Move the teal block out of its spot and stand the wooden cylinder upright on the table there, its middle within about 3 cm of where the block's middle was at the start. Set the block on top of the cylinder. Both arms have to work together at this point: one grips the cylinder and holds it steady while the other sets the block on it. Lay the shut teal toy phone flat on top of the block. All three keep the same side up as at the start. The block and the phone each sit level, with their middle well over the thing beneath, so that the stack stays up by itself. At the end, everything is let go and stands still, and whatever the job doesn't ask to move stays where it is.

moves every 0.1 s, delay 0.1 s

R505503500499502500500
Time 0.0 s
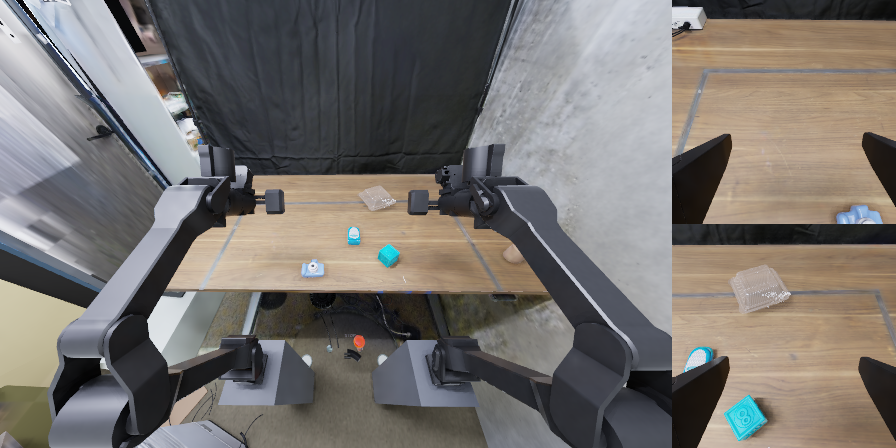C547 R573591355501564577600501498085 L448591356500564577600499501087

R511505499499504500500
R514507498499504500500
R514507499499504500500
R509503499
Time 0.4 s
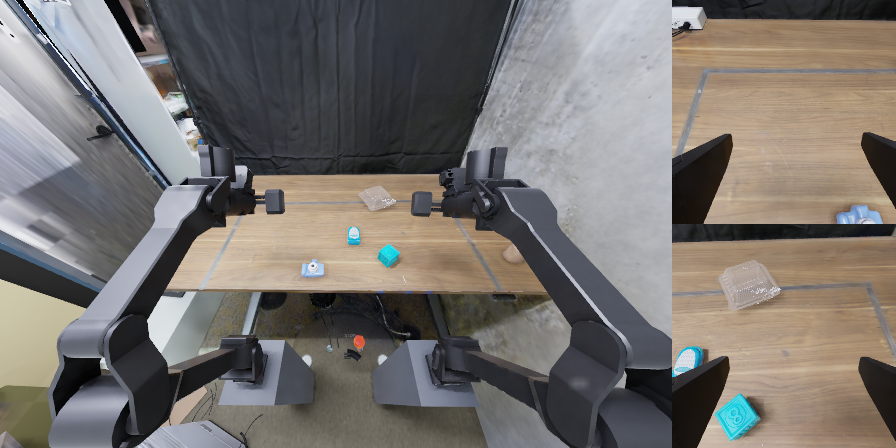C547 R578594354504565576600501493085 L448591356500564577600499501086

R509503499499503500500
R511505499499504500500
R514507499498504500500
R514507499498504500500
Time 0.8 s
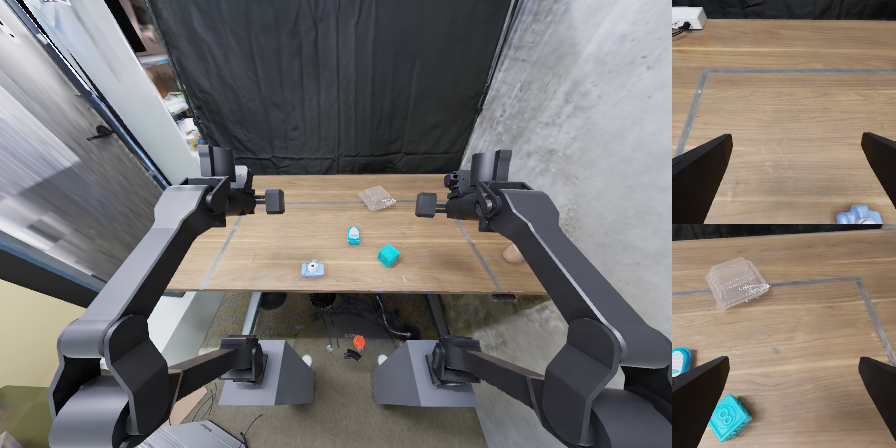C547 R582595354508566575599501489085 L448591356500564577600499501086

R514506499499504500500
R513506498499504500500
R513507499499504500500
R511505499499504500500
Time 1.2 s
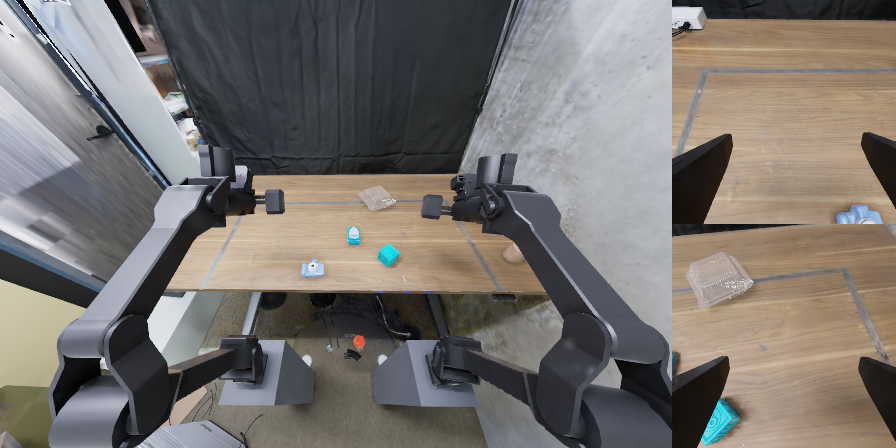C547 R587598353512568573599501483085 L448591356500564577600499501086

R511505499499504500500
R512505499499504501500
R514506499499504501500
R514507499498504500500
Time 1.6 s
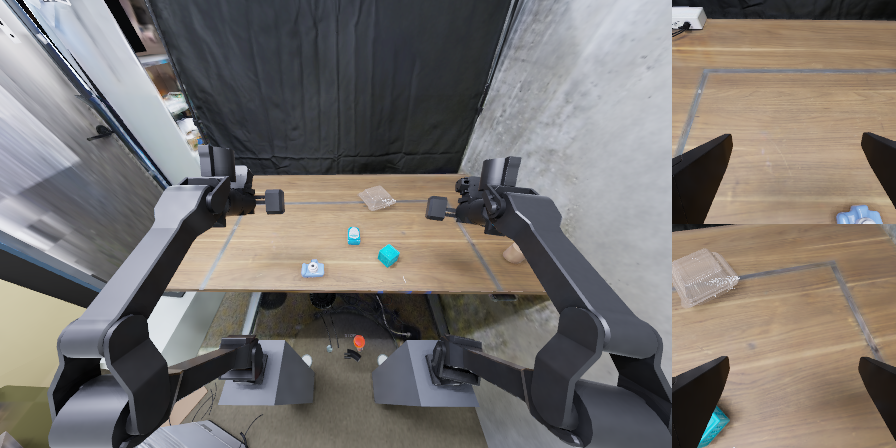C547 R592600353516569571597501478085 L448591356500564577600499501086

R513507499498504500500
R514507499499504500500
R515507498499505500500
R513505499499504500500
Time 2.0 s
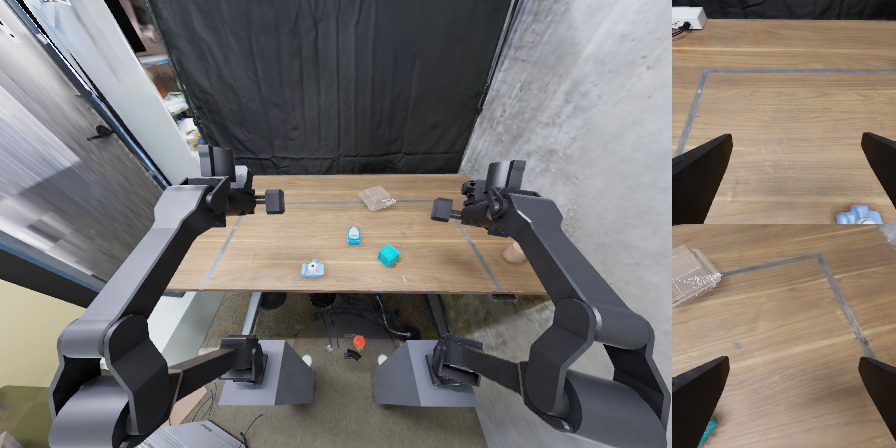C547 R597603353519570568596501472085 L448591356500564577600499501086

R512505499499504500500
R513506499499504501500
R514507499499504501500
R514507499498504500500
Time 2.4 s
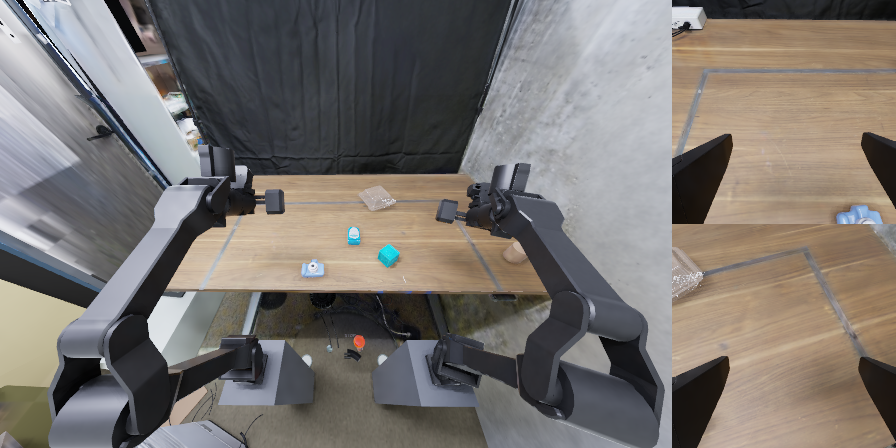C547 R603606352523572566594501467085 L448591356500564577600499501086

R514506499499504500500
R513506499499504500500
R514505498499504500500
R513506499499504501500
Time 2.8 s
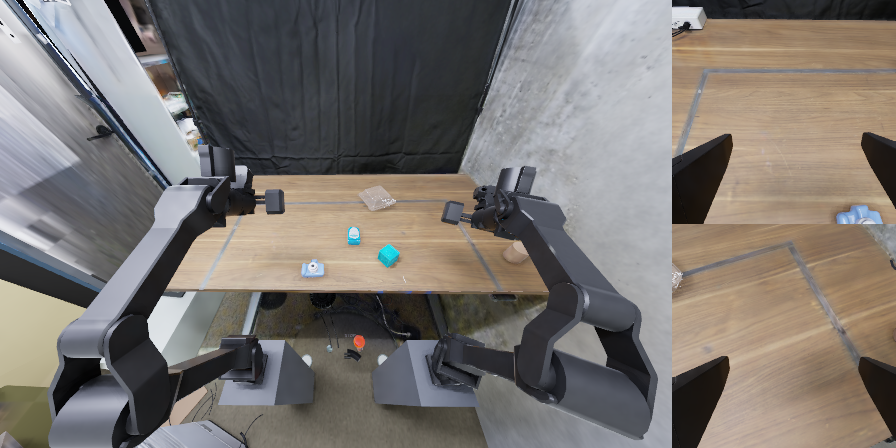C547 R608608352526573563592501462085 L448591356500564577600499501086

R513506499499504501500
R513506499499504500500
R514506499499503500500
R514506499499503501500
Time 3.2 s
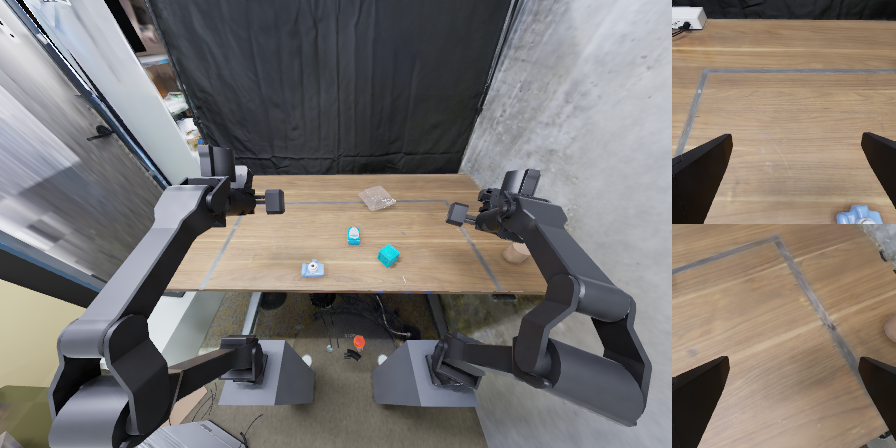C547 R613611351528574560590500457085 L448591356500564577600499501086

R514506498499504501500
R514506499498504501500
R514506499499504500500
R512505499499503500500
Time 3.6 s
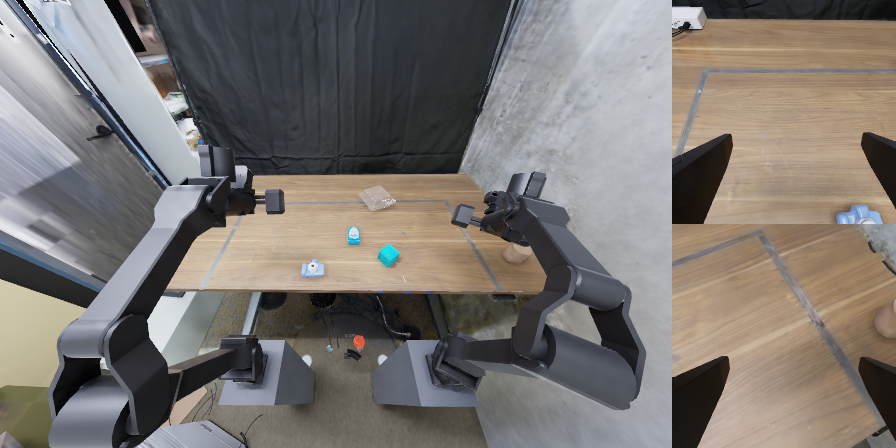C547 R618614351530576557588501452085 L448591356500564577600499501086

R512506499499503501500
R514505499499503501500
R514506499499504500500
R514506499499504500500
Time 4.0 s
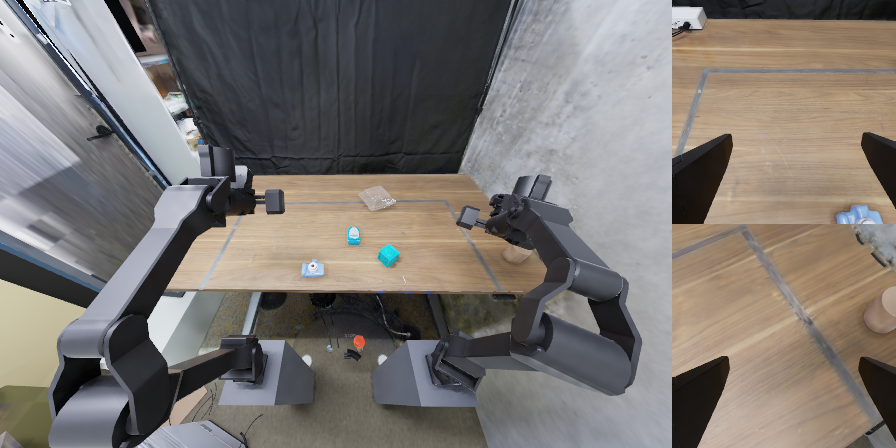C547 R624617350532577554586501448085 L448591356500564577600499501086

R514505499499503501500
R515505498499503501500
R514505499499504500500
R512505499499503500500
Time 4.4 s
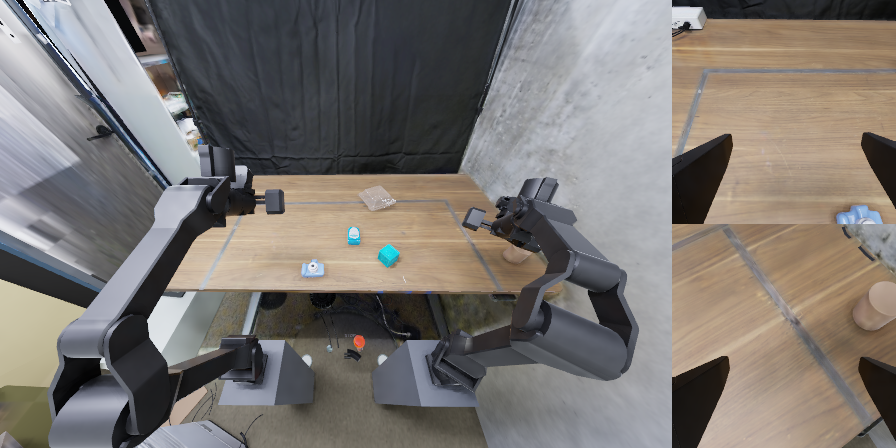C547 R629619350534579551583501444085 L448591356500564577600499501086

R513505499499503501500
R514505499499503501500
R513506500499503501500
R513506499499503500500
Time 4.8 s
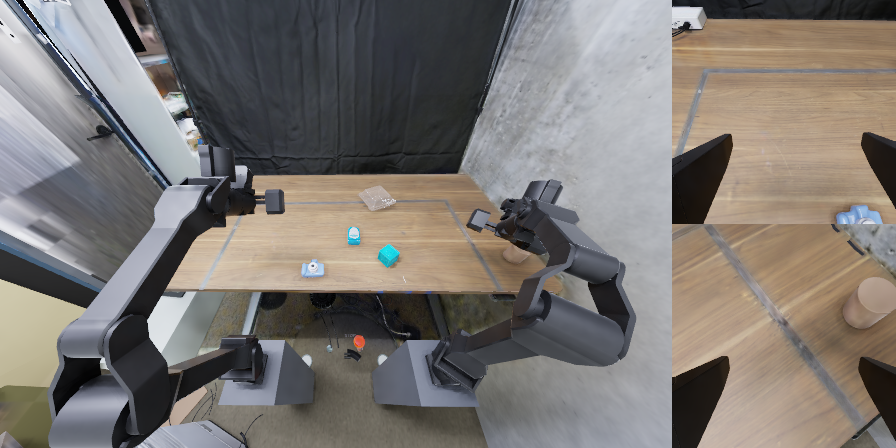C547 R634622349535580548581500441085 L448591356500564577600499501086

R514506499499503500500
R514505499499503501500
R515505499499504501500
R513504499500503500500
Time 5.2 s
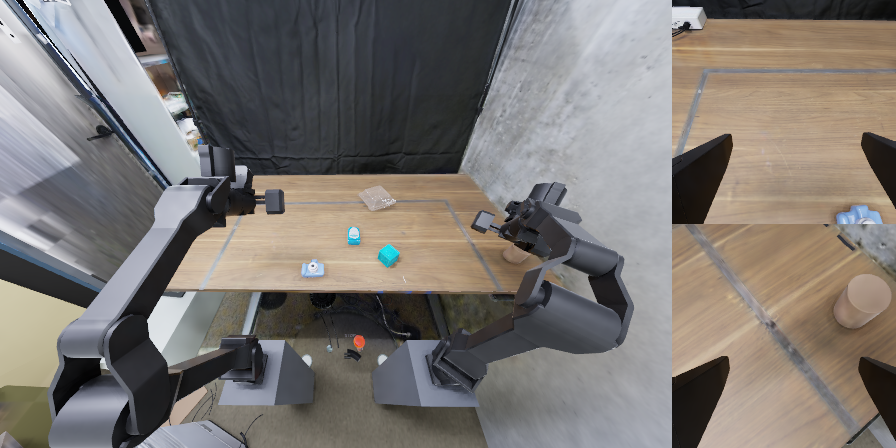C547 R639625349536581546578500437085 L448591356500564577600499501086

R513506499499503500500
R513506499499503501500
R514506499499503501500
R514505498499503501500
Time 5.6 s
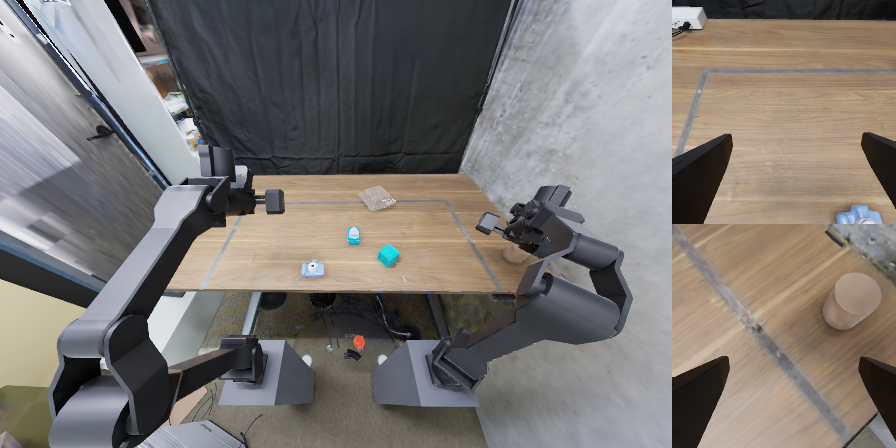C547 R645627348537582543576500434085 L448591356500564577600499501086

R514505499
R514505499500503500500
R514506498499503501500
R513505500499503501500
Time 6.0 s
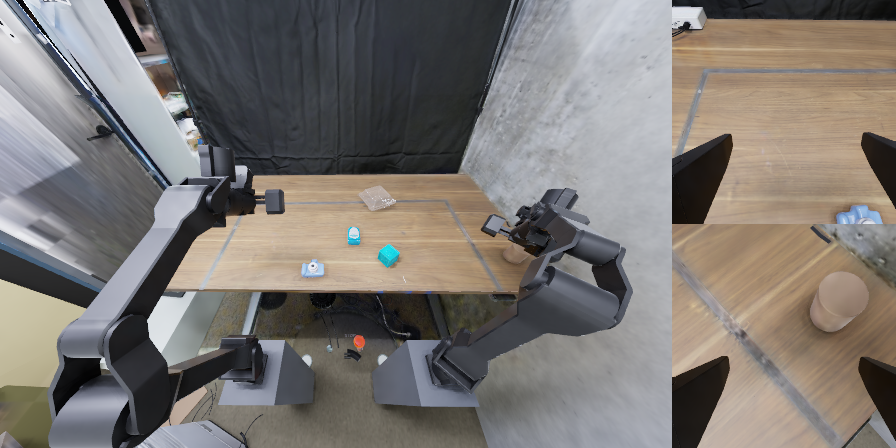C547 R650630348538583541573500432085 L448591356500564577600499501086

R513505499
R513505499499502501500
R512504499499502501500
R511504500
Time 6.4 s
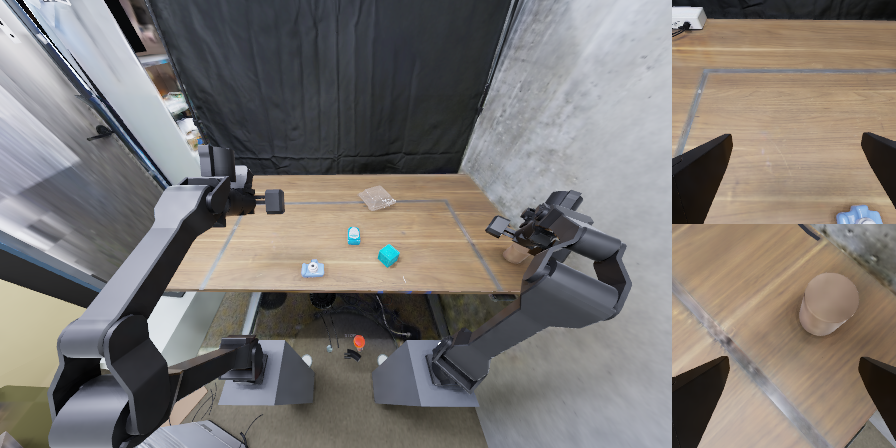C547 R655632347538584538571500429085 L448591356500564577600499501086

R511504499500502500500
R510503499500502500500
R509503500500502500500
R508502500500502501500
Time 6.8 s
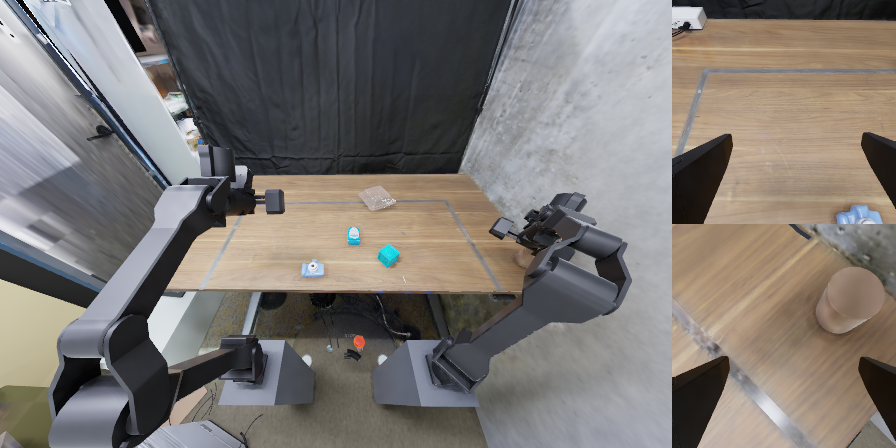C547 R659634347538585536569500428085 L448591356500564577600499501086

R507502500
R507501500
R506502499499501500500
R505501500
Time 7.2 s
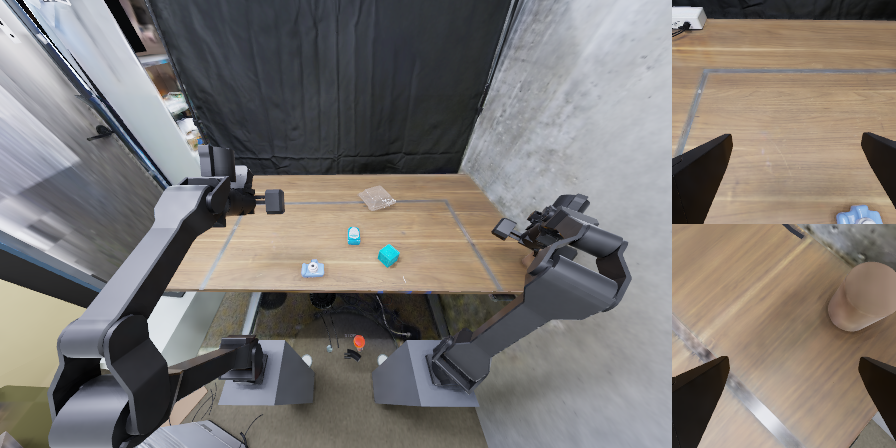C547 R661636347538585535568500426085 L448591356500564577600499501086

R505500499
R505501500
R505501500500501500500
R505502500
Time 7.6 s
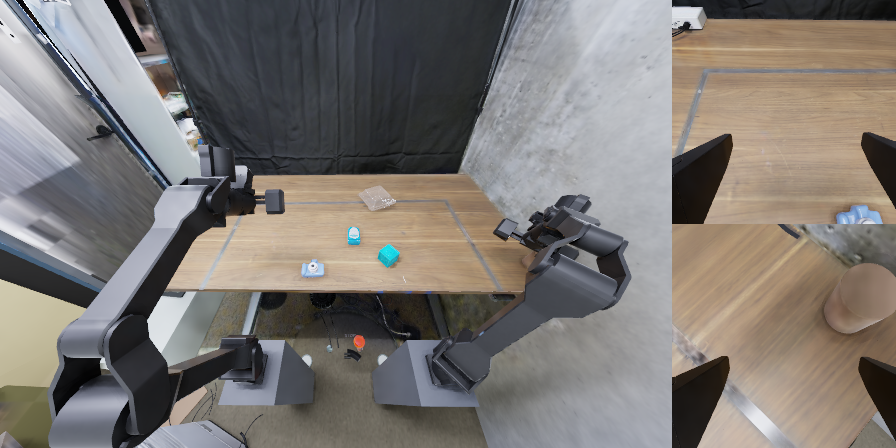C547 R663637347538586534567500426085 L448591356500564577600499501086

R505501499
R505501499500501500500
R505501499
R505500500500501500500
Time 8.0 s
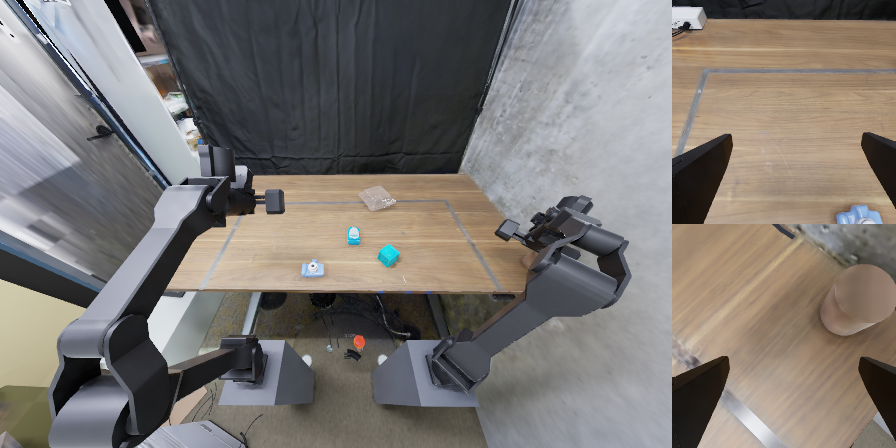C547 R665638347538586534566500425085 L448591356500564577600499501086

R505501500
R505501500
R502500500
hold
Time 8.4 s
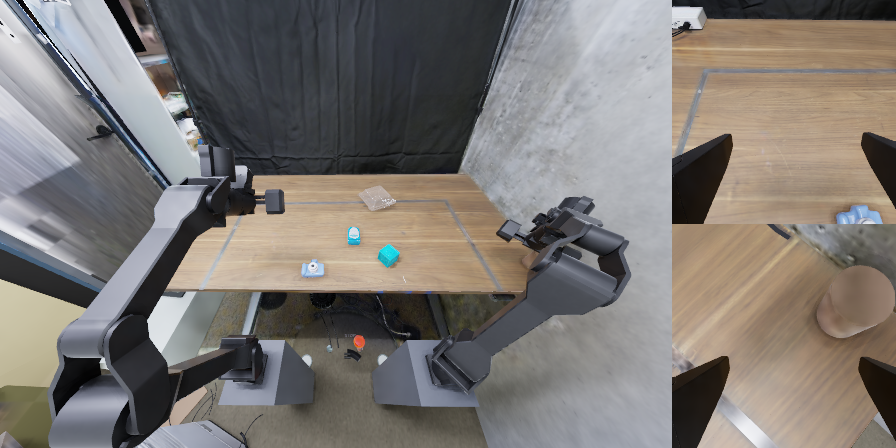C547 R666638346538586533566500425085 L448591356500564577600499501086

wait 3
R504500499500504499500
R507502498500507499500
R511504498501510498500
R514506497502512497500
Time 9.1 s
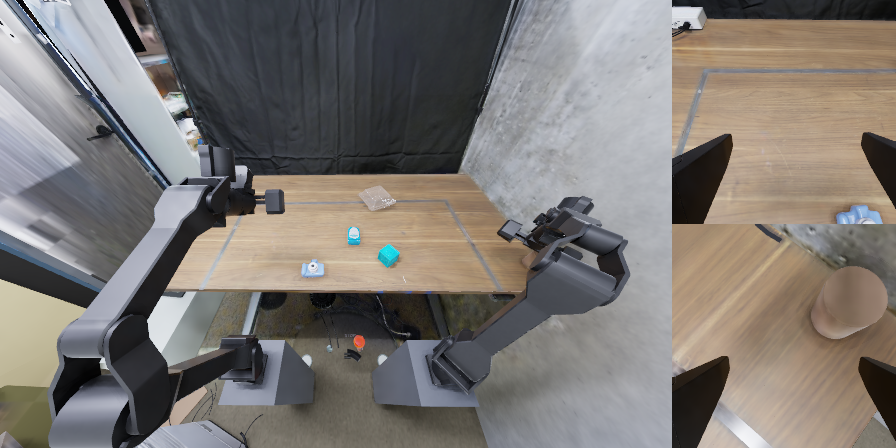C547 R668639346541586531561499421085 L448591356500564577600499501086

R509504498501508497500
R509504498501508498500
R511504497501511497500
R512505497502511497500
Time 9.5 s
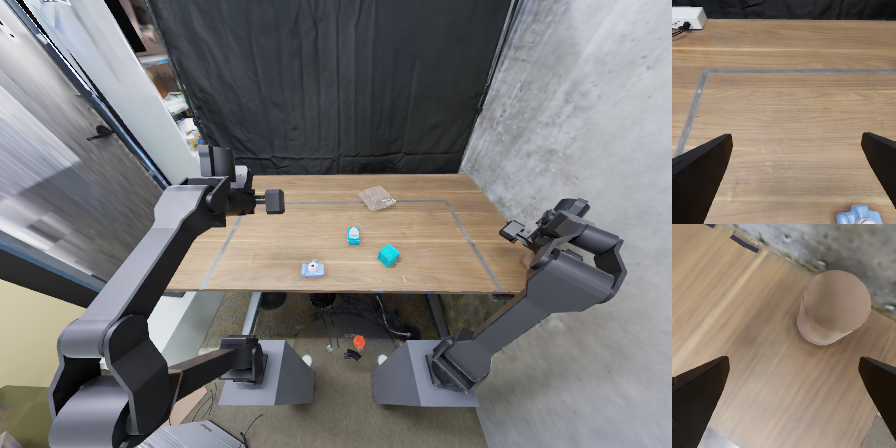C547 R672640345548584527551498414085 L448591356500564577600499501086

R512505497502511497500
R513506497502511496500
R513506497502511496500
R512507498502510497500
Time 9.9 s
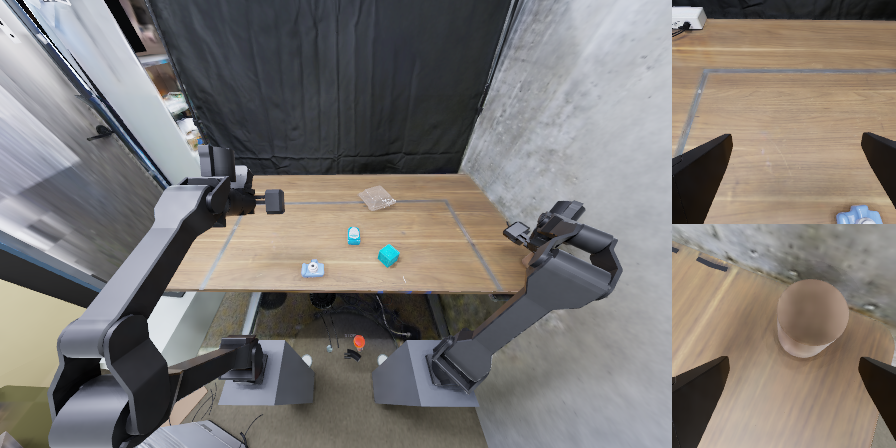C547 R677642344556580520536498407085 L448591356500564577600499501086

R511508499502508498500
R512508499502507498500
R511507499501506498500
R510506499501505498500
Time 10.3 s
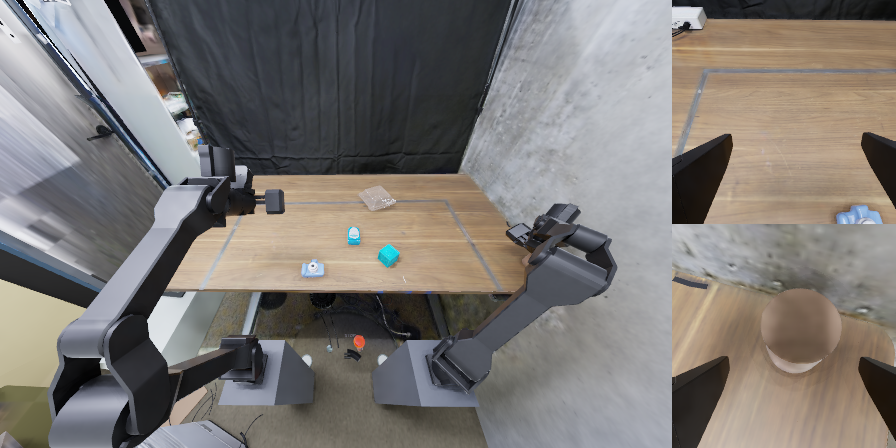C547 R682646344561578516526499403085 L448591356500564577600499501086

R506504499501503499500
R505505500
R505505501
R505506501
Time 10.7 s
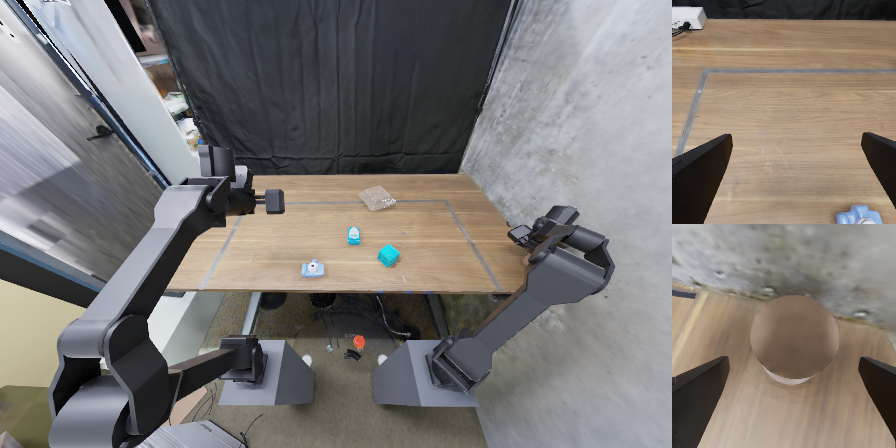C547 R684648344562577514522500403085 L448591356500564577600499501086

R505506501
R505505501
R505503501500501499500
R504504501
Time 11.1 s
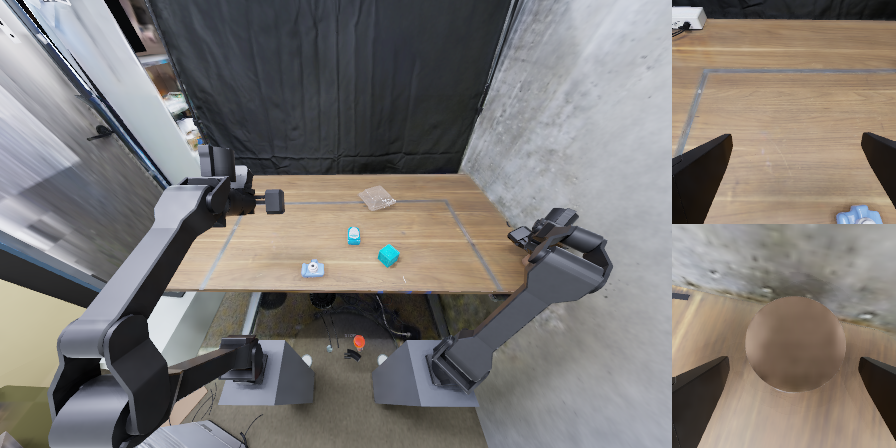C547 R686650344562577514522500402085 L448591356500564577600499501086

R504503501
R504503500
R504503500
R503503501
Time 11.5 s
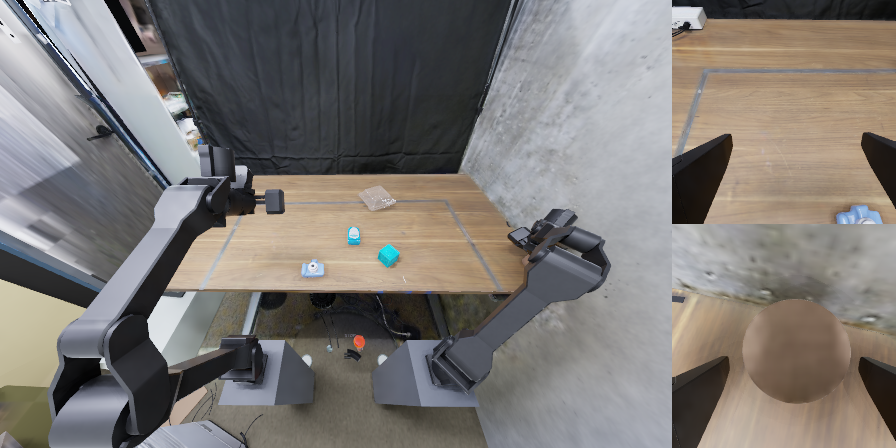C547 R687651344563576514521500402085 L448591356500564577600499501086

R502503501
R502503501
R504504500
R504504500
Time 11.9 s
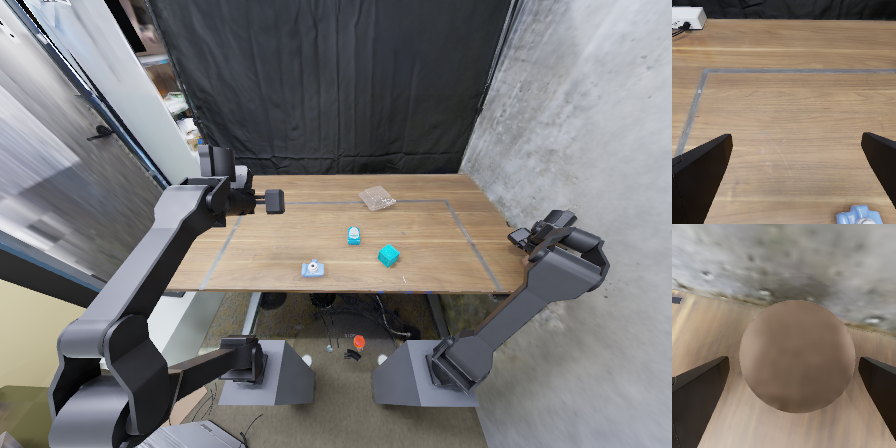C547 R688653344563576514521500402085 L448591356500564577600499501086

R503503501
R503504501
R502502501
hold
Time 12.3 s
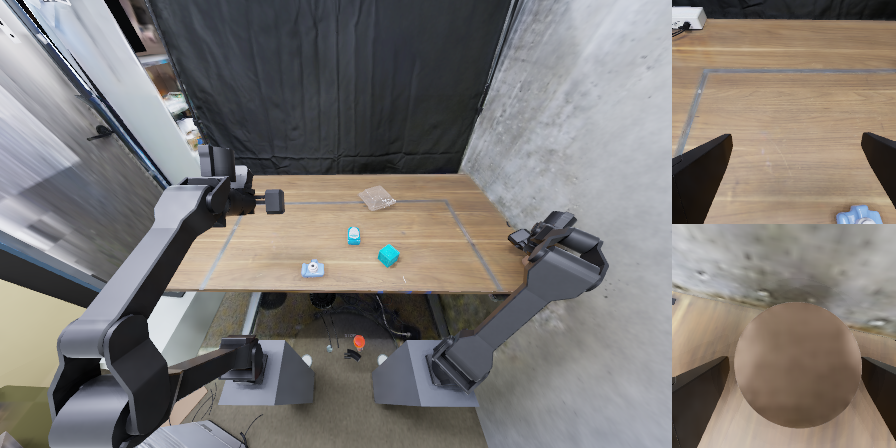C547 R689654345563576514521500402085 L448591356500564577600499501086

hold
hold
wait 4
R501500500500500500460
R500499500500500500460
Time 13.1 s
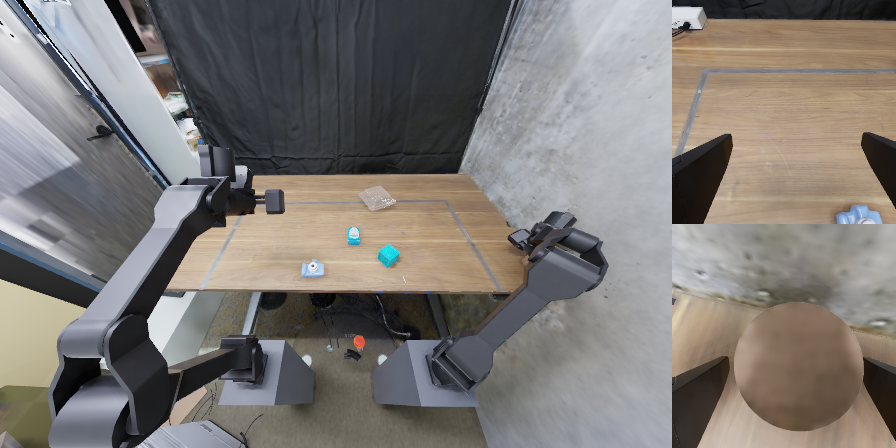C547 R689654345563576514521500402078 L448591356500564577600499501086

R500500500500500500474
R500500499500500500490
R500500500500500500491
R500501499500500500491
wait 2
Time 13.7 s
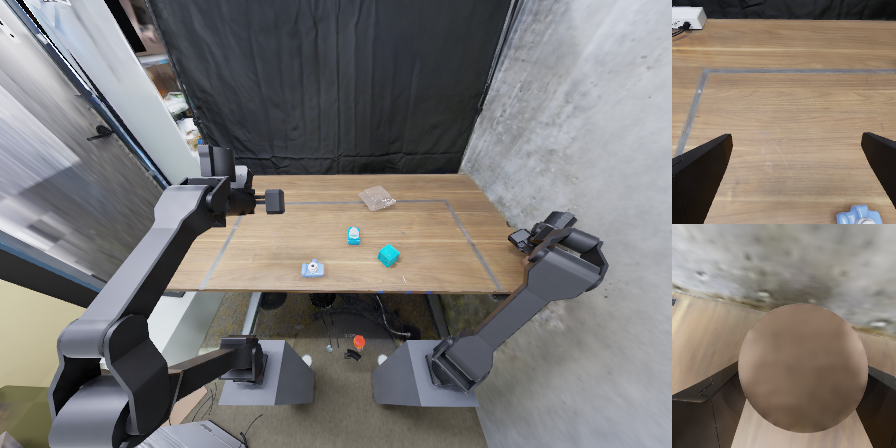C547 R689654345563576514521500402054 L448591356500564577600499501086

hold
hold
R498488500
R497477500
R493479501501499500490
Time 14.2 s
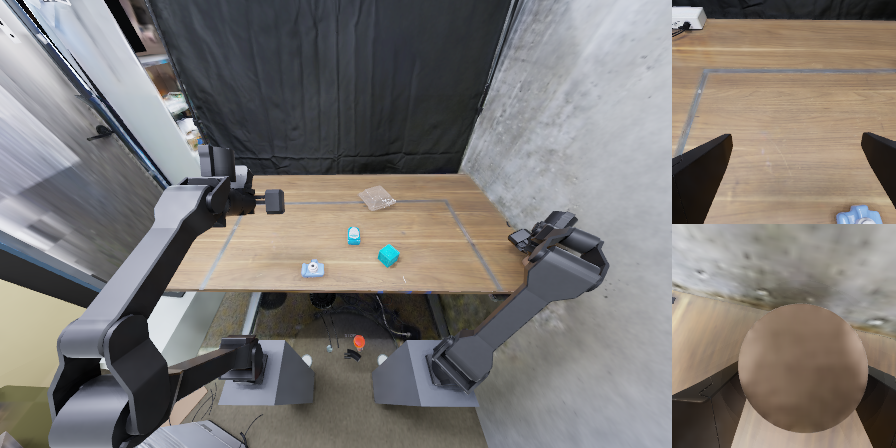C547 R689652344562577513522499402054 L448591356500564577600499501086

R489487502501498499490
R486494501500497500490
R486494501500497500490
R487493501500497499490
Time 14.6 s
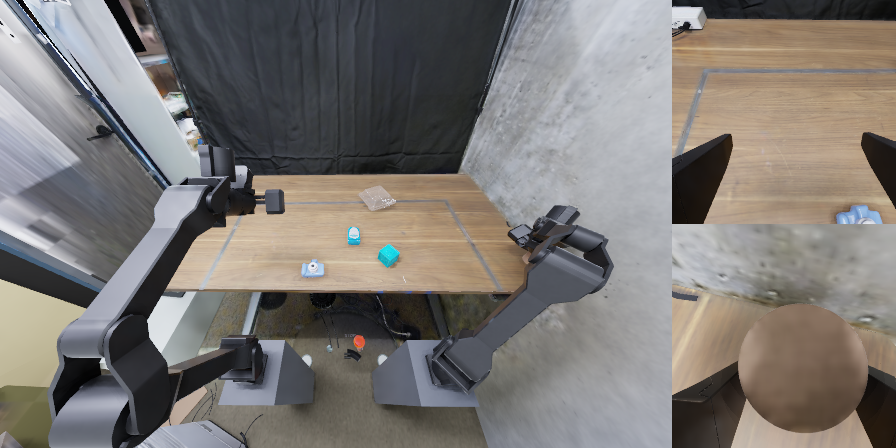C547 R684647345562577515524500403054 L448591356500564577600499501086

R486494501500497500490
R486494502
R486495501500497499490
R486498501500497499490
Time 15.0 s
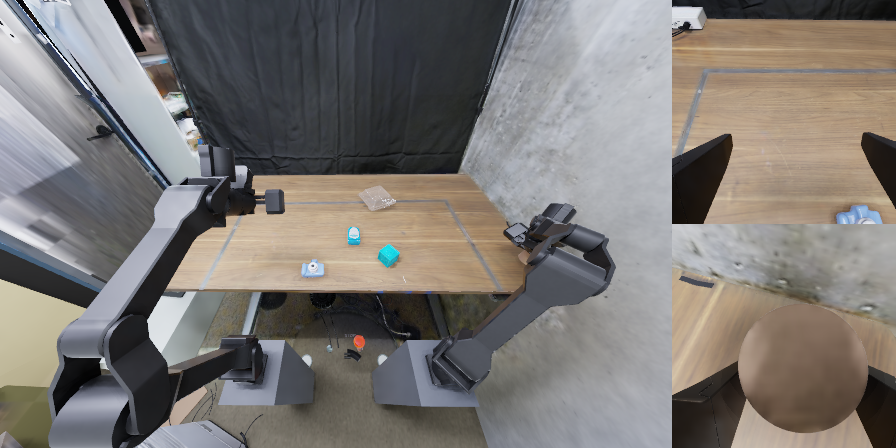C547 R679645345561577518528500404054 L448591356500564577600499501086

R485500501500496500490
R486498502501497500490
R486498502501497500490
R486498501500497499490
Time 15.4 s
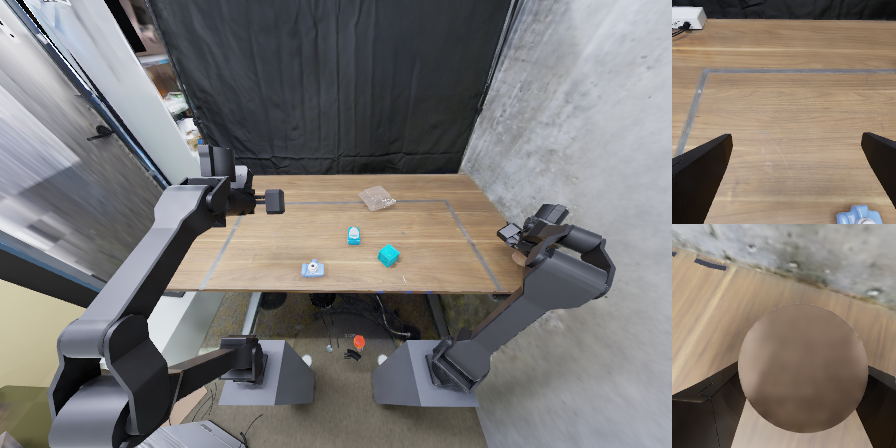C547 R673645345560577520532500405054 L448591356500564577600499501086

R485500501500497499490
R488498502500497499490
R488499501500497500490
R487498502500497500490
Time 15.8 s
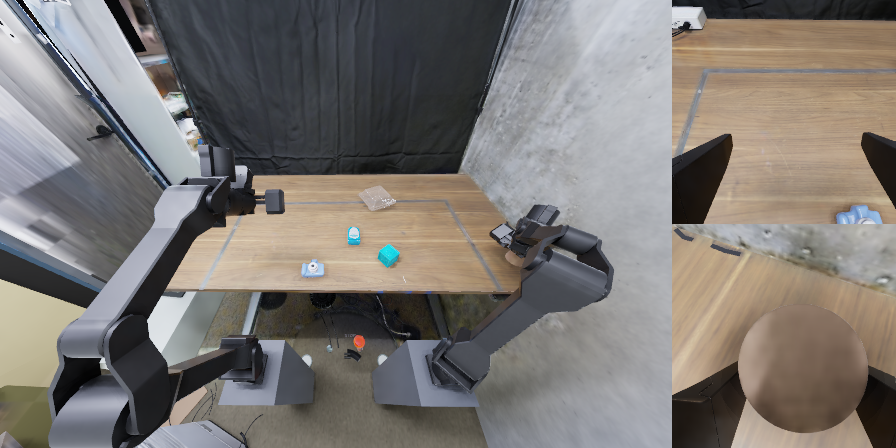C547 R667645345560577523536500407054 L448591356500564577600499501086

R485499502500496500490
R485499502501496499490
R485499502501496499490
R485499502500497500490
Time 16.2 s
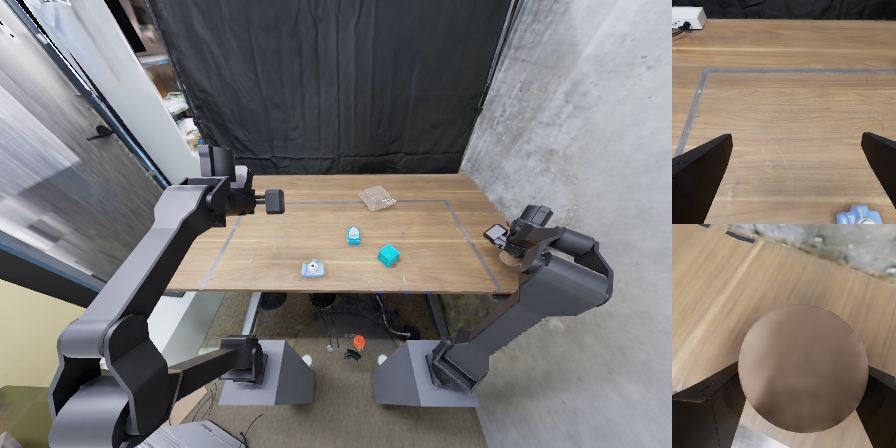C547 R662645345559577526541500409054 L448591356500564577600499501086

R485499502500496500490
R488500501500497500490
R488499501500497500490
R486499502501496500490
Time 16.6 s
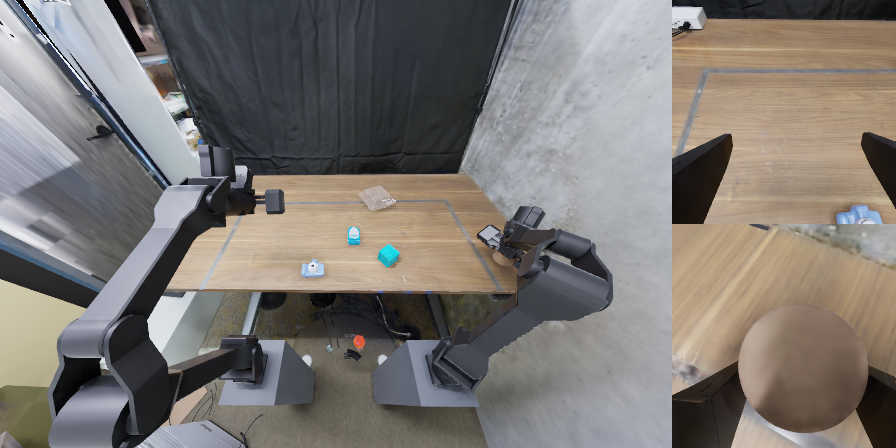C547 R656645346557577528545500411054 L448591356500564577600499501086

R485500501500496500490
R485500501500496500490
R485499502500496499490
R485499501500496499490
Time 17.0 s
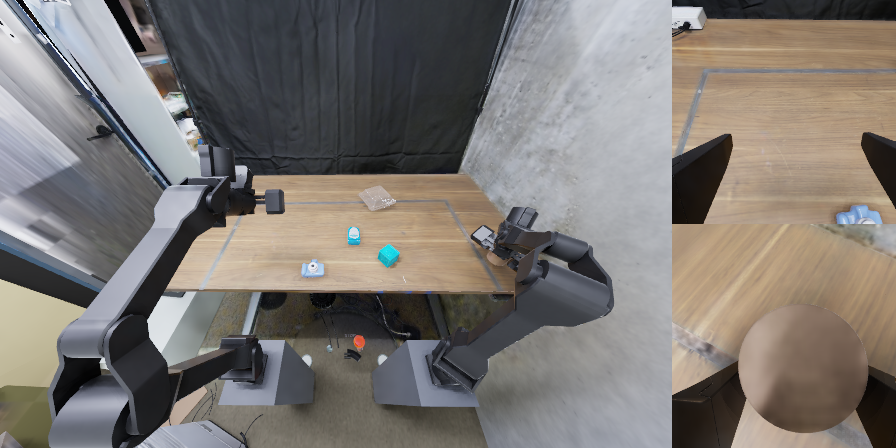C547 R650645346556577531549500413054 L448591356500564577600499501086

R486498501501496500490
R488499501501497500490
R487499502500496500490
R486499502500496499490
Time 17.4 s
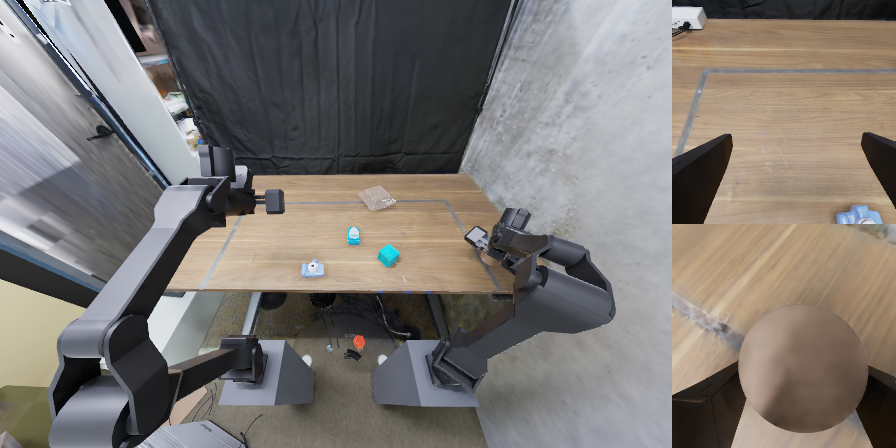C547 R645645346554577534554500416054 L448591356500564577600499501086

R486499501500496499490
R485499502500496500490
R485499502500495500490
R485500502500495500490
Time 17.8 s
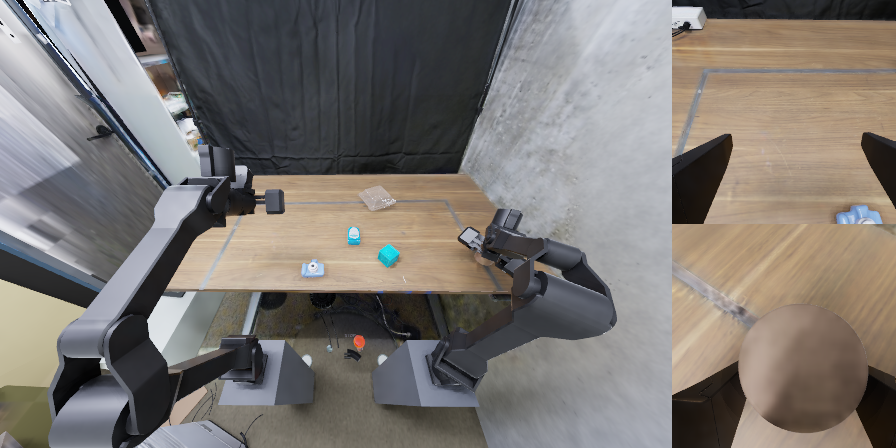C547 R639645347552577537558499419054 L448591356500564577600499501086

R485500501501495500490
R488499501501496499490
R487499501500496499490
R486499502500496500490
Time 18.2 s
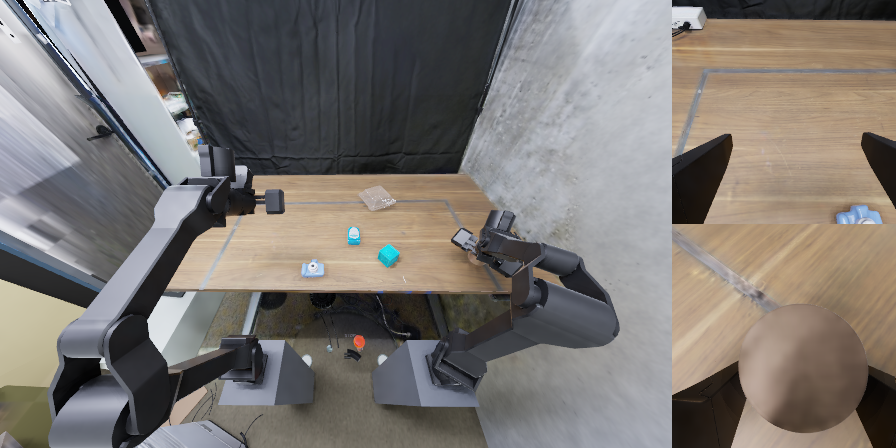C547 R633645347550577541563500423054 L448591356500564577600499501086

R486499501500496500490
R485499501500495500490
R485499501500495500490
R485500501500495500490
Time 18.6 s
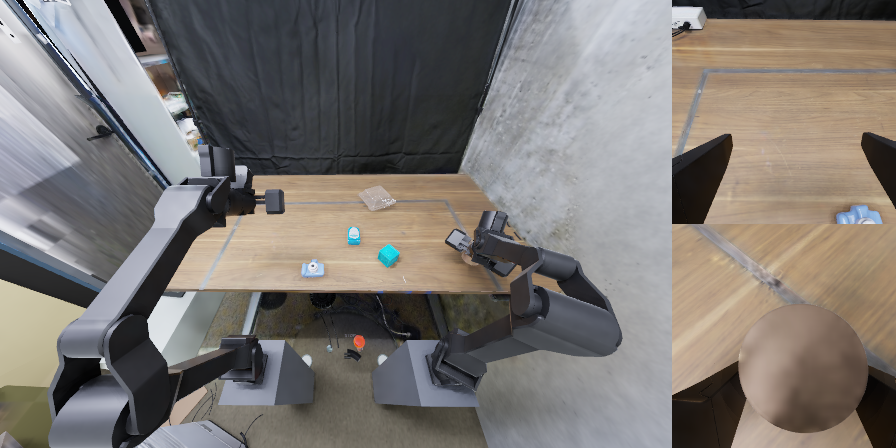C547 R627645347547577543568499427054 L448591356500564577600499501086

R485500501500495500490
R487499501501496500490
R487498502501496499490
R486499502500495499490
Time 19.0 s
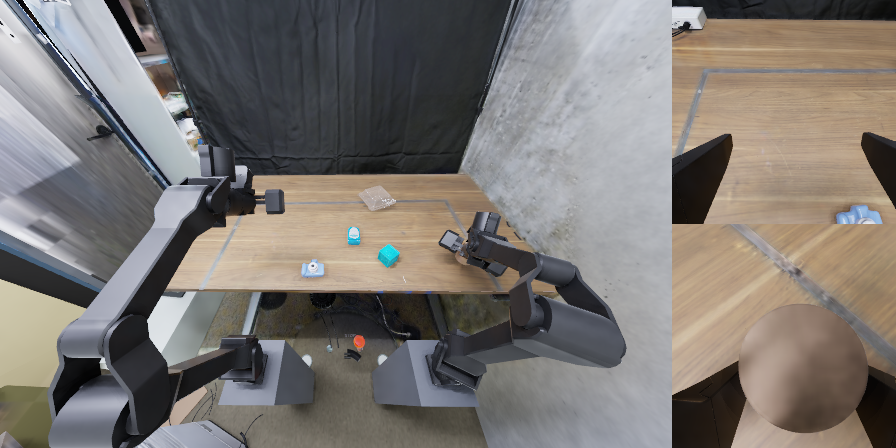C547 R621645347544577546573500431054 L448591356500564577600499501086

R485499502500495500490
R485500501500495500490
R485500501501495500490
R485499502501494500490
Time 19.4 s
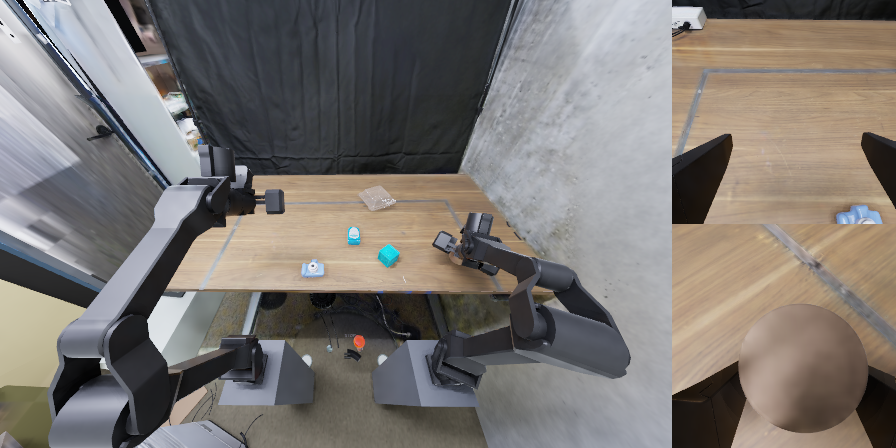C547 R616645347541577549577499436054 L448591356500564577600499501086

R484499502500494500490
R488498502500496500490
R489500501500496500490
R488501501500496500490
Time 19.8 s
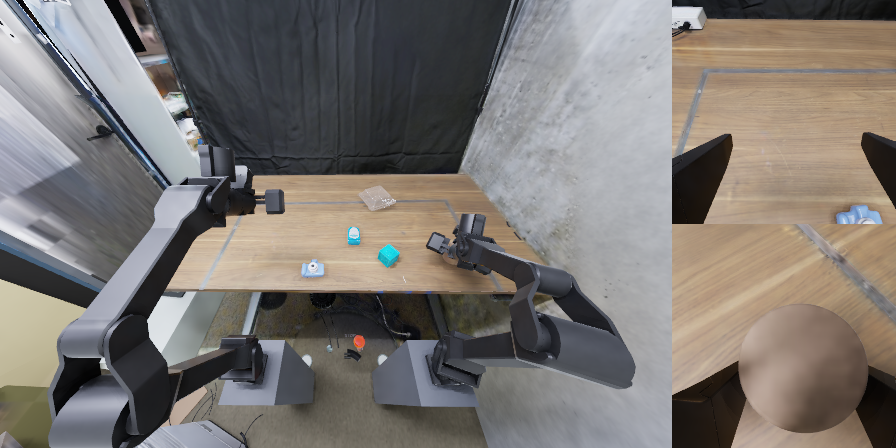C547 R610645348537577552581500442054 L448591356500564577600499501086

R487500501501495499490
R488499502501496499490
R490500501500496500490
R491499502500496500490
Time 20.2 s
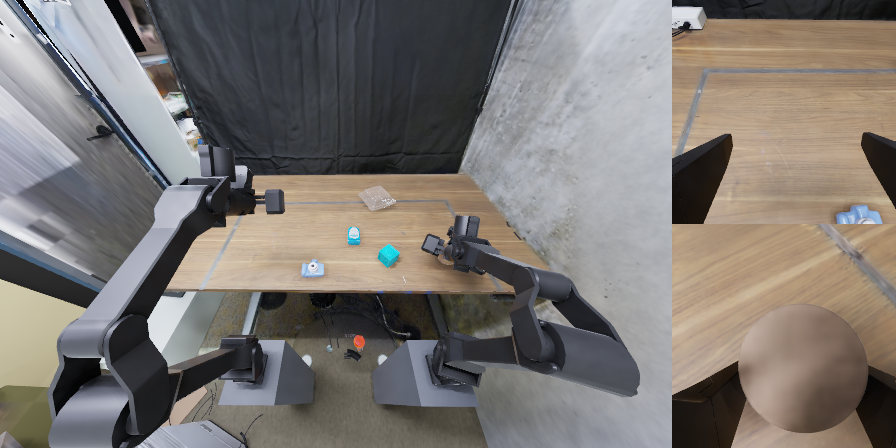C547 R605645348535577554585499447054 L448591356500564577600499501086

R492500501501497500490
R492501501501497500490
R493500501
R494499501500497500490
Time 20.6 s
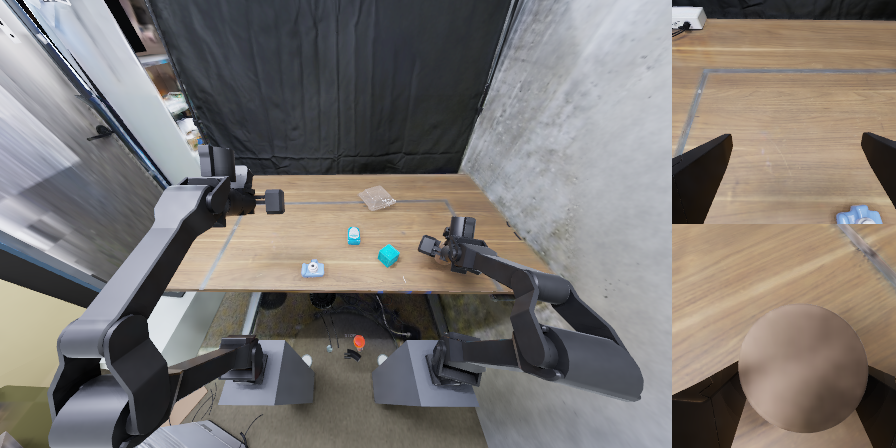C547 R602646348532577555587499450054 L448591356500564577600499501086

R495500501
R496500501
R497502500500499500490
R497503500
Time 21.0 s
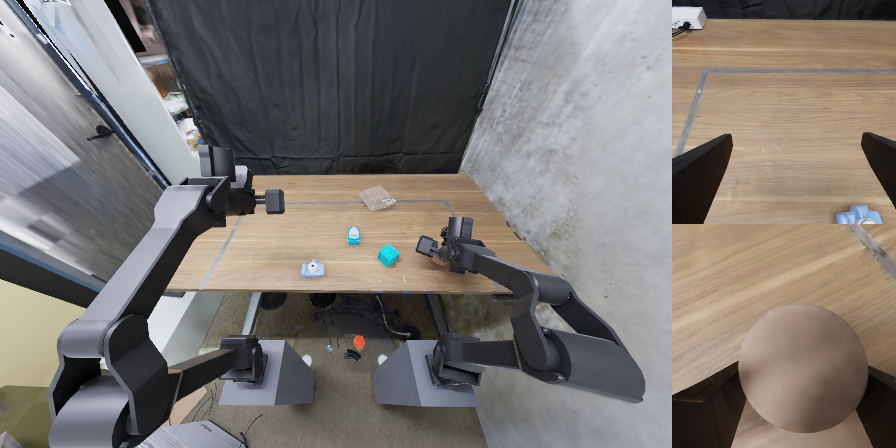C547 R600646348531577556588499453054 L448591356500564577600499501086

R497502501501499500490
R497503501
R497503501500498500490
R497502501
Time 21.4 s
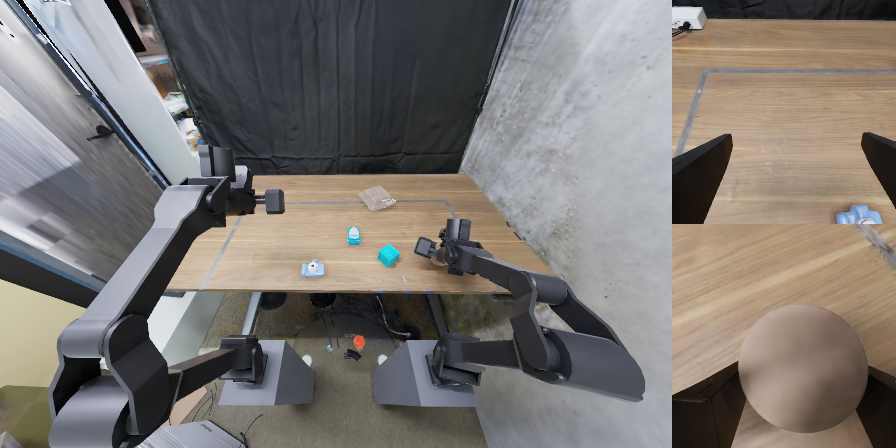C547 R599647348530577557589500454054 L448591356500564577600499501086

R497503501
R497503501500499499490
R496503501500498499490
R497502501
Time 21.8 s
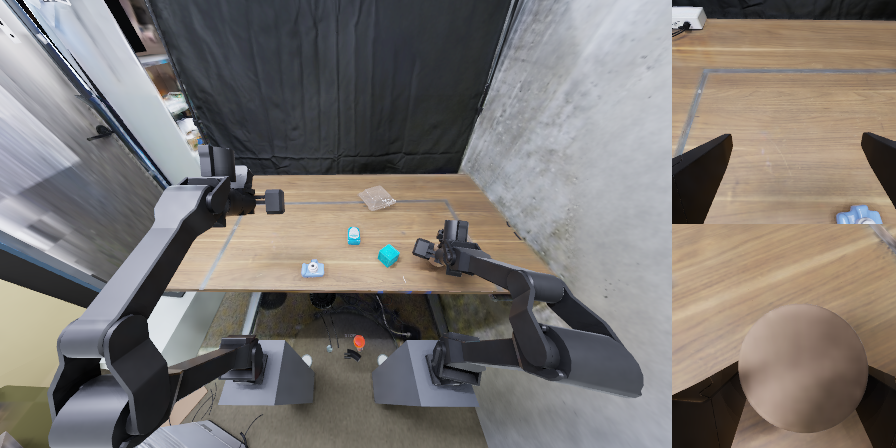C547 R598649348529577557589499455054 L448591356500564577600499501086

hold
hold
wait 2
R501502501
R501504501
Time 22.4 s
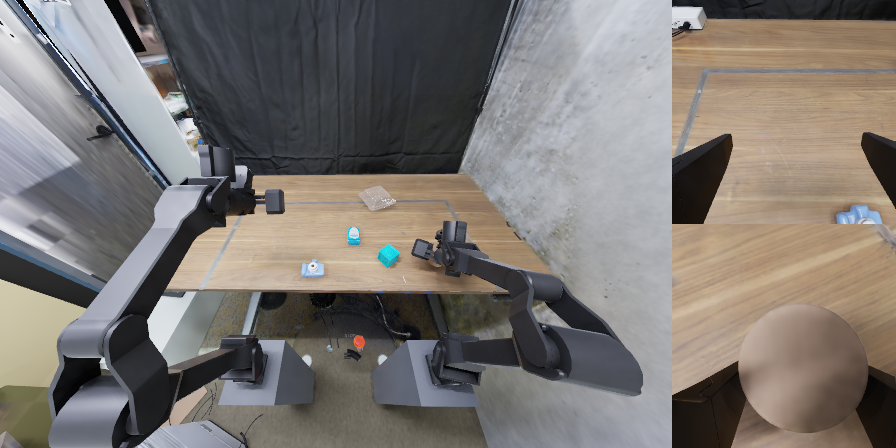C547 R597649348529577557590499456054 L448591356500564577600499501086

R500506499
R500505500
R500505500
R500503500
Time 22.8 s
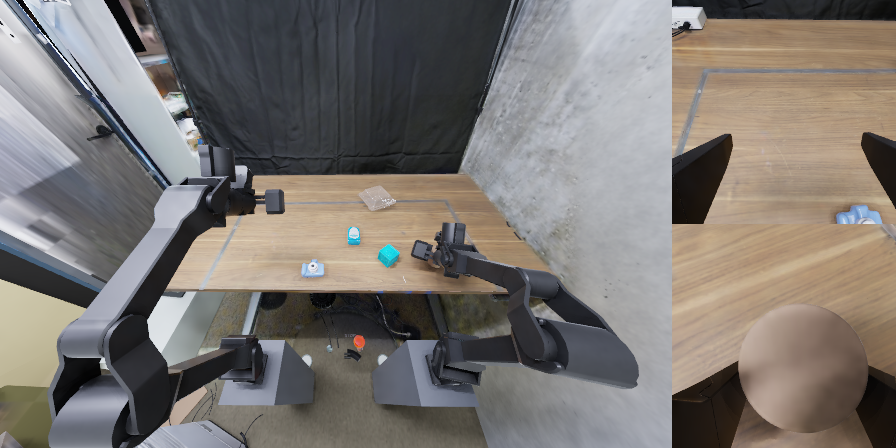C547 R597651348529577557590499456054 L448591356500564577600499501086

R500503500
R500504500
R499505499
R500505500
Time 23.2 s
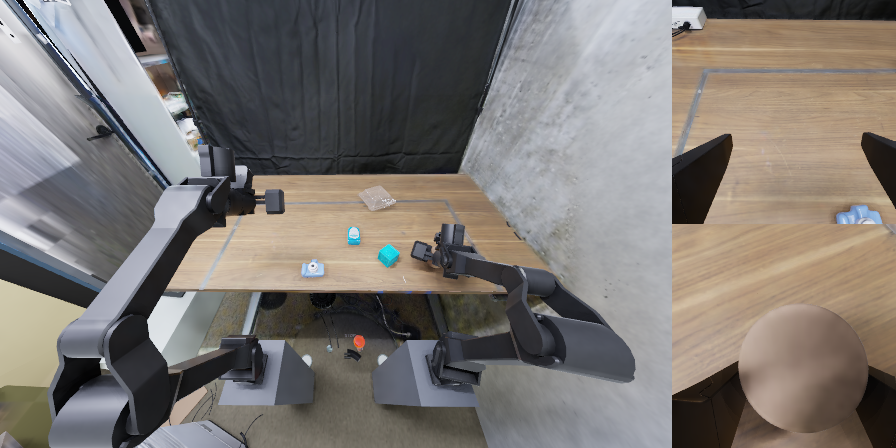C547 R597652348529577557590499456054 L448591356500564577600499501086

R500504500
R500504500
R500504500
R500504500
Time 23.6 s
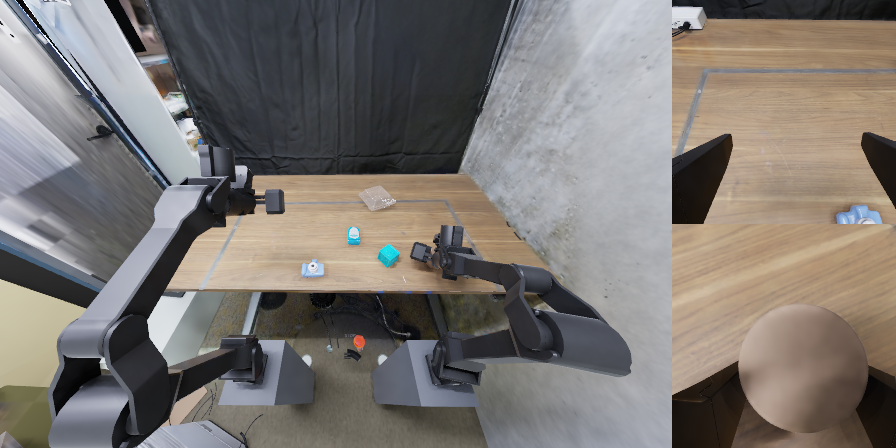C547 R597654349529577557590499456054 L448591356500564577600499501086

hold
R500502499
R500502498
hold
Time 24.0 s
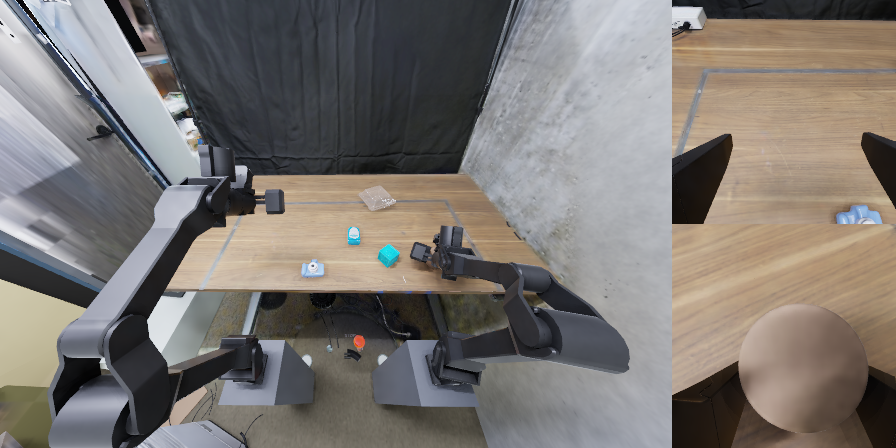C547 R597654349529576558590499456054 L448591356500564577600499501086

hold
R499502499
R499502499
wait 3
R500501499500500500533 L506501499501502500500
R500501499500500501533 L512503499501503500500
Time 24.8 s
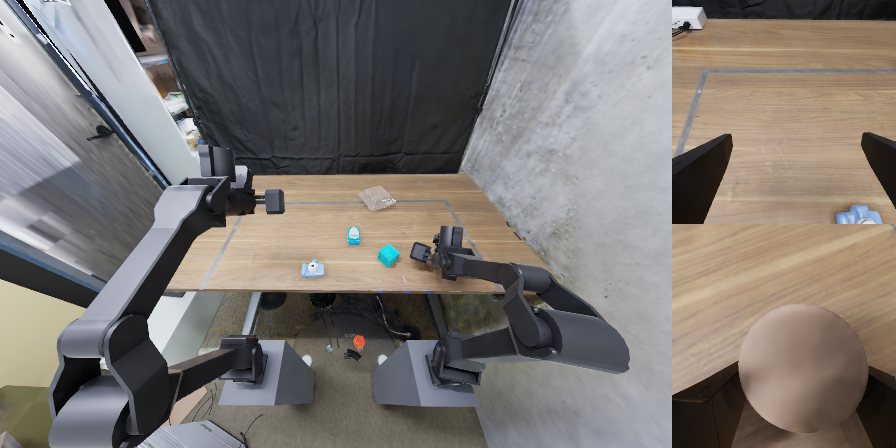C547 R597654349529576558590499456058 L449591356500564577600499501086

R500501499500500501525 L515505499501504500500
R501498502 L512504499501503500500
R500498502 L512504499501503500500
R500498501 L513503498501504500500
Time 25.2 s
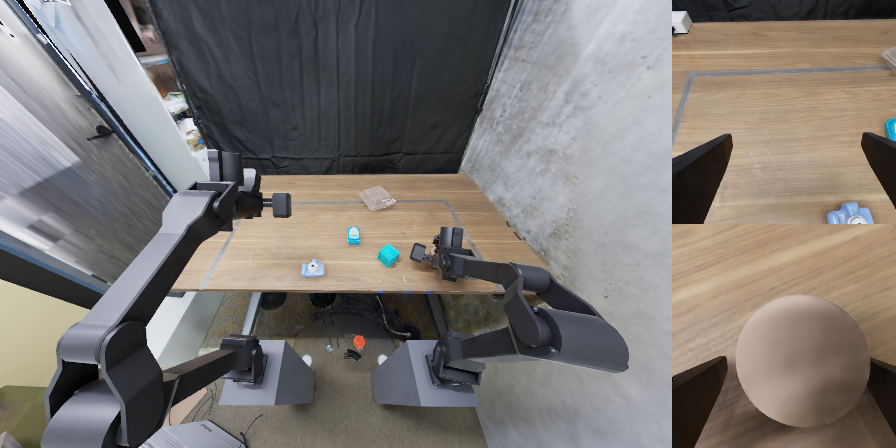C547 R597655348528577557590500456087 L454592356504563578600499495086

L514504498501504500500
L515504499501504500500
L515504499502504500500
L514504499502504500500
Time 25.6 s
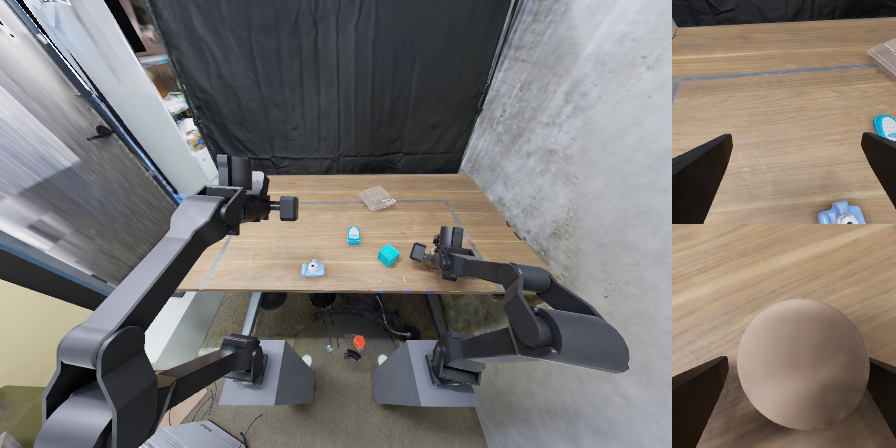C547 R597655349528577558590500456086 L460593355509561579599499490086

L513504499501503500500
R500497498 L513503498501503500500
R499495497 L514504498501503500500
R499492497 L515504499501504500500
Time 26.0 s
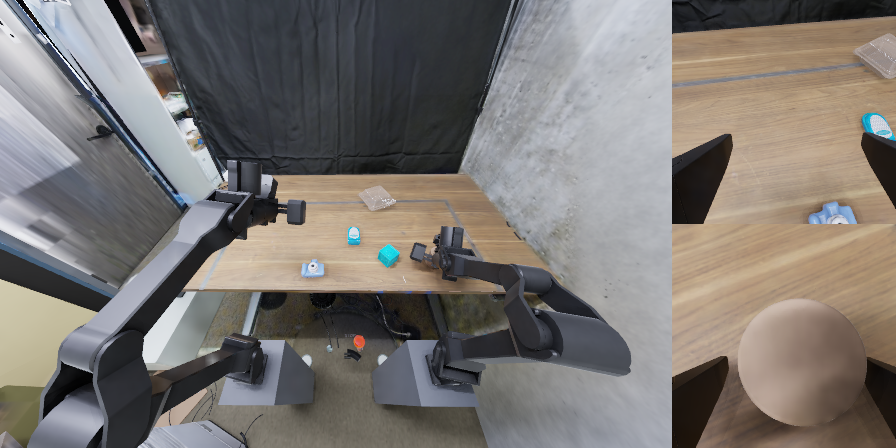C547 R597654348528577558590500456086 L465595355512560579599500485086

R498493497 L514505499501504500500
R498493497 L514504499501504500500
R499492498 L515505498501504499500
R499492498 L515504498502504499500
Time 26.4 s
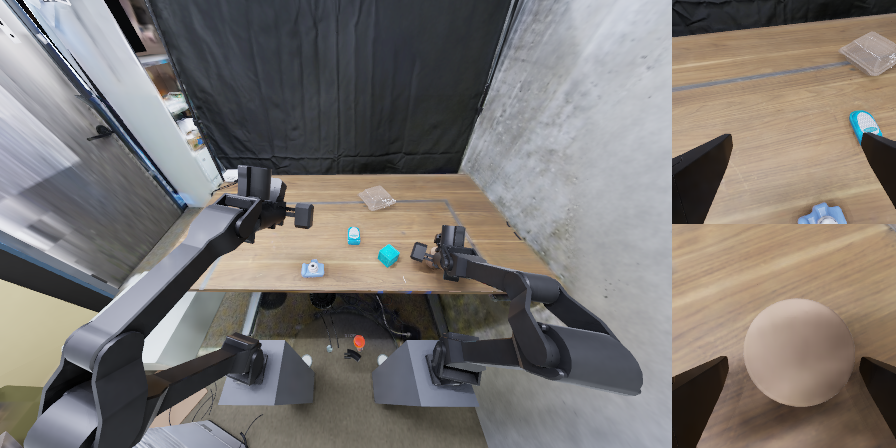C547 R596651347528577558590500456086 L471596354517558579598500479086

R499495498 L510503499
R499492498 L510503499501502500500
R500488498499501501500 L512503499501503500500
R500486498499502502500 L515504499501504500500
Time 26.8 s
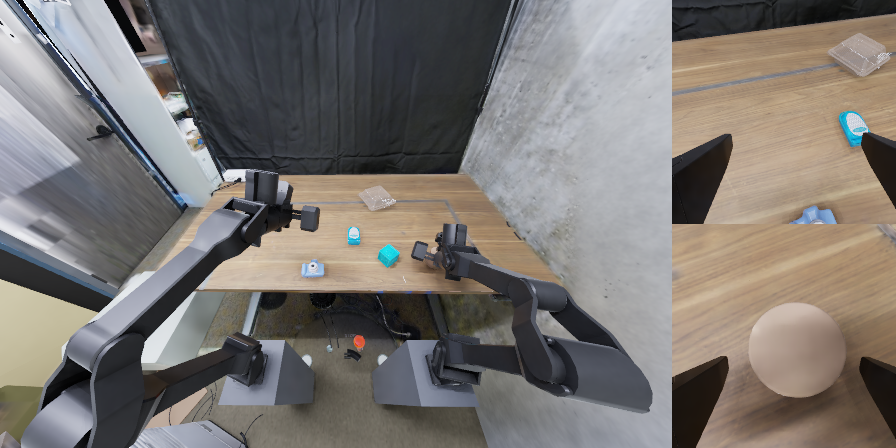C547 R596648346528577558590500456086 L476597354520557580597500475086

R500486498499502502500 L513504499501503500500
R500486497499502502500 L514504499501503500500
R500486497499503502500 L514505499501503500500
R499485498500503502500 L514505498501504499500
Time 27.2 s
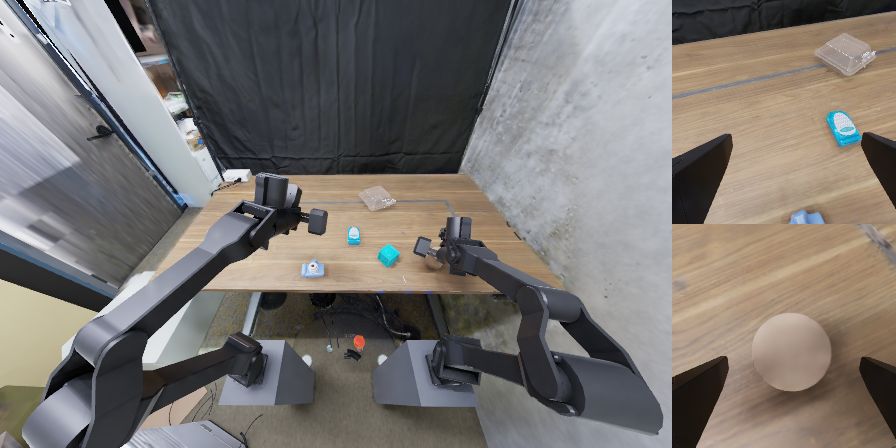C547 R596643345528578555588501453086 L482598353525555580596500471086

R500490499 L509504499
R500493501500502502500 L510504499501502500500
R500494501499503503500 L513504499501503500500
R499493502498504503500 L515505499501503500500
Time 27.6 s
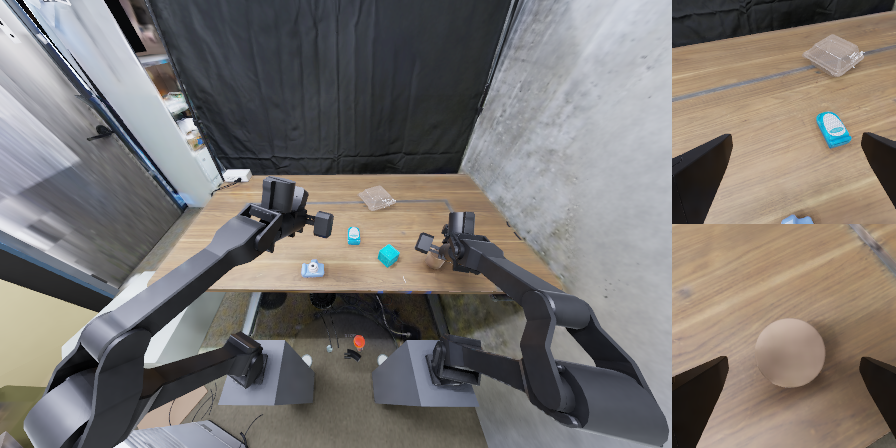C547 R596639344528579554587503450086 L487599353528554580594500467086

R500493502498504503500 L514504499501503499500
R500493503499504503500 L515505498501504499500
R500493502499504504500 L515505498501504500500
R499494502498504504500 L515504498501503500500
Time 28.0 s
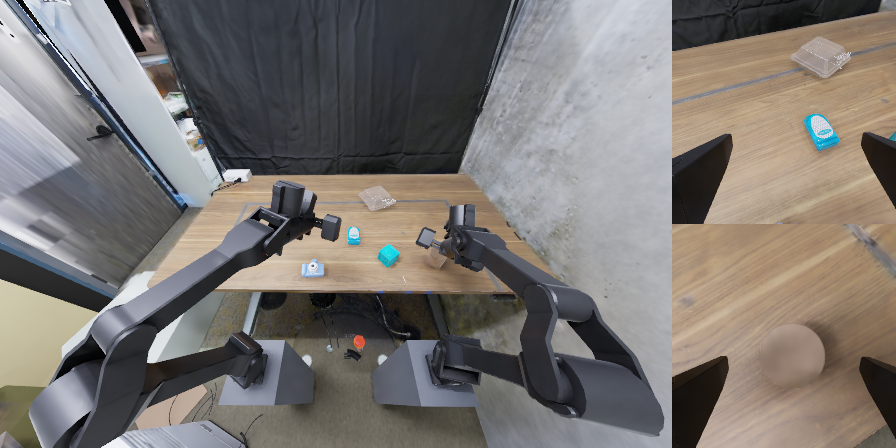C547 R596636345527582551584506445086 L492601352532552579593500462086

R499496501499502502500 L509503499
R496497502499502502500 L509504500501502500500
R491498502497503504500 L512503500501502499500
R489497503497503505500 L515504499501503499500
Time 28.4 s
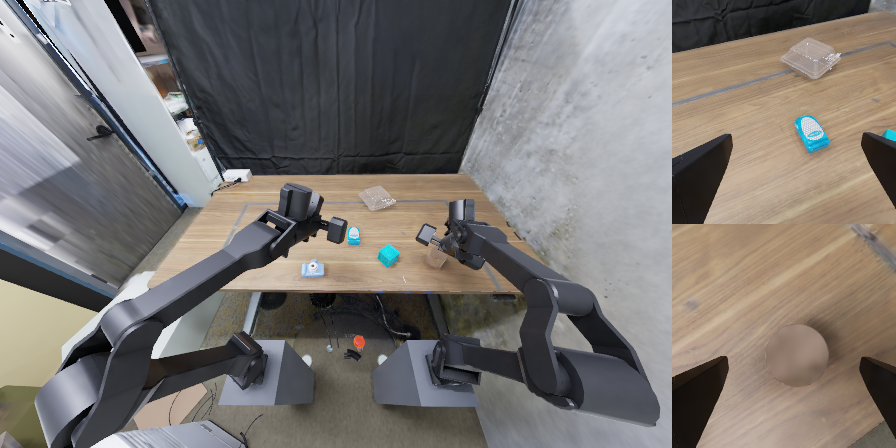C547 R595635346526584548581508443086 L497602352535551579591500459086

R490498502497503505500 L515505498501503499500
R490498502498503504500 L514504498501503499500
R489497502498504504500 L514505498501503500500
R492498501498503504500 L510503499
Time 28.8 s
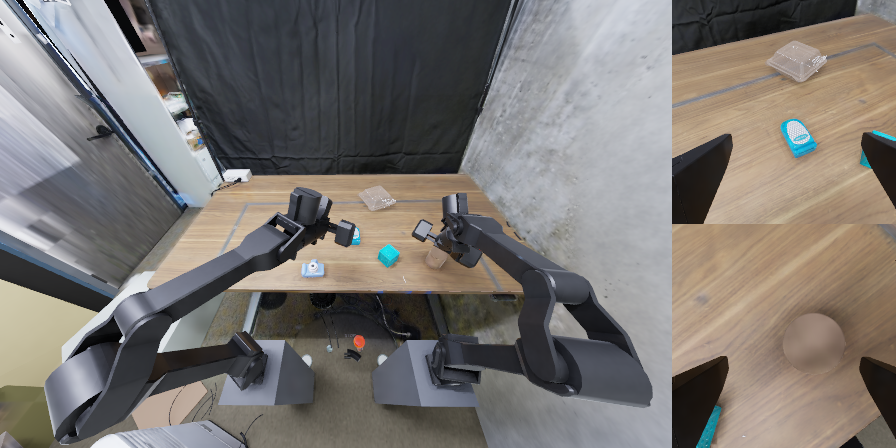C547 R590634347523587544578510439086 L503603351539549578589499455086

R491499501497502503500 L507503500501501500500
R488500501497502503500 L506502500
R484500502497502504500 L506503500500501500500
R485500501496503504500 L506502499500502500500
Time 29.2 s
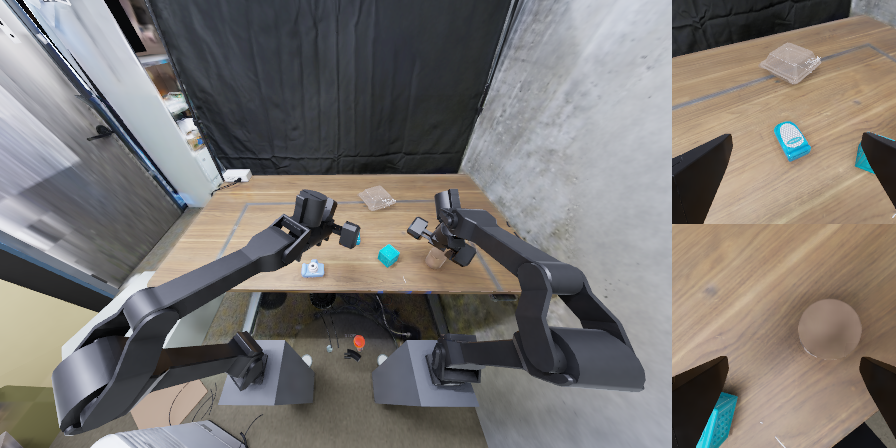C547 R586634347520590540576512436086 L506604351541548578589500454086

R485500501496503503500 L506502499
R485500502497503503500 L506502499501501499500
R486500502497502504500 L506501500
R486500502497502503500 L503502500
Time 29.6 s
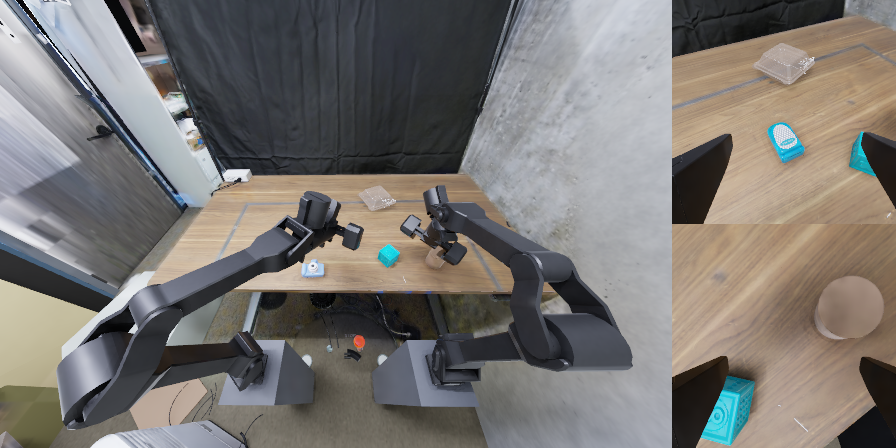C547 R580634348517592535573512432086 L509605351543547577588499452086

R485500501496502502500
R485500501496503502500
R485500501497502502500
R485501501497502502500
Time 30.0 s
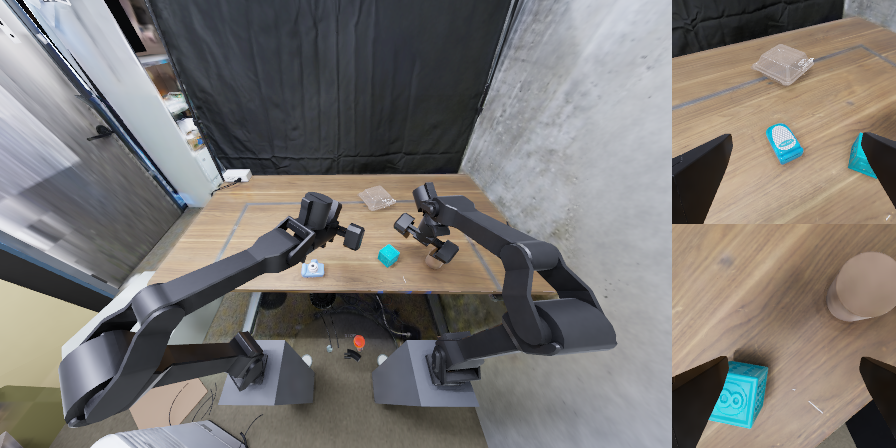C547 R574634348515594529570511429086 L509605351543547577588499452086

R484501501497502502500
R485500501496503502500
R488500501497502502500
R488501501497502501500
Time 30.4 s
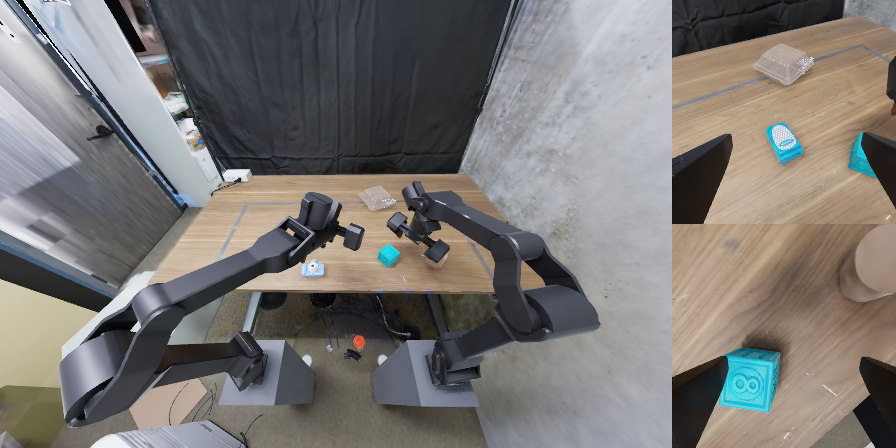C547 R568634348514596524567509427086 L509605351543547577588499452086

R488501501497503501500
R487500501497502501500
R489500501497502501500
R489500501498502500500
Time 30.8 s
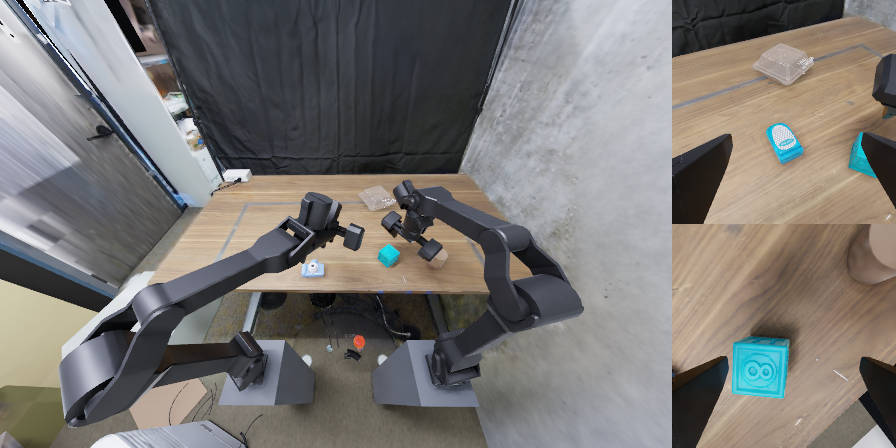C547 R564634349513597520565507424086 L509605351543547577588499452086

R490501501498502500500
R491501501498502501500
R492501500
R493500501498501500500
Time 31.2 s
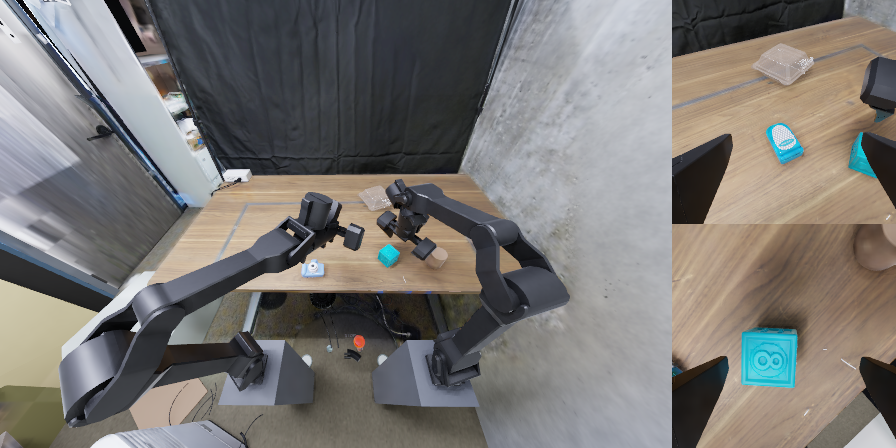C547 R560635349513598517563505423086 L509605351543547577588499452086

R493500501
R494499501499501500500
R495500501
R496500501499501500500
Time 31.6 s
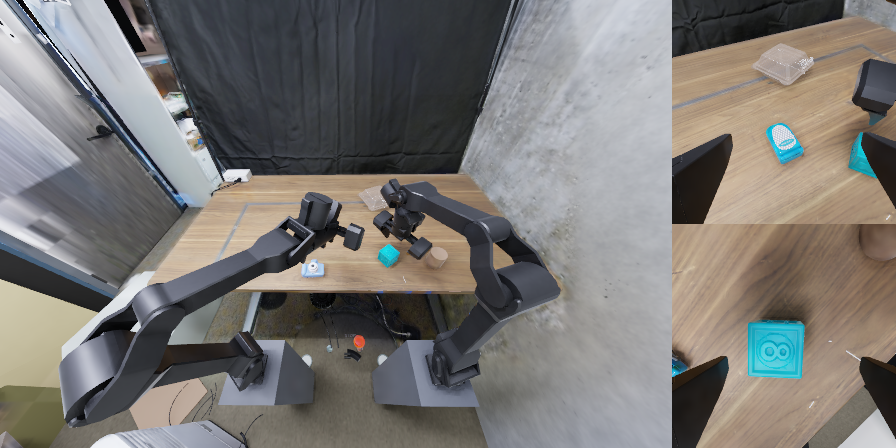C547 R557635349513598515563504422086 L509605351543547577588499452086

R496500501498501500500
R495500500
R496500500499501500500
R495500501
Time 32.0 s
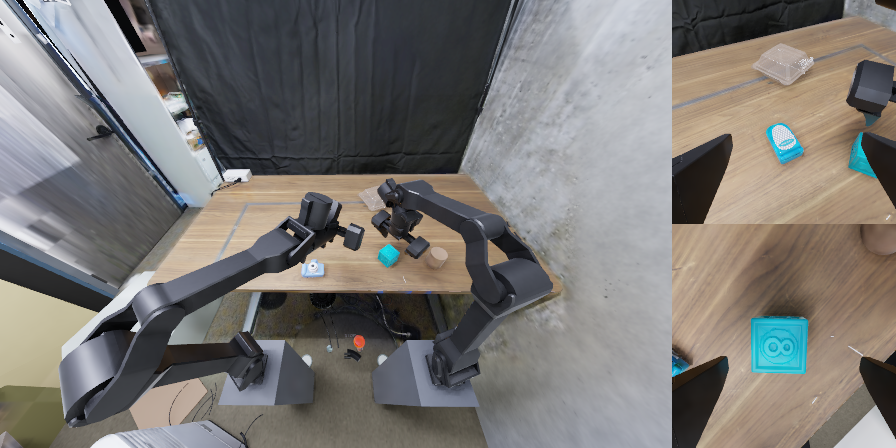C547 R556635349514598513562502421086 L509605351543547577588499452086

R495500501499501500500
R495500501
R495500501499501500500
R495500500499501500500
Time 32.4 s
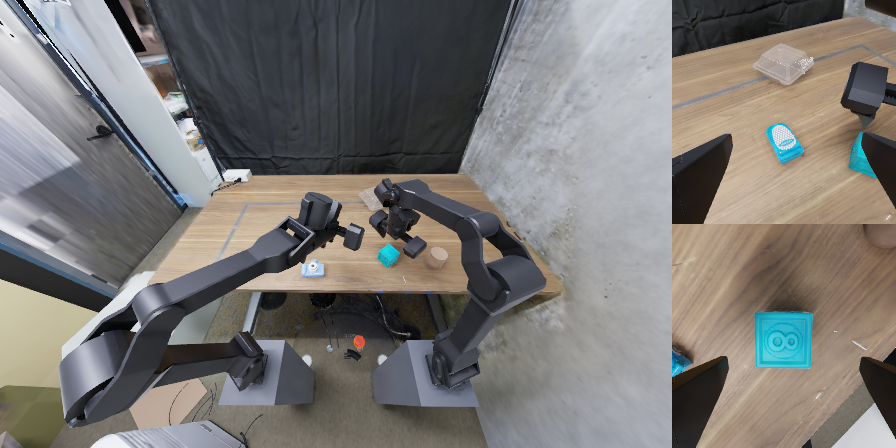C547 R554635349514598512561501421086 L509605351543547577588499452086

R496500500
hold
hold
hold
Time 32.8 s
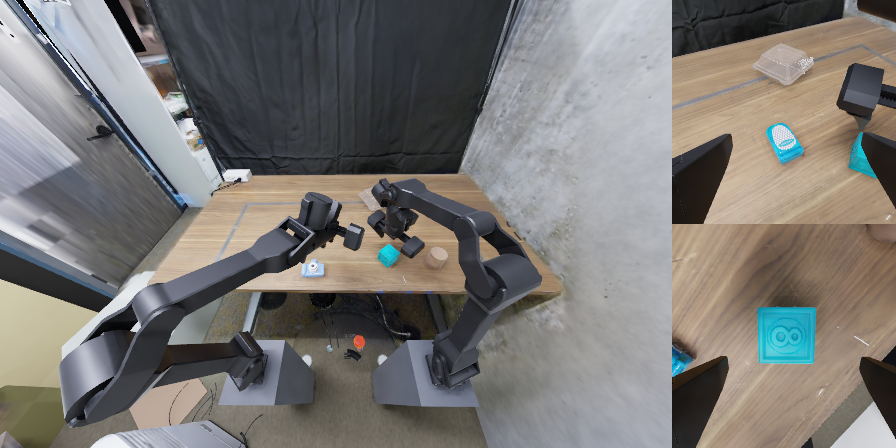C547 R553635349514598511560501420086 L509605351543547577588499452086

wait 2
R500505501
R500511502499501501500
R500514502
R500515502
R501515502
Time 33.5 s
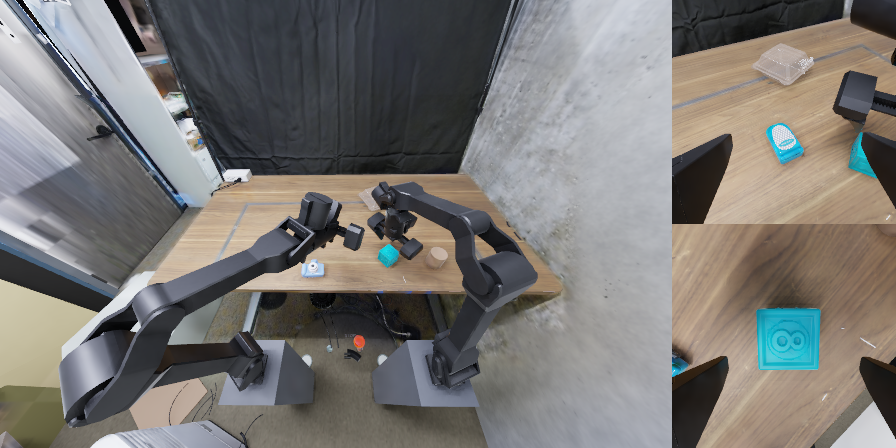C547 R553639350513599510559500420086 L509605351543547577588499452086

R501514502
R501513501
R501512501
R501511501
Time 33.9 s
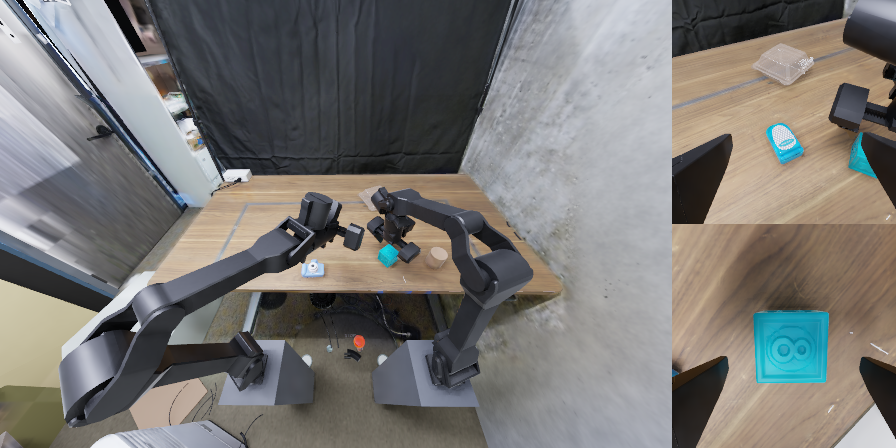C547 R553644351513599510559500419086 L509605351543547577588499452086

R500506501
R500506501
R500507501
R501508500
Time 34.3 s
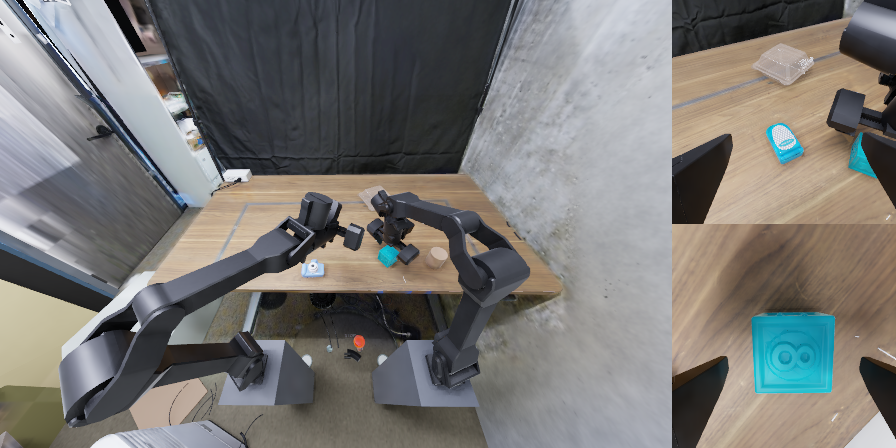C547 R553647351513599510559500419086 L509605351543547577588499452086

R501507500
R501507500
R501506500
R501505501
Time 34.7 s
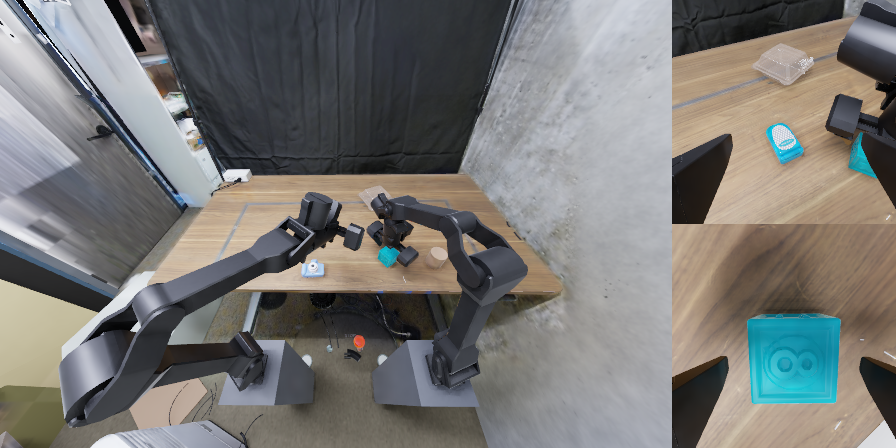C547 R553650351513599510559500419086 L509605351543547577588499452086

R501505501
R500504501
R500505500
R500504500
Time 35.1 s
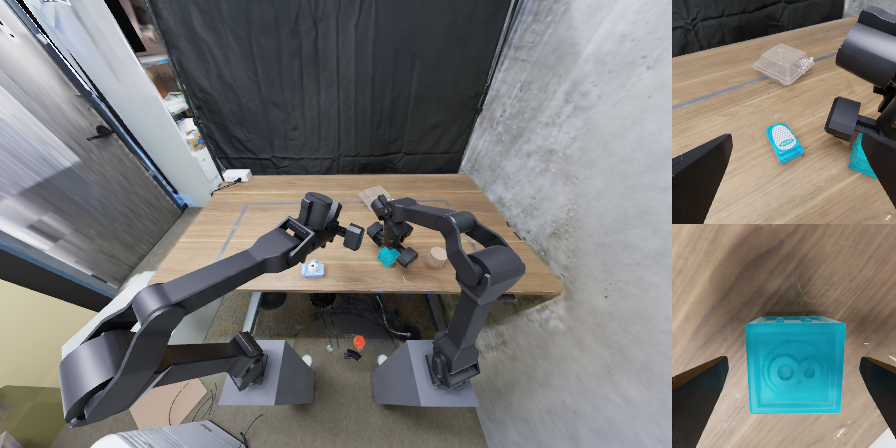C547 R554652351513599510559500419086 L509605351543547577588499452086

R501504500
R501504500
R500505500
R500505500
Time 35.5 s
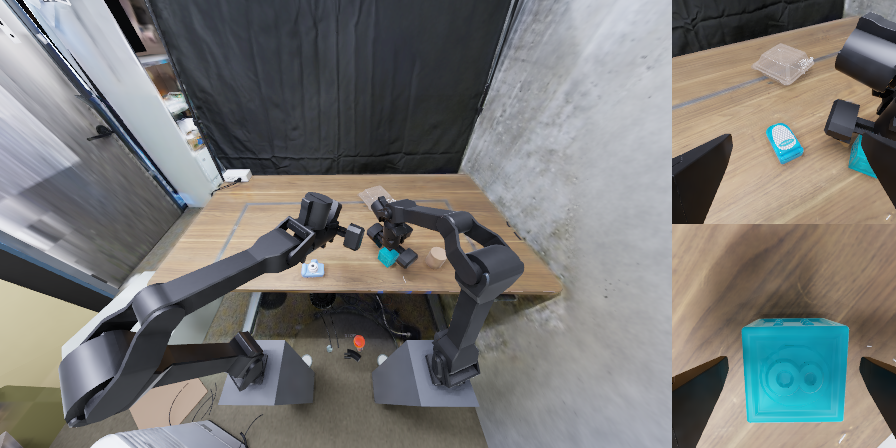C547 R554653351513599510559500419086 L509605351543547577588499452086

R500505500
R500504501
R501502500
hold
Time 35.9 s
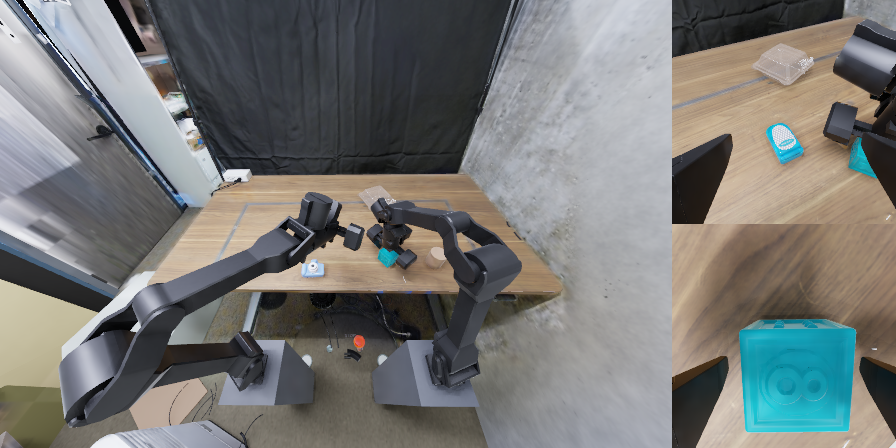C547 R554655352513599510559500419086 L509605351543547577588499452086

hold
hold
hold
R499500500500500500460
R499500500500500500460
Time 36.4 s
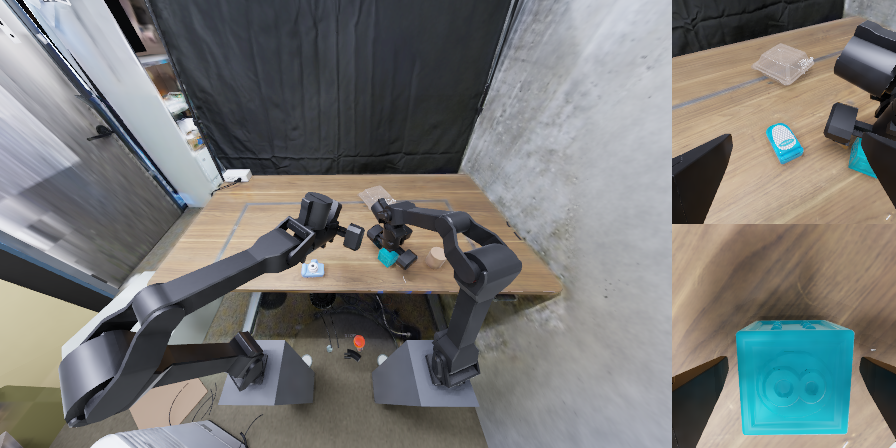C547 R554655351513599510559500419079 L509605351543547577588499452086

R500500501500500500464
R500500501500500500486
R500500500500500500493
R500501499500500500493
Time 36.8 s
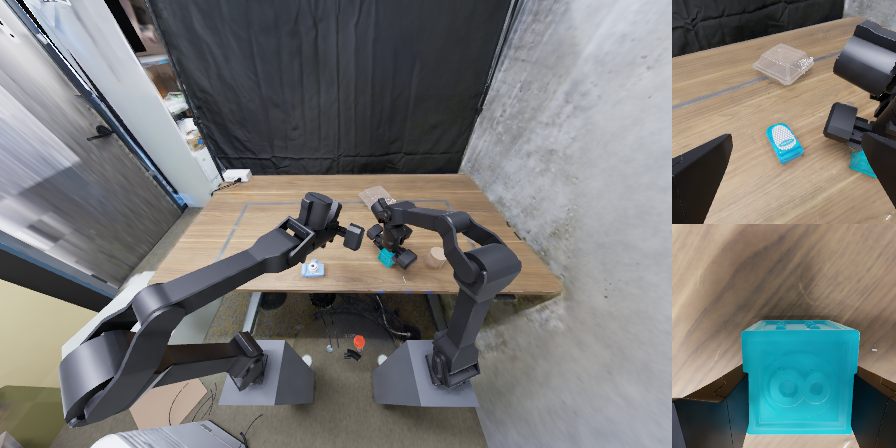C547 R554655352513599510559500419044 L509605351543547577588499452086

R500501500500500500493
hold
R500500500500500500504
hold
R500500500500500500490
R501494500
R501488500500500500504
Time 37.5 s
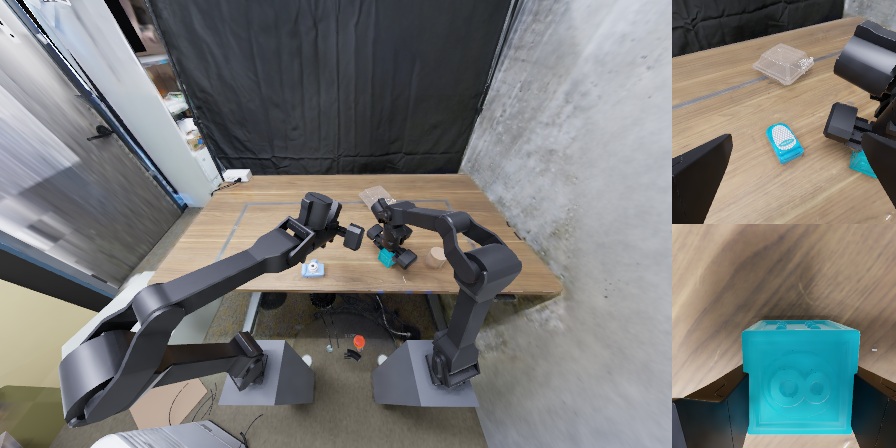C547 R554655352513599510559500419043 L509605351543547577588499452086

R501484501
R501485501
R504488503 L503502500500502500500
R508490505 L506501499
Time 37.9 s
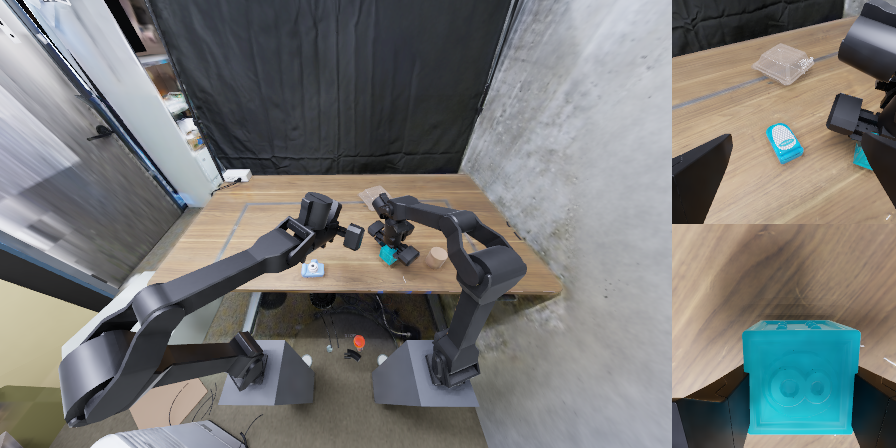C547 R555650352513599510559500419043 L509605351543547577588499452086

R510490506 L507503499500502500500
R510490505 L508503499500503500500
R511490505 L507504499501503500500
R510490506 L507504499
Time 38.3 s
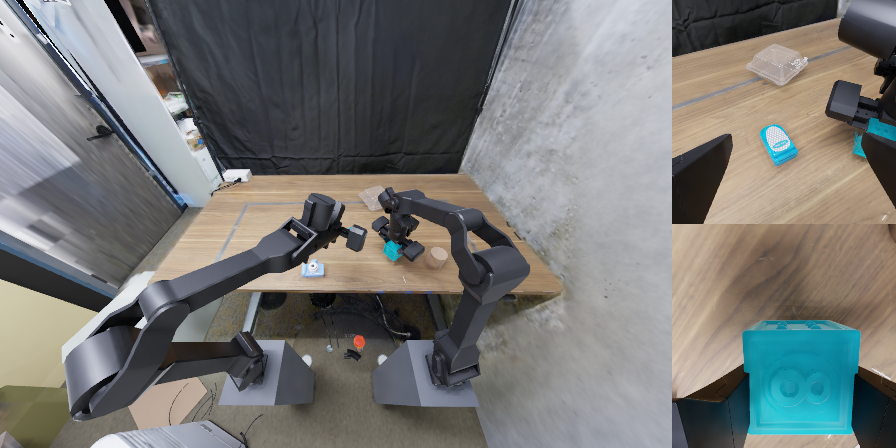C547 R558646354513599510559500419043 L512606351545547576586499449086

R510490506 L507504499500502499500
R510492506 L510504499500503499500
R512495507 L511506499501504499500
R513496508 L513507498501504500500
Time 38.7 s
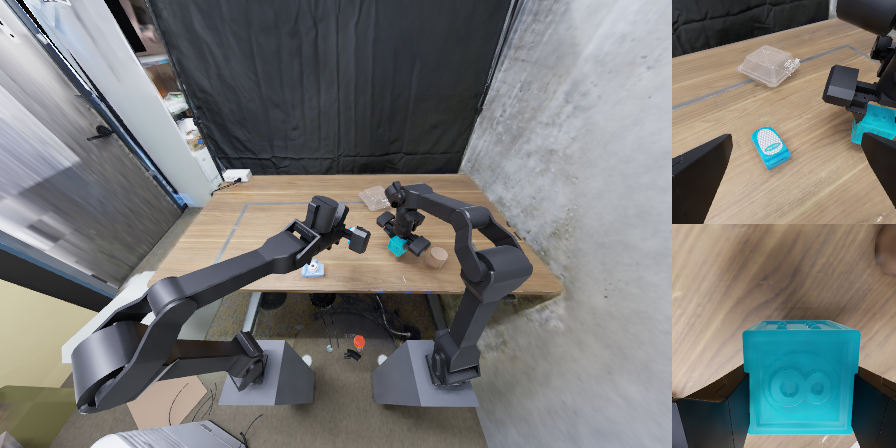C547 R563643356513599510559500419043 L515608350548545575584499446086

R512496507 L513506498501504499500
R512496507 L513505499501504499500
R513495507501499499500 L513505499501504499500
R512496507 L513506498501504499500
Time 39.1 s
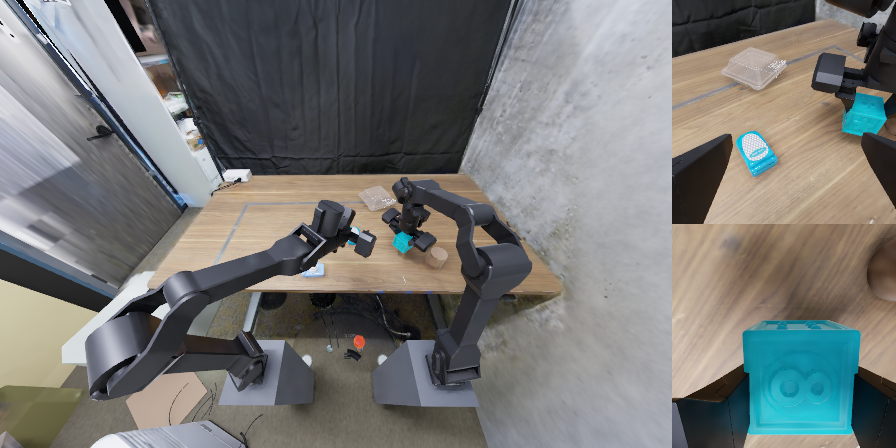C547 R568641359513599510559500419043 L520610350553544573581498442086

R510497505 L510504498501503499500
R510497506 L510505499500503500500
R512496506 L512505499500503500500
R512495508 L514505499501504499500
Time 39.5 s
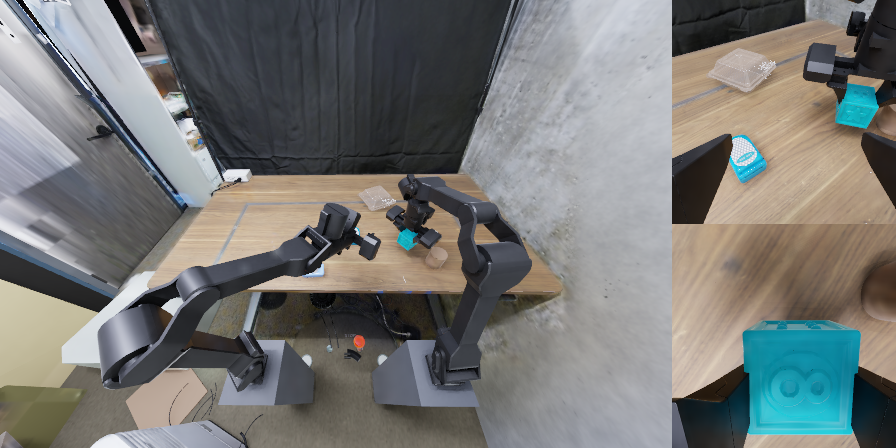C547 R572640362514598511560500420043 L525612349556543571579498438086

R513496507 L514506498501504499500
R513496507500499500500 L513505498501504499500
R512496507 L513507498501504499500
R512496507 L513507499501504499500
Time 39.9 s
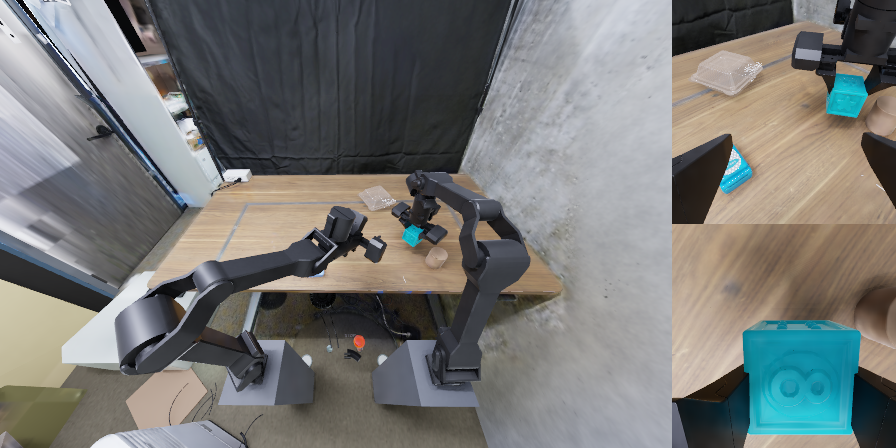C547 R577639365514599511560500420043 L530614349561541568575498434086

R510497506 L511505499501503499500
R510497506500499500500 L511504499501503499500
R511495506 L513504498501503499500
R513495507500498500500 L513505498501504499500
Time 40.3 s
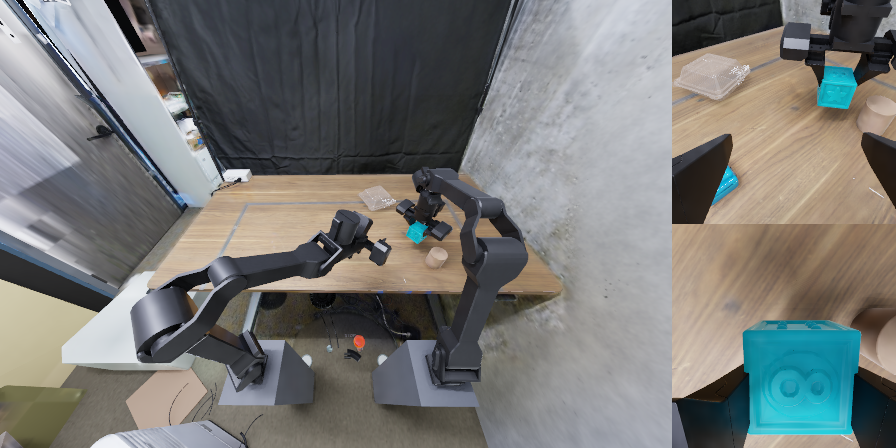C547 R582638367513599511561500421043 L535616348564539566572498431086

R513496507 L513505499501504499500
R512496507 L514505499501504499500
R513495507501499499500 L514505499501503499500
R513496507 L514505498501503499500
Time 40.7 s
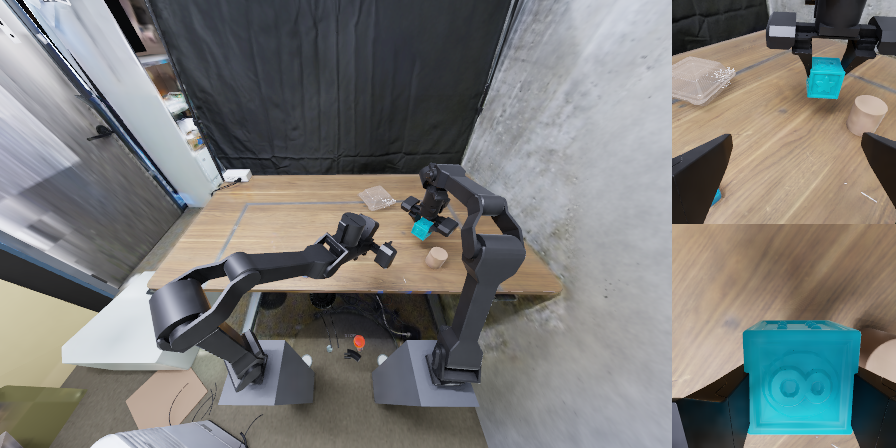C547 R587636370513599511562500422043 L540619348568538563568498427086

R510497506 L510504499
R509497506500499500500 L511504499501503499500
R510496506 L513505498501504499500
R512495506500498500500 L514504499501504499500
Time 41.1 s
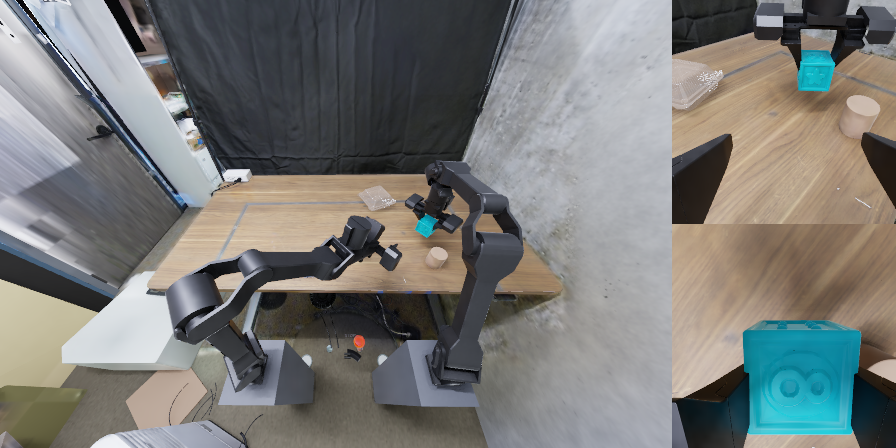C547 R591635372513598511563500422043 L545621347571536560565498424086

R512496507 L513505499501503499500
R512496507 L514505499501503499500
R511496507500498500500 L514506498501503499500
R511495506 L514505498501504499500
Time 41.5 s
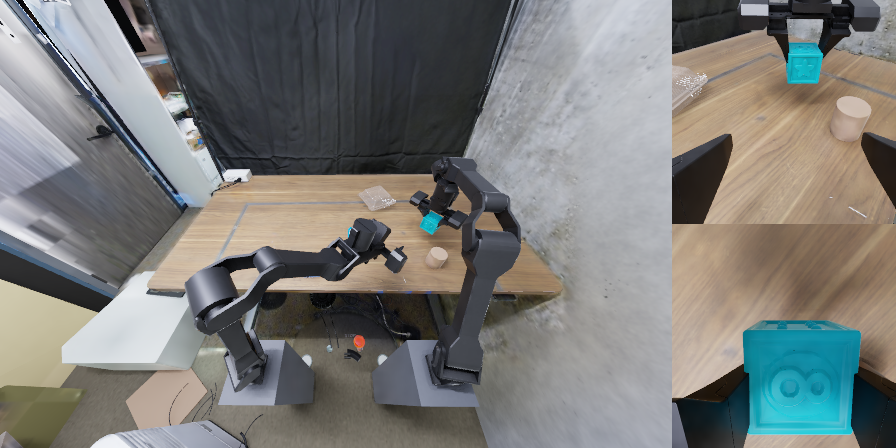C547 R596634375513598511565500424043 L551623347574534557562498422086

R508497505 L510503499
R506498503 L510503499501502499500
R505498503 L512504499501503499500
R505498503500499500500 L514505498501503499500
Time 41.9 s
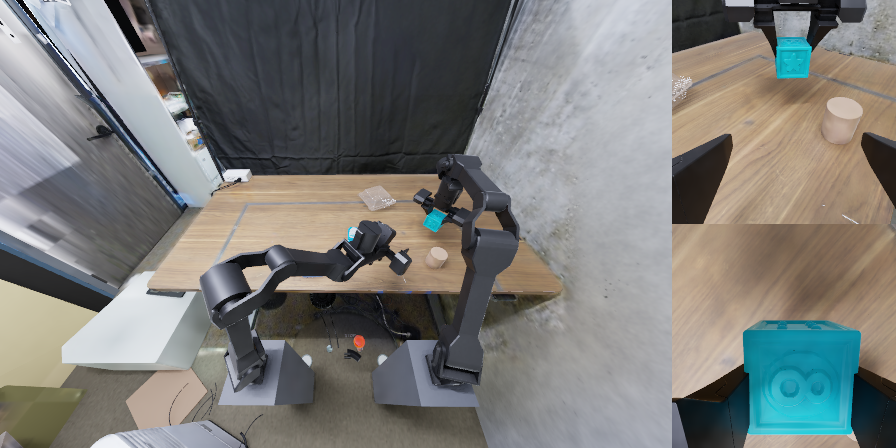C547 R599633377513599511566500425043 L555625346577533555559497419086

R505498504 L514506498501503499500
R505498503 L514505499501503499500
R505498503501499500500 L514506498501503499500
R505497503 L514505498501503499500
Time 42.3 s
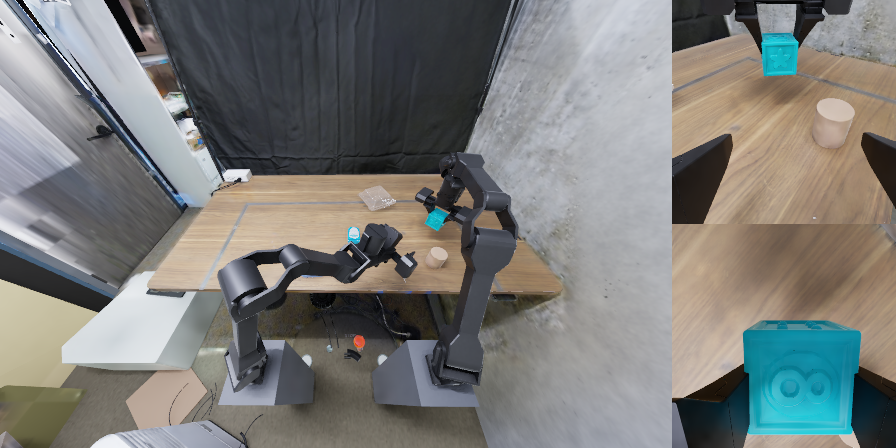C547 R601632378513599511566500425043 L561627345580531552555498417086

R504498503 L510503499
R502498502 L510503499501502499500
L512504499501503498500
L513506499501503499500
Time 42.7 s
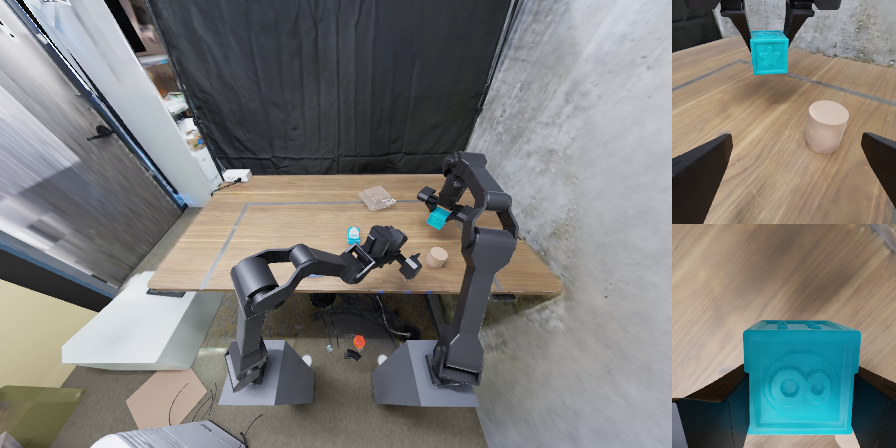C547 R602632379513599512567500425043 L565629345582530550553498415086

L514505499501503499500
L514505498501503499500
L514506498501503499500
L514506499501503499500
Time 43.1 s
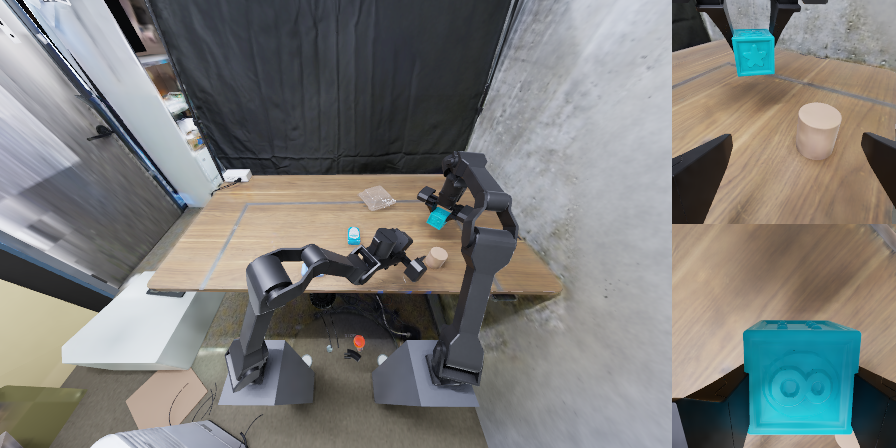C547 R602632379513598512567500426043 L571632344584528546549498413086

L510504499
L509502499500502499500
L510504499501502499500
L512504499501503499500
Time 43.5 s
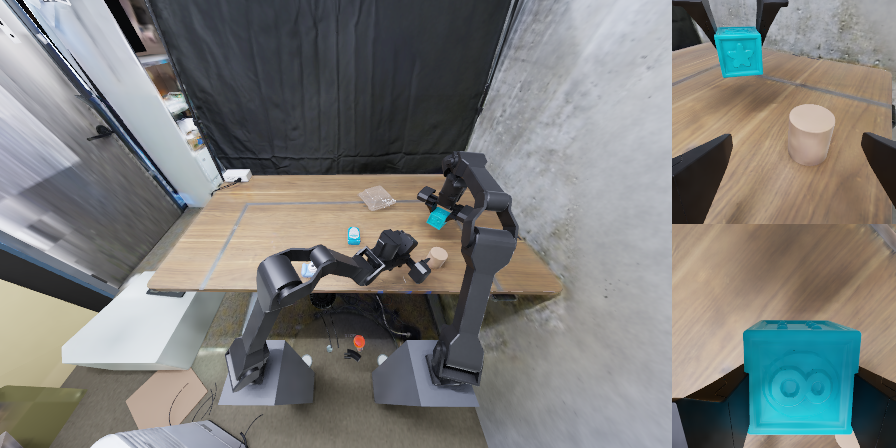C547 R602631379513598512567500426043 L575633344586527544546498411086

L510504499
L510503499500502499500
L509502499
L507502499501502499500
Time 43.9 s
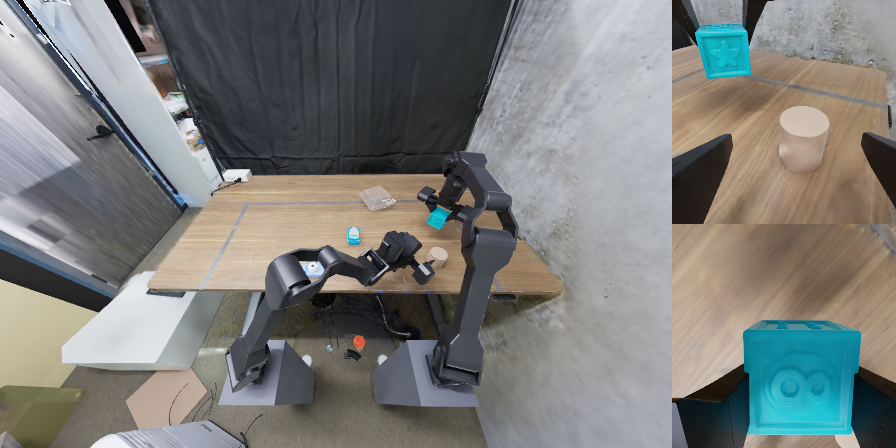C547 R602631379513598512567500426043 L579635343587525542543498410086

L507502499
L506502500
L505503500500501499500
L505502499
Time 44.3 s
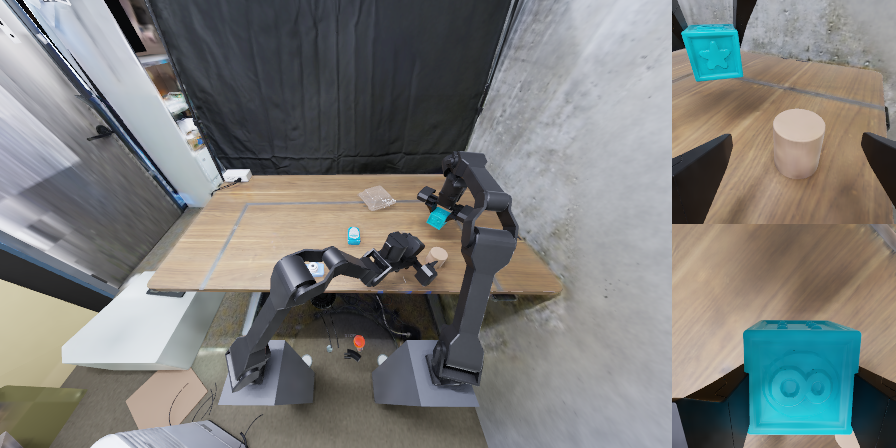C547 R602631379513598512567500426043 L582636343588524540542498409086

L505502500
L505501499
L504501500501501500500
L504501500
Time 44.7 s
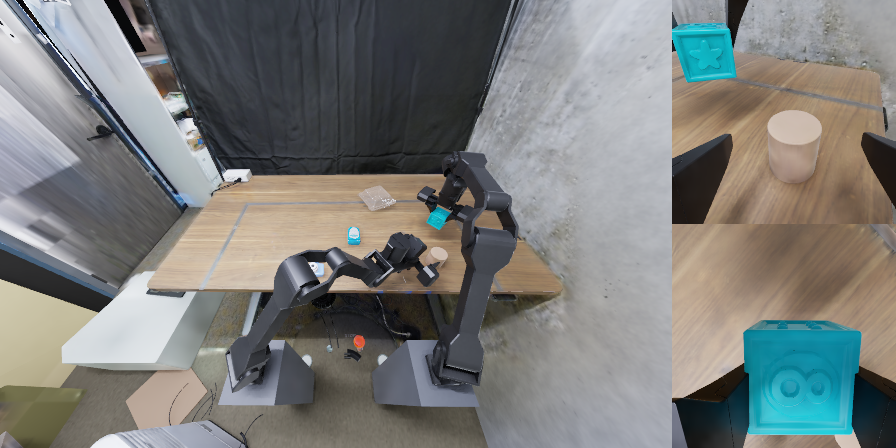C547 R602631379513598512567500426043 L584637343589523539540498409086

L504501500
L504502499500501499500
L504502500
L504502500
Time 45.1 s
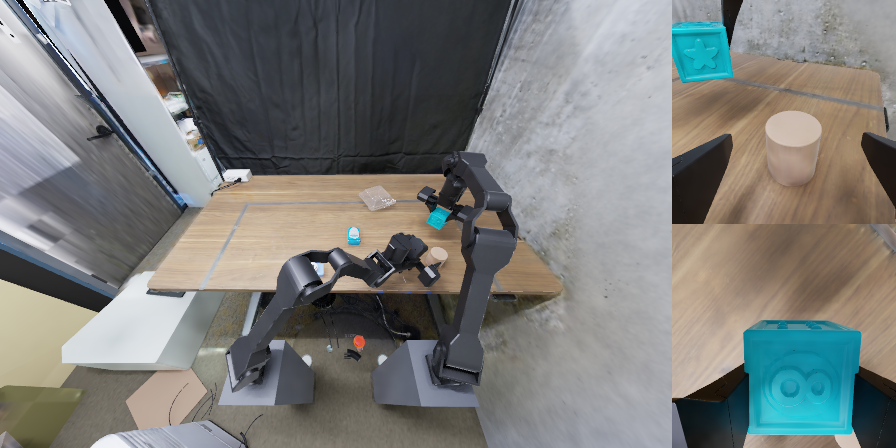C547 R602631379513598512567500426043 L585638343589523539540499408086

L505501500500501500500
L504502500
L502501499
L500500500
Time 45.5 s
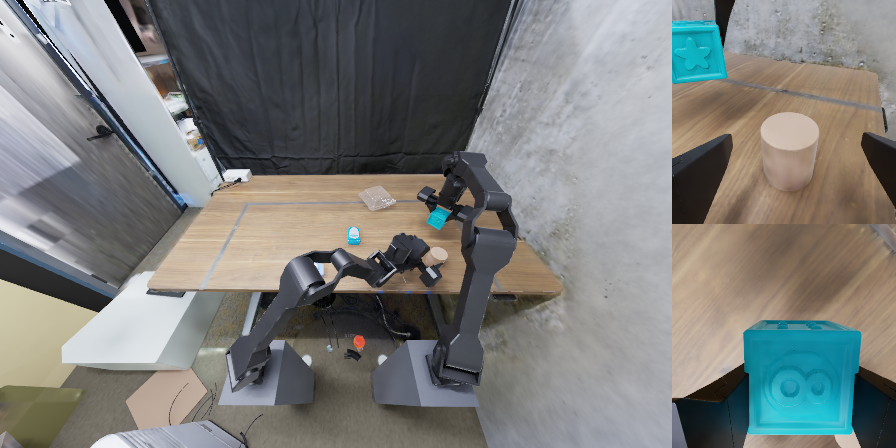C547 R602631379513598512567500426043 L587638343590522538539499408086

hold
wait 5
L504504502
L508507505
L510509506501500500500
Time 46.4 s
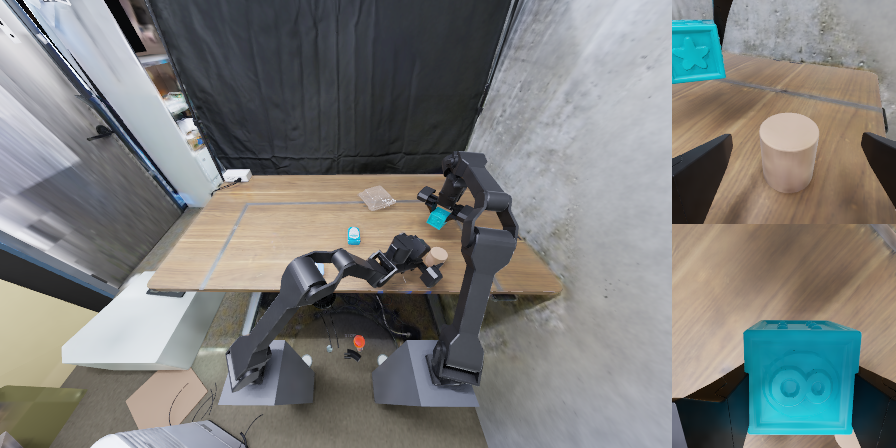C547 R602631379513598512567500426043 L588639343590522537539499408086

L510510506
L509511505
L509510504
L508509505
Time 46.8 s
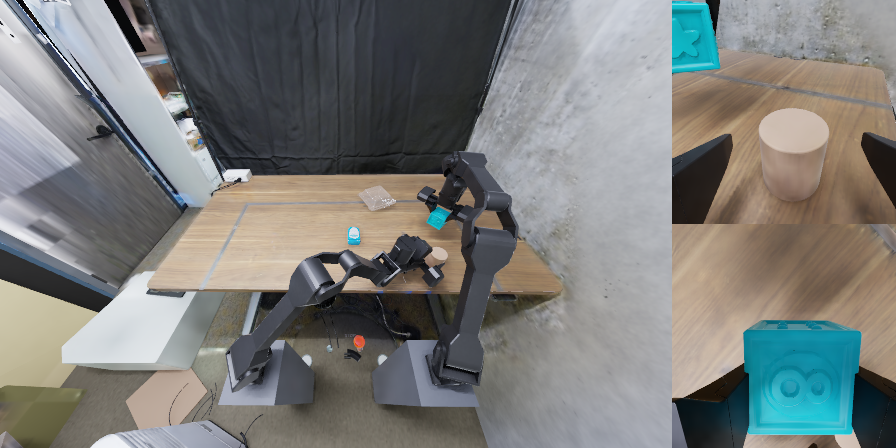C547 R602631379513598512567500426043 L592643345590522537539499408086

L508508504
L507508503
L504505502
L503505502
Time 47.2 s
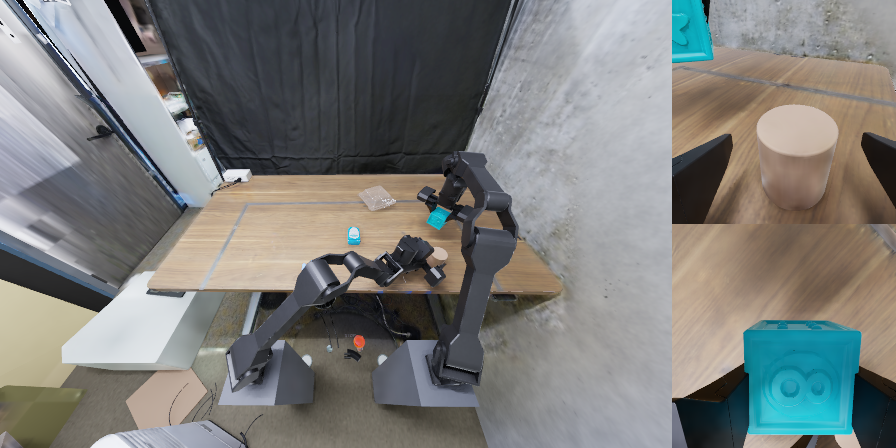C547 R602631379513598512567500426043 L595646347590522537538499408086

L504505502
L504507502
L504506502
L504505501
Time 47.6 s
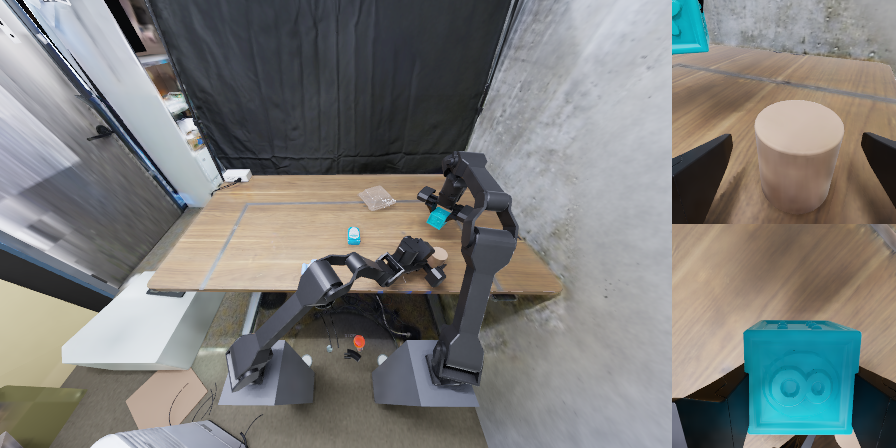C547 R602631379513598512567500426043 L596648348590522537538499408086

L503505502
L503504501
L503503501
L503504502
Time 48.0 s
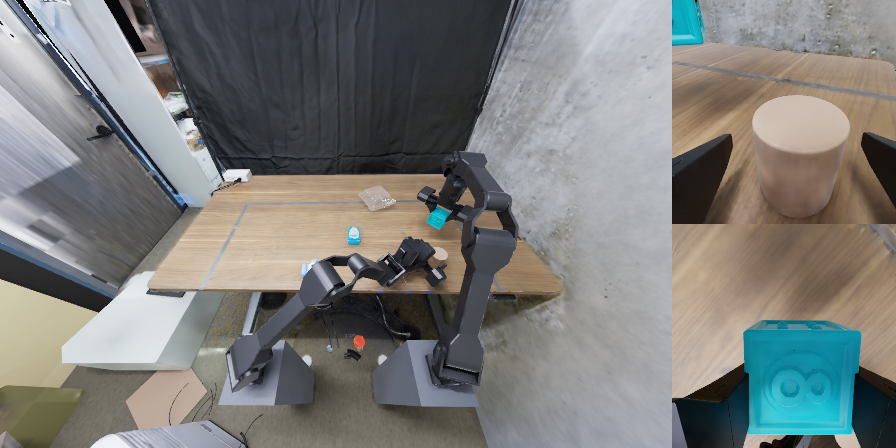C547 R602631379513598512567500426043 L597650348590522537538499408086

L503505501
L502503501
L502503502
L502503502
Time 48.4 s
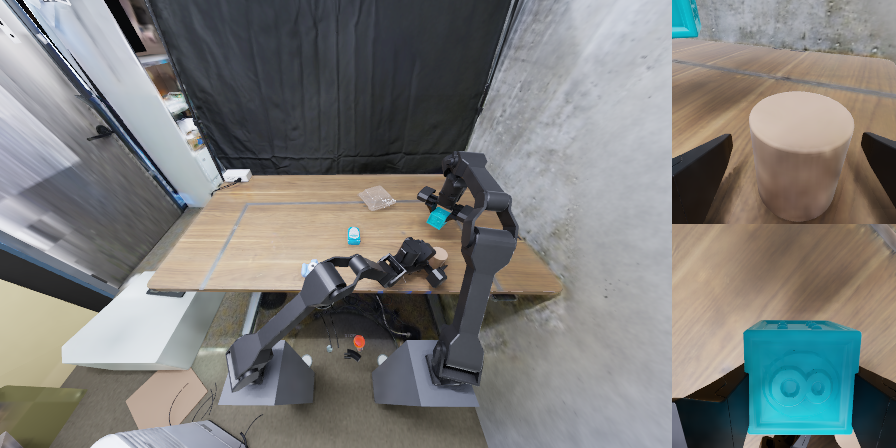C547 R602631379513598512567500426043 L599651348590522537538499408086

L503504501
L503504501
L503505501500499499500
L502503501
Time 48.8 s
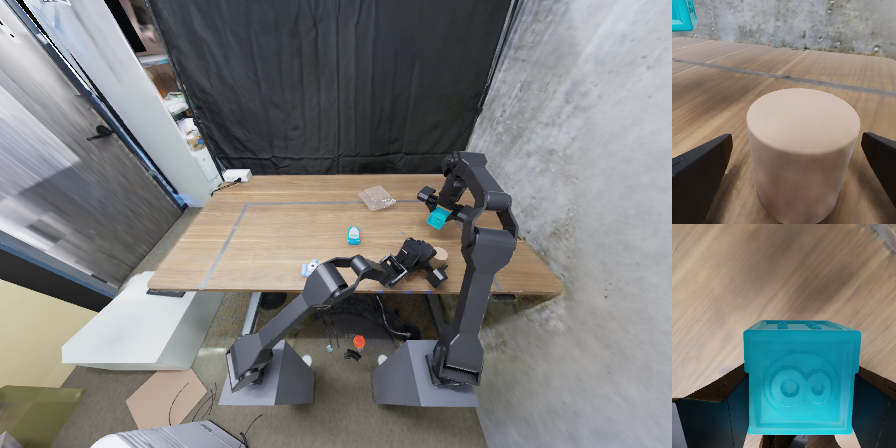C547 R602631379513598512567500426043 L600652349590522537538499408086

L501502500
hold
hold
hold
L500500501500500501460
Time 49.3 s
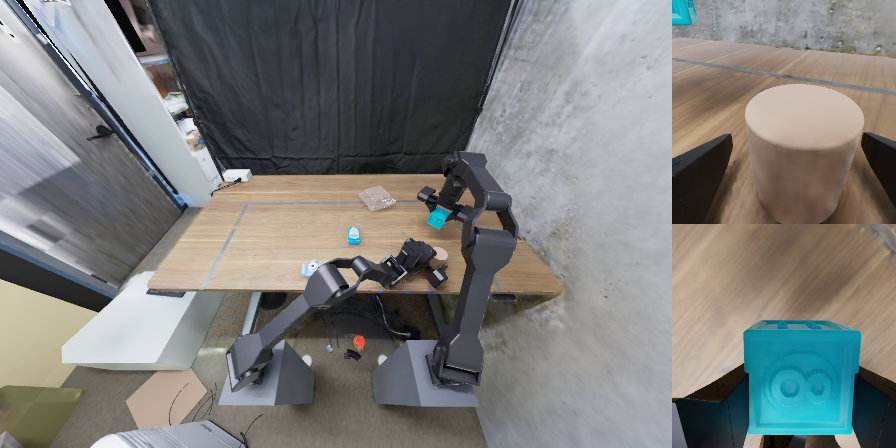C547 R602631379513598512567500426043 L600653349590521538539499408086

L500500500500500500460
L500501499500501500472
L500501500500500500490
L500500501500500500491
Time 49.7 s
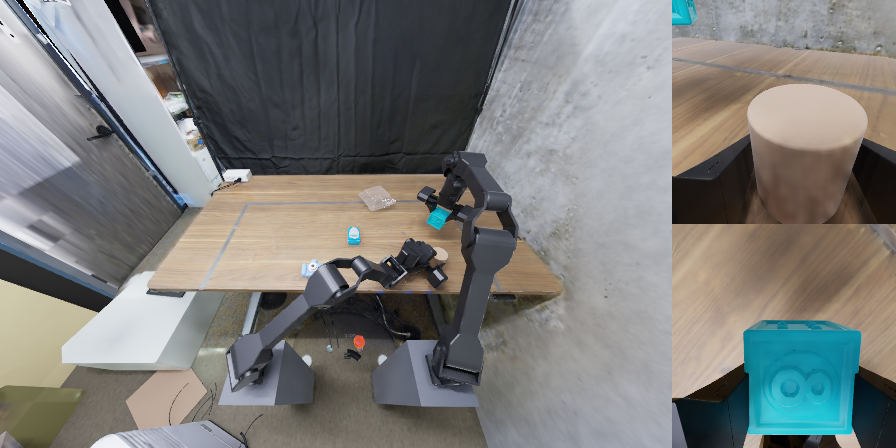C547 R602631379513598512567500426043 L600653349590521538539499408054

L500500499500500500491
L500501500500500500491
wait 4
L499489500
L497479500
L492481500500499500490
L488487501501497500490
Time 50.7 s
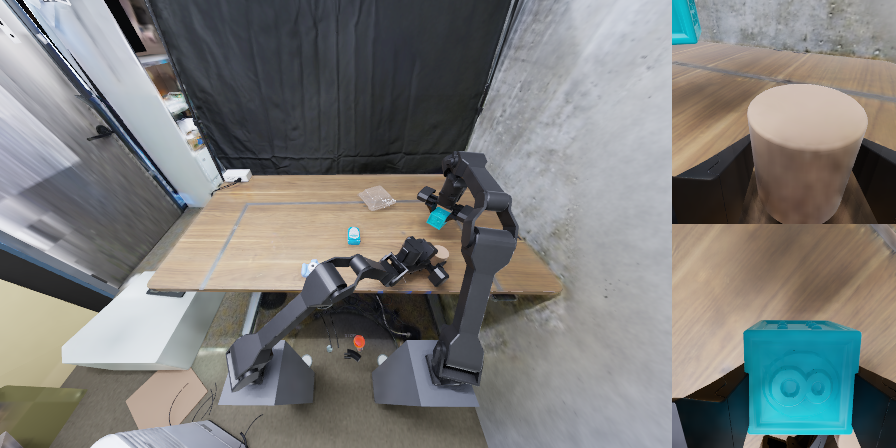C547 R602631379513598512567500426043 L599649349590521538539499408054

L486495502500497501490
L486494502500497500490
L486491502500497499490
L486493501500497500490
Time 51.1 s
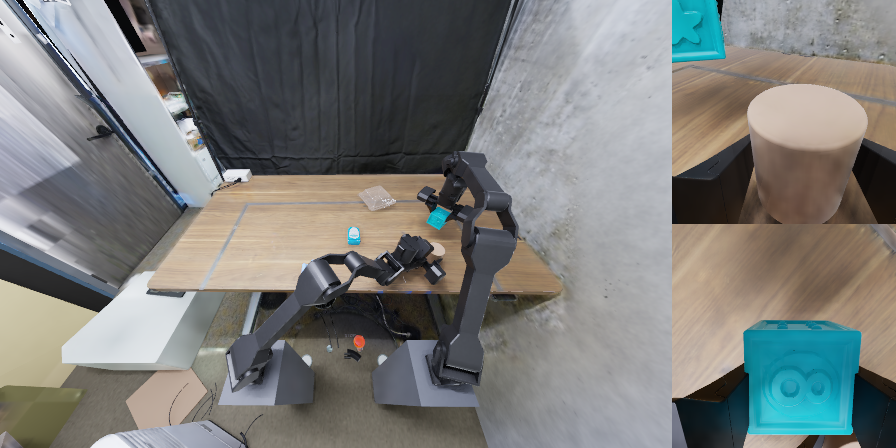C547 R602631379513598512567500426043 L594646349588522541542499409054

L489495501
L489497502500497500490
L487497501500497499490
L485499501500497500490
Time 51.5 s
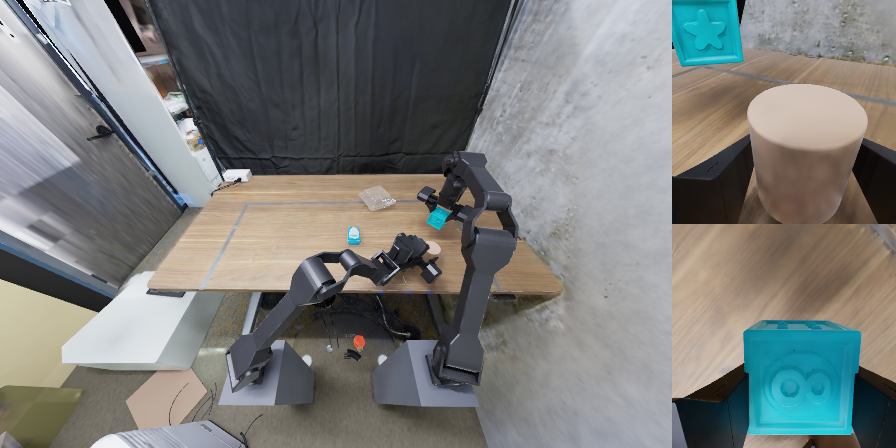C547 R602631379513598512567500426043 L589644350587522544545500411054

L484499502500496500490
L485499501500496500490
L485499502500497500490
L485499501500497500490
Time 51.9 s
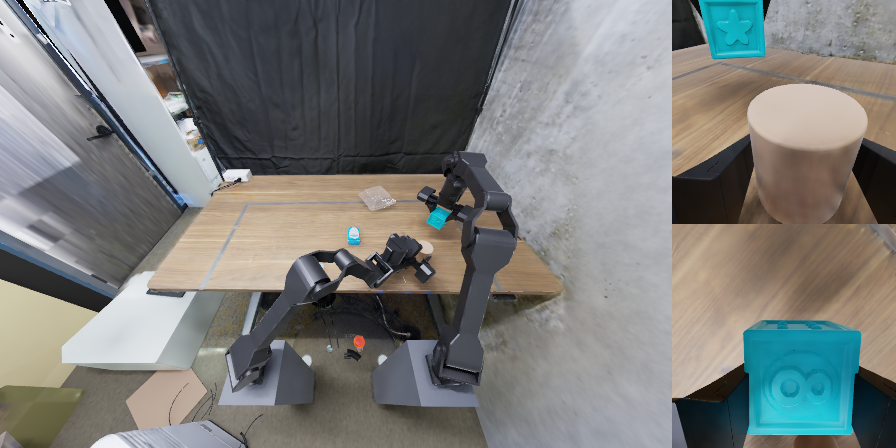C547 R602631379513598512567500426043 L583644350585522549550500413054

L489499502
L489500501500498499490
L487499501500497499490
L485500501500496500490
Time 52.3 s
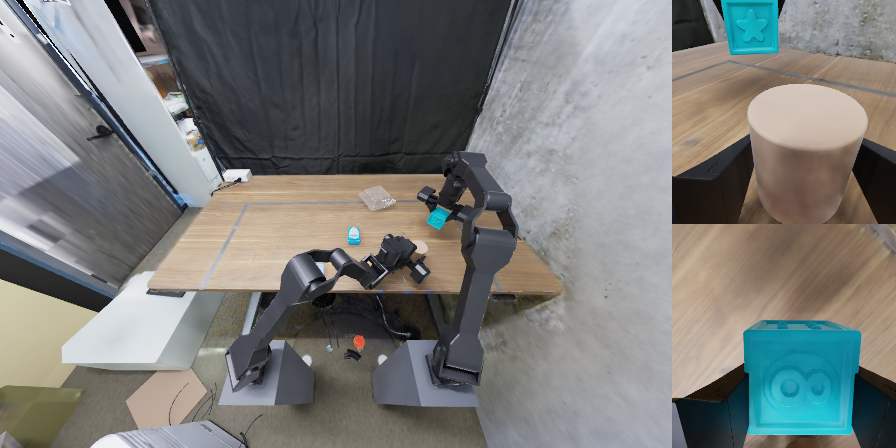C547 R602631379513598512567500426043 L578644350583522551552500415054

L485499502500496500490
L485499501500497500490
L485500501500497500490
L485500502500497500490
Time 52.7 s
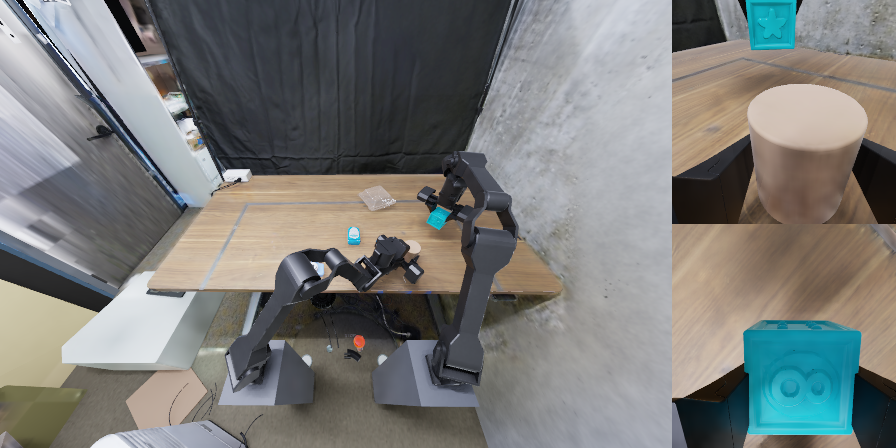C547 R602631379513598512567500426043 L572644351581522555556500417054

L489499502
L489499501500497499490
L489500501500496499490
L488501501500496500490
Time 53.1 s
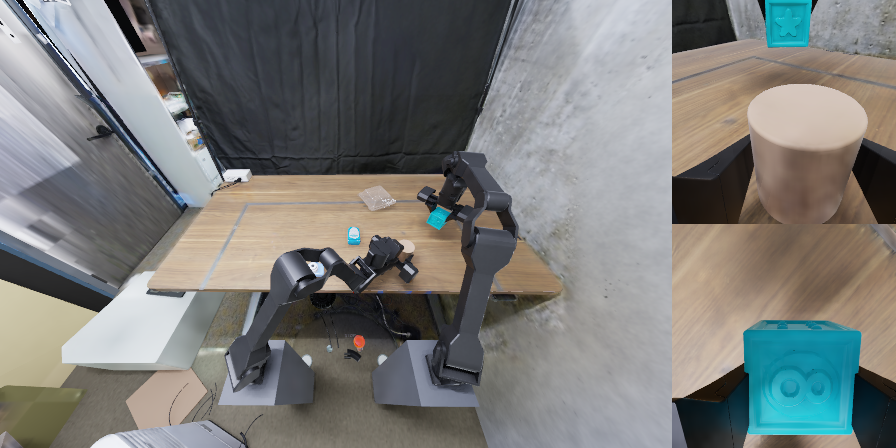C547 R602631379513598512567500426043 L567644351578522558560500420054

L488501501
L490499500500498500490
L491500500
L492500501500498499490
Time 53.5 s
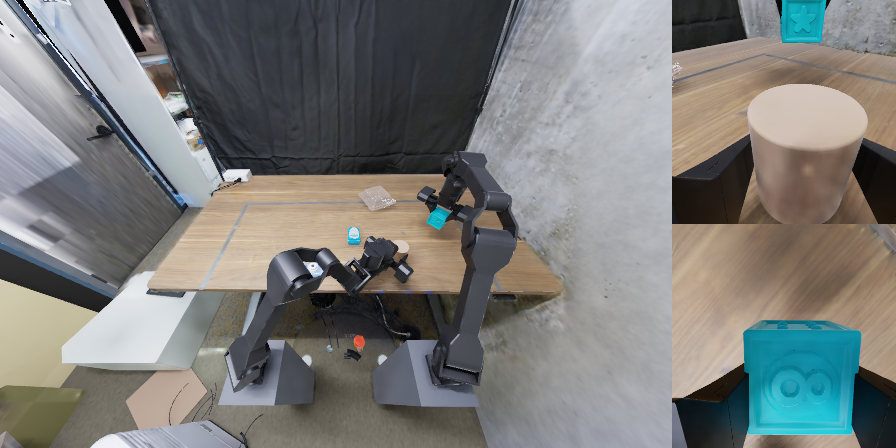C547 R602631379513598512567500426043 L563645352576522561563500422054

L492500502
L493500501500498500490
L494500500
L494500500500498500490
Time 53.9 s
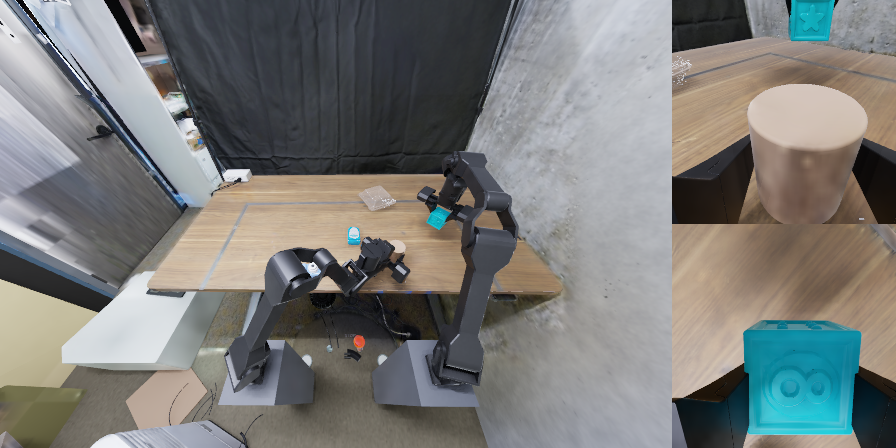C547 R602631379513598512567500426043 L560645352575522563564500423054

L496499501
L498500500
L498502500
L497503500
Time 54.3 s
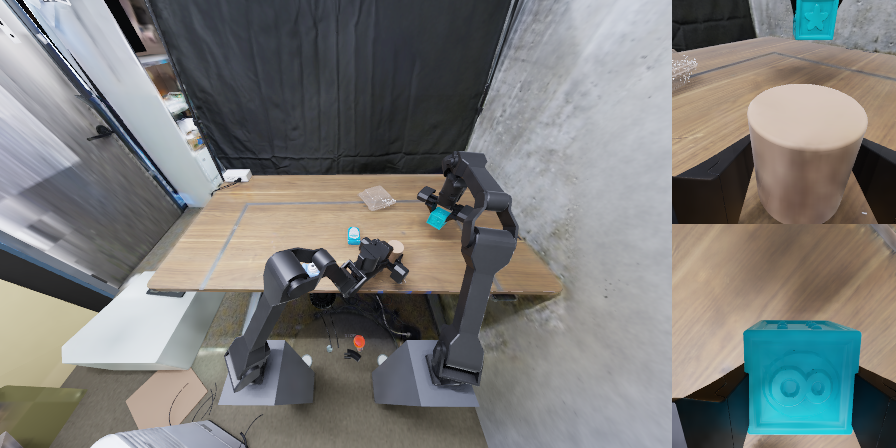C547 R602631379513598512567500426043 L558645352574522564566500424054

L497503501
L497504501500499500490
L497503501
L497503501
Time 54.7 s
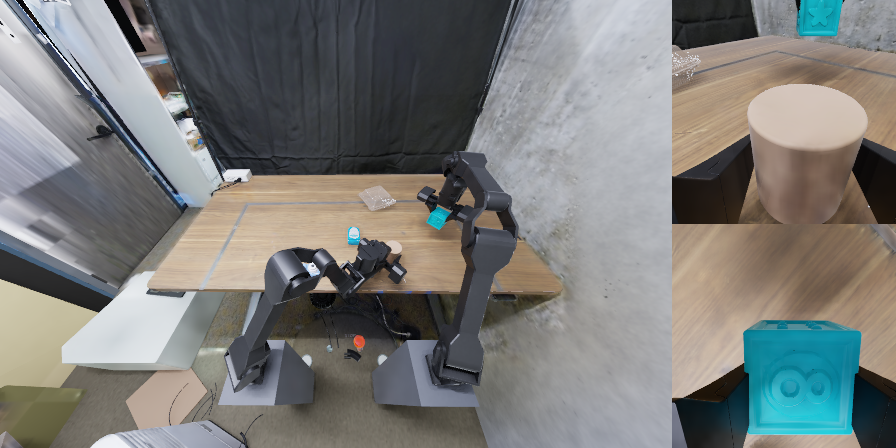C547 R602631379513598512567500426043 L557646352573522564566500425054

L497503500500499500490
L497504500
L497503500
L498501500
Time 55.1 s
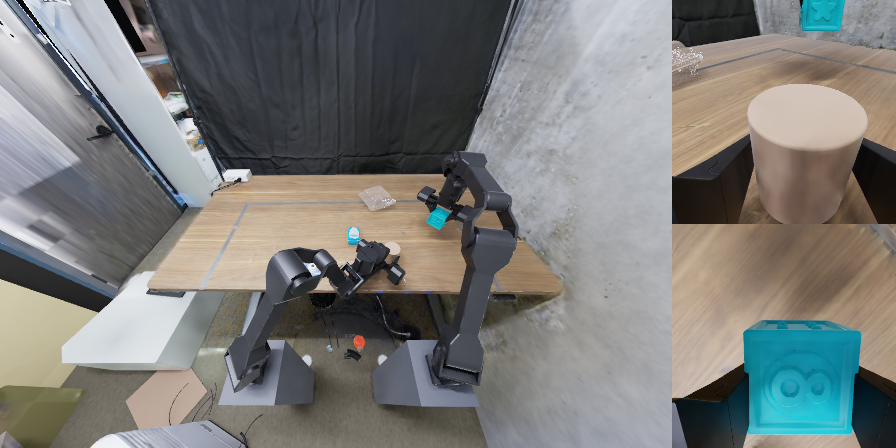C547 R602631379513598512567500426043 L556648352573522565567500425054

hold
hold
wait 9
R494501497 L500503500
R489502494 L500506501
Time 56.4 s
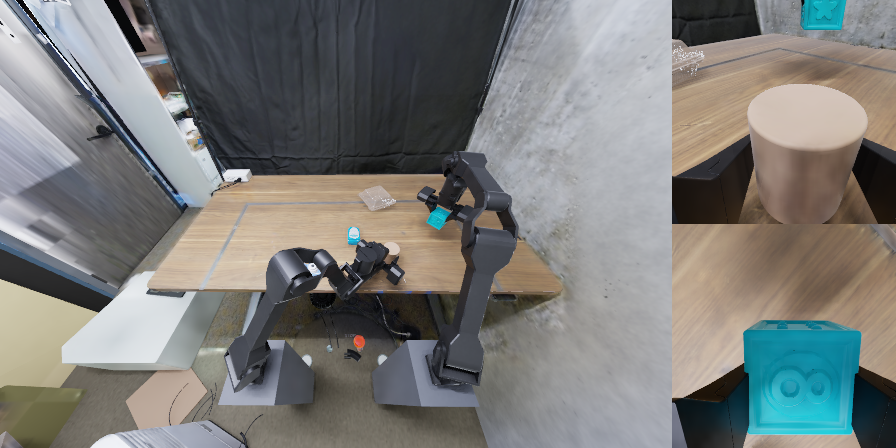C547 R602632378513599512567500426043 L556648352573522565567500426054

R486501493499501500500 L500508500
R487500493 L500508500
R493501495 L500503500
R492501495 L500503500
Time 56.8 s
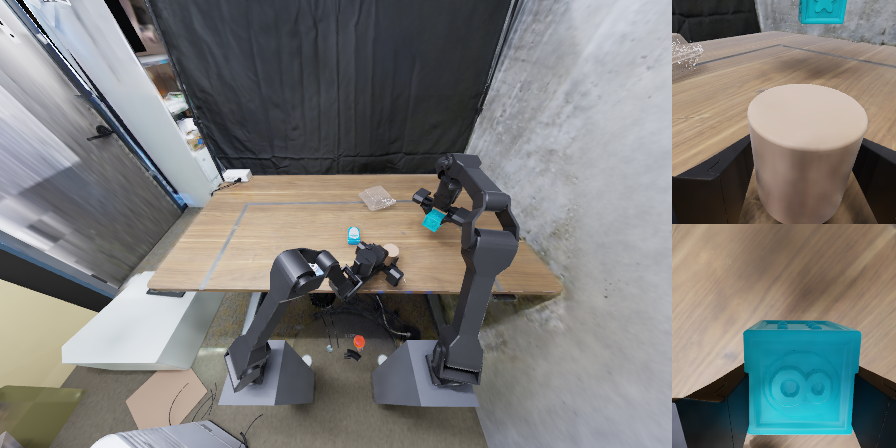C547 R597632376512599511566500425043 L556651352573522565567500426054

R490501494500501500500 L500502500
R488500493 L500502500
R488500493501502500500 L501502501
R488501492 L500503500
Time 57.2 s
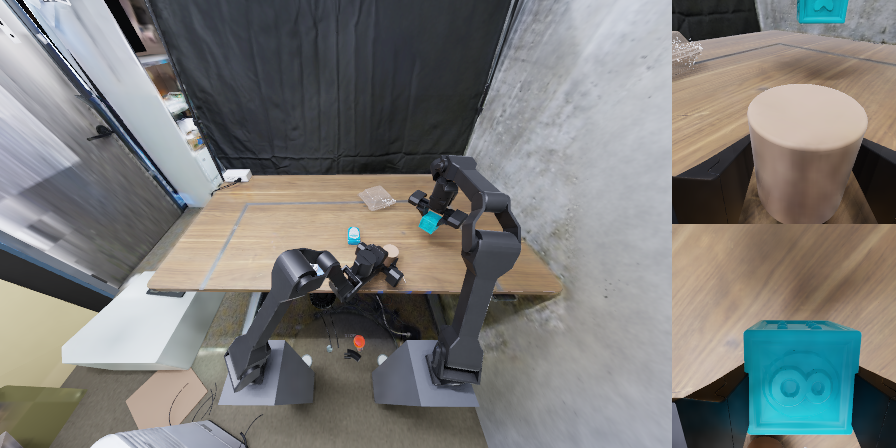C547 R593632373512599511566500425043 L555652352573522565567500426054

R487501492 L500502500
R487501493 L500503500
R490501495500501500500 L500503500
R490501494
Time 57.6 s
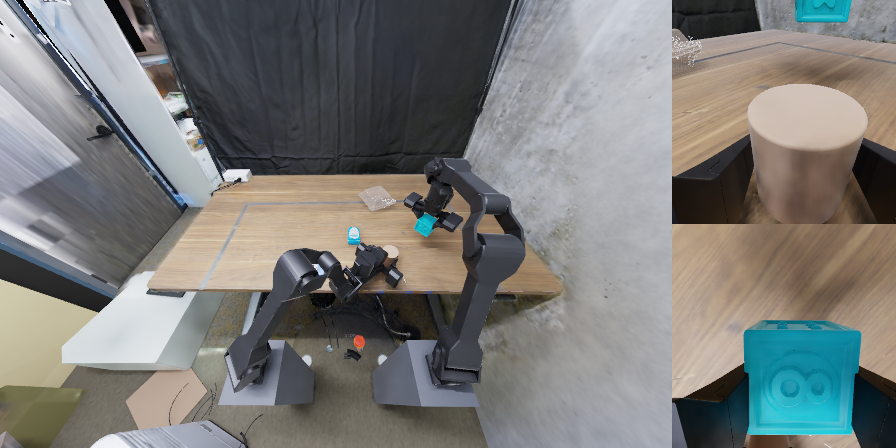C547 R588632370513599511565500424043 L555653352573522565567500426054

R489501493 L501501500
R488501493500501500500
R487501493 L500502501
R487501493 L500502501
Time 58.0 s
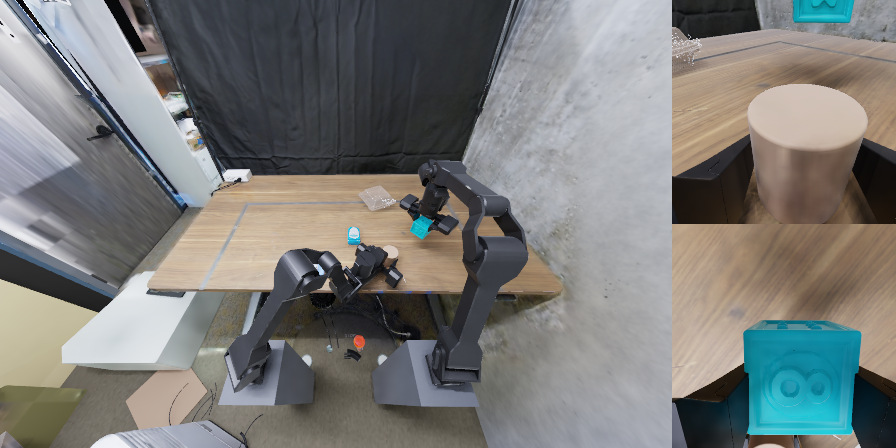C547 R583633368513599511564500423043 L556653352573522565567500426054

R487501492
R488501492500501500500 L500502500
R489501493 L500502500
R488501493 L500502500
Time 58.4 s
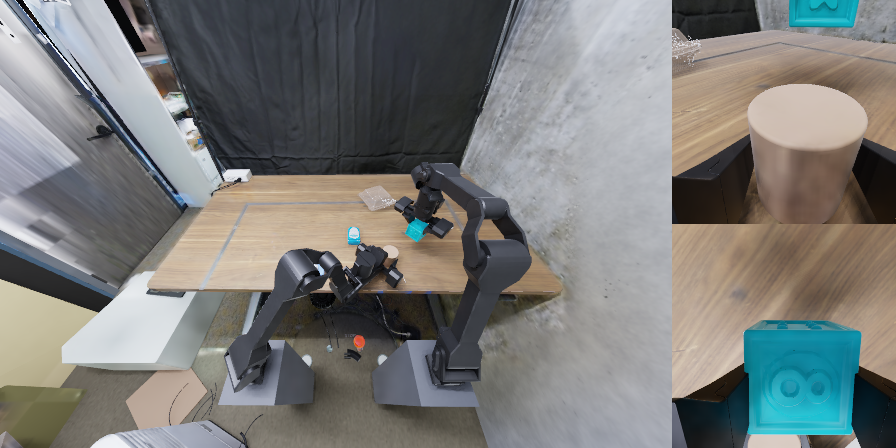C547 R578633365513599511564500423043 L556653352573521565567500426054

R488501493 L499502500
R488501493
R487501493
R488501493
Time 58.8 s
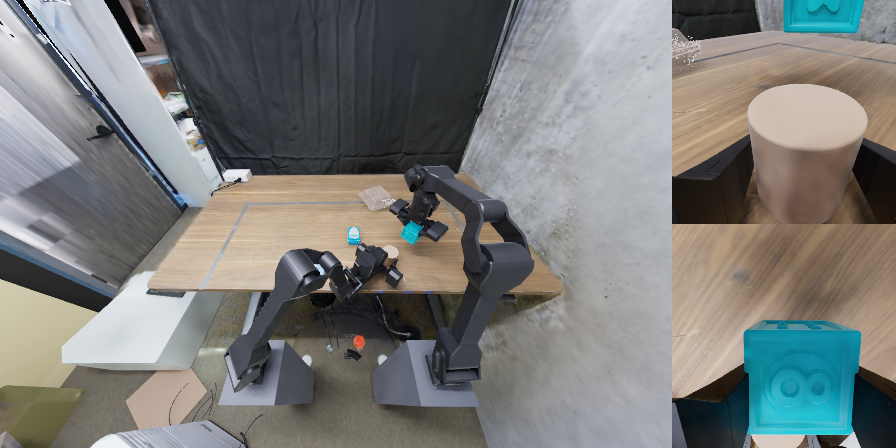C547 R573633362513599511563500423043 L556653352573521565567500426054

R487500493
R488500493
R488501493
R488501493
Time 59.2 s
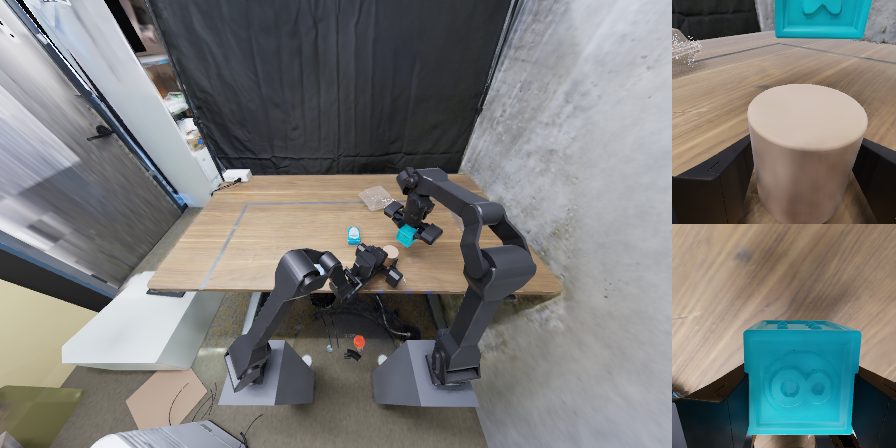C547 R568633359513599511563500423043 L556653352573521565567500426054

R489502493
R489502493
R490502494
R491501495
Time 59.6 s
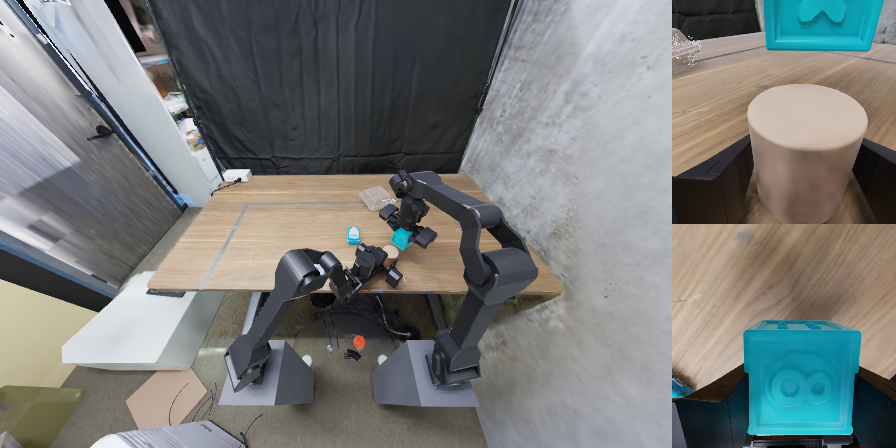C547 R563634356513599511563500423043 L556653352573521565567500426054

R492501496
R493500496
R493501496
R494501496
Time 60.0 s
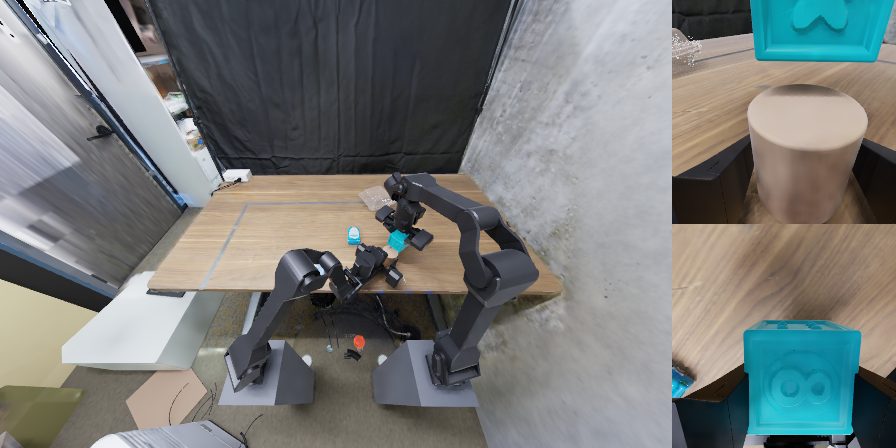C547 R560634355513599511563500423043 L556653352573521565567500426054

R494501497499499500500
R495501497
R497501498
R498502498
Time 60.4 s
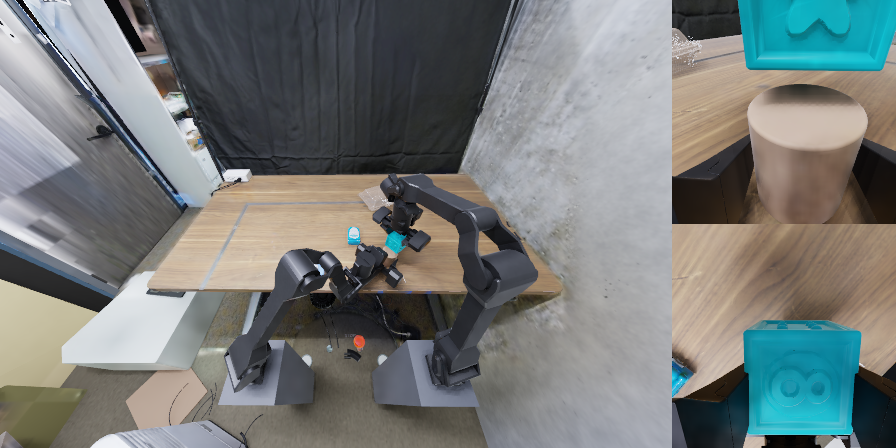C547 R558634354513599511564500423043 L556653352573521565567500426054

R498503498
R497503499
R497502499
R497502498
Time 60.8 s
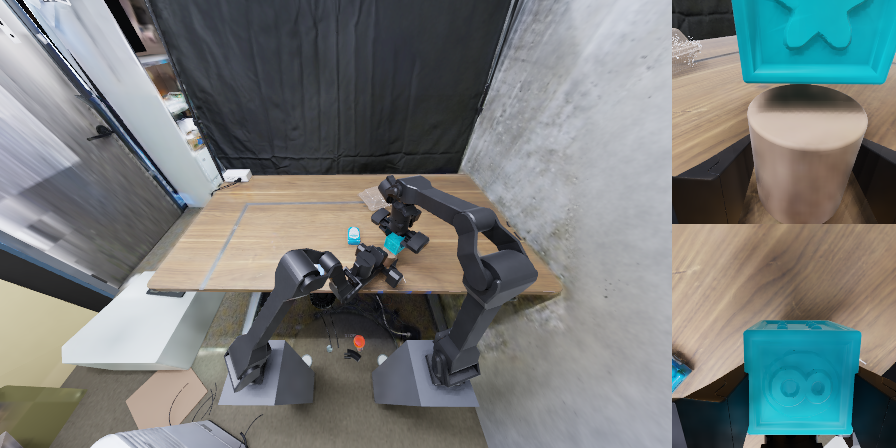C547 R556635353513599511564500423043 L556653352573521565567500426054

R497503498500499500500
R497503498
R497503498
R498503498
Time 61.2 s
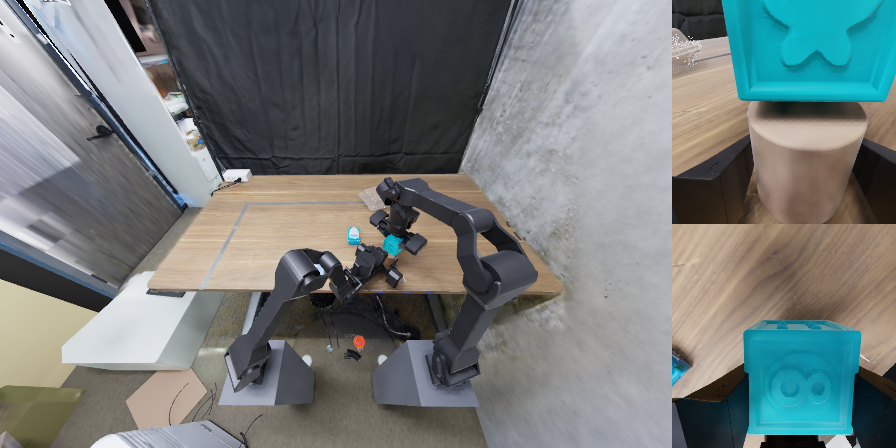C547 R555636352513599511565500424043 L556653352573521565567500426054

R497502499
R498502499
hold
hold
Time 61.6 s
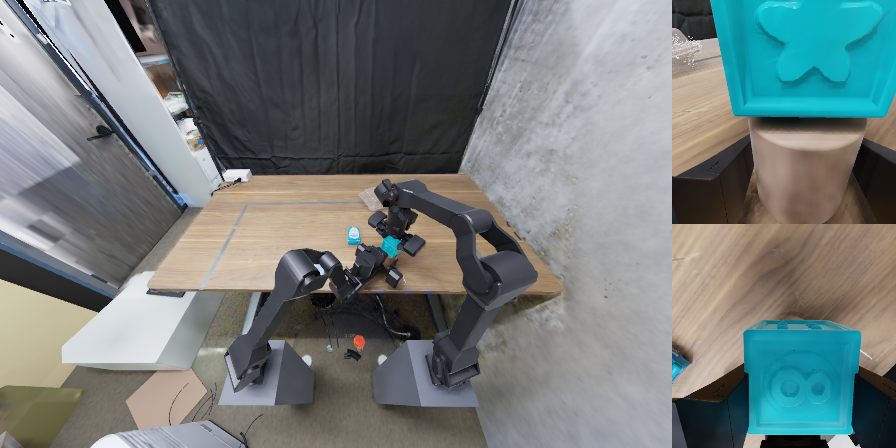C547 R554637352513599511565500424043 L556653352573521565567500426054

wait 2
R500501499
R499503499
R498504499501500500500
R498503498
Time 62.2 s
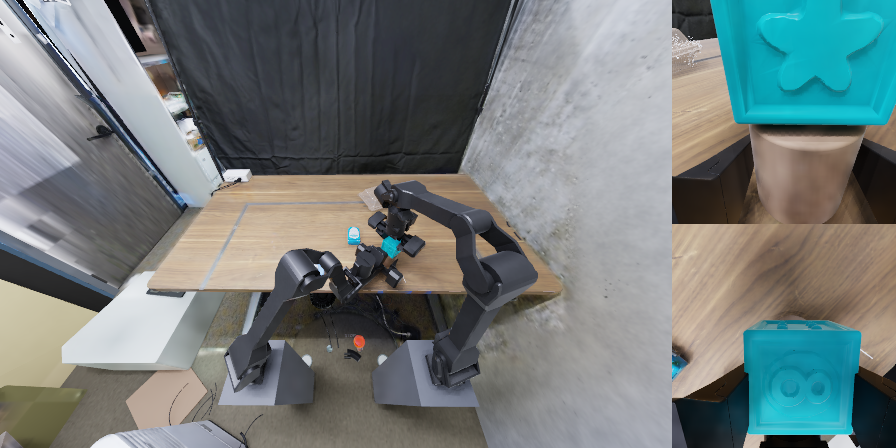C547 R554638351513599511565500424043 L556653352573521565567500426054

R499503498
R500503500
R500504500
R500504500
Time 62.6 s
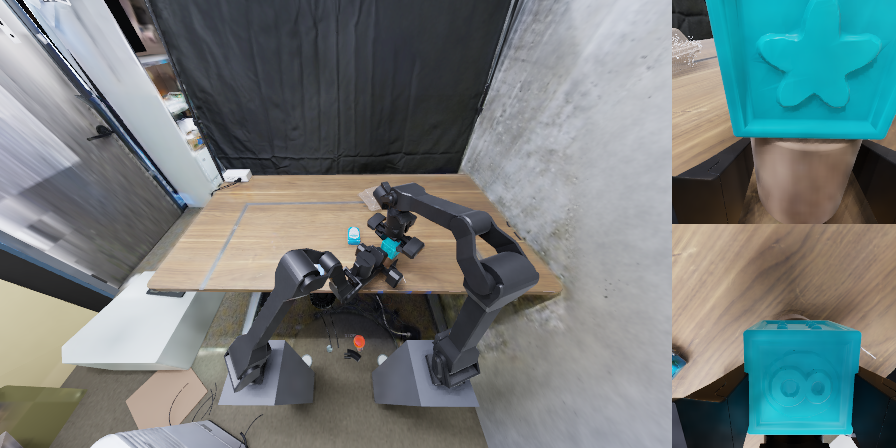C547 R553639351513598512565501424043 L556653352573521565567500426054

R500504500
R500500500
hold
hold
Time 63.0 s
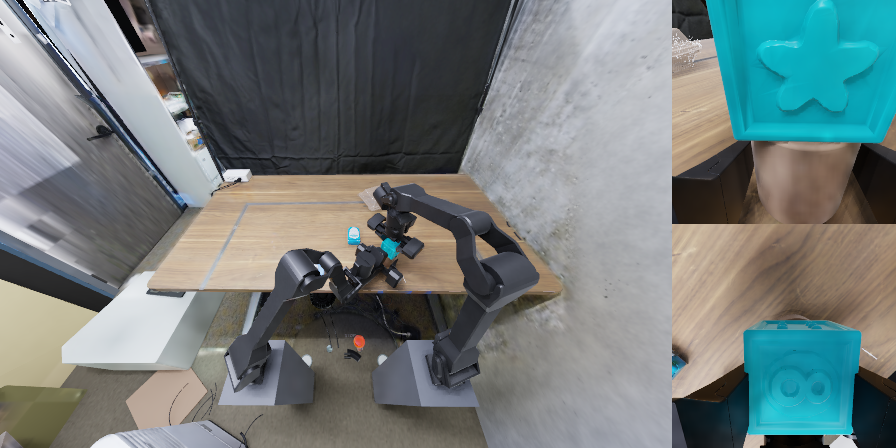C547 R553639351513598512565501424043 L556653352573521565567500426054

hold
hold
R500501500500500500540
R500500500501500500540
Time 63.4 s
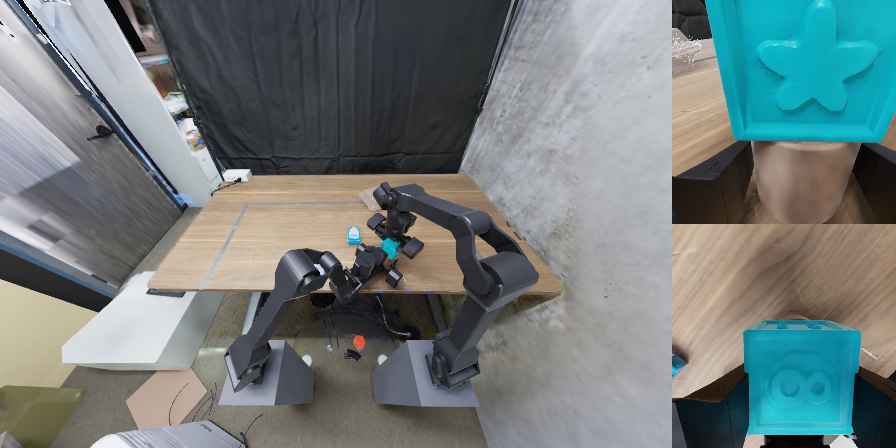C547 R553639351513598512565501424049 L556653352573521565567500426054

R500501500500500500532
R500500500500500500511
hold
hold
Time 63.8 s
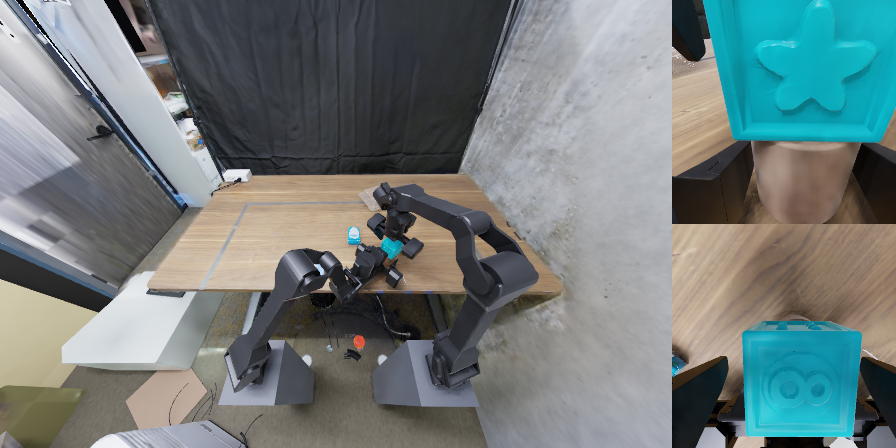C547 R553640351513598512565501424086 L556653352573521565567500426054

hold
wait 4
R499494500 L500500500500499500533
R498488499 L501500500500499500533
R497485499 L500501500500500500524
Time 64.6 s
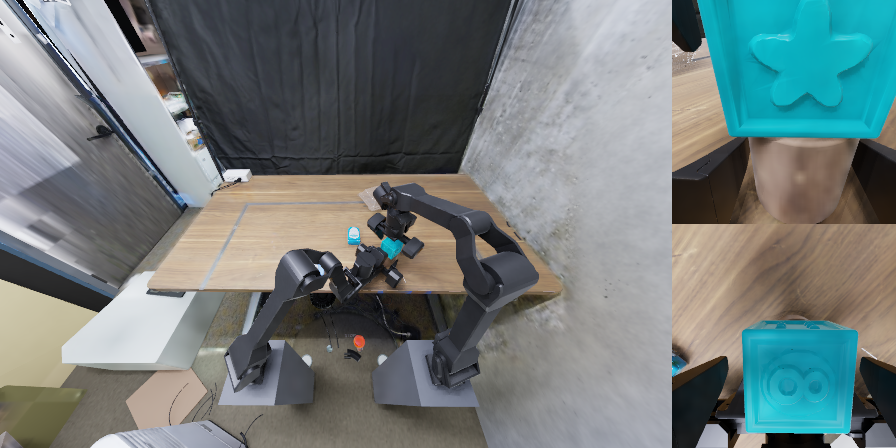C547 R553638351513598512565501424086 L556654352572522565567500426073

R498487498 L501497500
R497487499501499500500 L501496500
R495487500501497500500 L500498501
R494486501501496500500 L500498501
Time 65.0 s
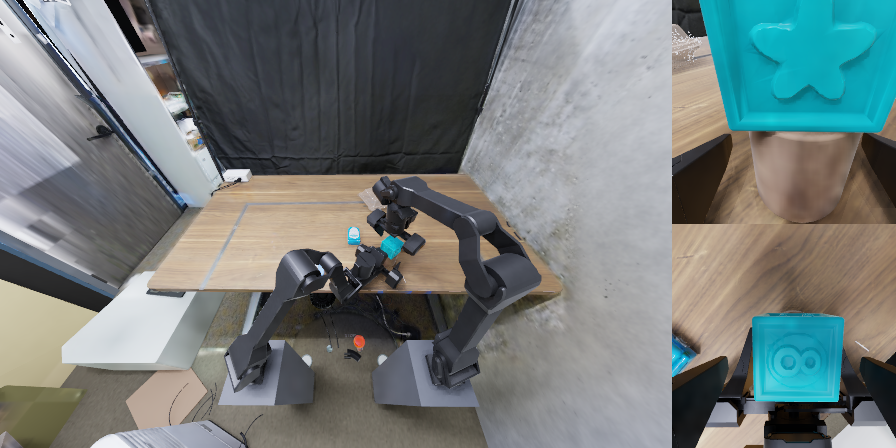C547 R552633351513598513565501424086 L556654352572522566567500426087

R495486500501497500500
R495486500500497500500
R495486500500497500500
R495487500501497500500
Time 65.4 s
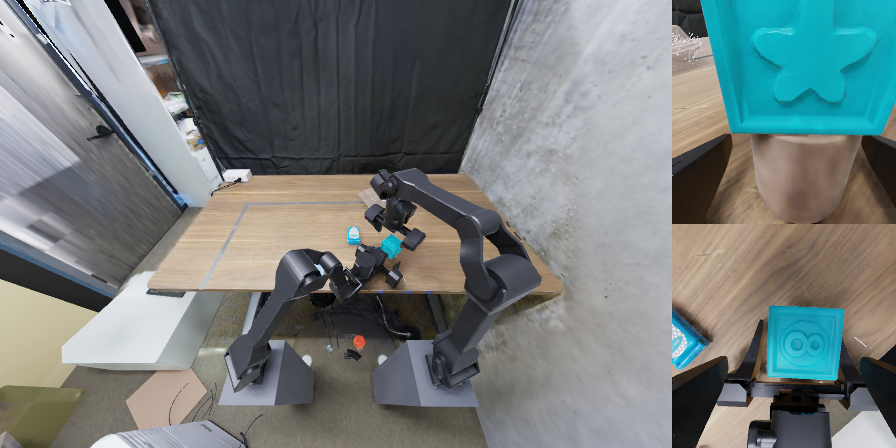C547 R550627351512598514568502427086 L555654352572522566567500426087

R493489500501496500500 L497499497
R492489502501494499500 L494498495499500501500
R491487503502493499500 L491499493498500502500
R492488502502494499500 L492499493498500503500
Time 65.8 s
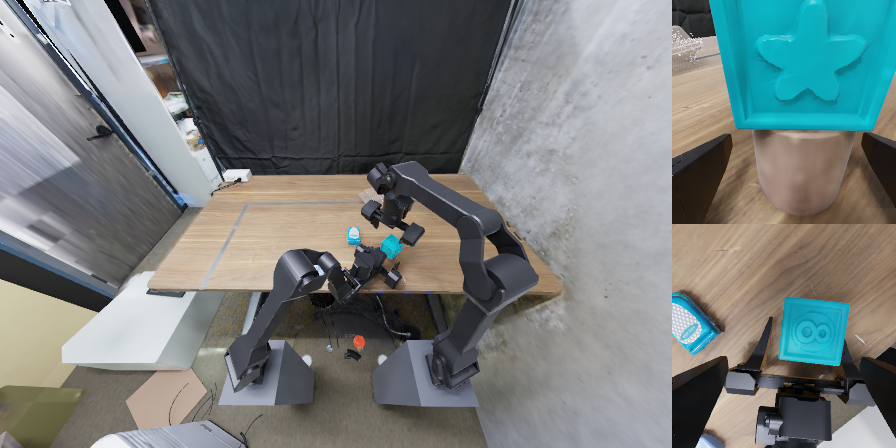C547 R547622351511598516573503432086 L554653351572523565567500426087

R491489502501494500500 L491499493498500503500
R492490502501494500500 L493498494
R493492503501495500500 L491498492498500502500
R493495502501495499500 L490495491
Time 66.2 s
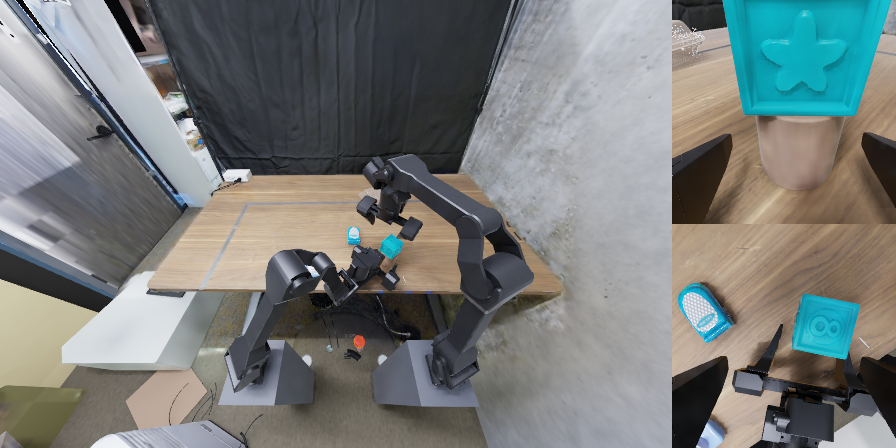C547 R544618352510598519578504438086 L551653348572526565567500426087

R494496503501495499500 L489494491498500502500
R493495503501495499500 L489495491498500502500
R493495503501495500500 L490495491498500503500
R494495503501495500500 L489496491498500503500
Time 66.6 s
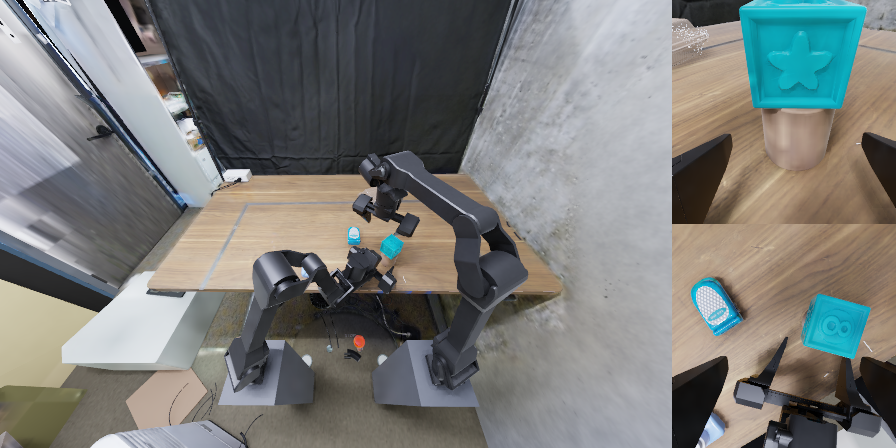C547 R541616353510597521582504444086 L547650345571530564567500426087

R494495503502495499500 L489495491498500502500
R495497502501497499500 L492496493
R495500503501496500500 L493494494499500501500
R495501505501496500500 L493491494
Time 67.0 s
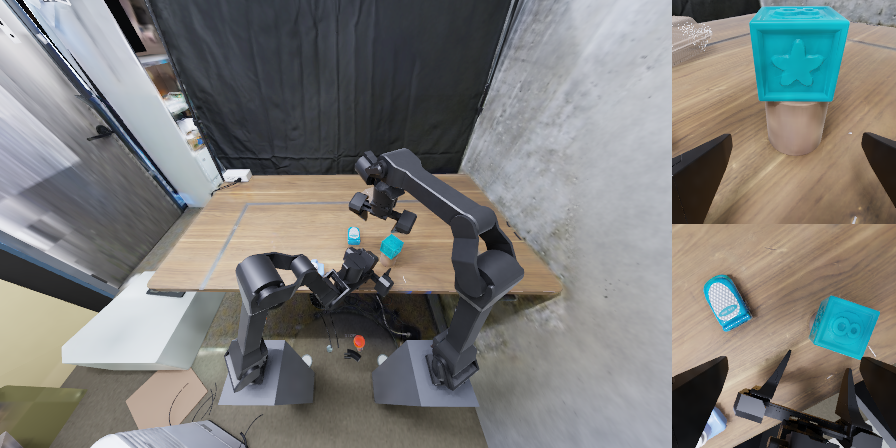C547 R539614354509597524586505449086 L543648342570533563567500426087

R494502505501495499500 L492489494
R494502505501496499500 L492490494499500501500
R494502505502495499500 L491489494
R494502506502495500500 L492489493
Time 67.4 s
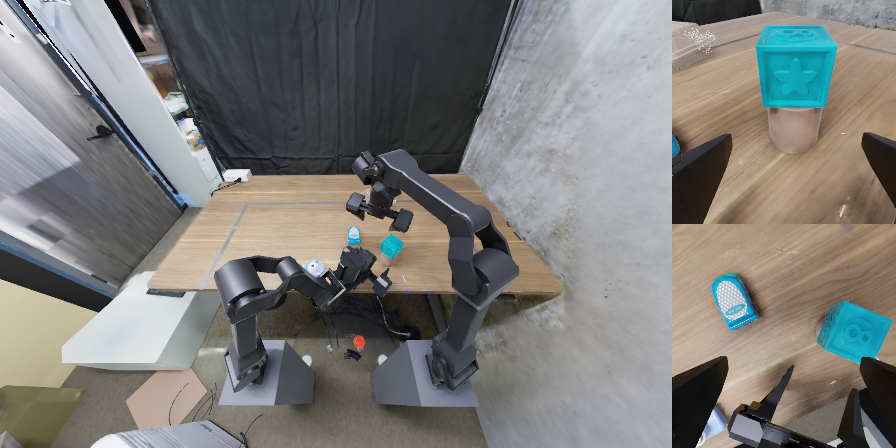C547 R537615356508596525589505454086 L541643339570534563567500426087

R494502505501495500500 L492489493499500501500
R495502504501496499500 L493490495
R494505505501496499500 L493491494
R495508507502496499500 L492491494
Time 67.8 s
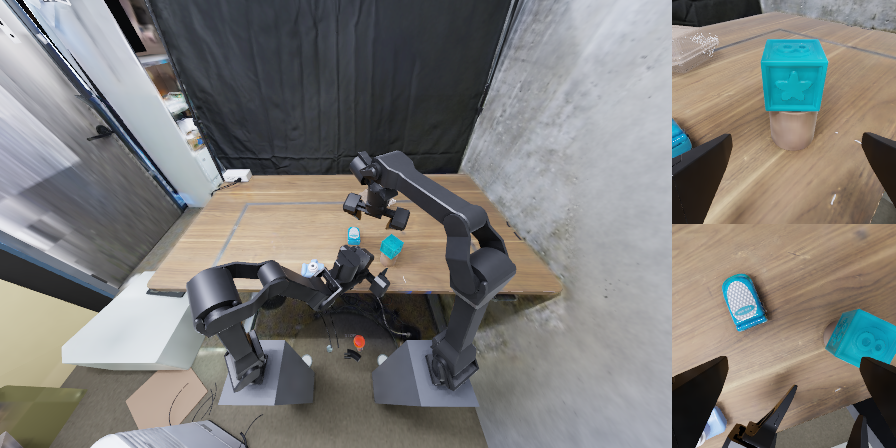C547 R534616358507596528591505459086 L538639337570535563567500426087

R495511508502495499500 L492490494
R495510508502495499500 L491490493
R495510508501495499500 L491490493
R495510507501496499500 L491490493500501500500
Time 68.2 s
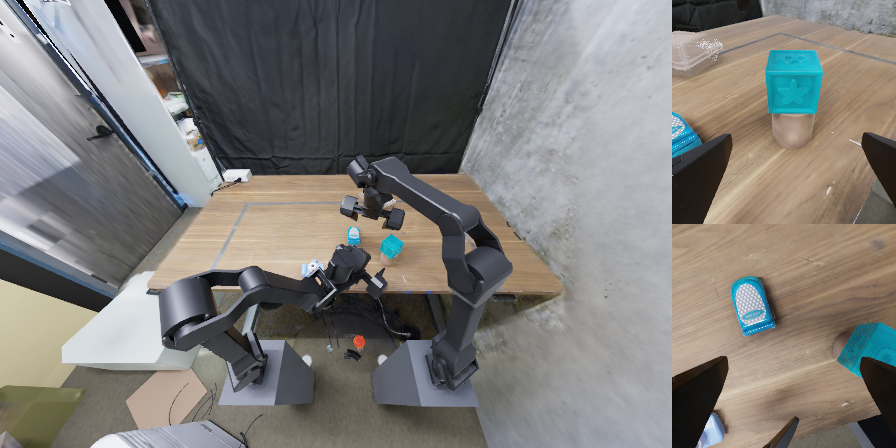C547 R532620361506595531594505465086 L535635334570535563567500426087

R495510507502496499500 L492491493
R495509507502496499500 L493492495
R495510507501496499500 L491497493
R495511507501496499500 L489501492
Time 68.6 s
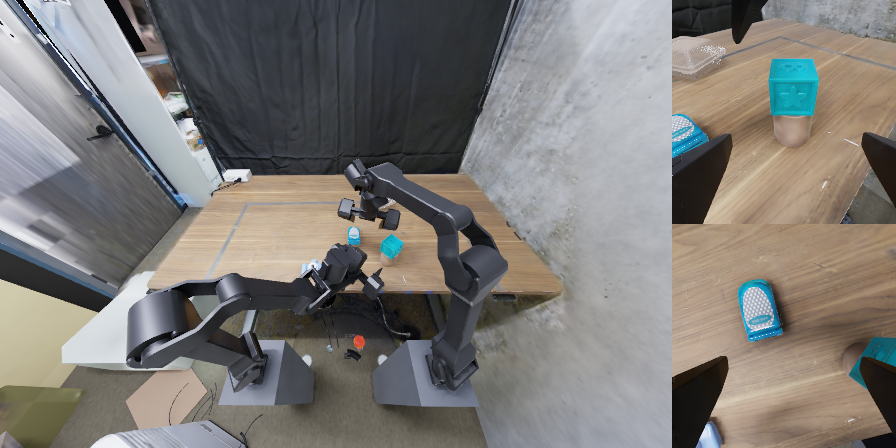C547 R530623364505594533595505471086 L532631332570535563567500425087

R495512509502495499500 L488504490
R494512509502495499500 L489502491
R495512509502496498500 L489503491499501500500
R494512508502495498500 L488503491
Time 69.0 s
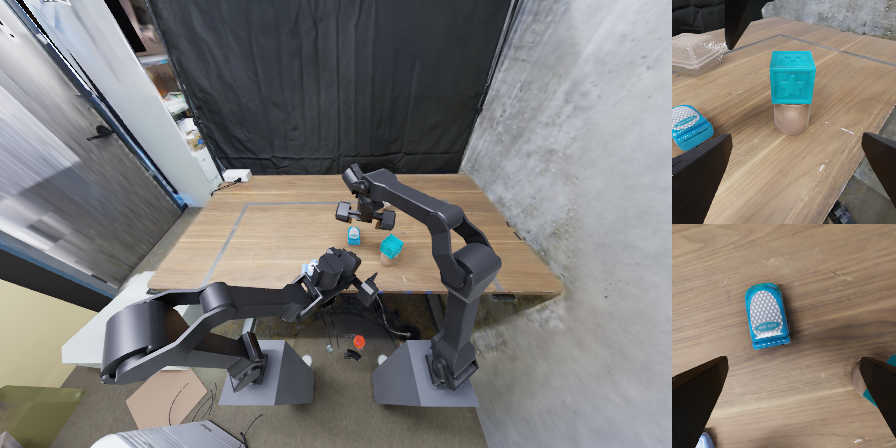C547 R528628367504593536597505477086 L527631328570535562566500425087

R494512508502495499500 L488503491
R496508505501497499500 L492502494
R497507505501497499500 L495503496
R496508506502496499500 L495503496
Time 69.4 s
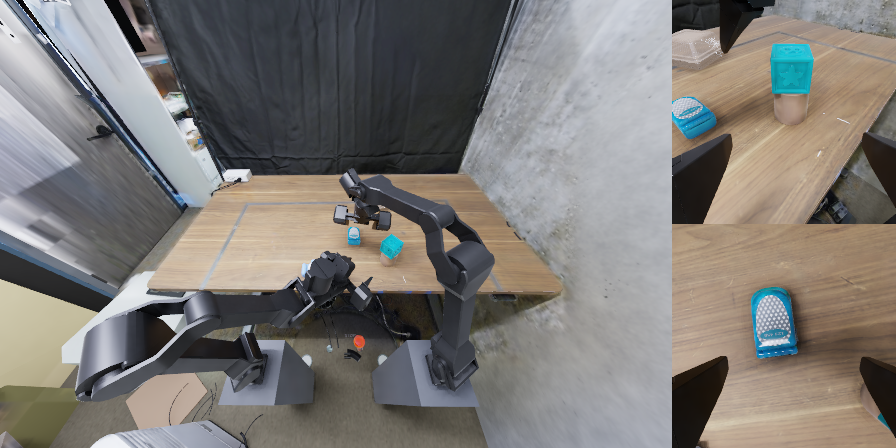C547 R526632369504592538598504482086 L524632326571535561566499425087

R496510507502496499500 L495504496
R496509507501497499500 L496503496
R496508506501497499500 L496503497
R497507505 L495503498
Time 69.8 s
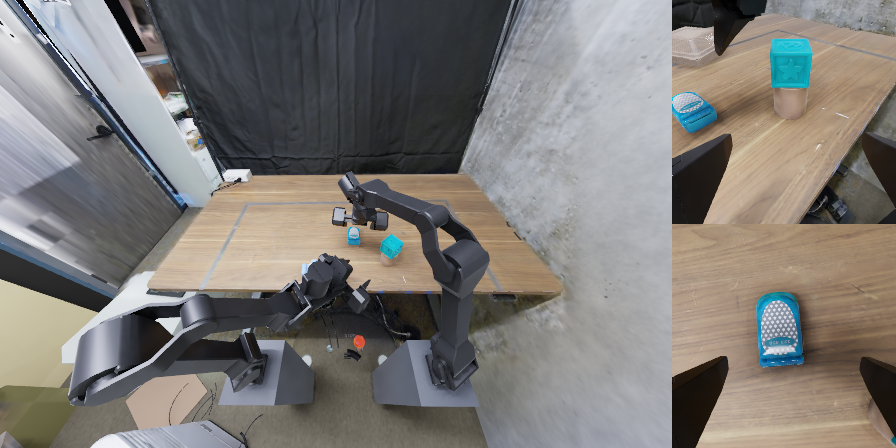C547 R525635372503592540599503487086 L522633324571535561566500425087

R497506504501498499500 L496503498
R497506504501498499500 L497502498
R497505504 L498502498
R498505503501498500500 L498502497
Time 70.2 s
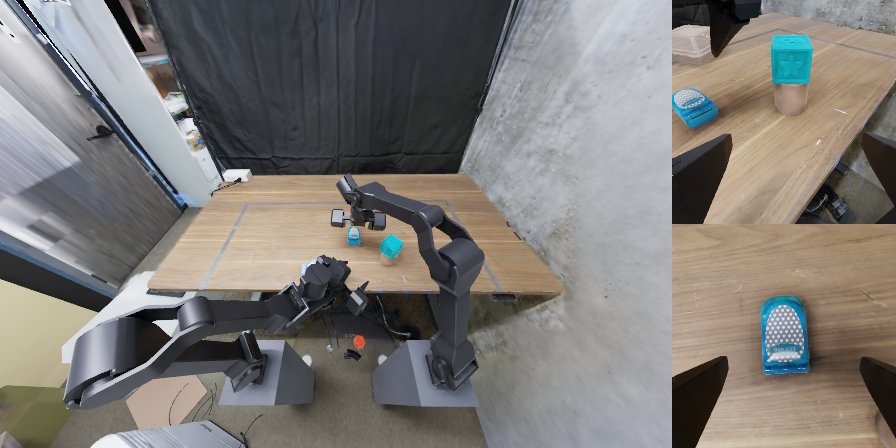C547 R524637374502591542599502490086 L521634323571535561566500425087

R498504503 L497502498
R499505503501498499500 L498501499
R498504502
R498504502
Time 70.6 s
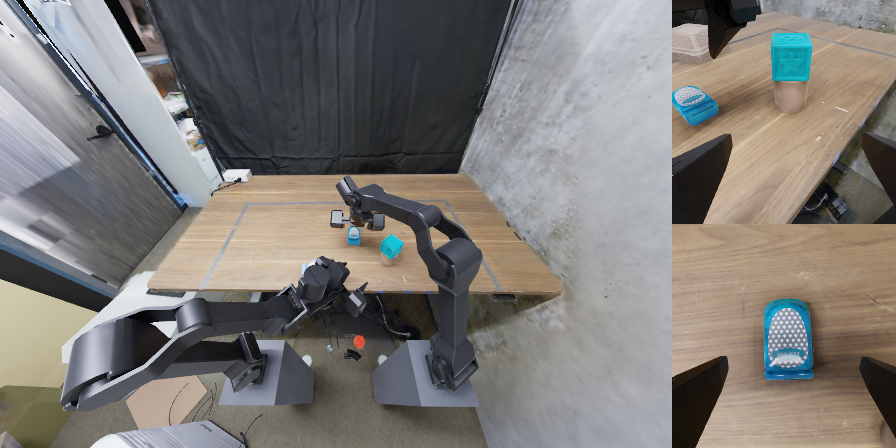C547 R523639375502590543600502492086 L520634323571535561566500425087

R498505502500498499500
R498503503
R499503503
R498504503501499500500
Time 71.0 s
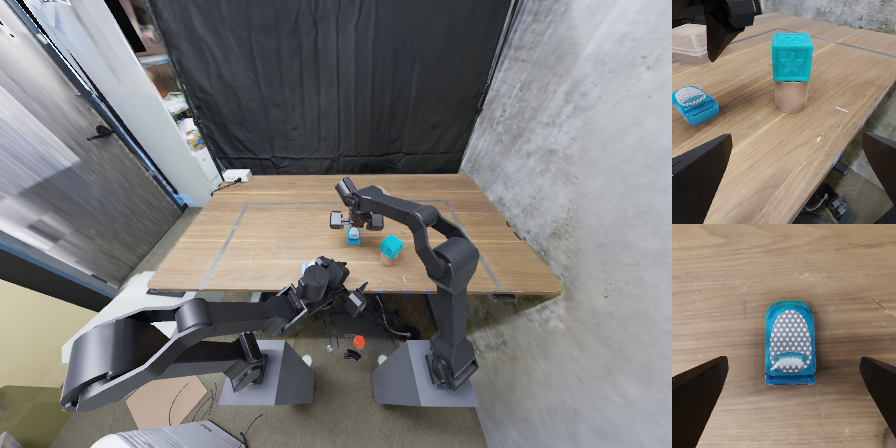C547 R522640376502590543600501494086 L520634323571535562566500425087

R498504503501498500500
R498504502
R498504502500499499500
R499502501
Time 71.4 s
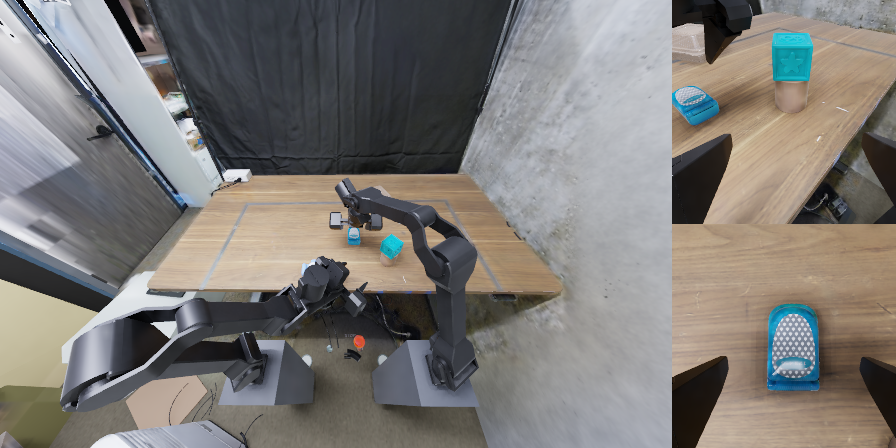C547 R522642377501590544600501496086 L520635323571535562566500425087

hold
hold
hold
R501506501
R501512502
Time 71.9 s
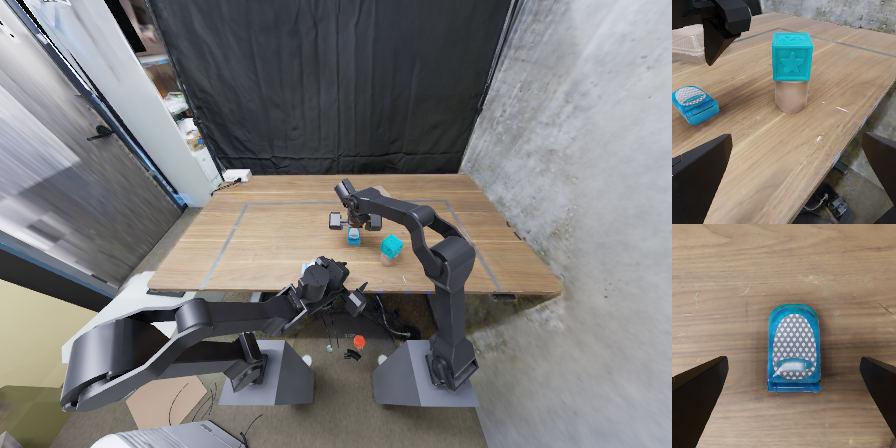C547 R521642377501590544600500496086 L520635323571535562566500425087

R502513501
R502513501
R501512502
R500512503
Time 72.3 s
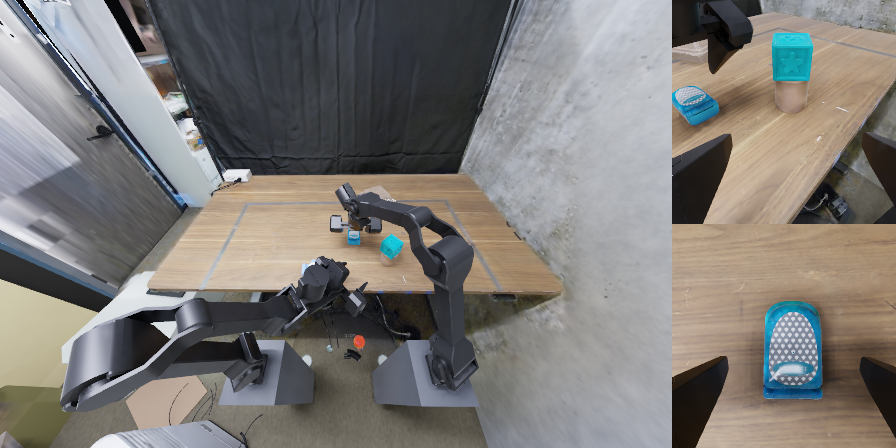C547 R522647377502590544600500496086 L520635323571535562566500425087

R500512502
R500511502
R500509502
R501505501
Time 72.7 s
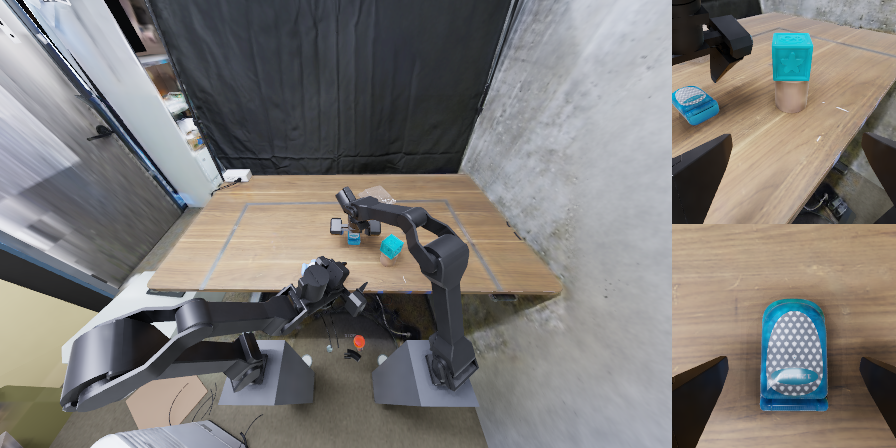C547 R522651378502590544600500496086 L520635323571535562566500425087

R501505501
R500506502
R499507502
R500507502
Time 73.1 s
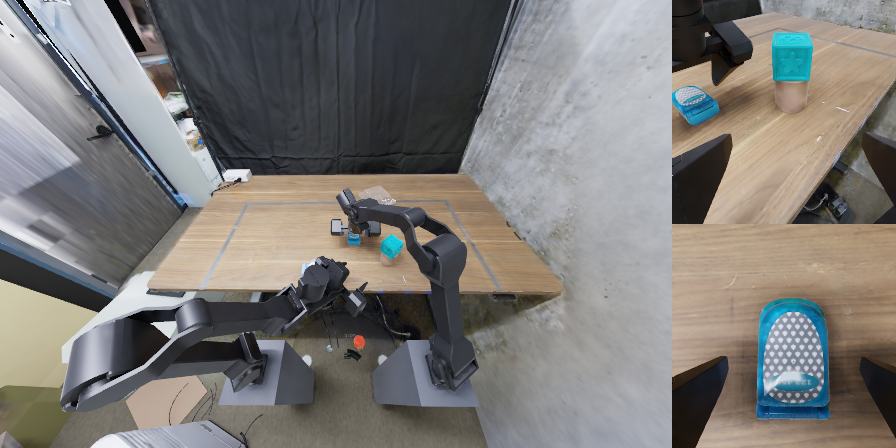C547 R522653379502590544600500496086 L520635323571535562566500425087

R500506502
R500506501
R500506501
R500505501
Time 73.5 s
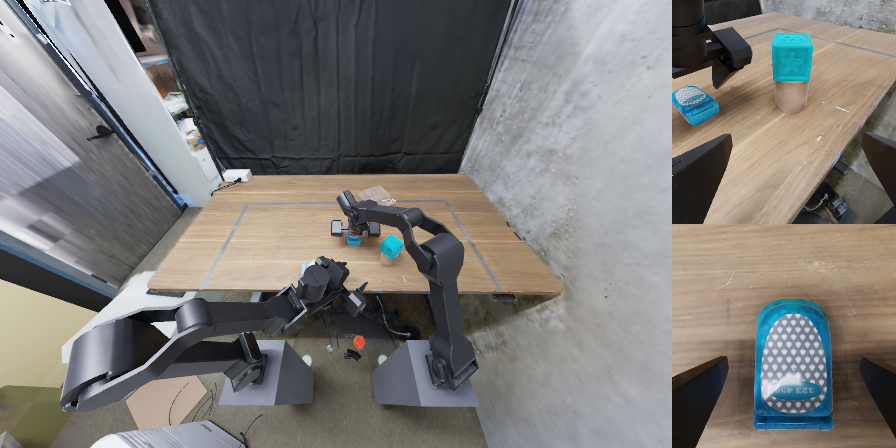C547 R522655380502590544600500496086 L520635323571535562566500425087

R500505501
R500504501
R500505501
R499504501
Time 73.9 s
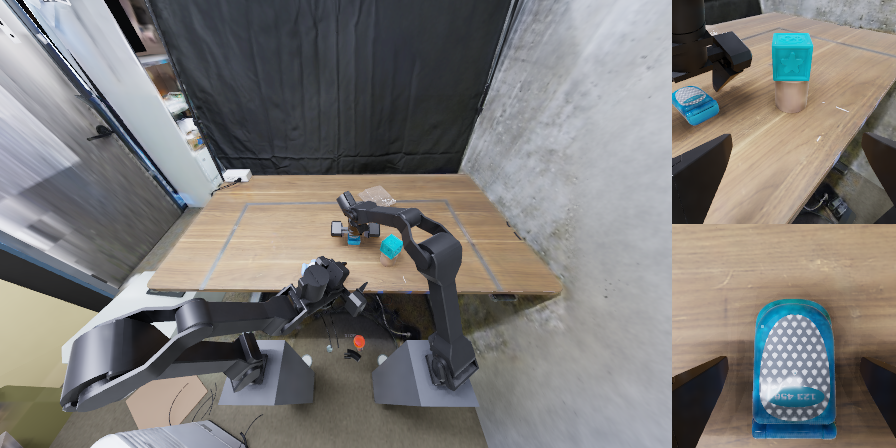C547 R523657380502590544600500496086 L520635323571535562566500425087

R500505502
R499505502
R500504502
R499502501
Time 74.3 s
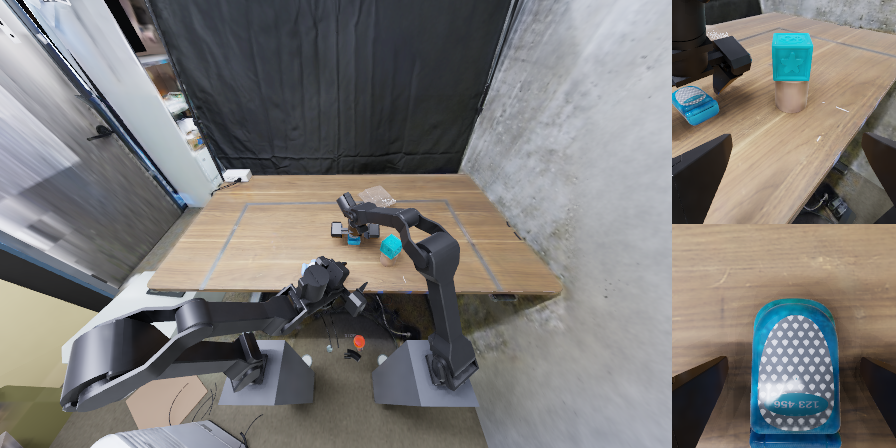C547 R522659381502590544600500496086 L520635323571535562566500425087

hold
hold
hold
R500500500500500500460
R500501500500500500460
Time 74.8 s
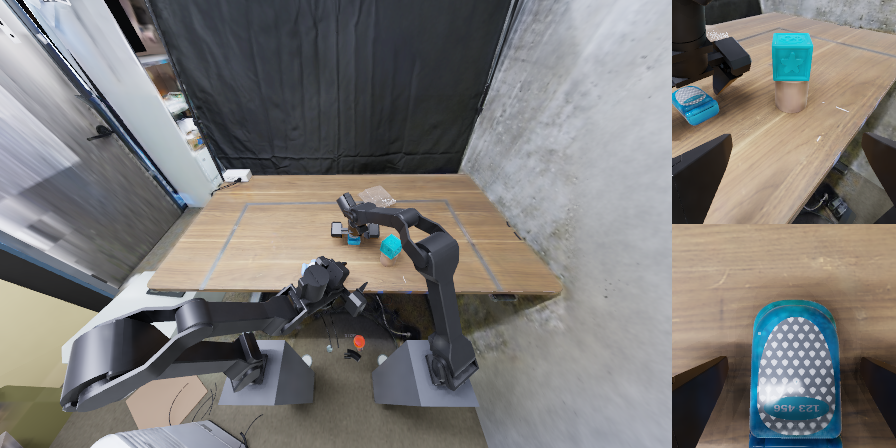C547 R523659381502590544600500496079 L520635323571535562566500425087

R500501500500500500471
R500501499500500500492
R500500499500500500494
R500501500500500500494
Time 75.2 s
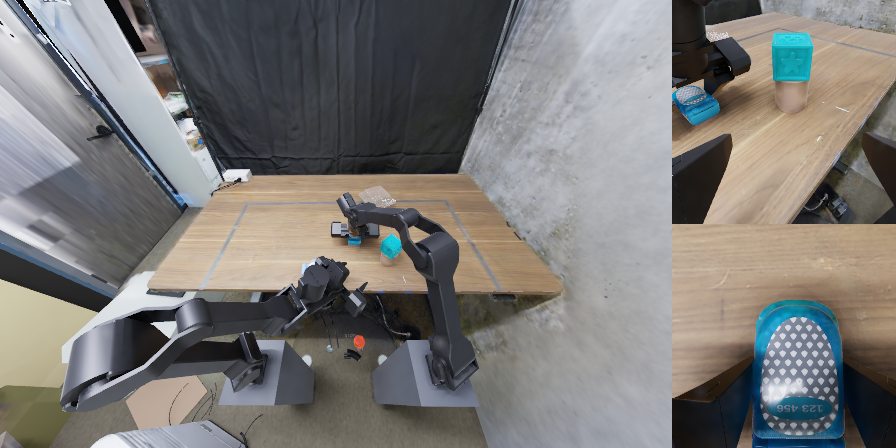C547 R522659381501590544600500496049 L520635323571535562566500425087

R501501500500500500494
R500500500500500500504
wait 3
R500488500
R500478500
R501463499
R501451498
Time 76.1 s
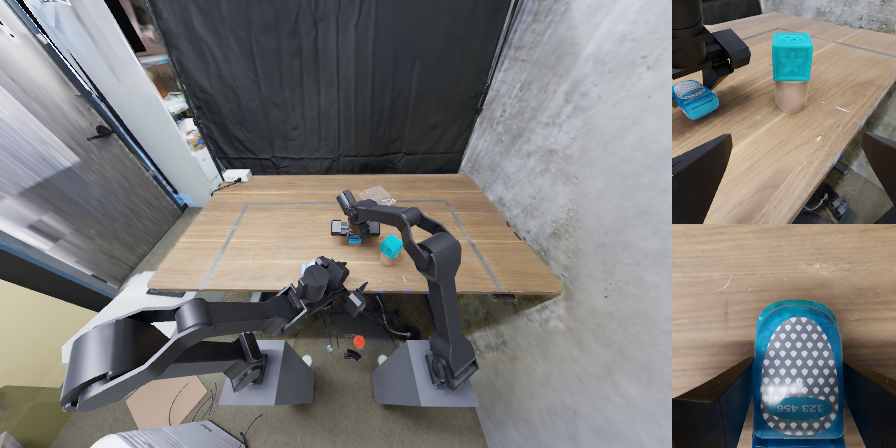C547 R523654381502590544600500496049 L520635323571535562566500425087

R507448492501497500500
R512449487501494500500
R521456480500490500500
R526462474500487499500
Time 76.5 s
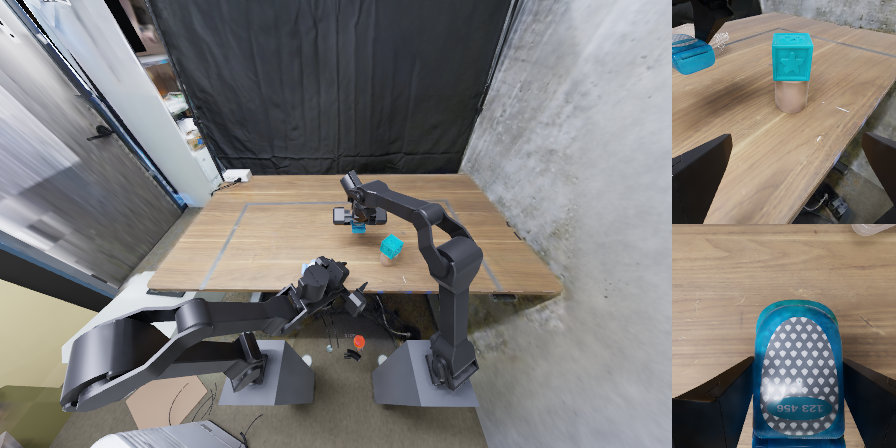C547 R526634377499590544600500502049 L520634323571535562566500425087

R521477479500490499500
R513488487500494500500
R509494490500496500500
R510494490500496500500
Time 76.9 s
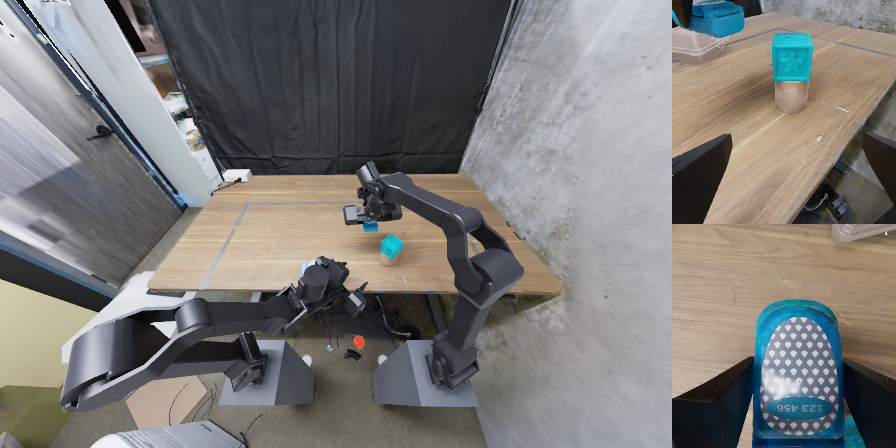C547 R533626370494590543599500513049 L520634323571535562566500425087

R510493490501495500500
R510493490500496500500
R510493490500496500500
R506495493
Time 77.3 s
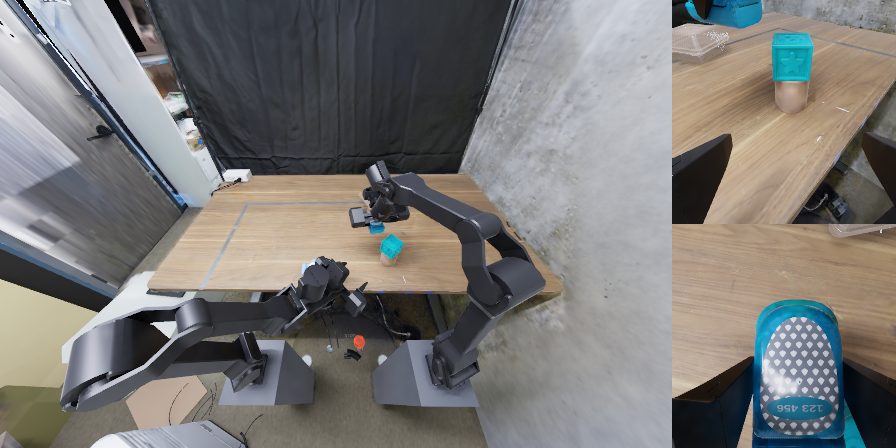C547 R537623366492590543598499519049 L520634323571535562566500425087

R507495493501497500500
R509495491500496500500
R511495491500496500500
R510495490500496500500
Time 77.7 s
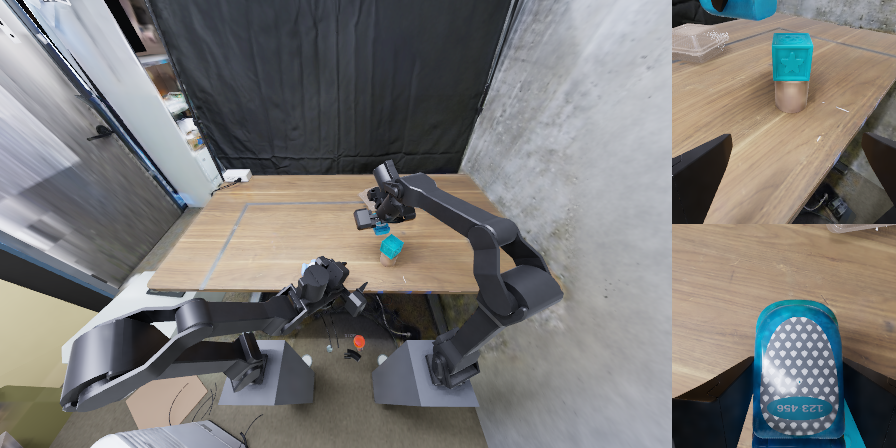C547 R541622363490590543597499524049 L520634323571535562566500425087

R509496489500496500500
R510495490501496500500
R511495490501496500500
R507496493
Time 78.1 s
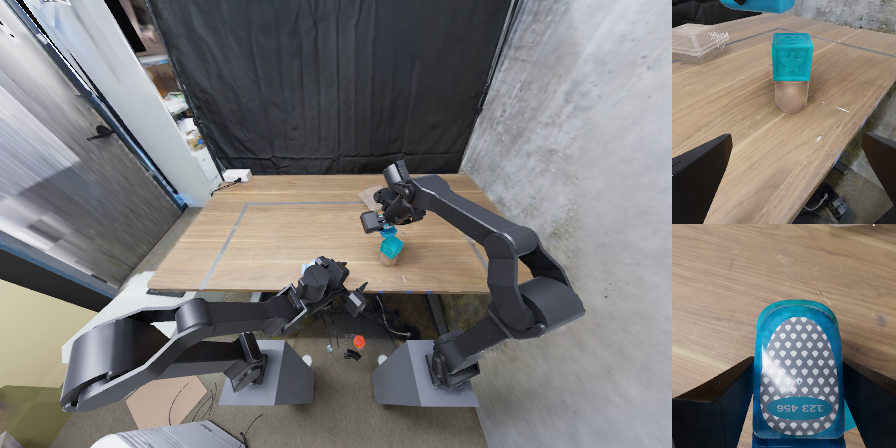C547 R544620359488590542596499529049 L520634323571535562566500425087

R506500493500497500500
R507503493
R508504493500498500500
R507502494
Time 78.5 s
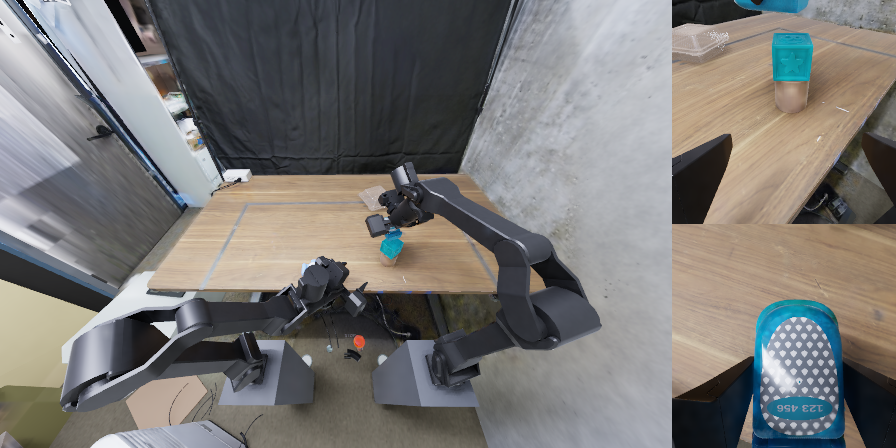C547 R548621356486590541595499532049 L520634323571535562566500425087

R506502494500498500500
R506503494
R505501495501498500500
R504501496
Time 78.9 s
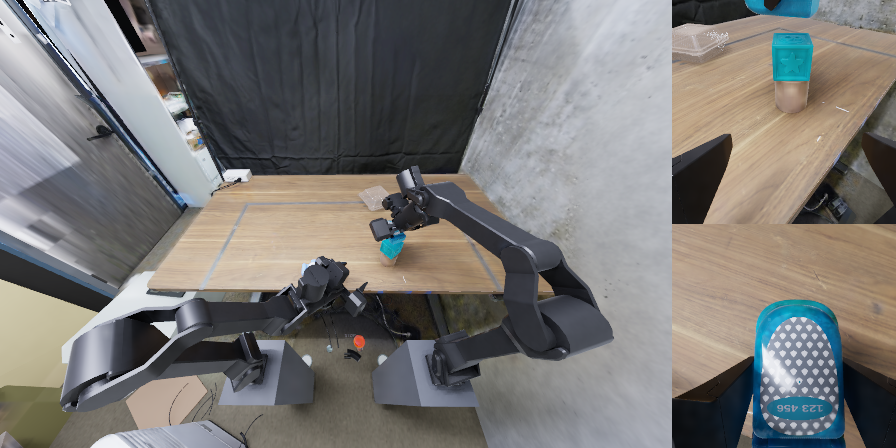C547 R550622354485590541594500534049 L520634323571535562566500425087

R504501496
R504502496500499500500
R503500497
R502501499
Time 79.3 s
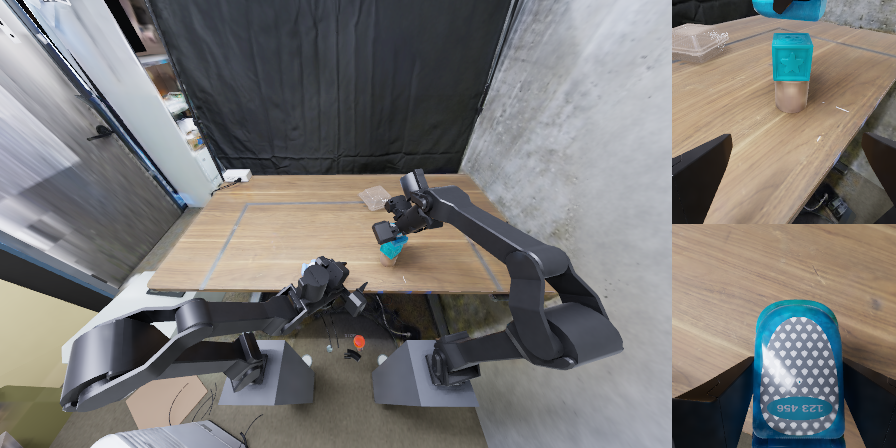C547 R551623352485590541593499536049 L520634323571535562566500425087

R501502500
R501503500
R501504499
R500504499
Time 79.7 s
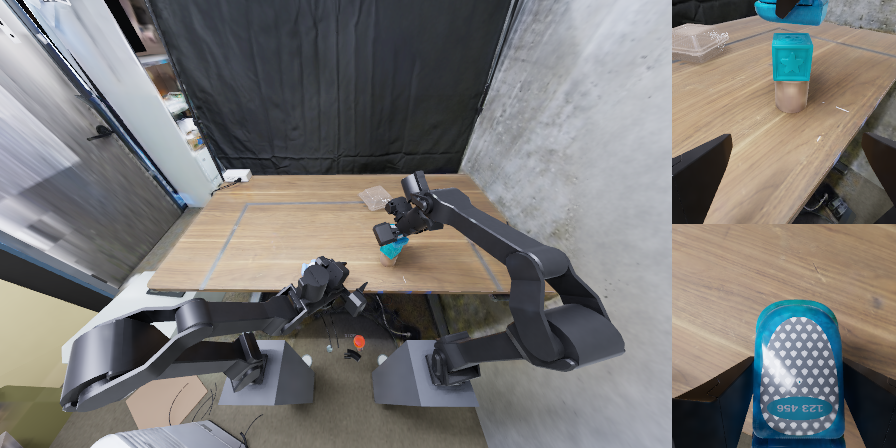C547 R552624352485590541593499536049 L520634323571535562566500425087

R501503499
R501503499
R501503500
R500503500
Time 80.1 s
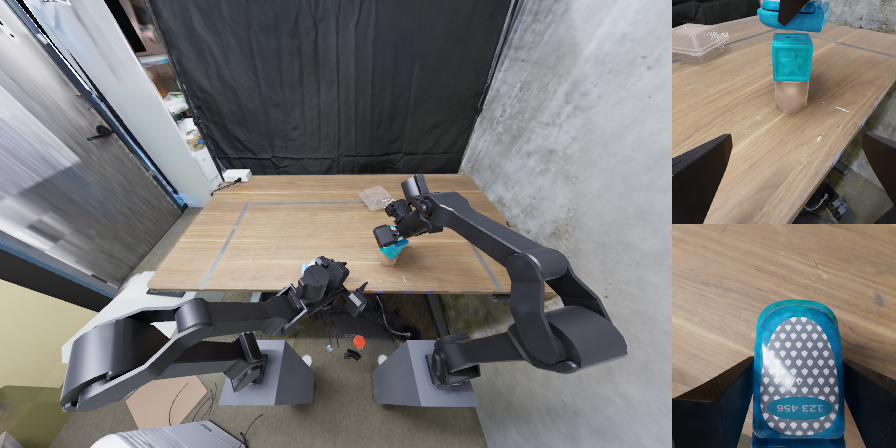C547 R552626351485590541593499536049 L520634323571535562566500425087

R501502500
hold
hold
hold
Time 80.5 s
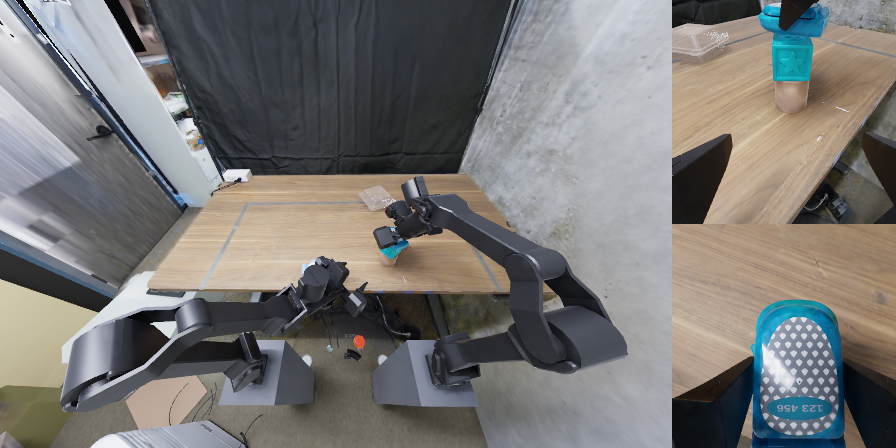C547 R552627351485590541593499536049 L520634323571535562566500425087

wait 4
R500501500
R500503500
R500505500
R500505500
R500505500499501500500
R500505500
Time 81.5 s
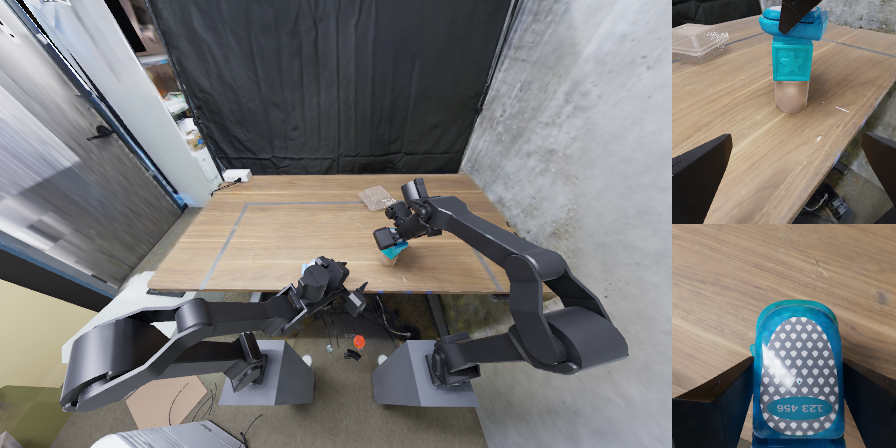C547 R552628351485590541593499536049 L520634323571535562566500425087

R499504500
R500504500
R500504500
R500505500
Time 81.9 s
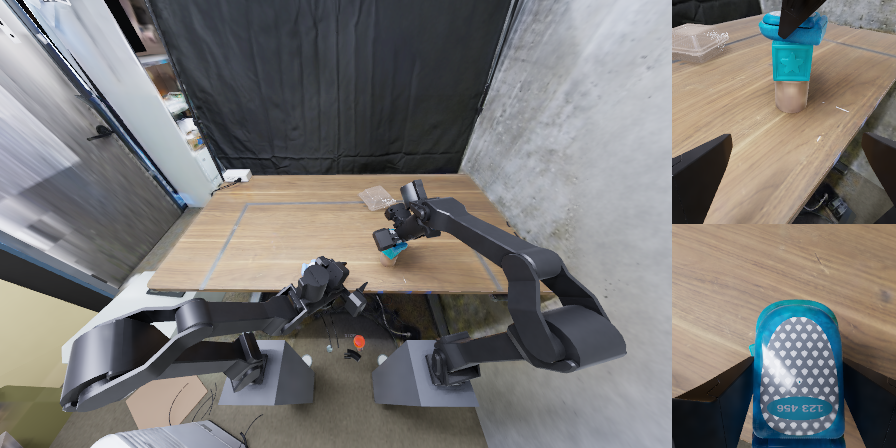C547 R552630351485590541593500536049 L520634323571535562566500425087

R500505500
R500504500
R500500500
R500500500
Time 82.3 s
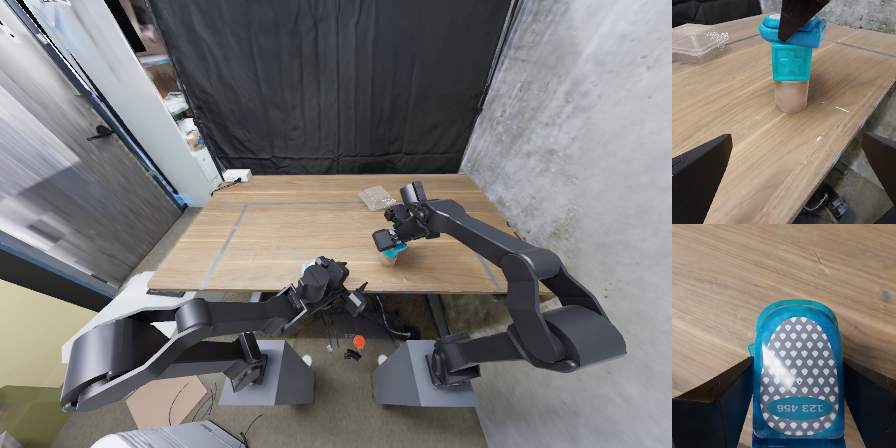C547 R552630352485590541593499536049 L520634323571535562566500425087

hold
hold
hold
R500502499500500500538
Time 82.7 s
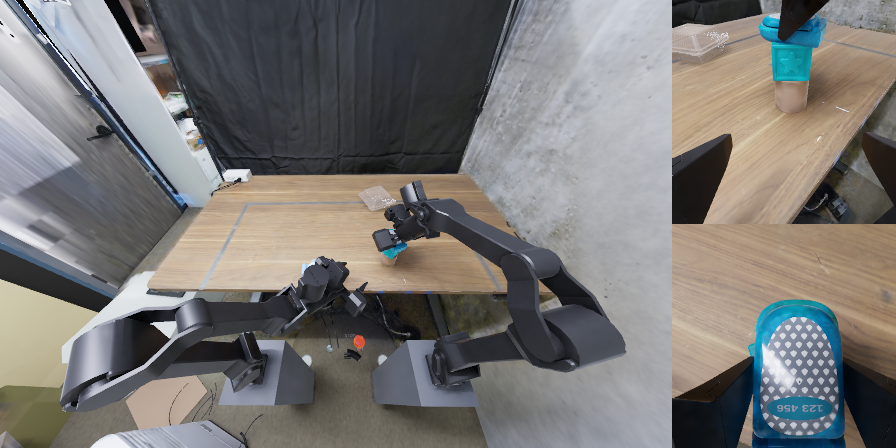C547 R552630352485590541593500536049 L520634323571535562566500425087

R500502499500500500538
R500501500500500500528
R500499501500500500506
hold
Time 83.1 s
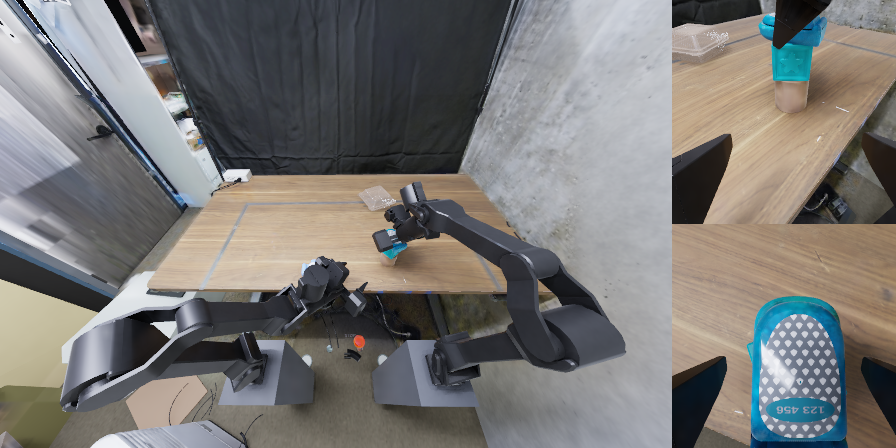C547 R552631351485590541593499536088 L520634323571535562566500425087

hold
hold
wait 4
R502491496
R503484491
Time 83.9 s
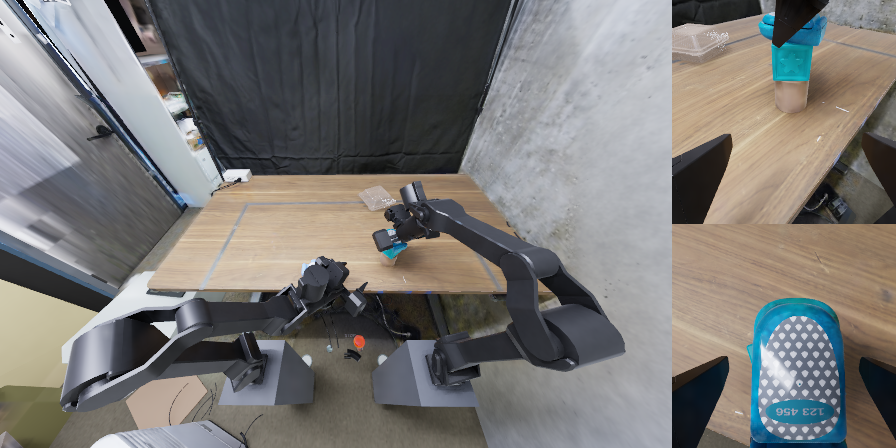C547 R552630351485590541593499536085 L520634323571535562566500425087

R505473483
R507468475
R508470469
R508475467
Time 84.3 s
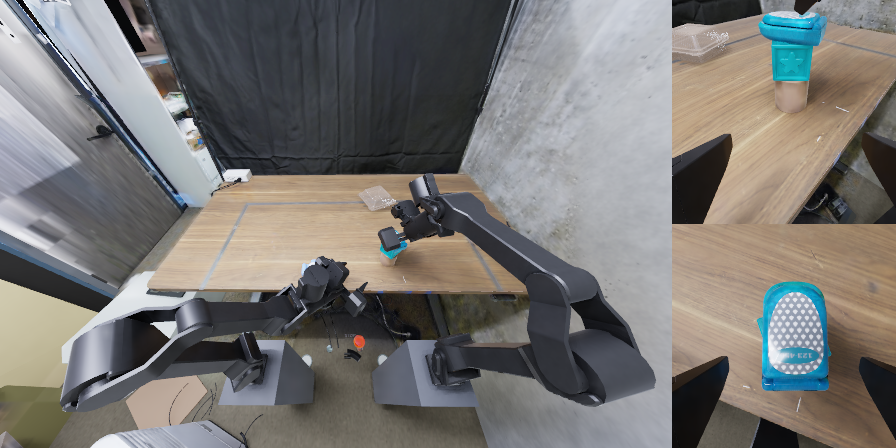C547 R555620344485590541594499535085 L520634323571535562566500425086

R506482474
R504488481
R502494491
R501497497
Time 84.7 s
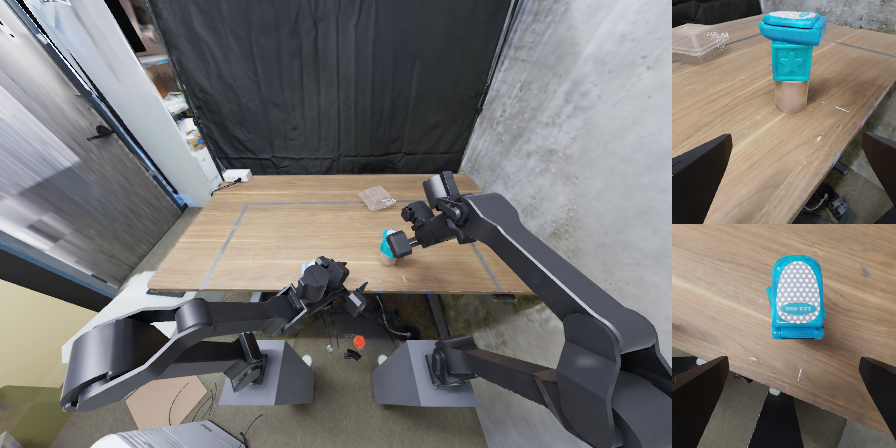C547 R557614334485590541594499535085 L520634323571535562566500425086

hold
hold
hold
hold
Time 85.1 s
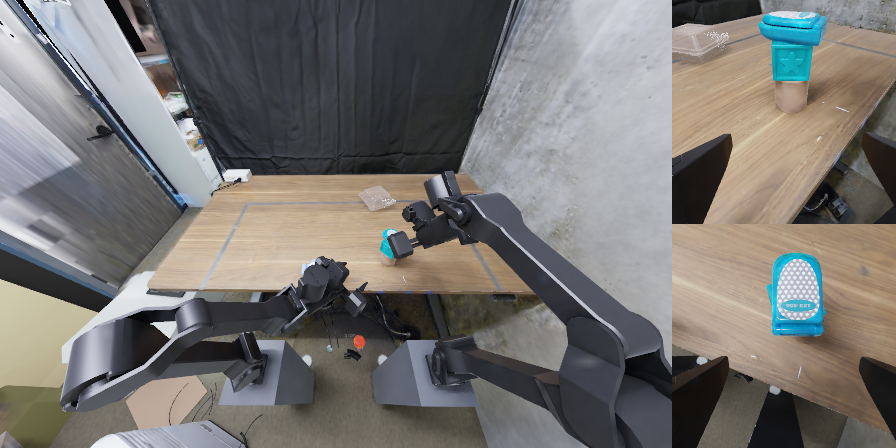C547 R557613334485590541594499535085 L520634323571535562566500425086

hold
hold
hold
hold
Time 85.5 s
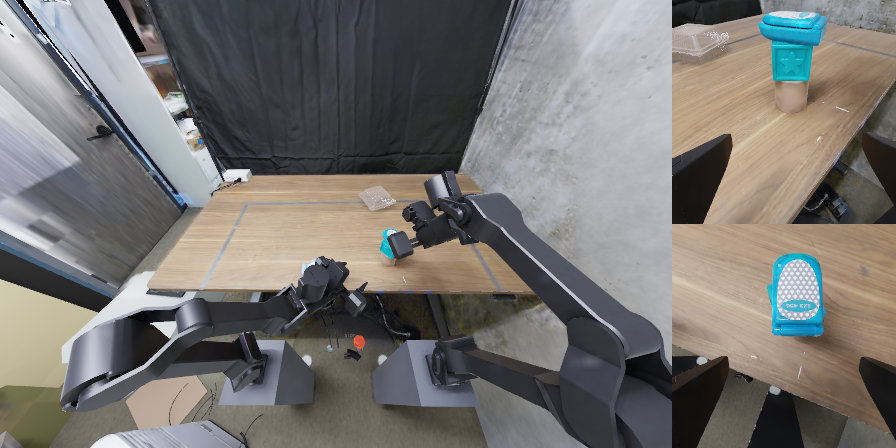C547 R557613334485590541594499535085 L520634323571535562566500425086

hold
hold
hold
hold
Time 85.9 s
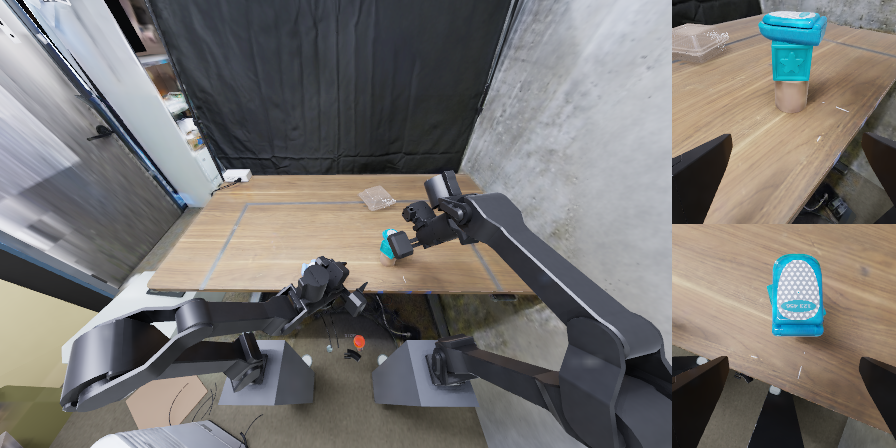C547 R557613334485590541594500535085 L520634323571535562566500425086

done
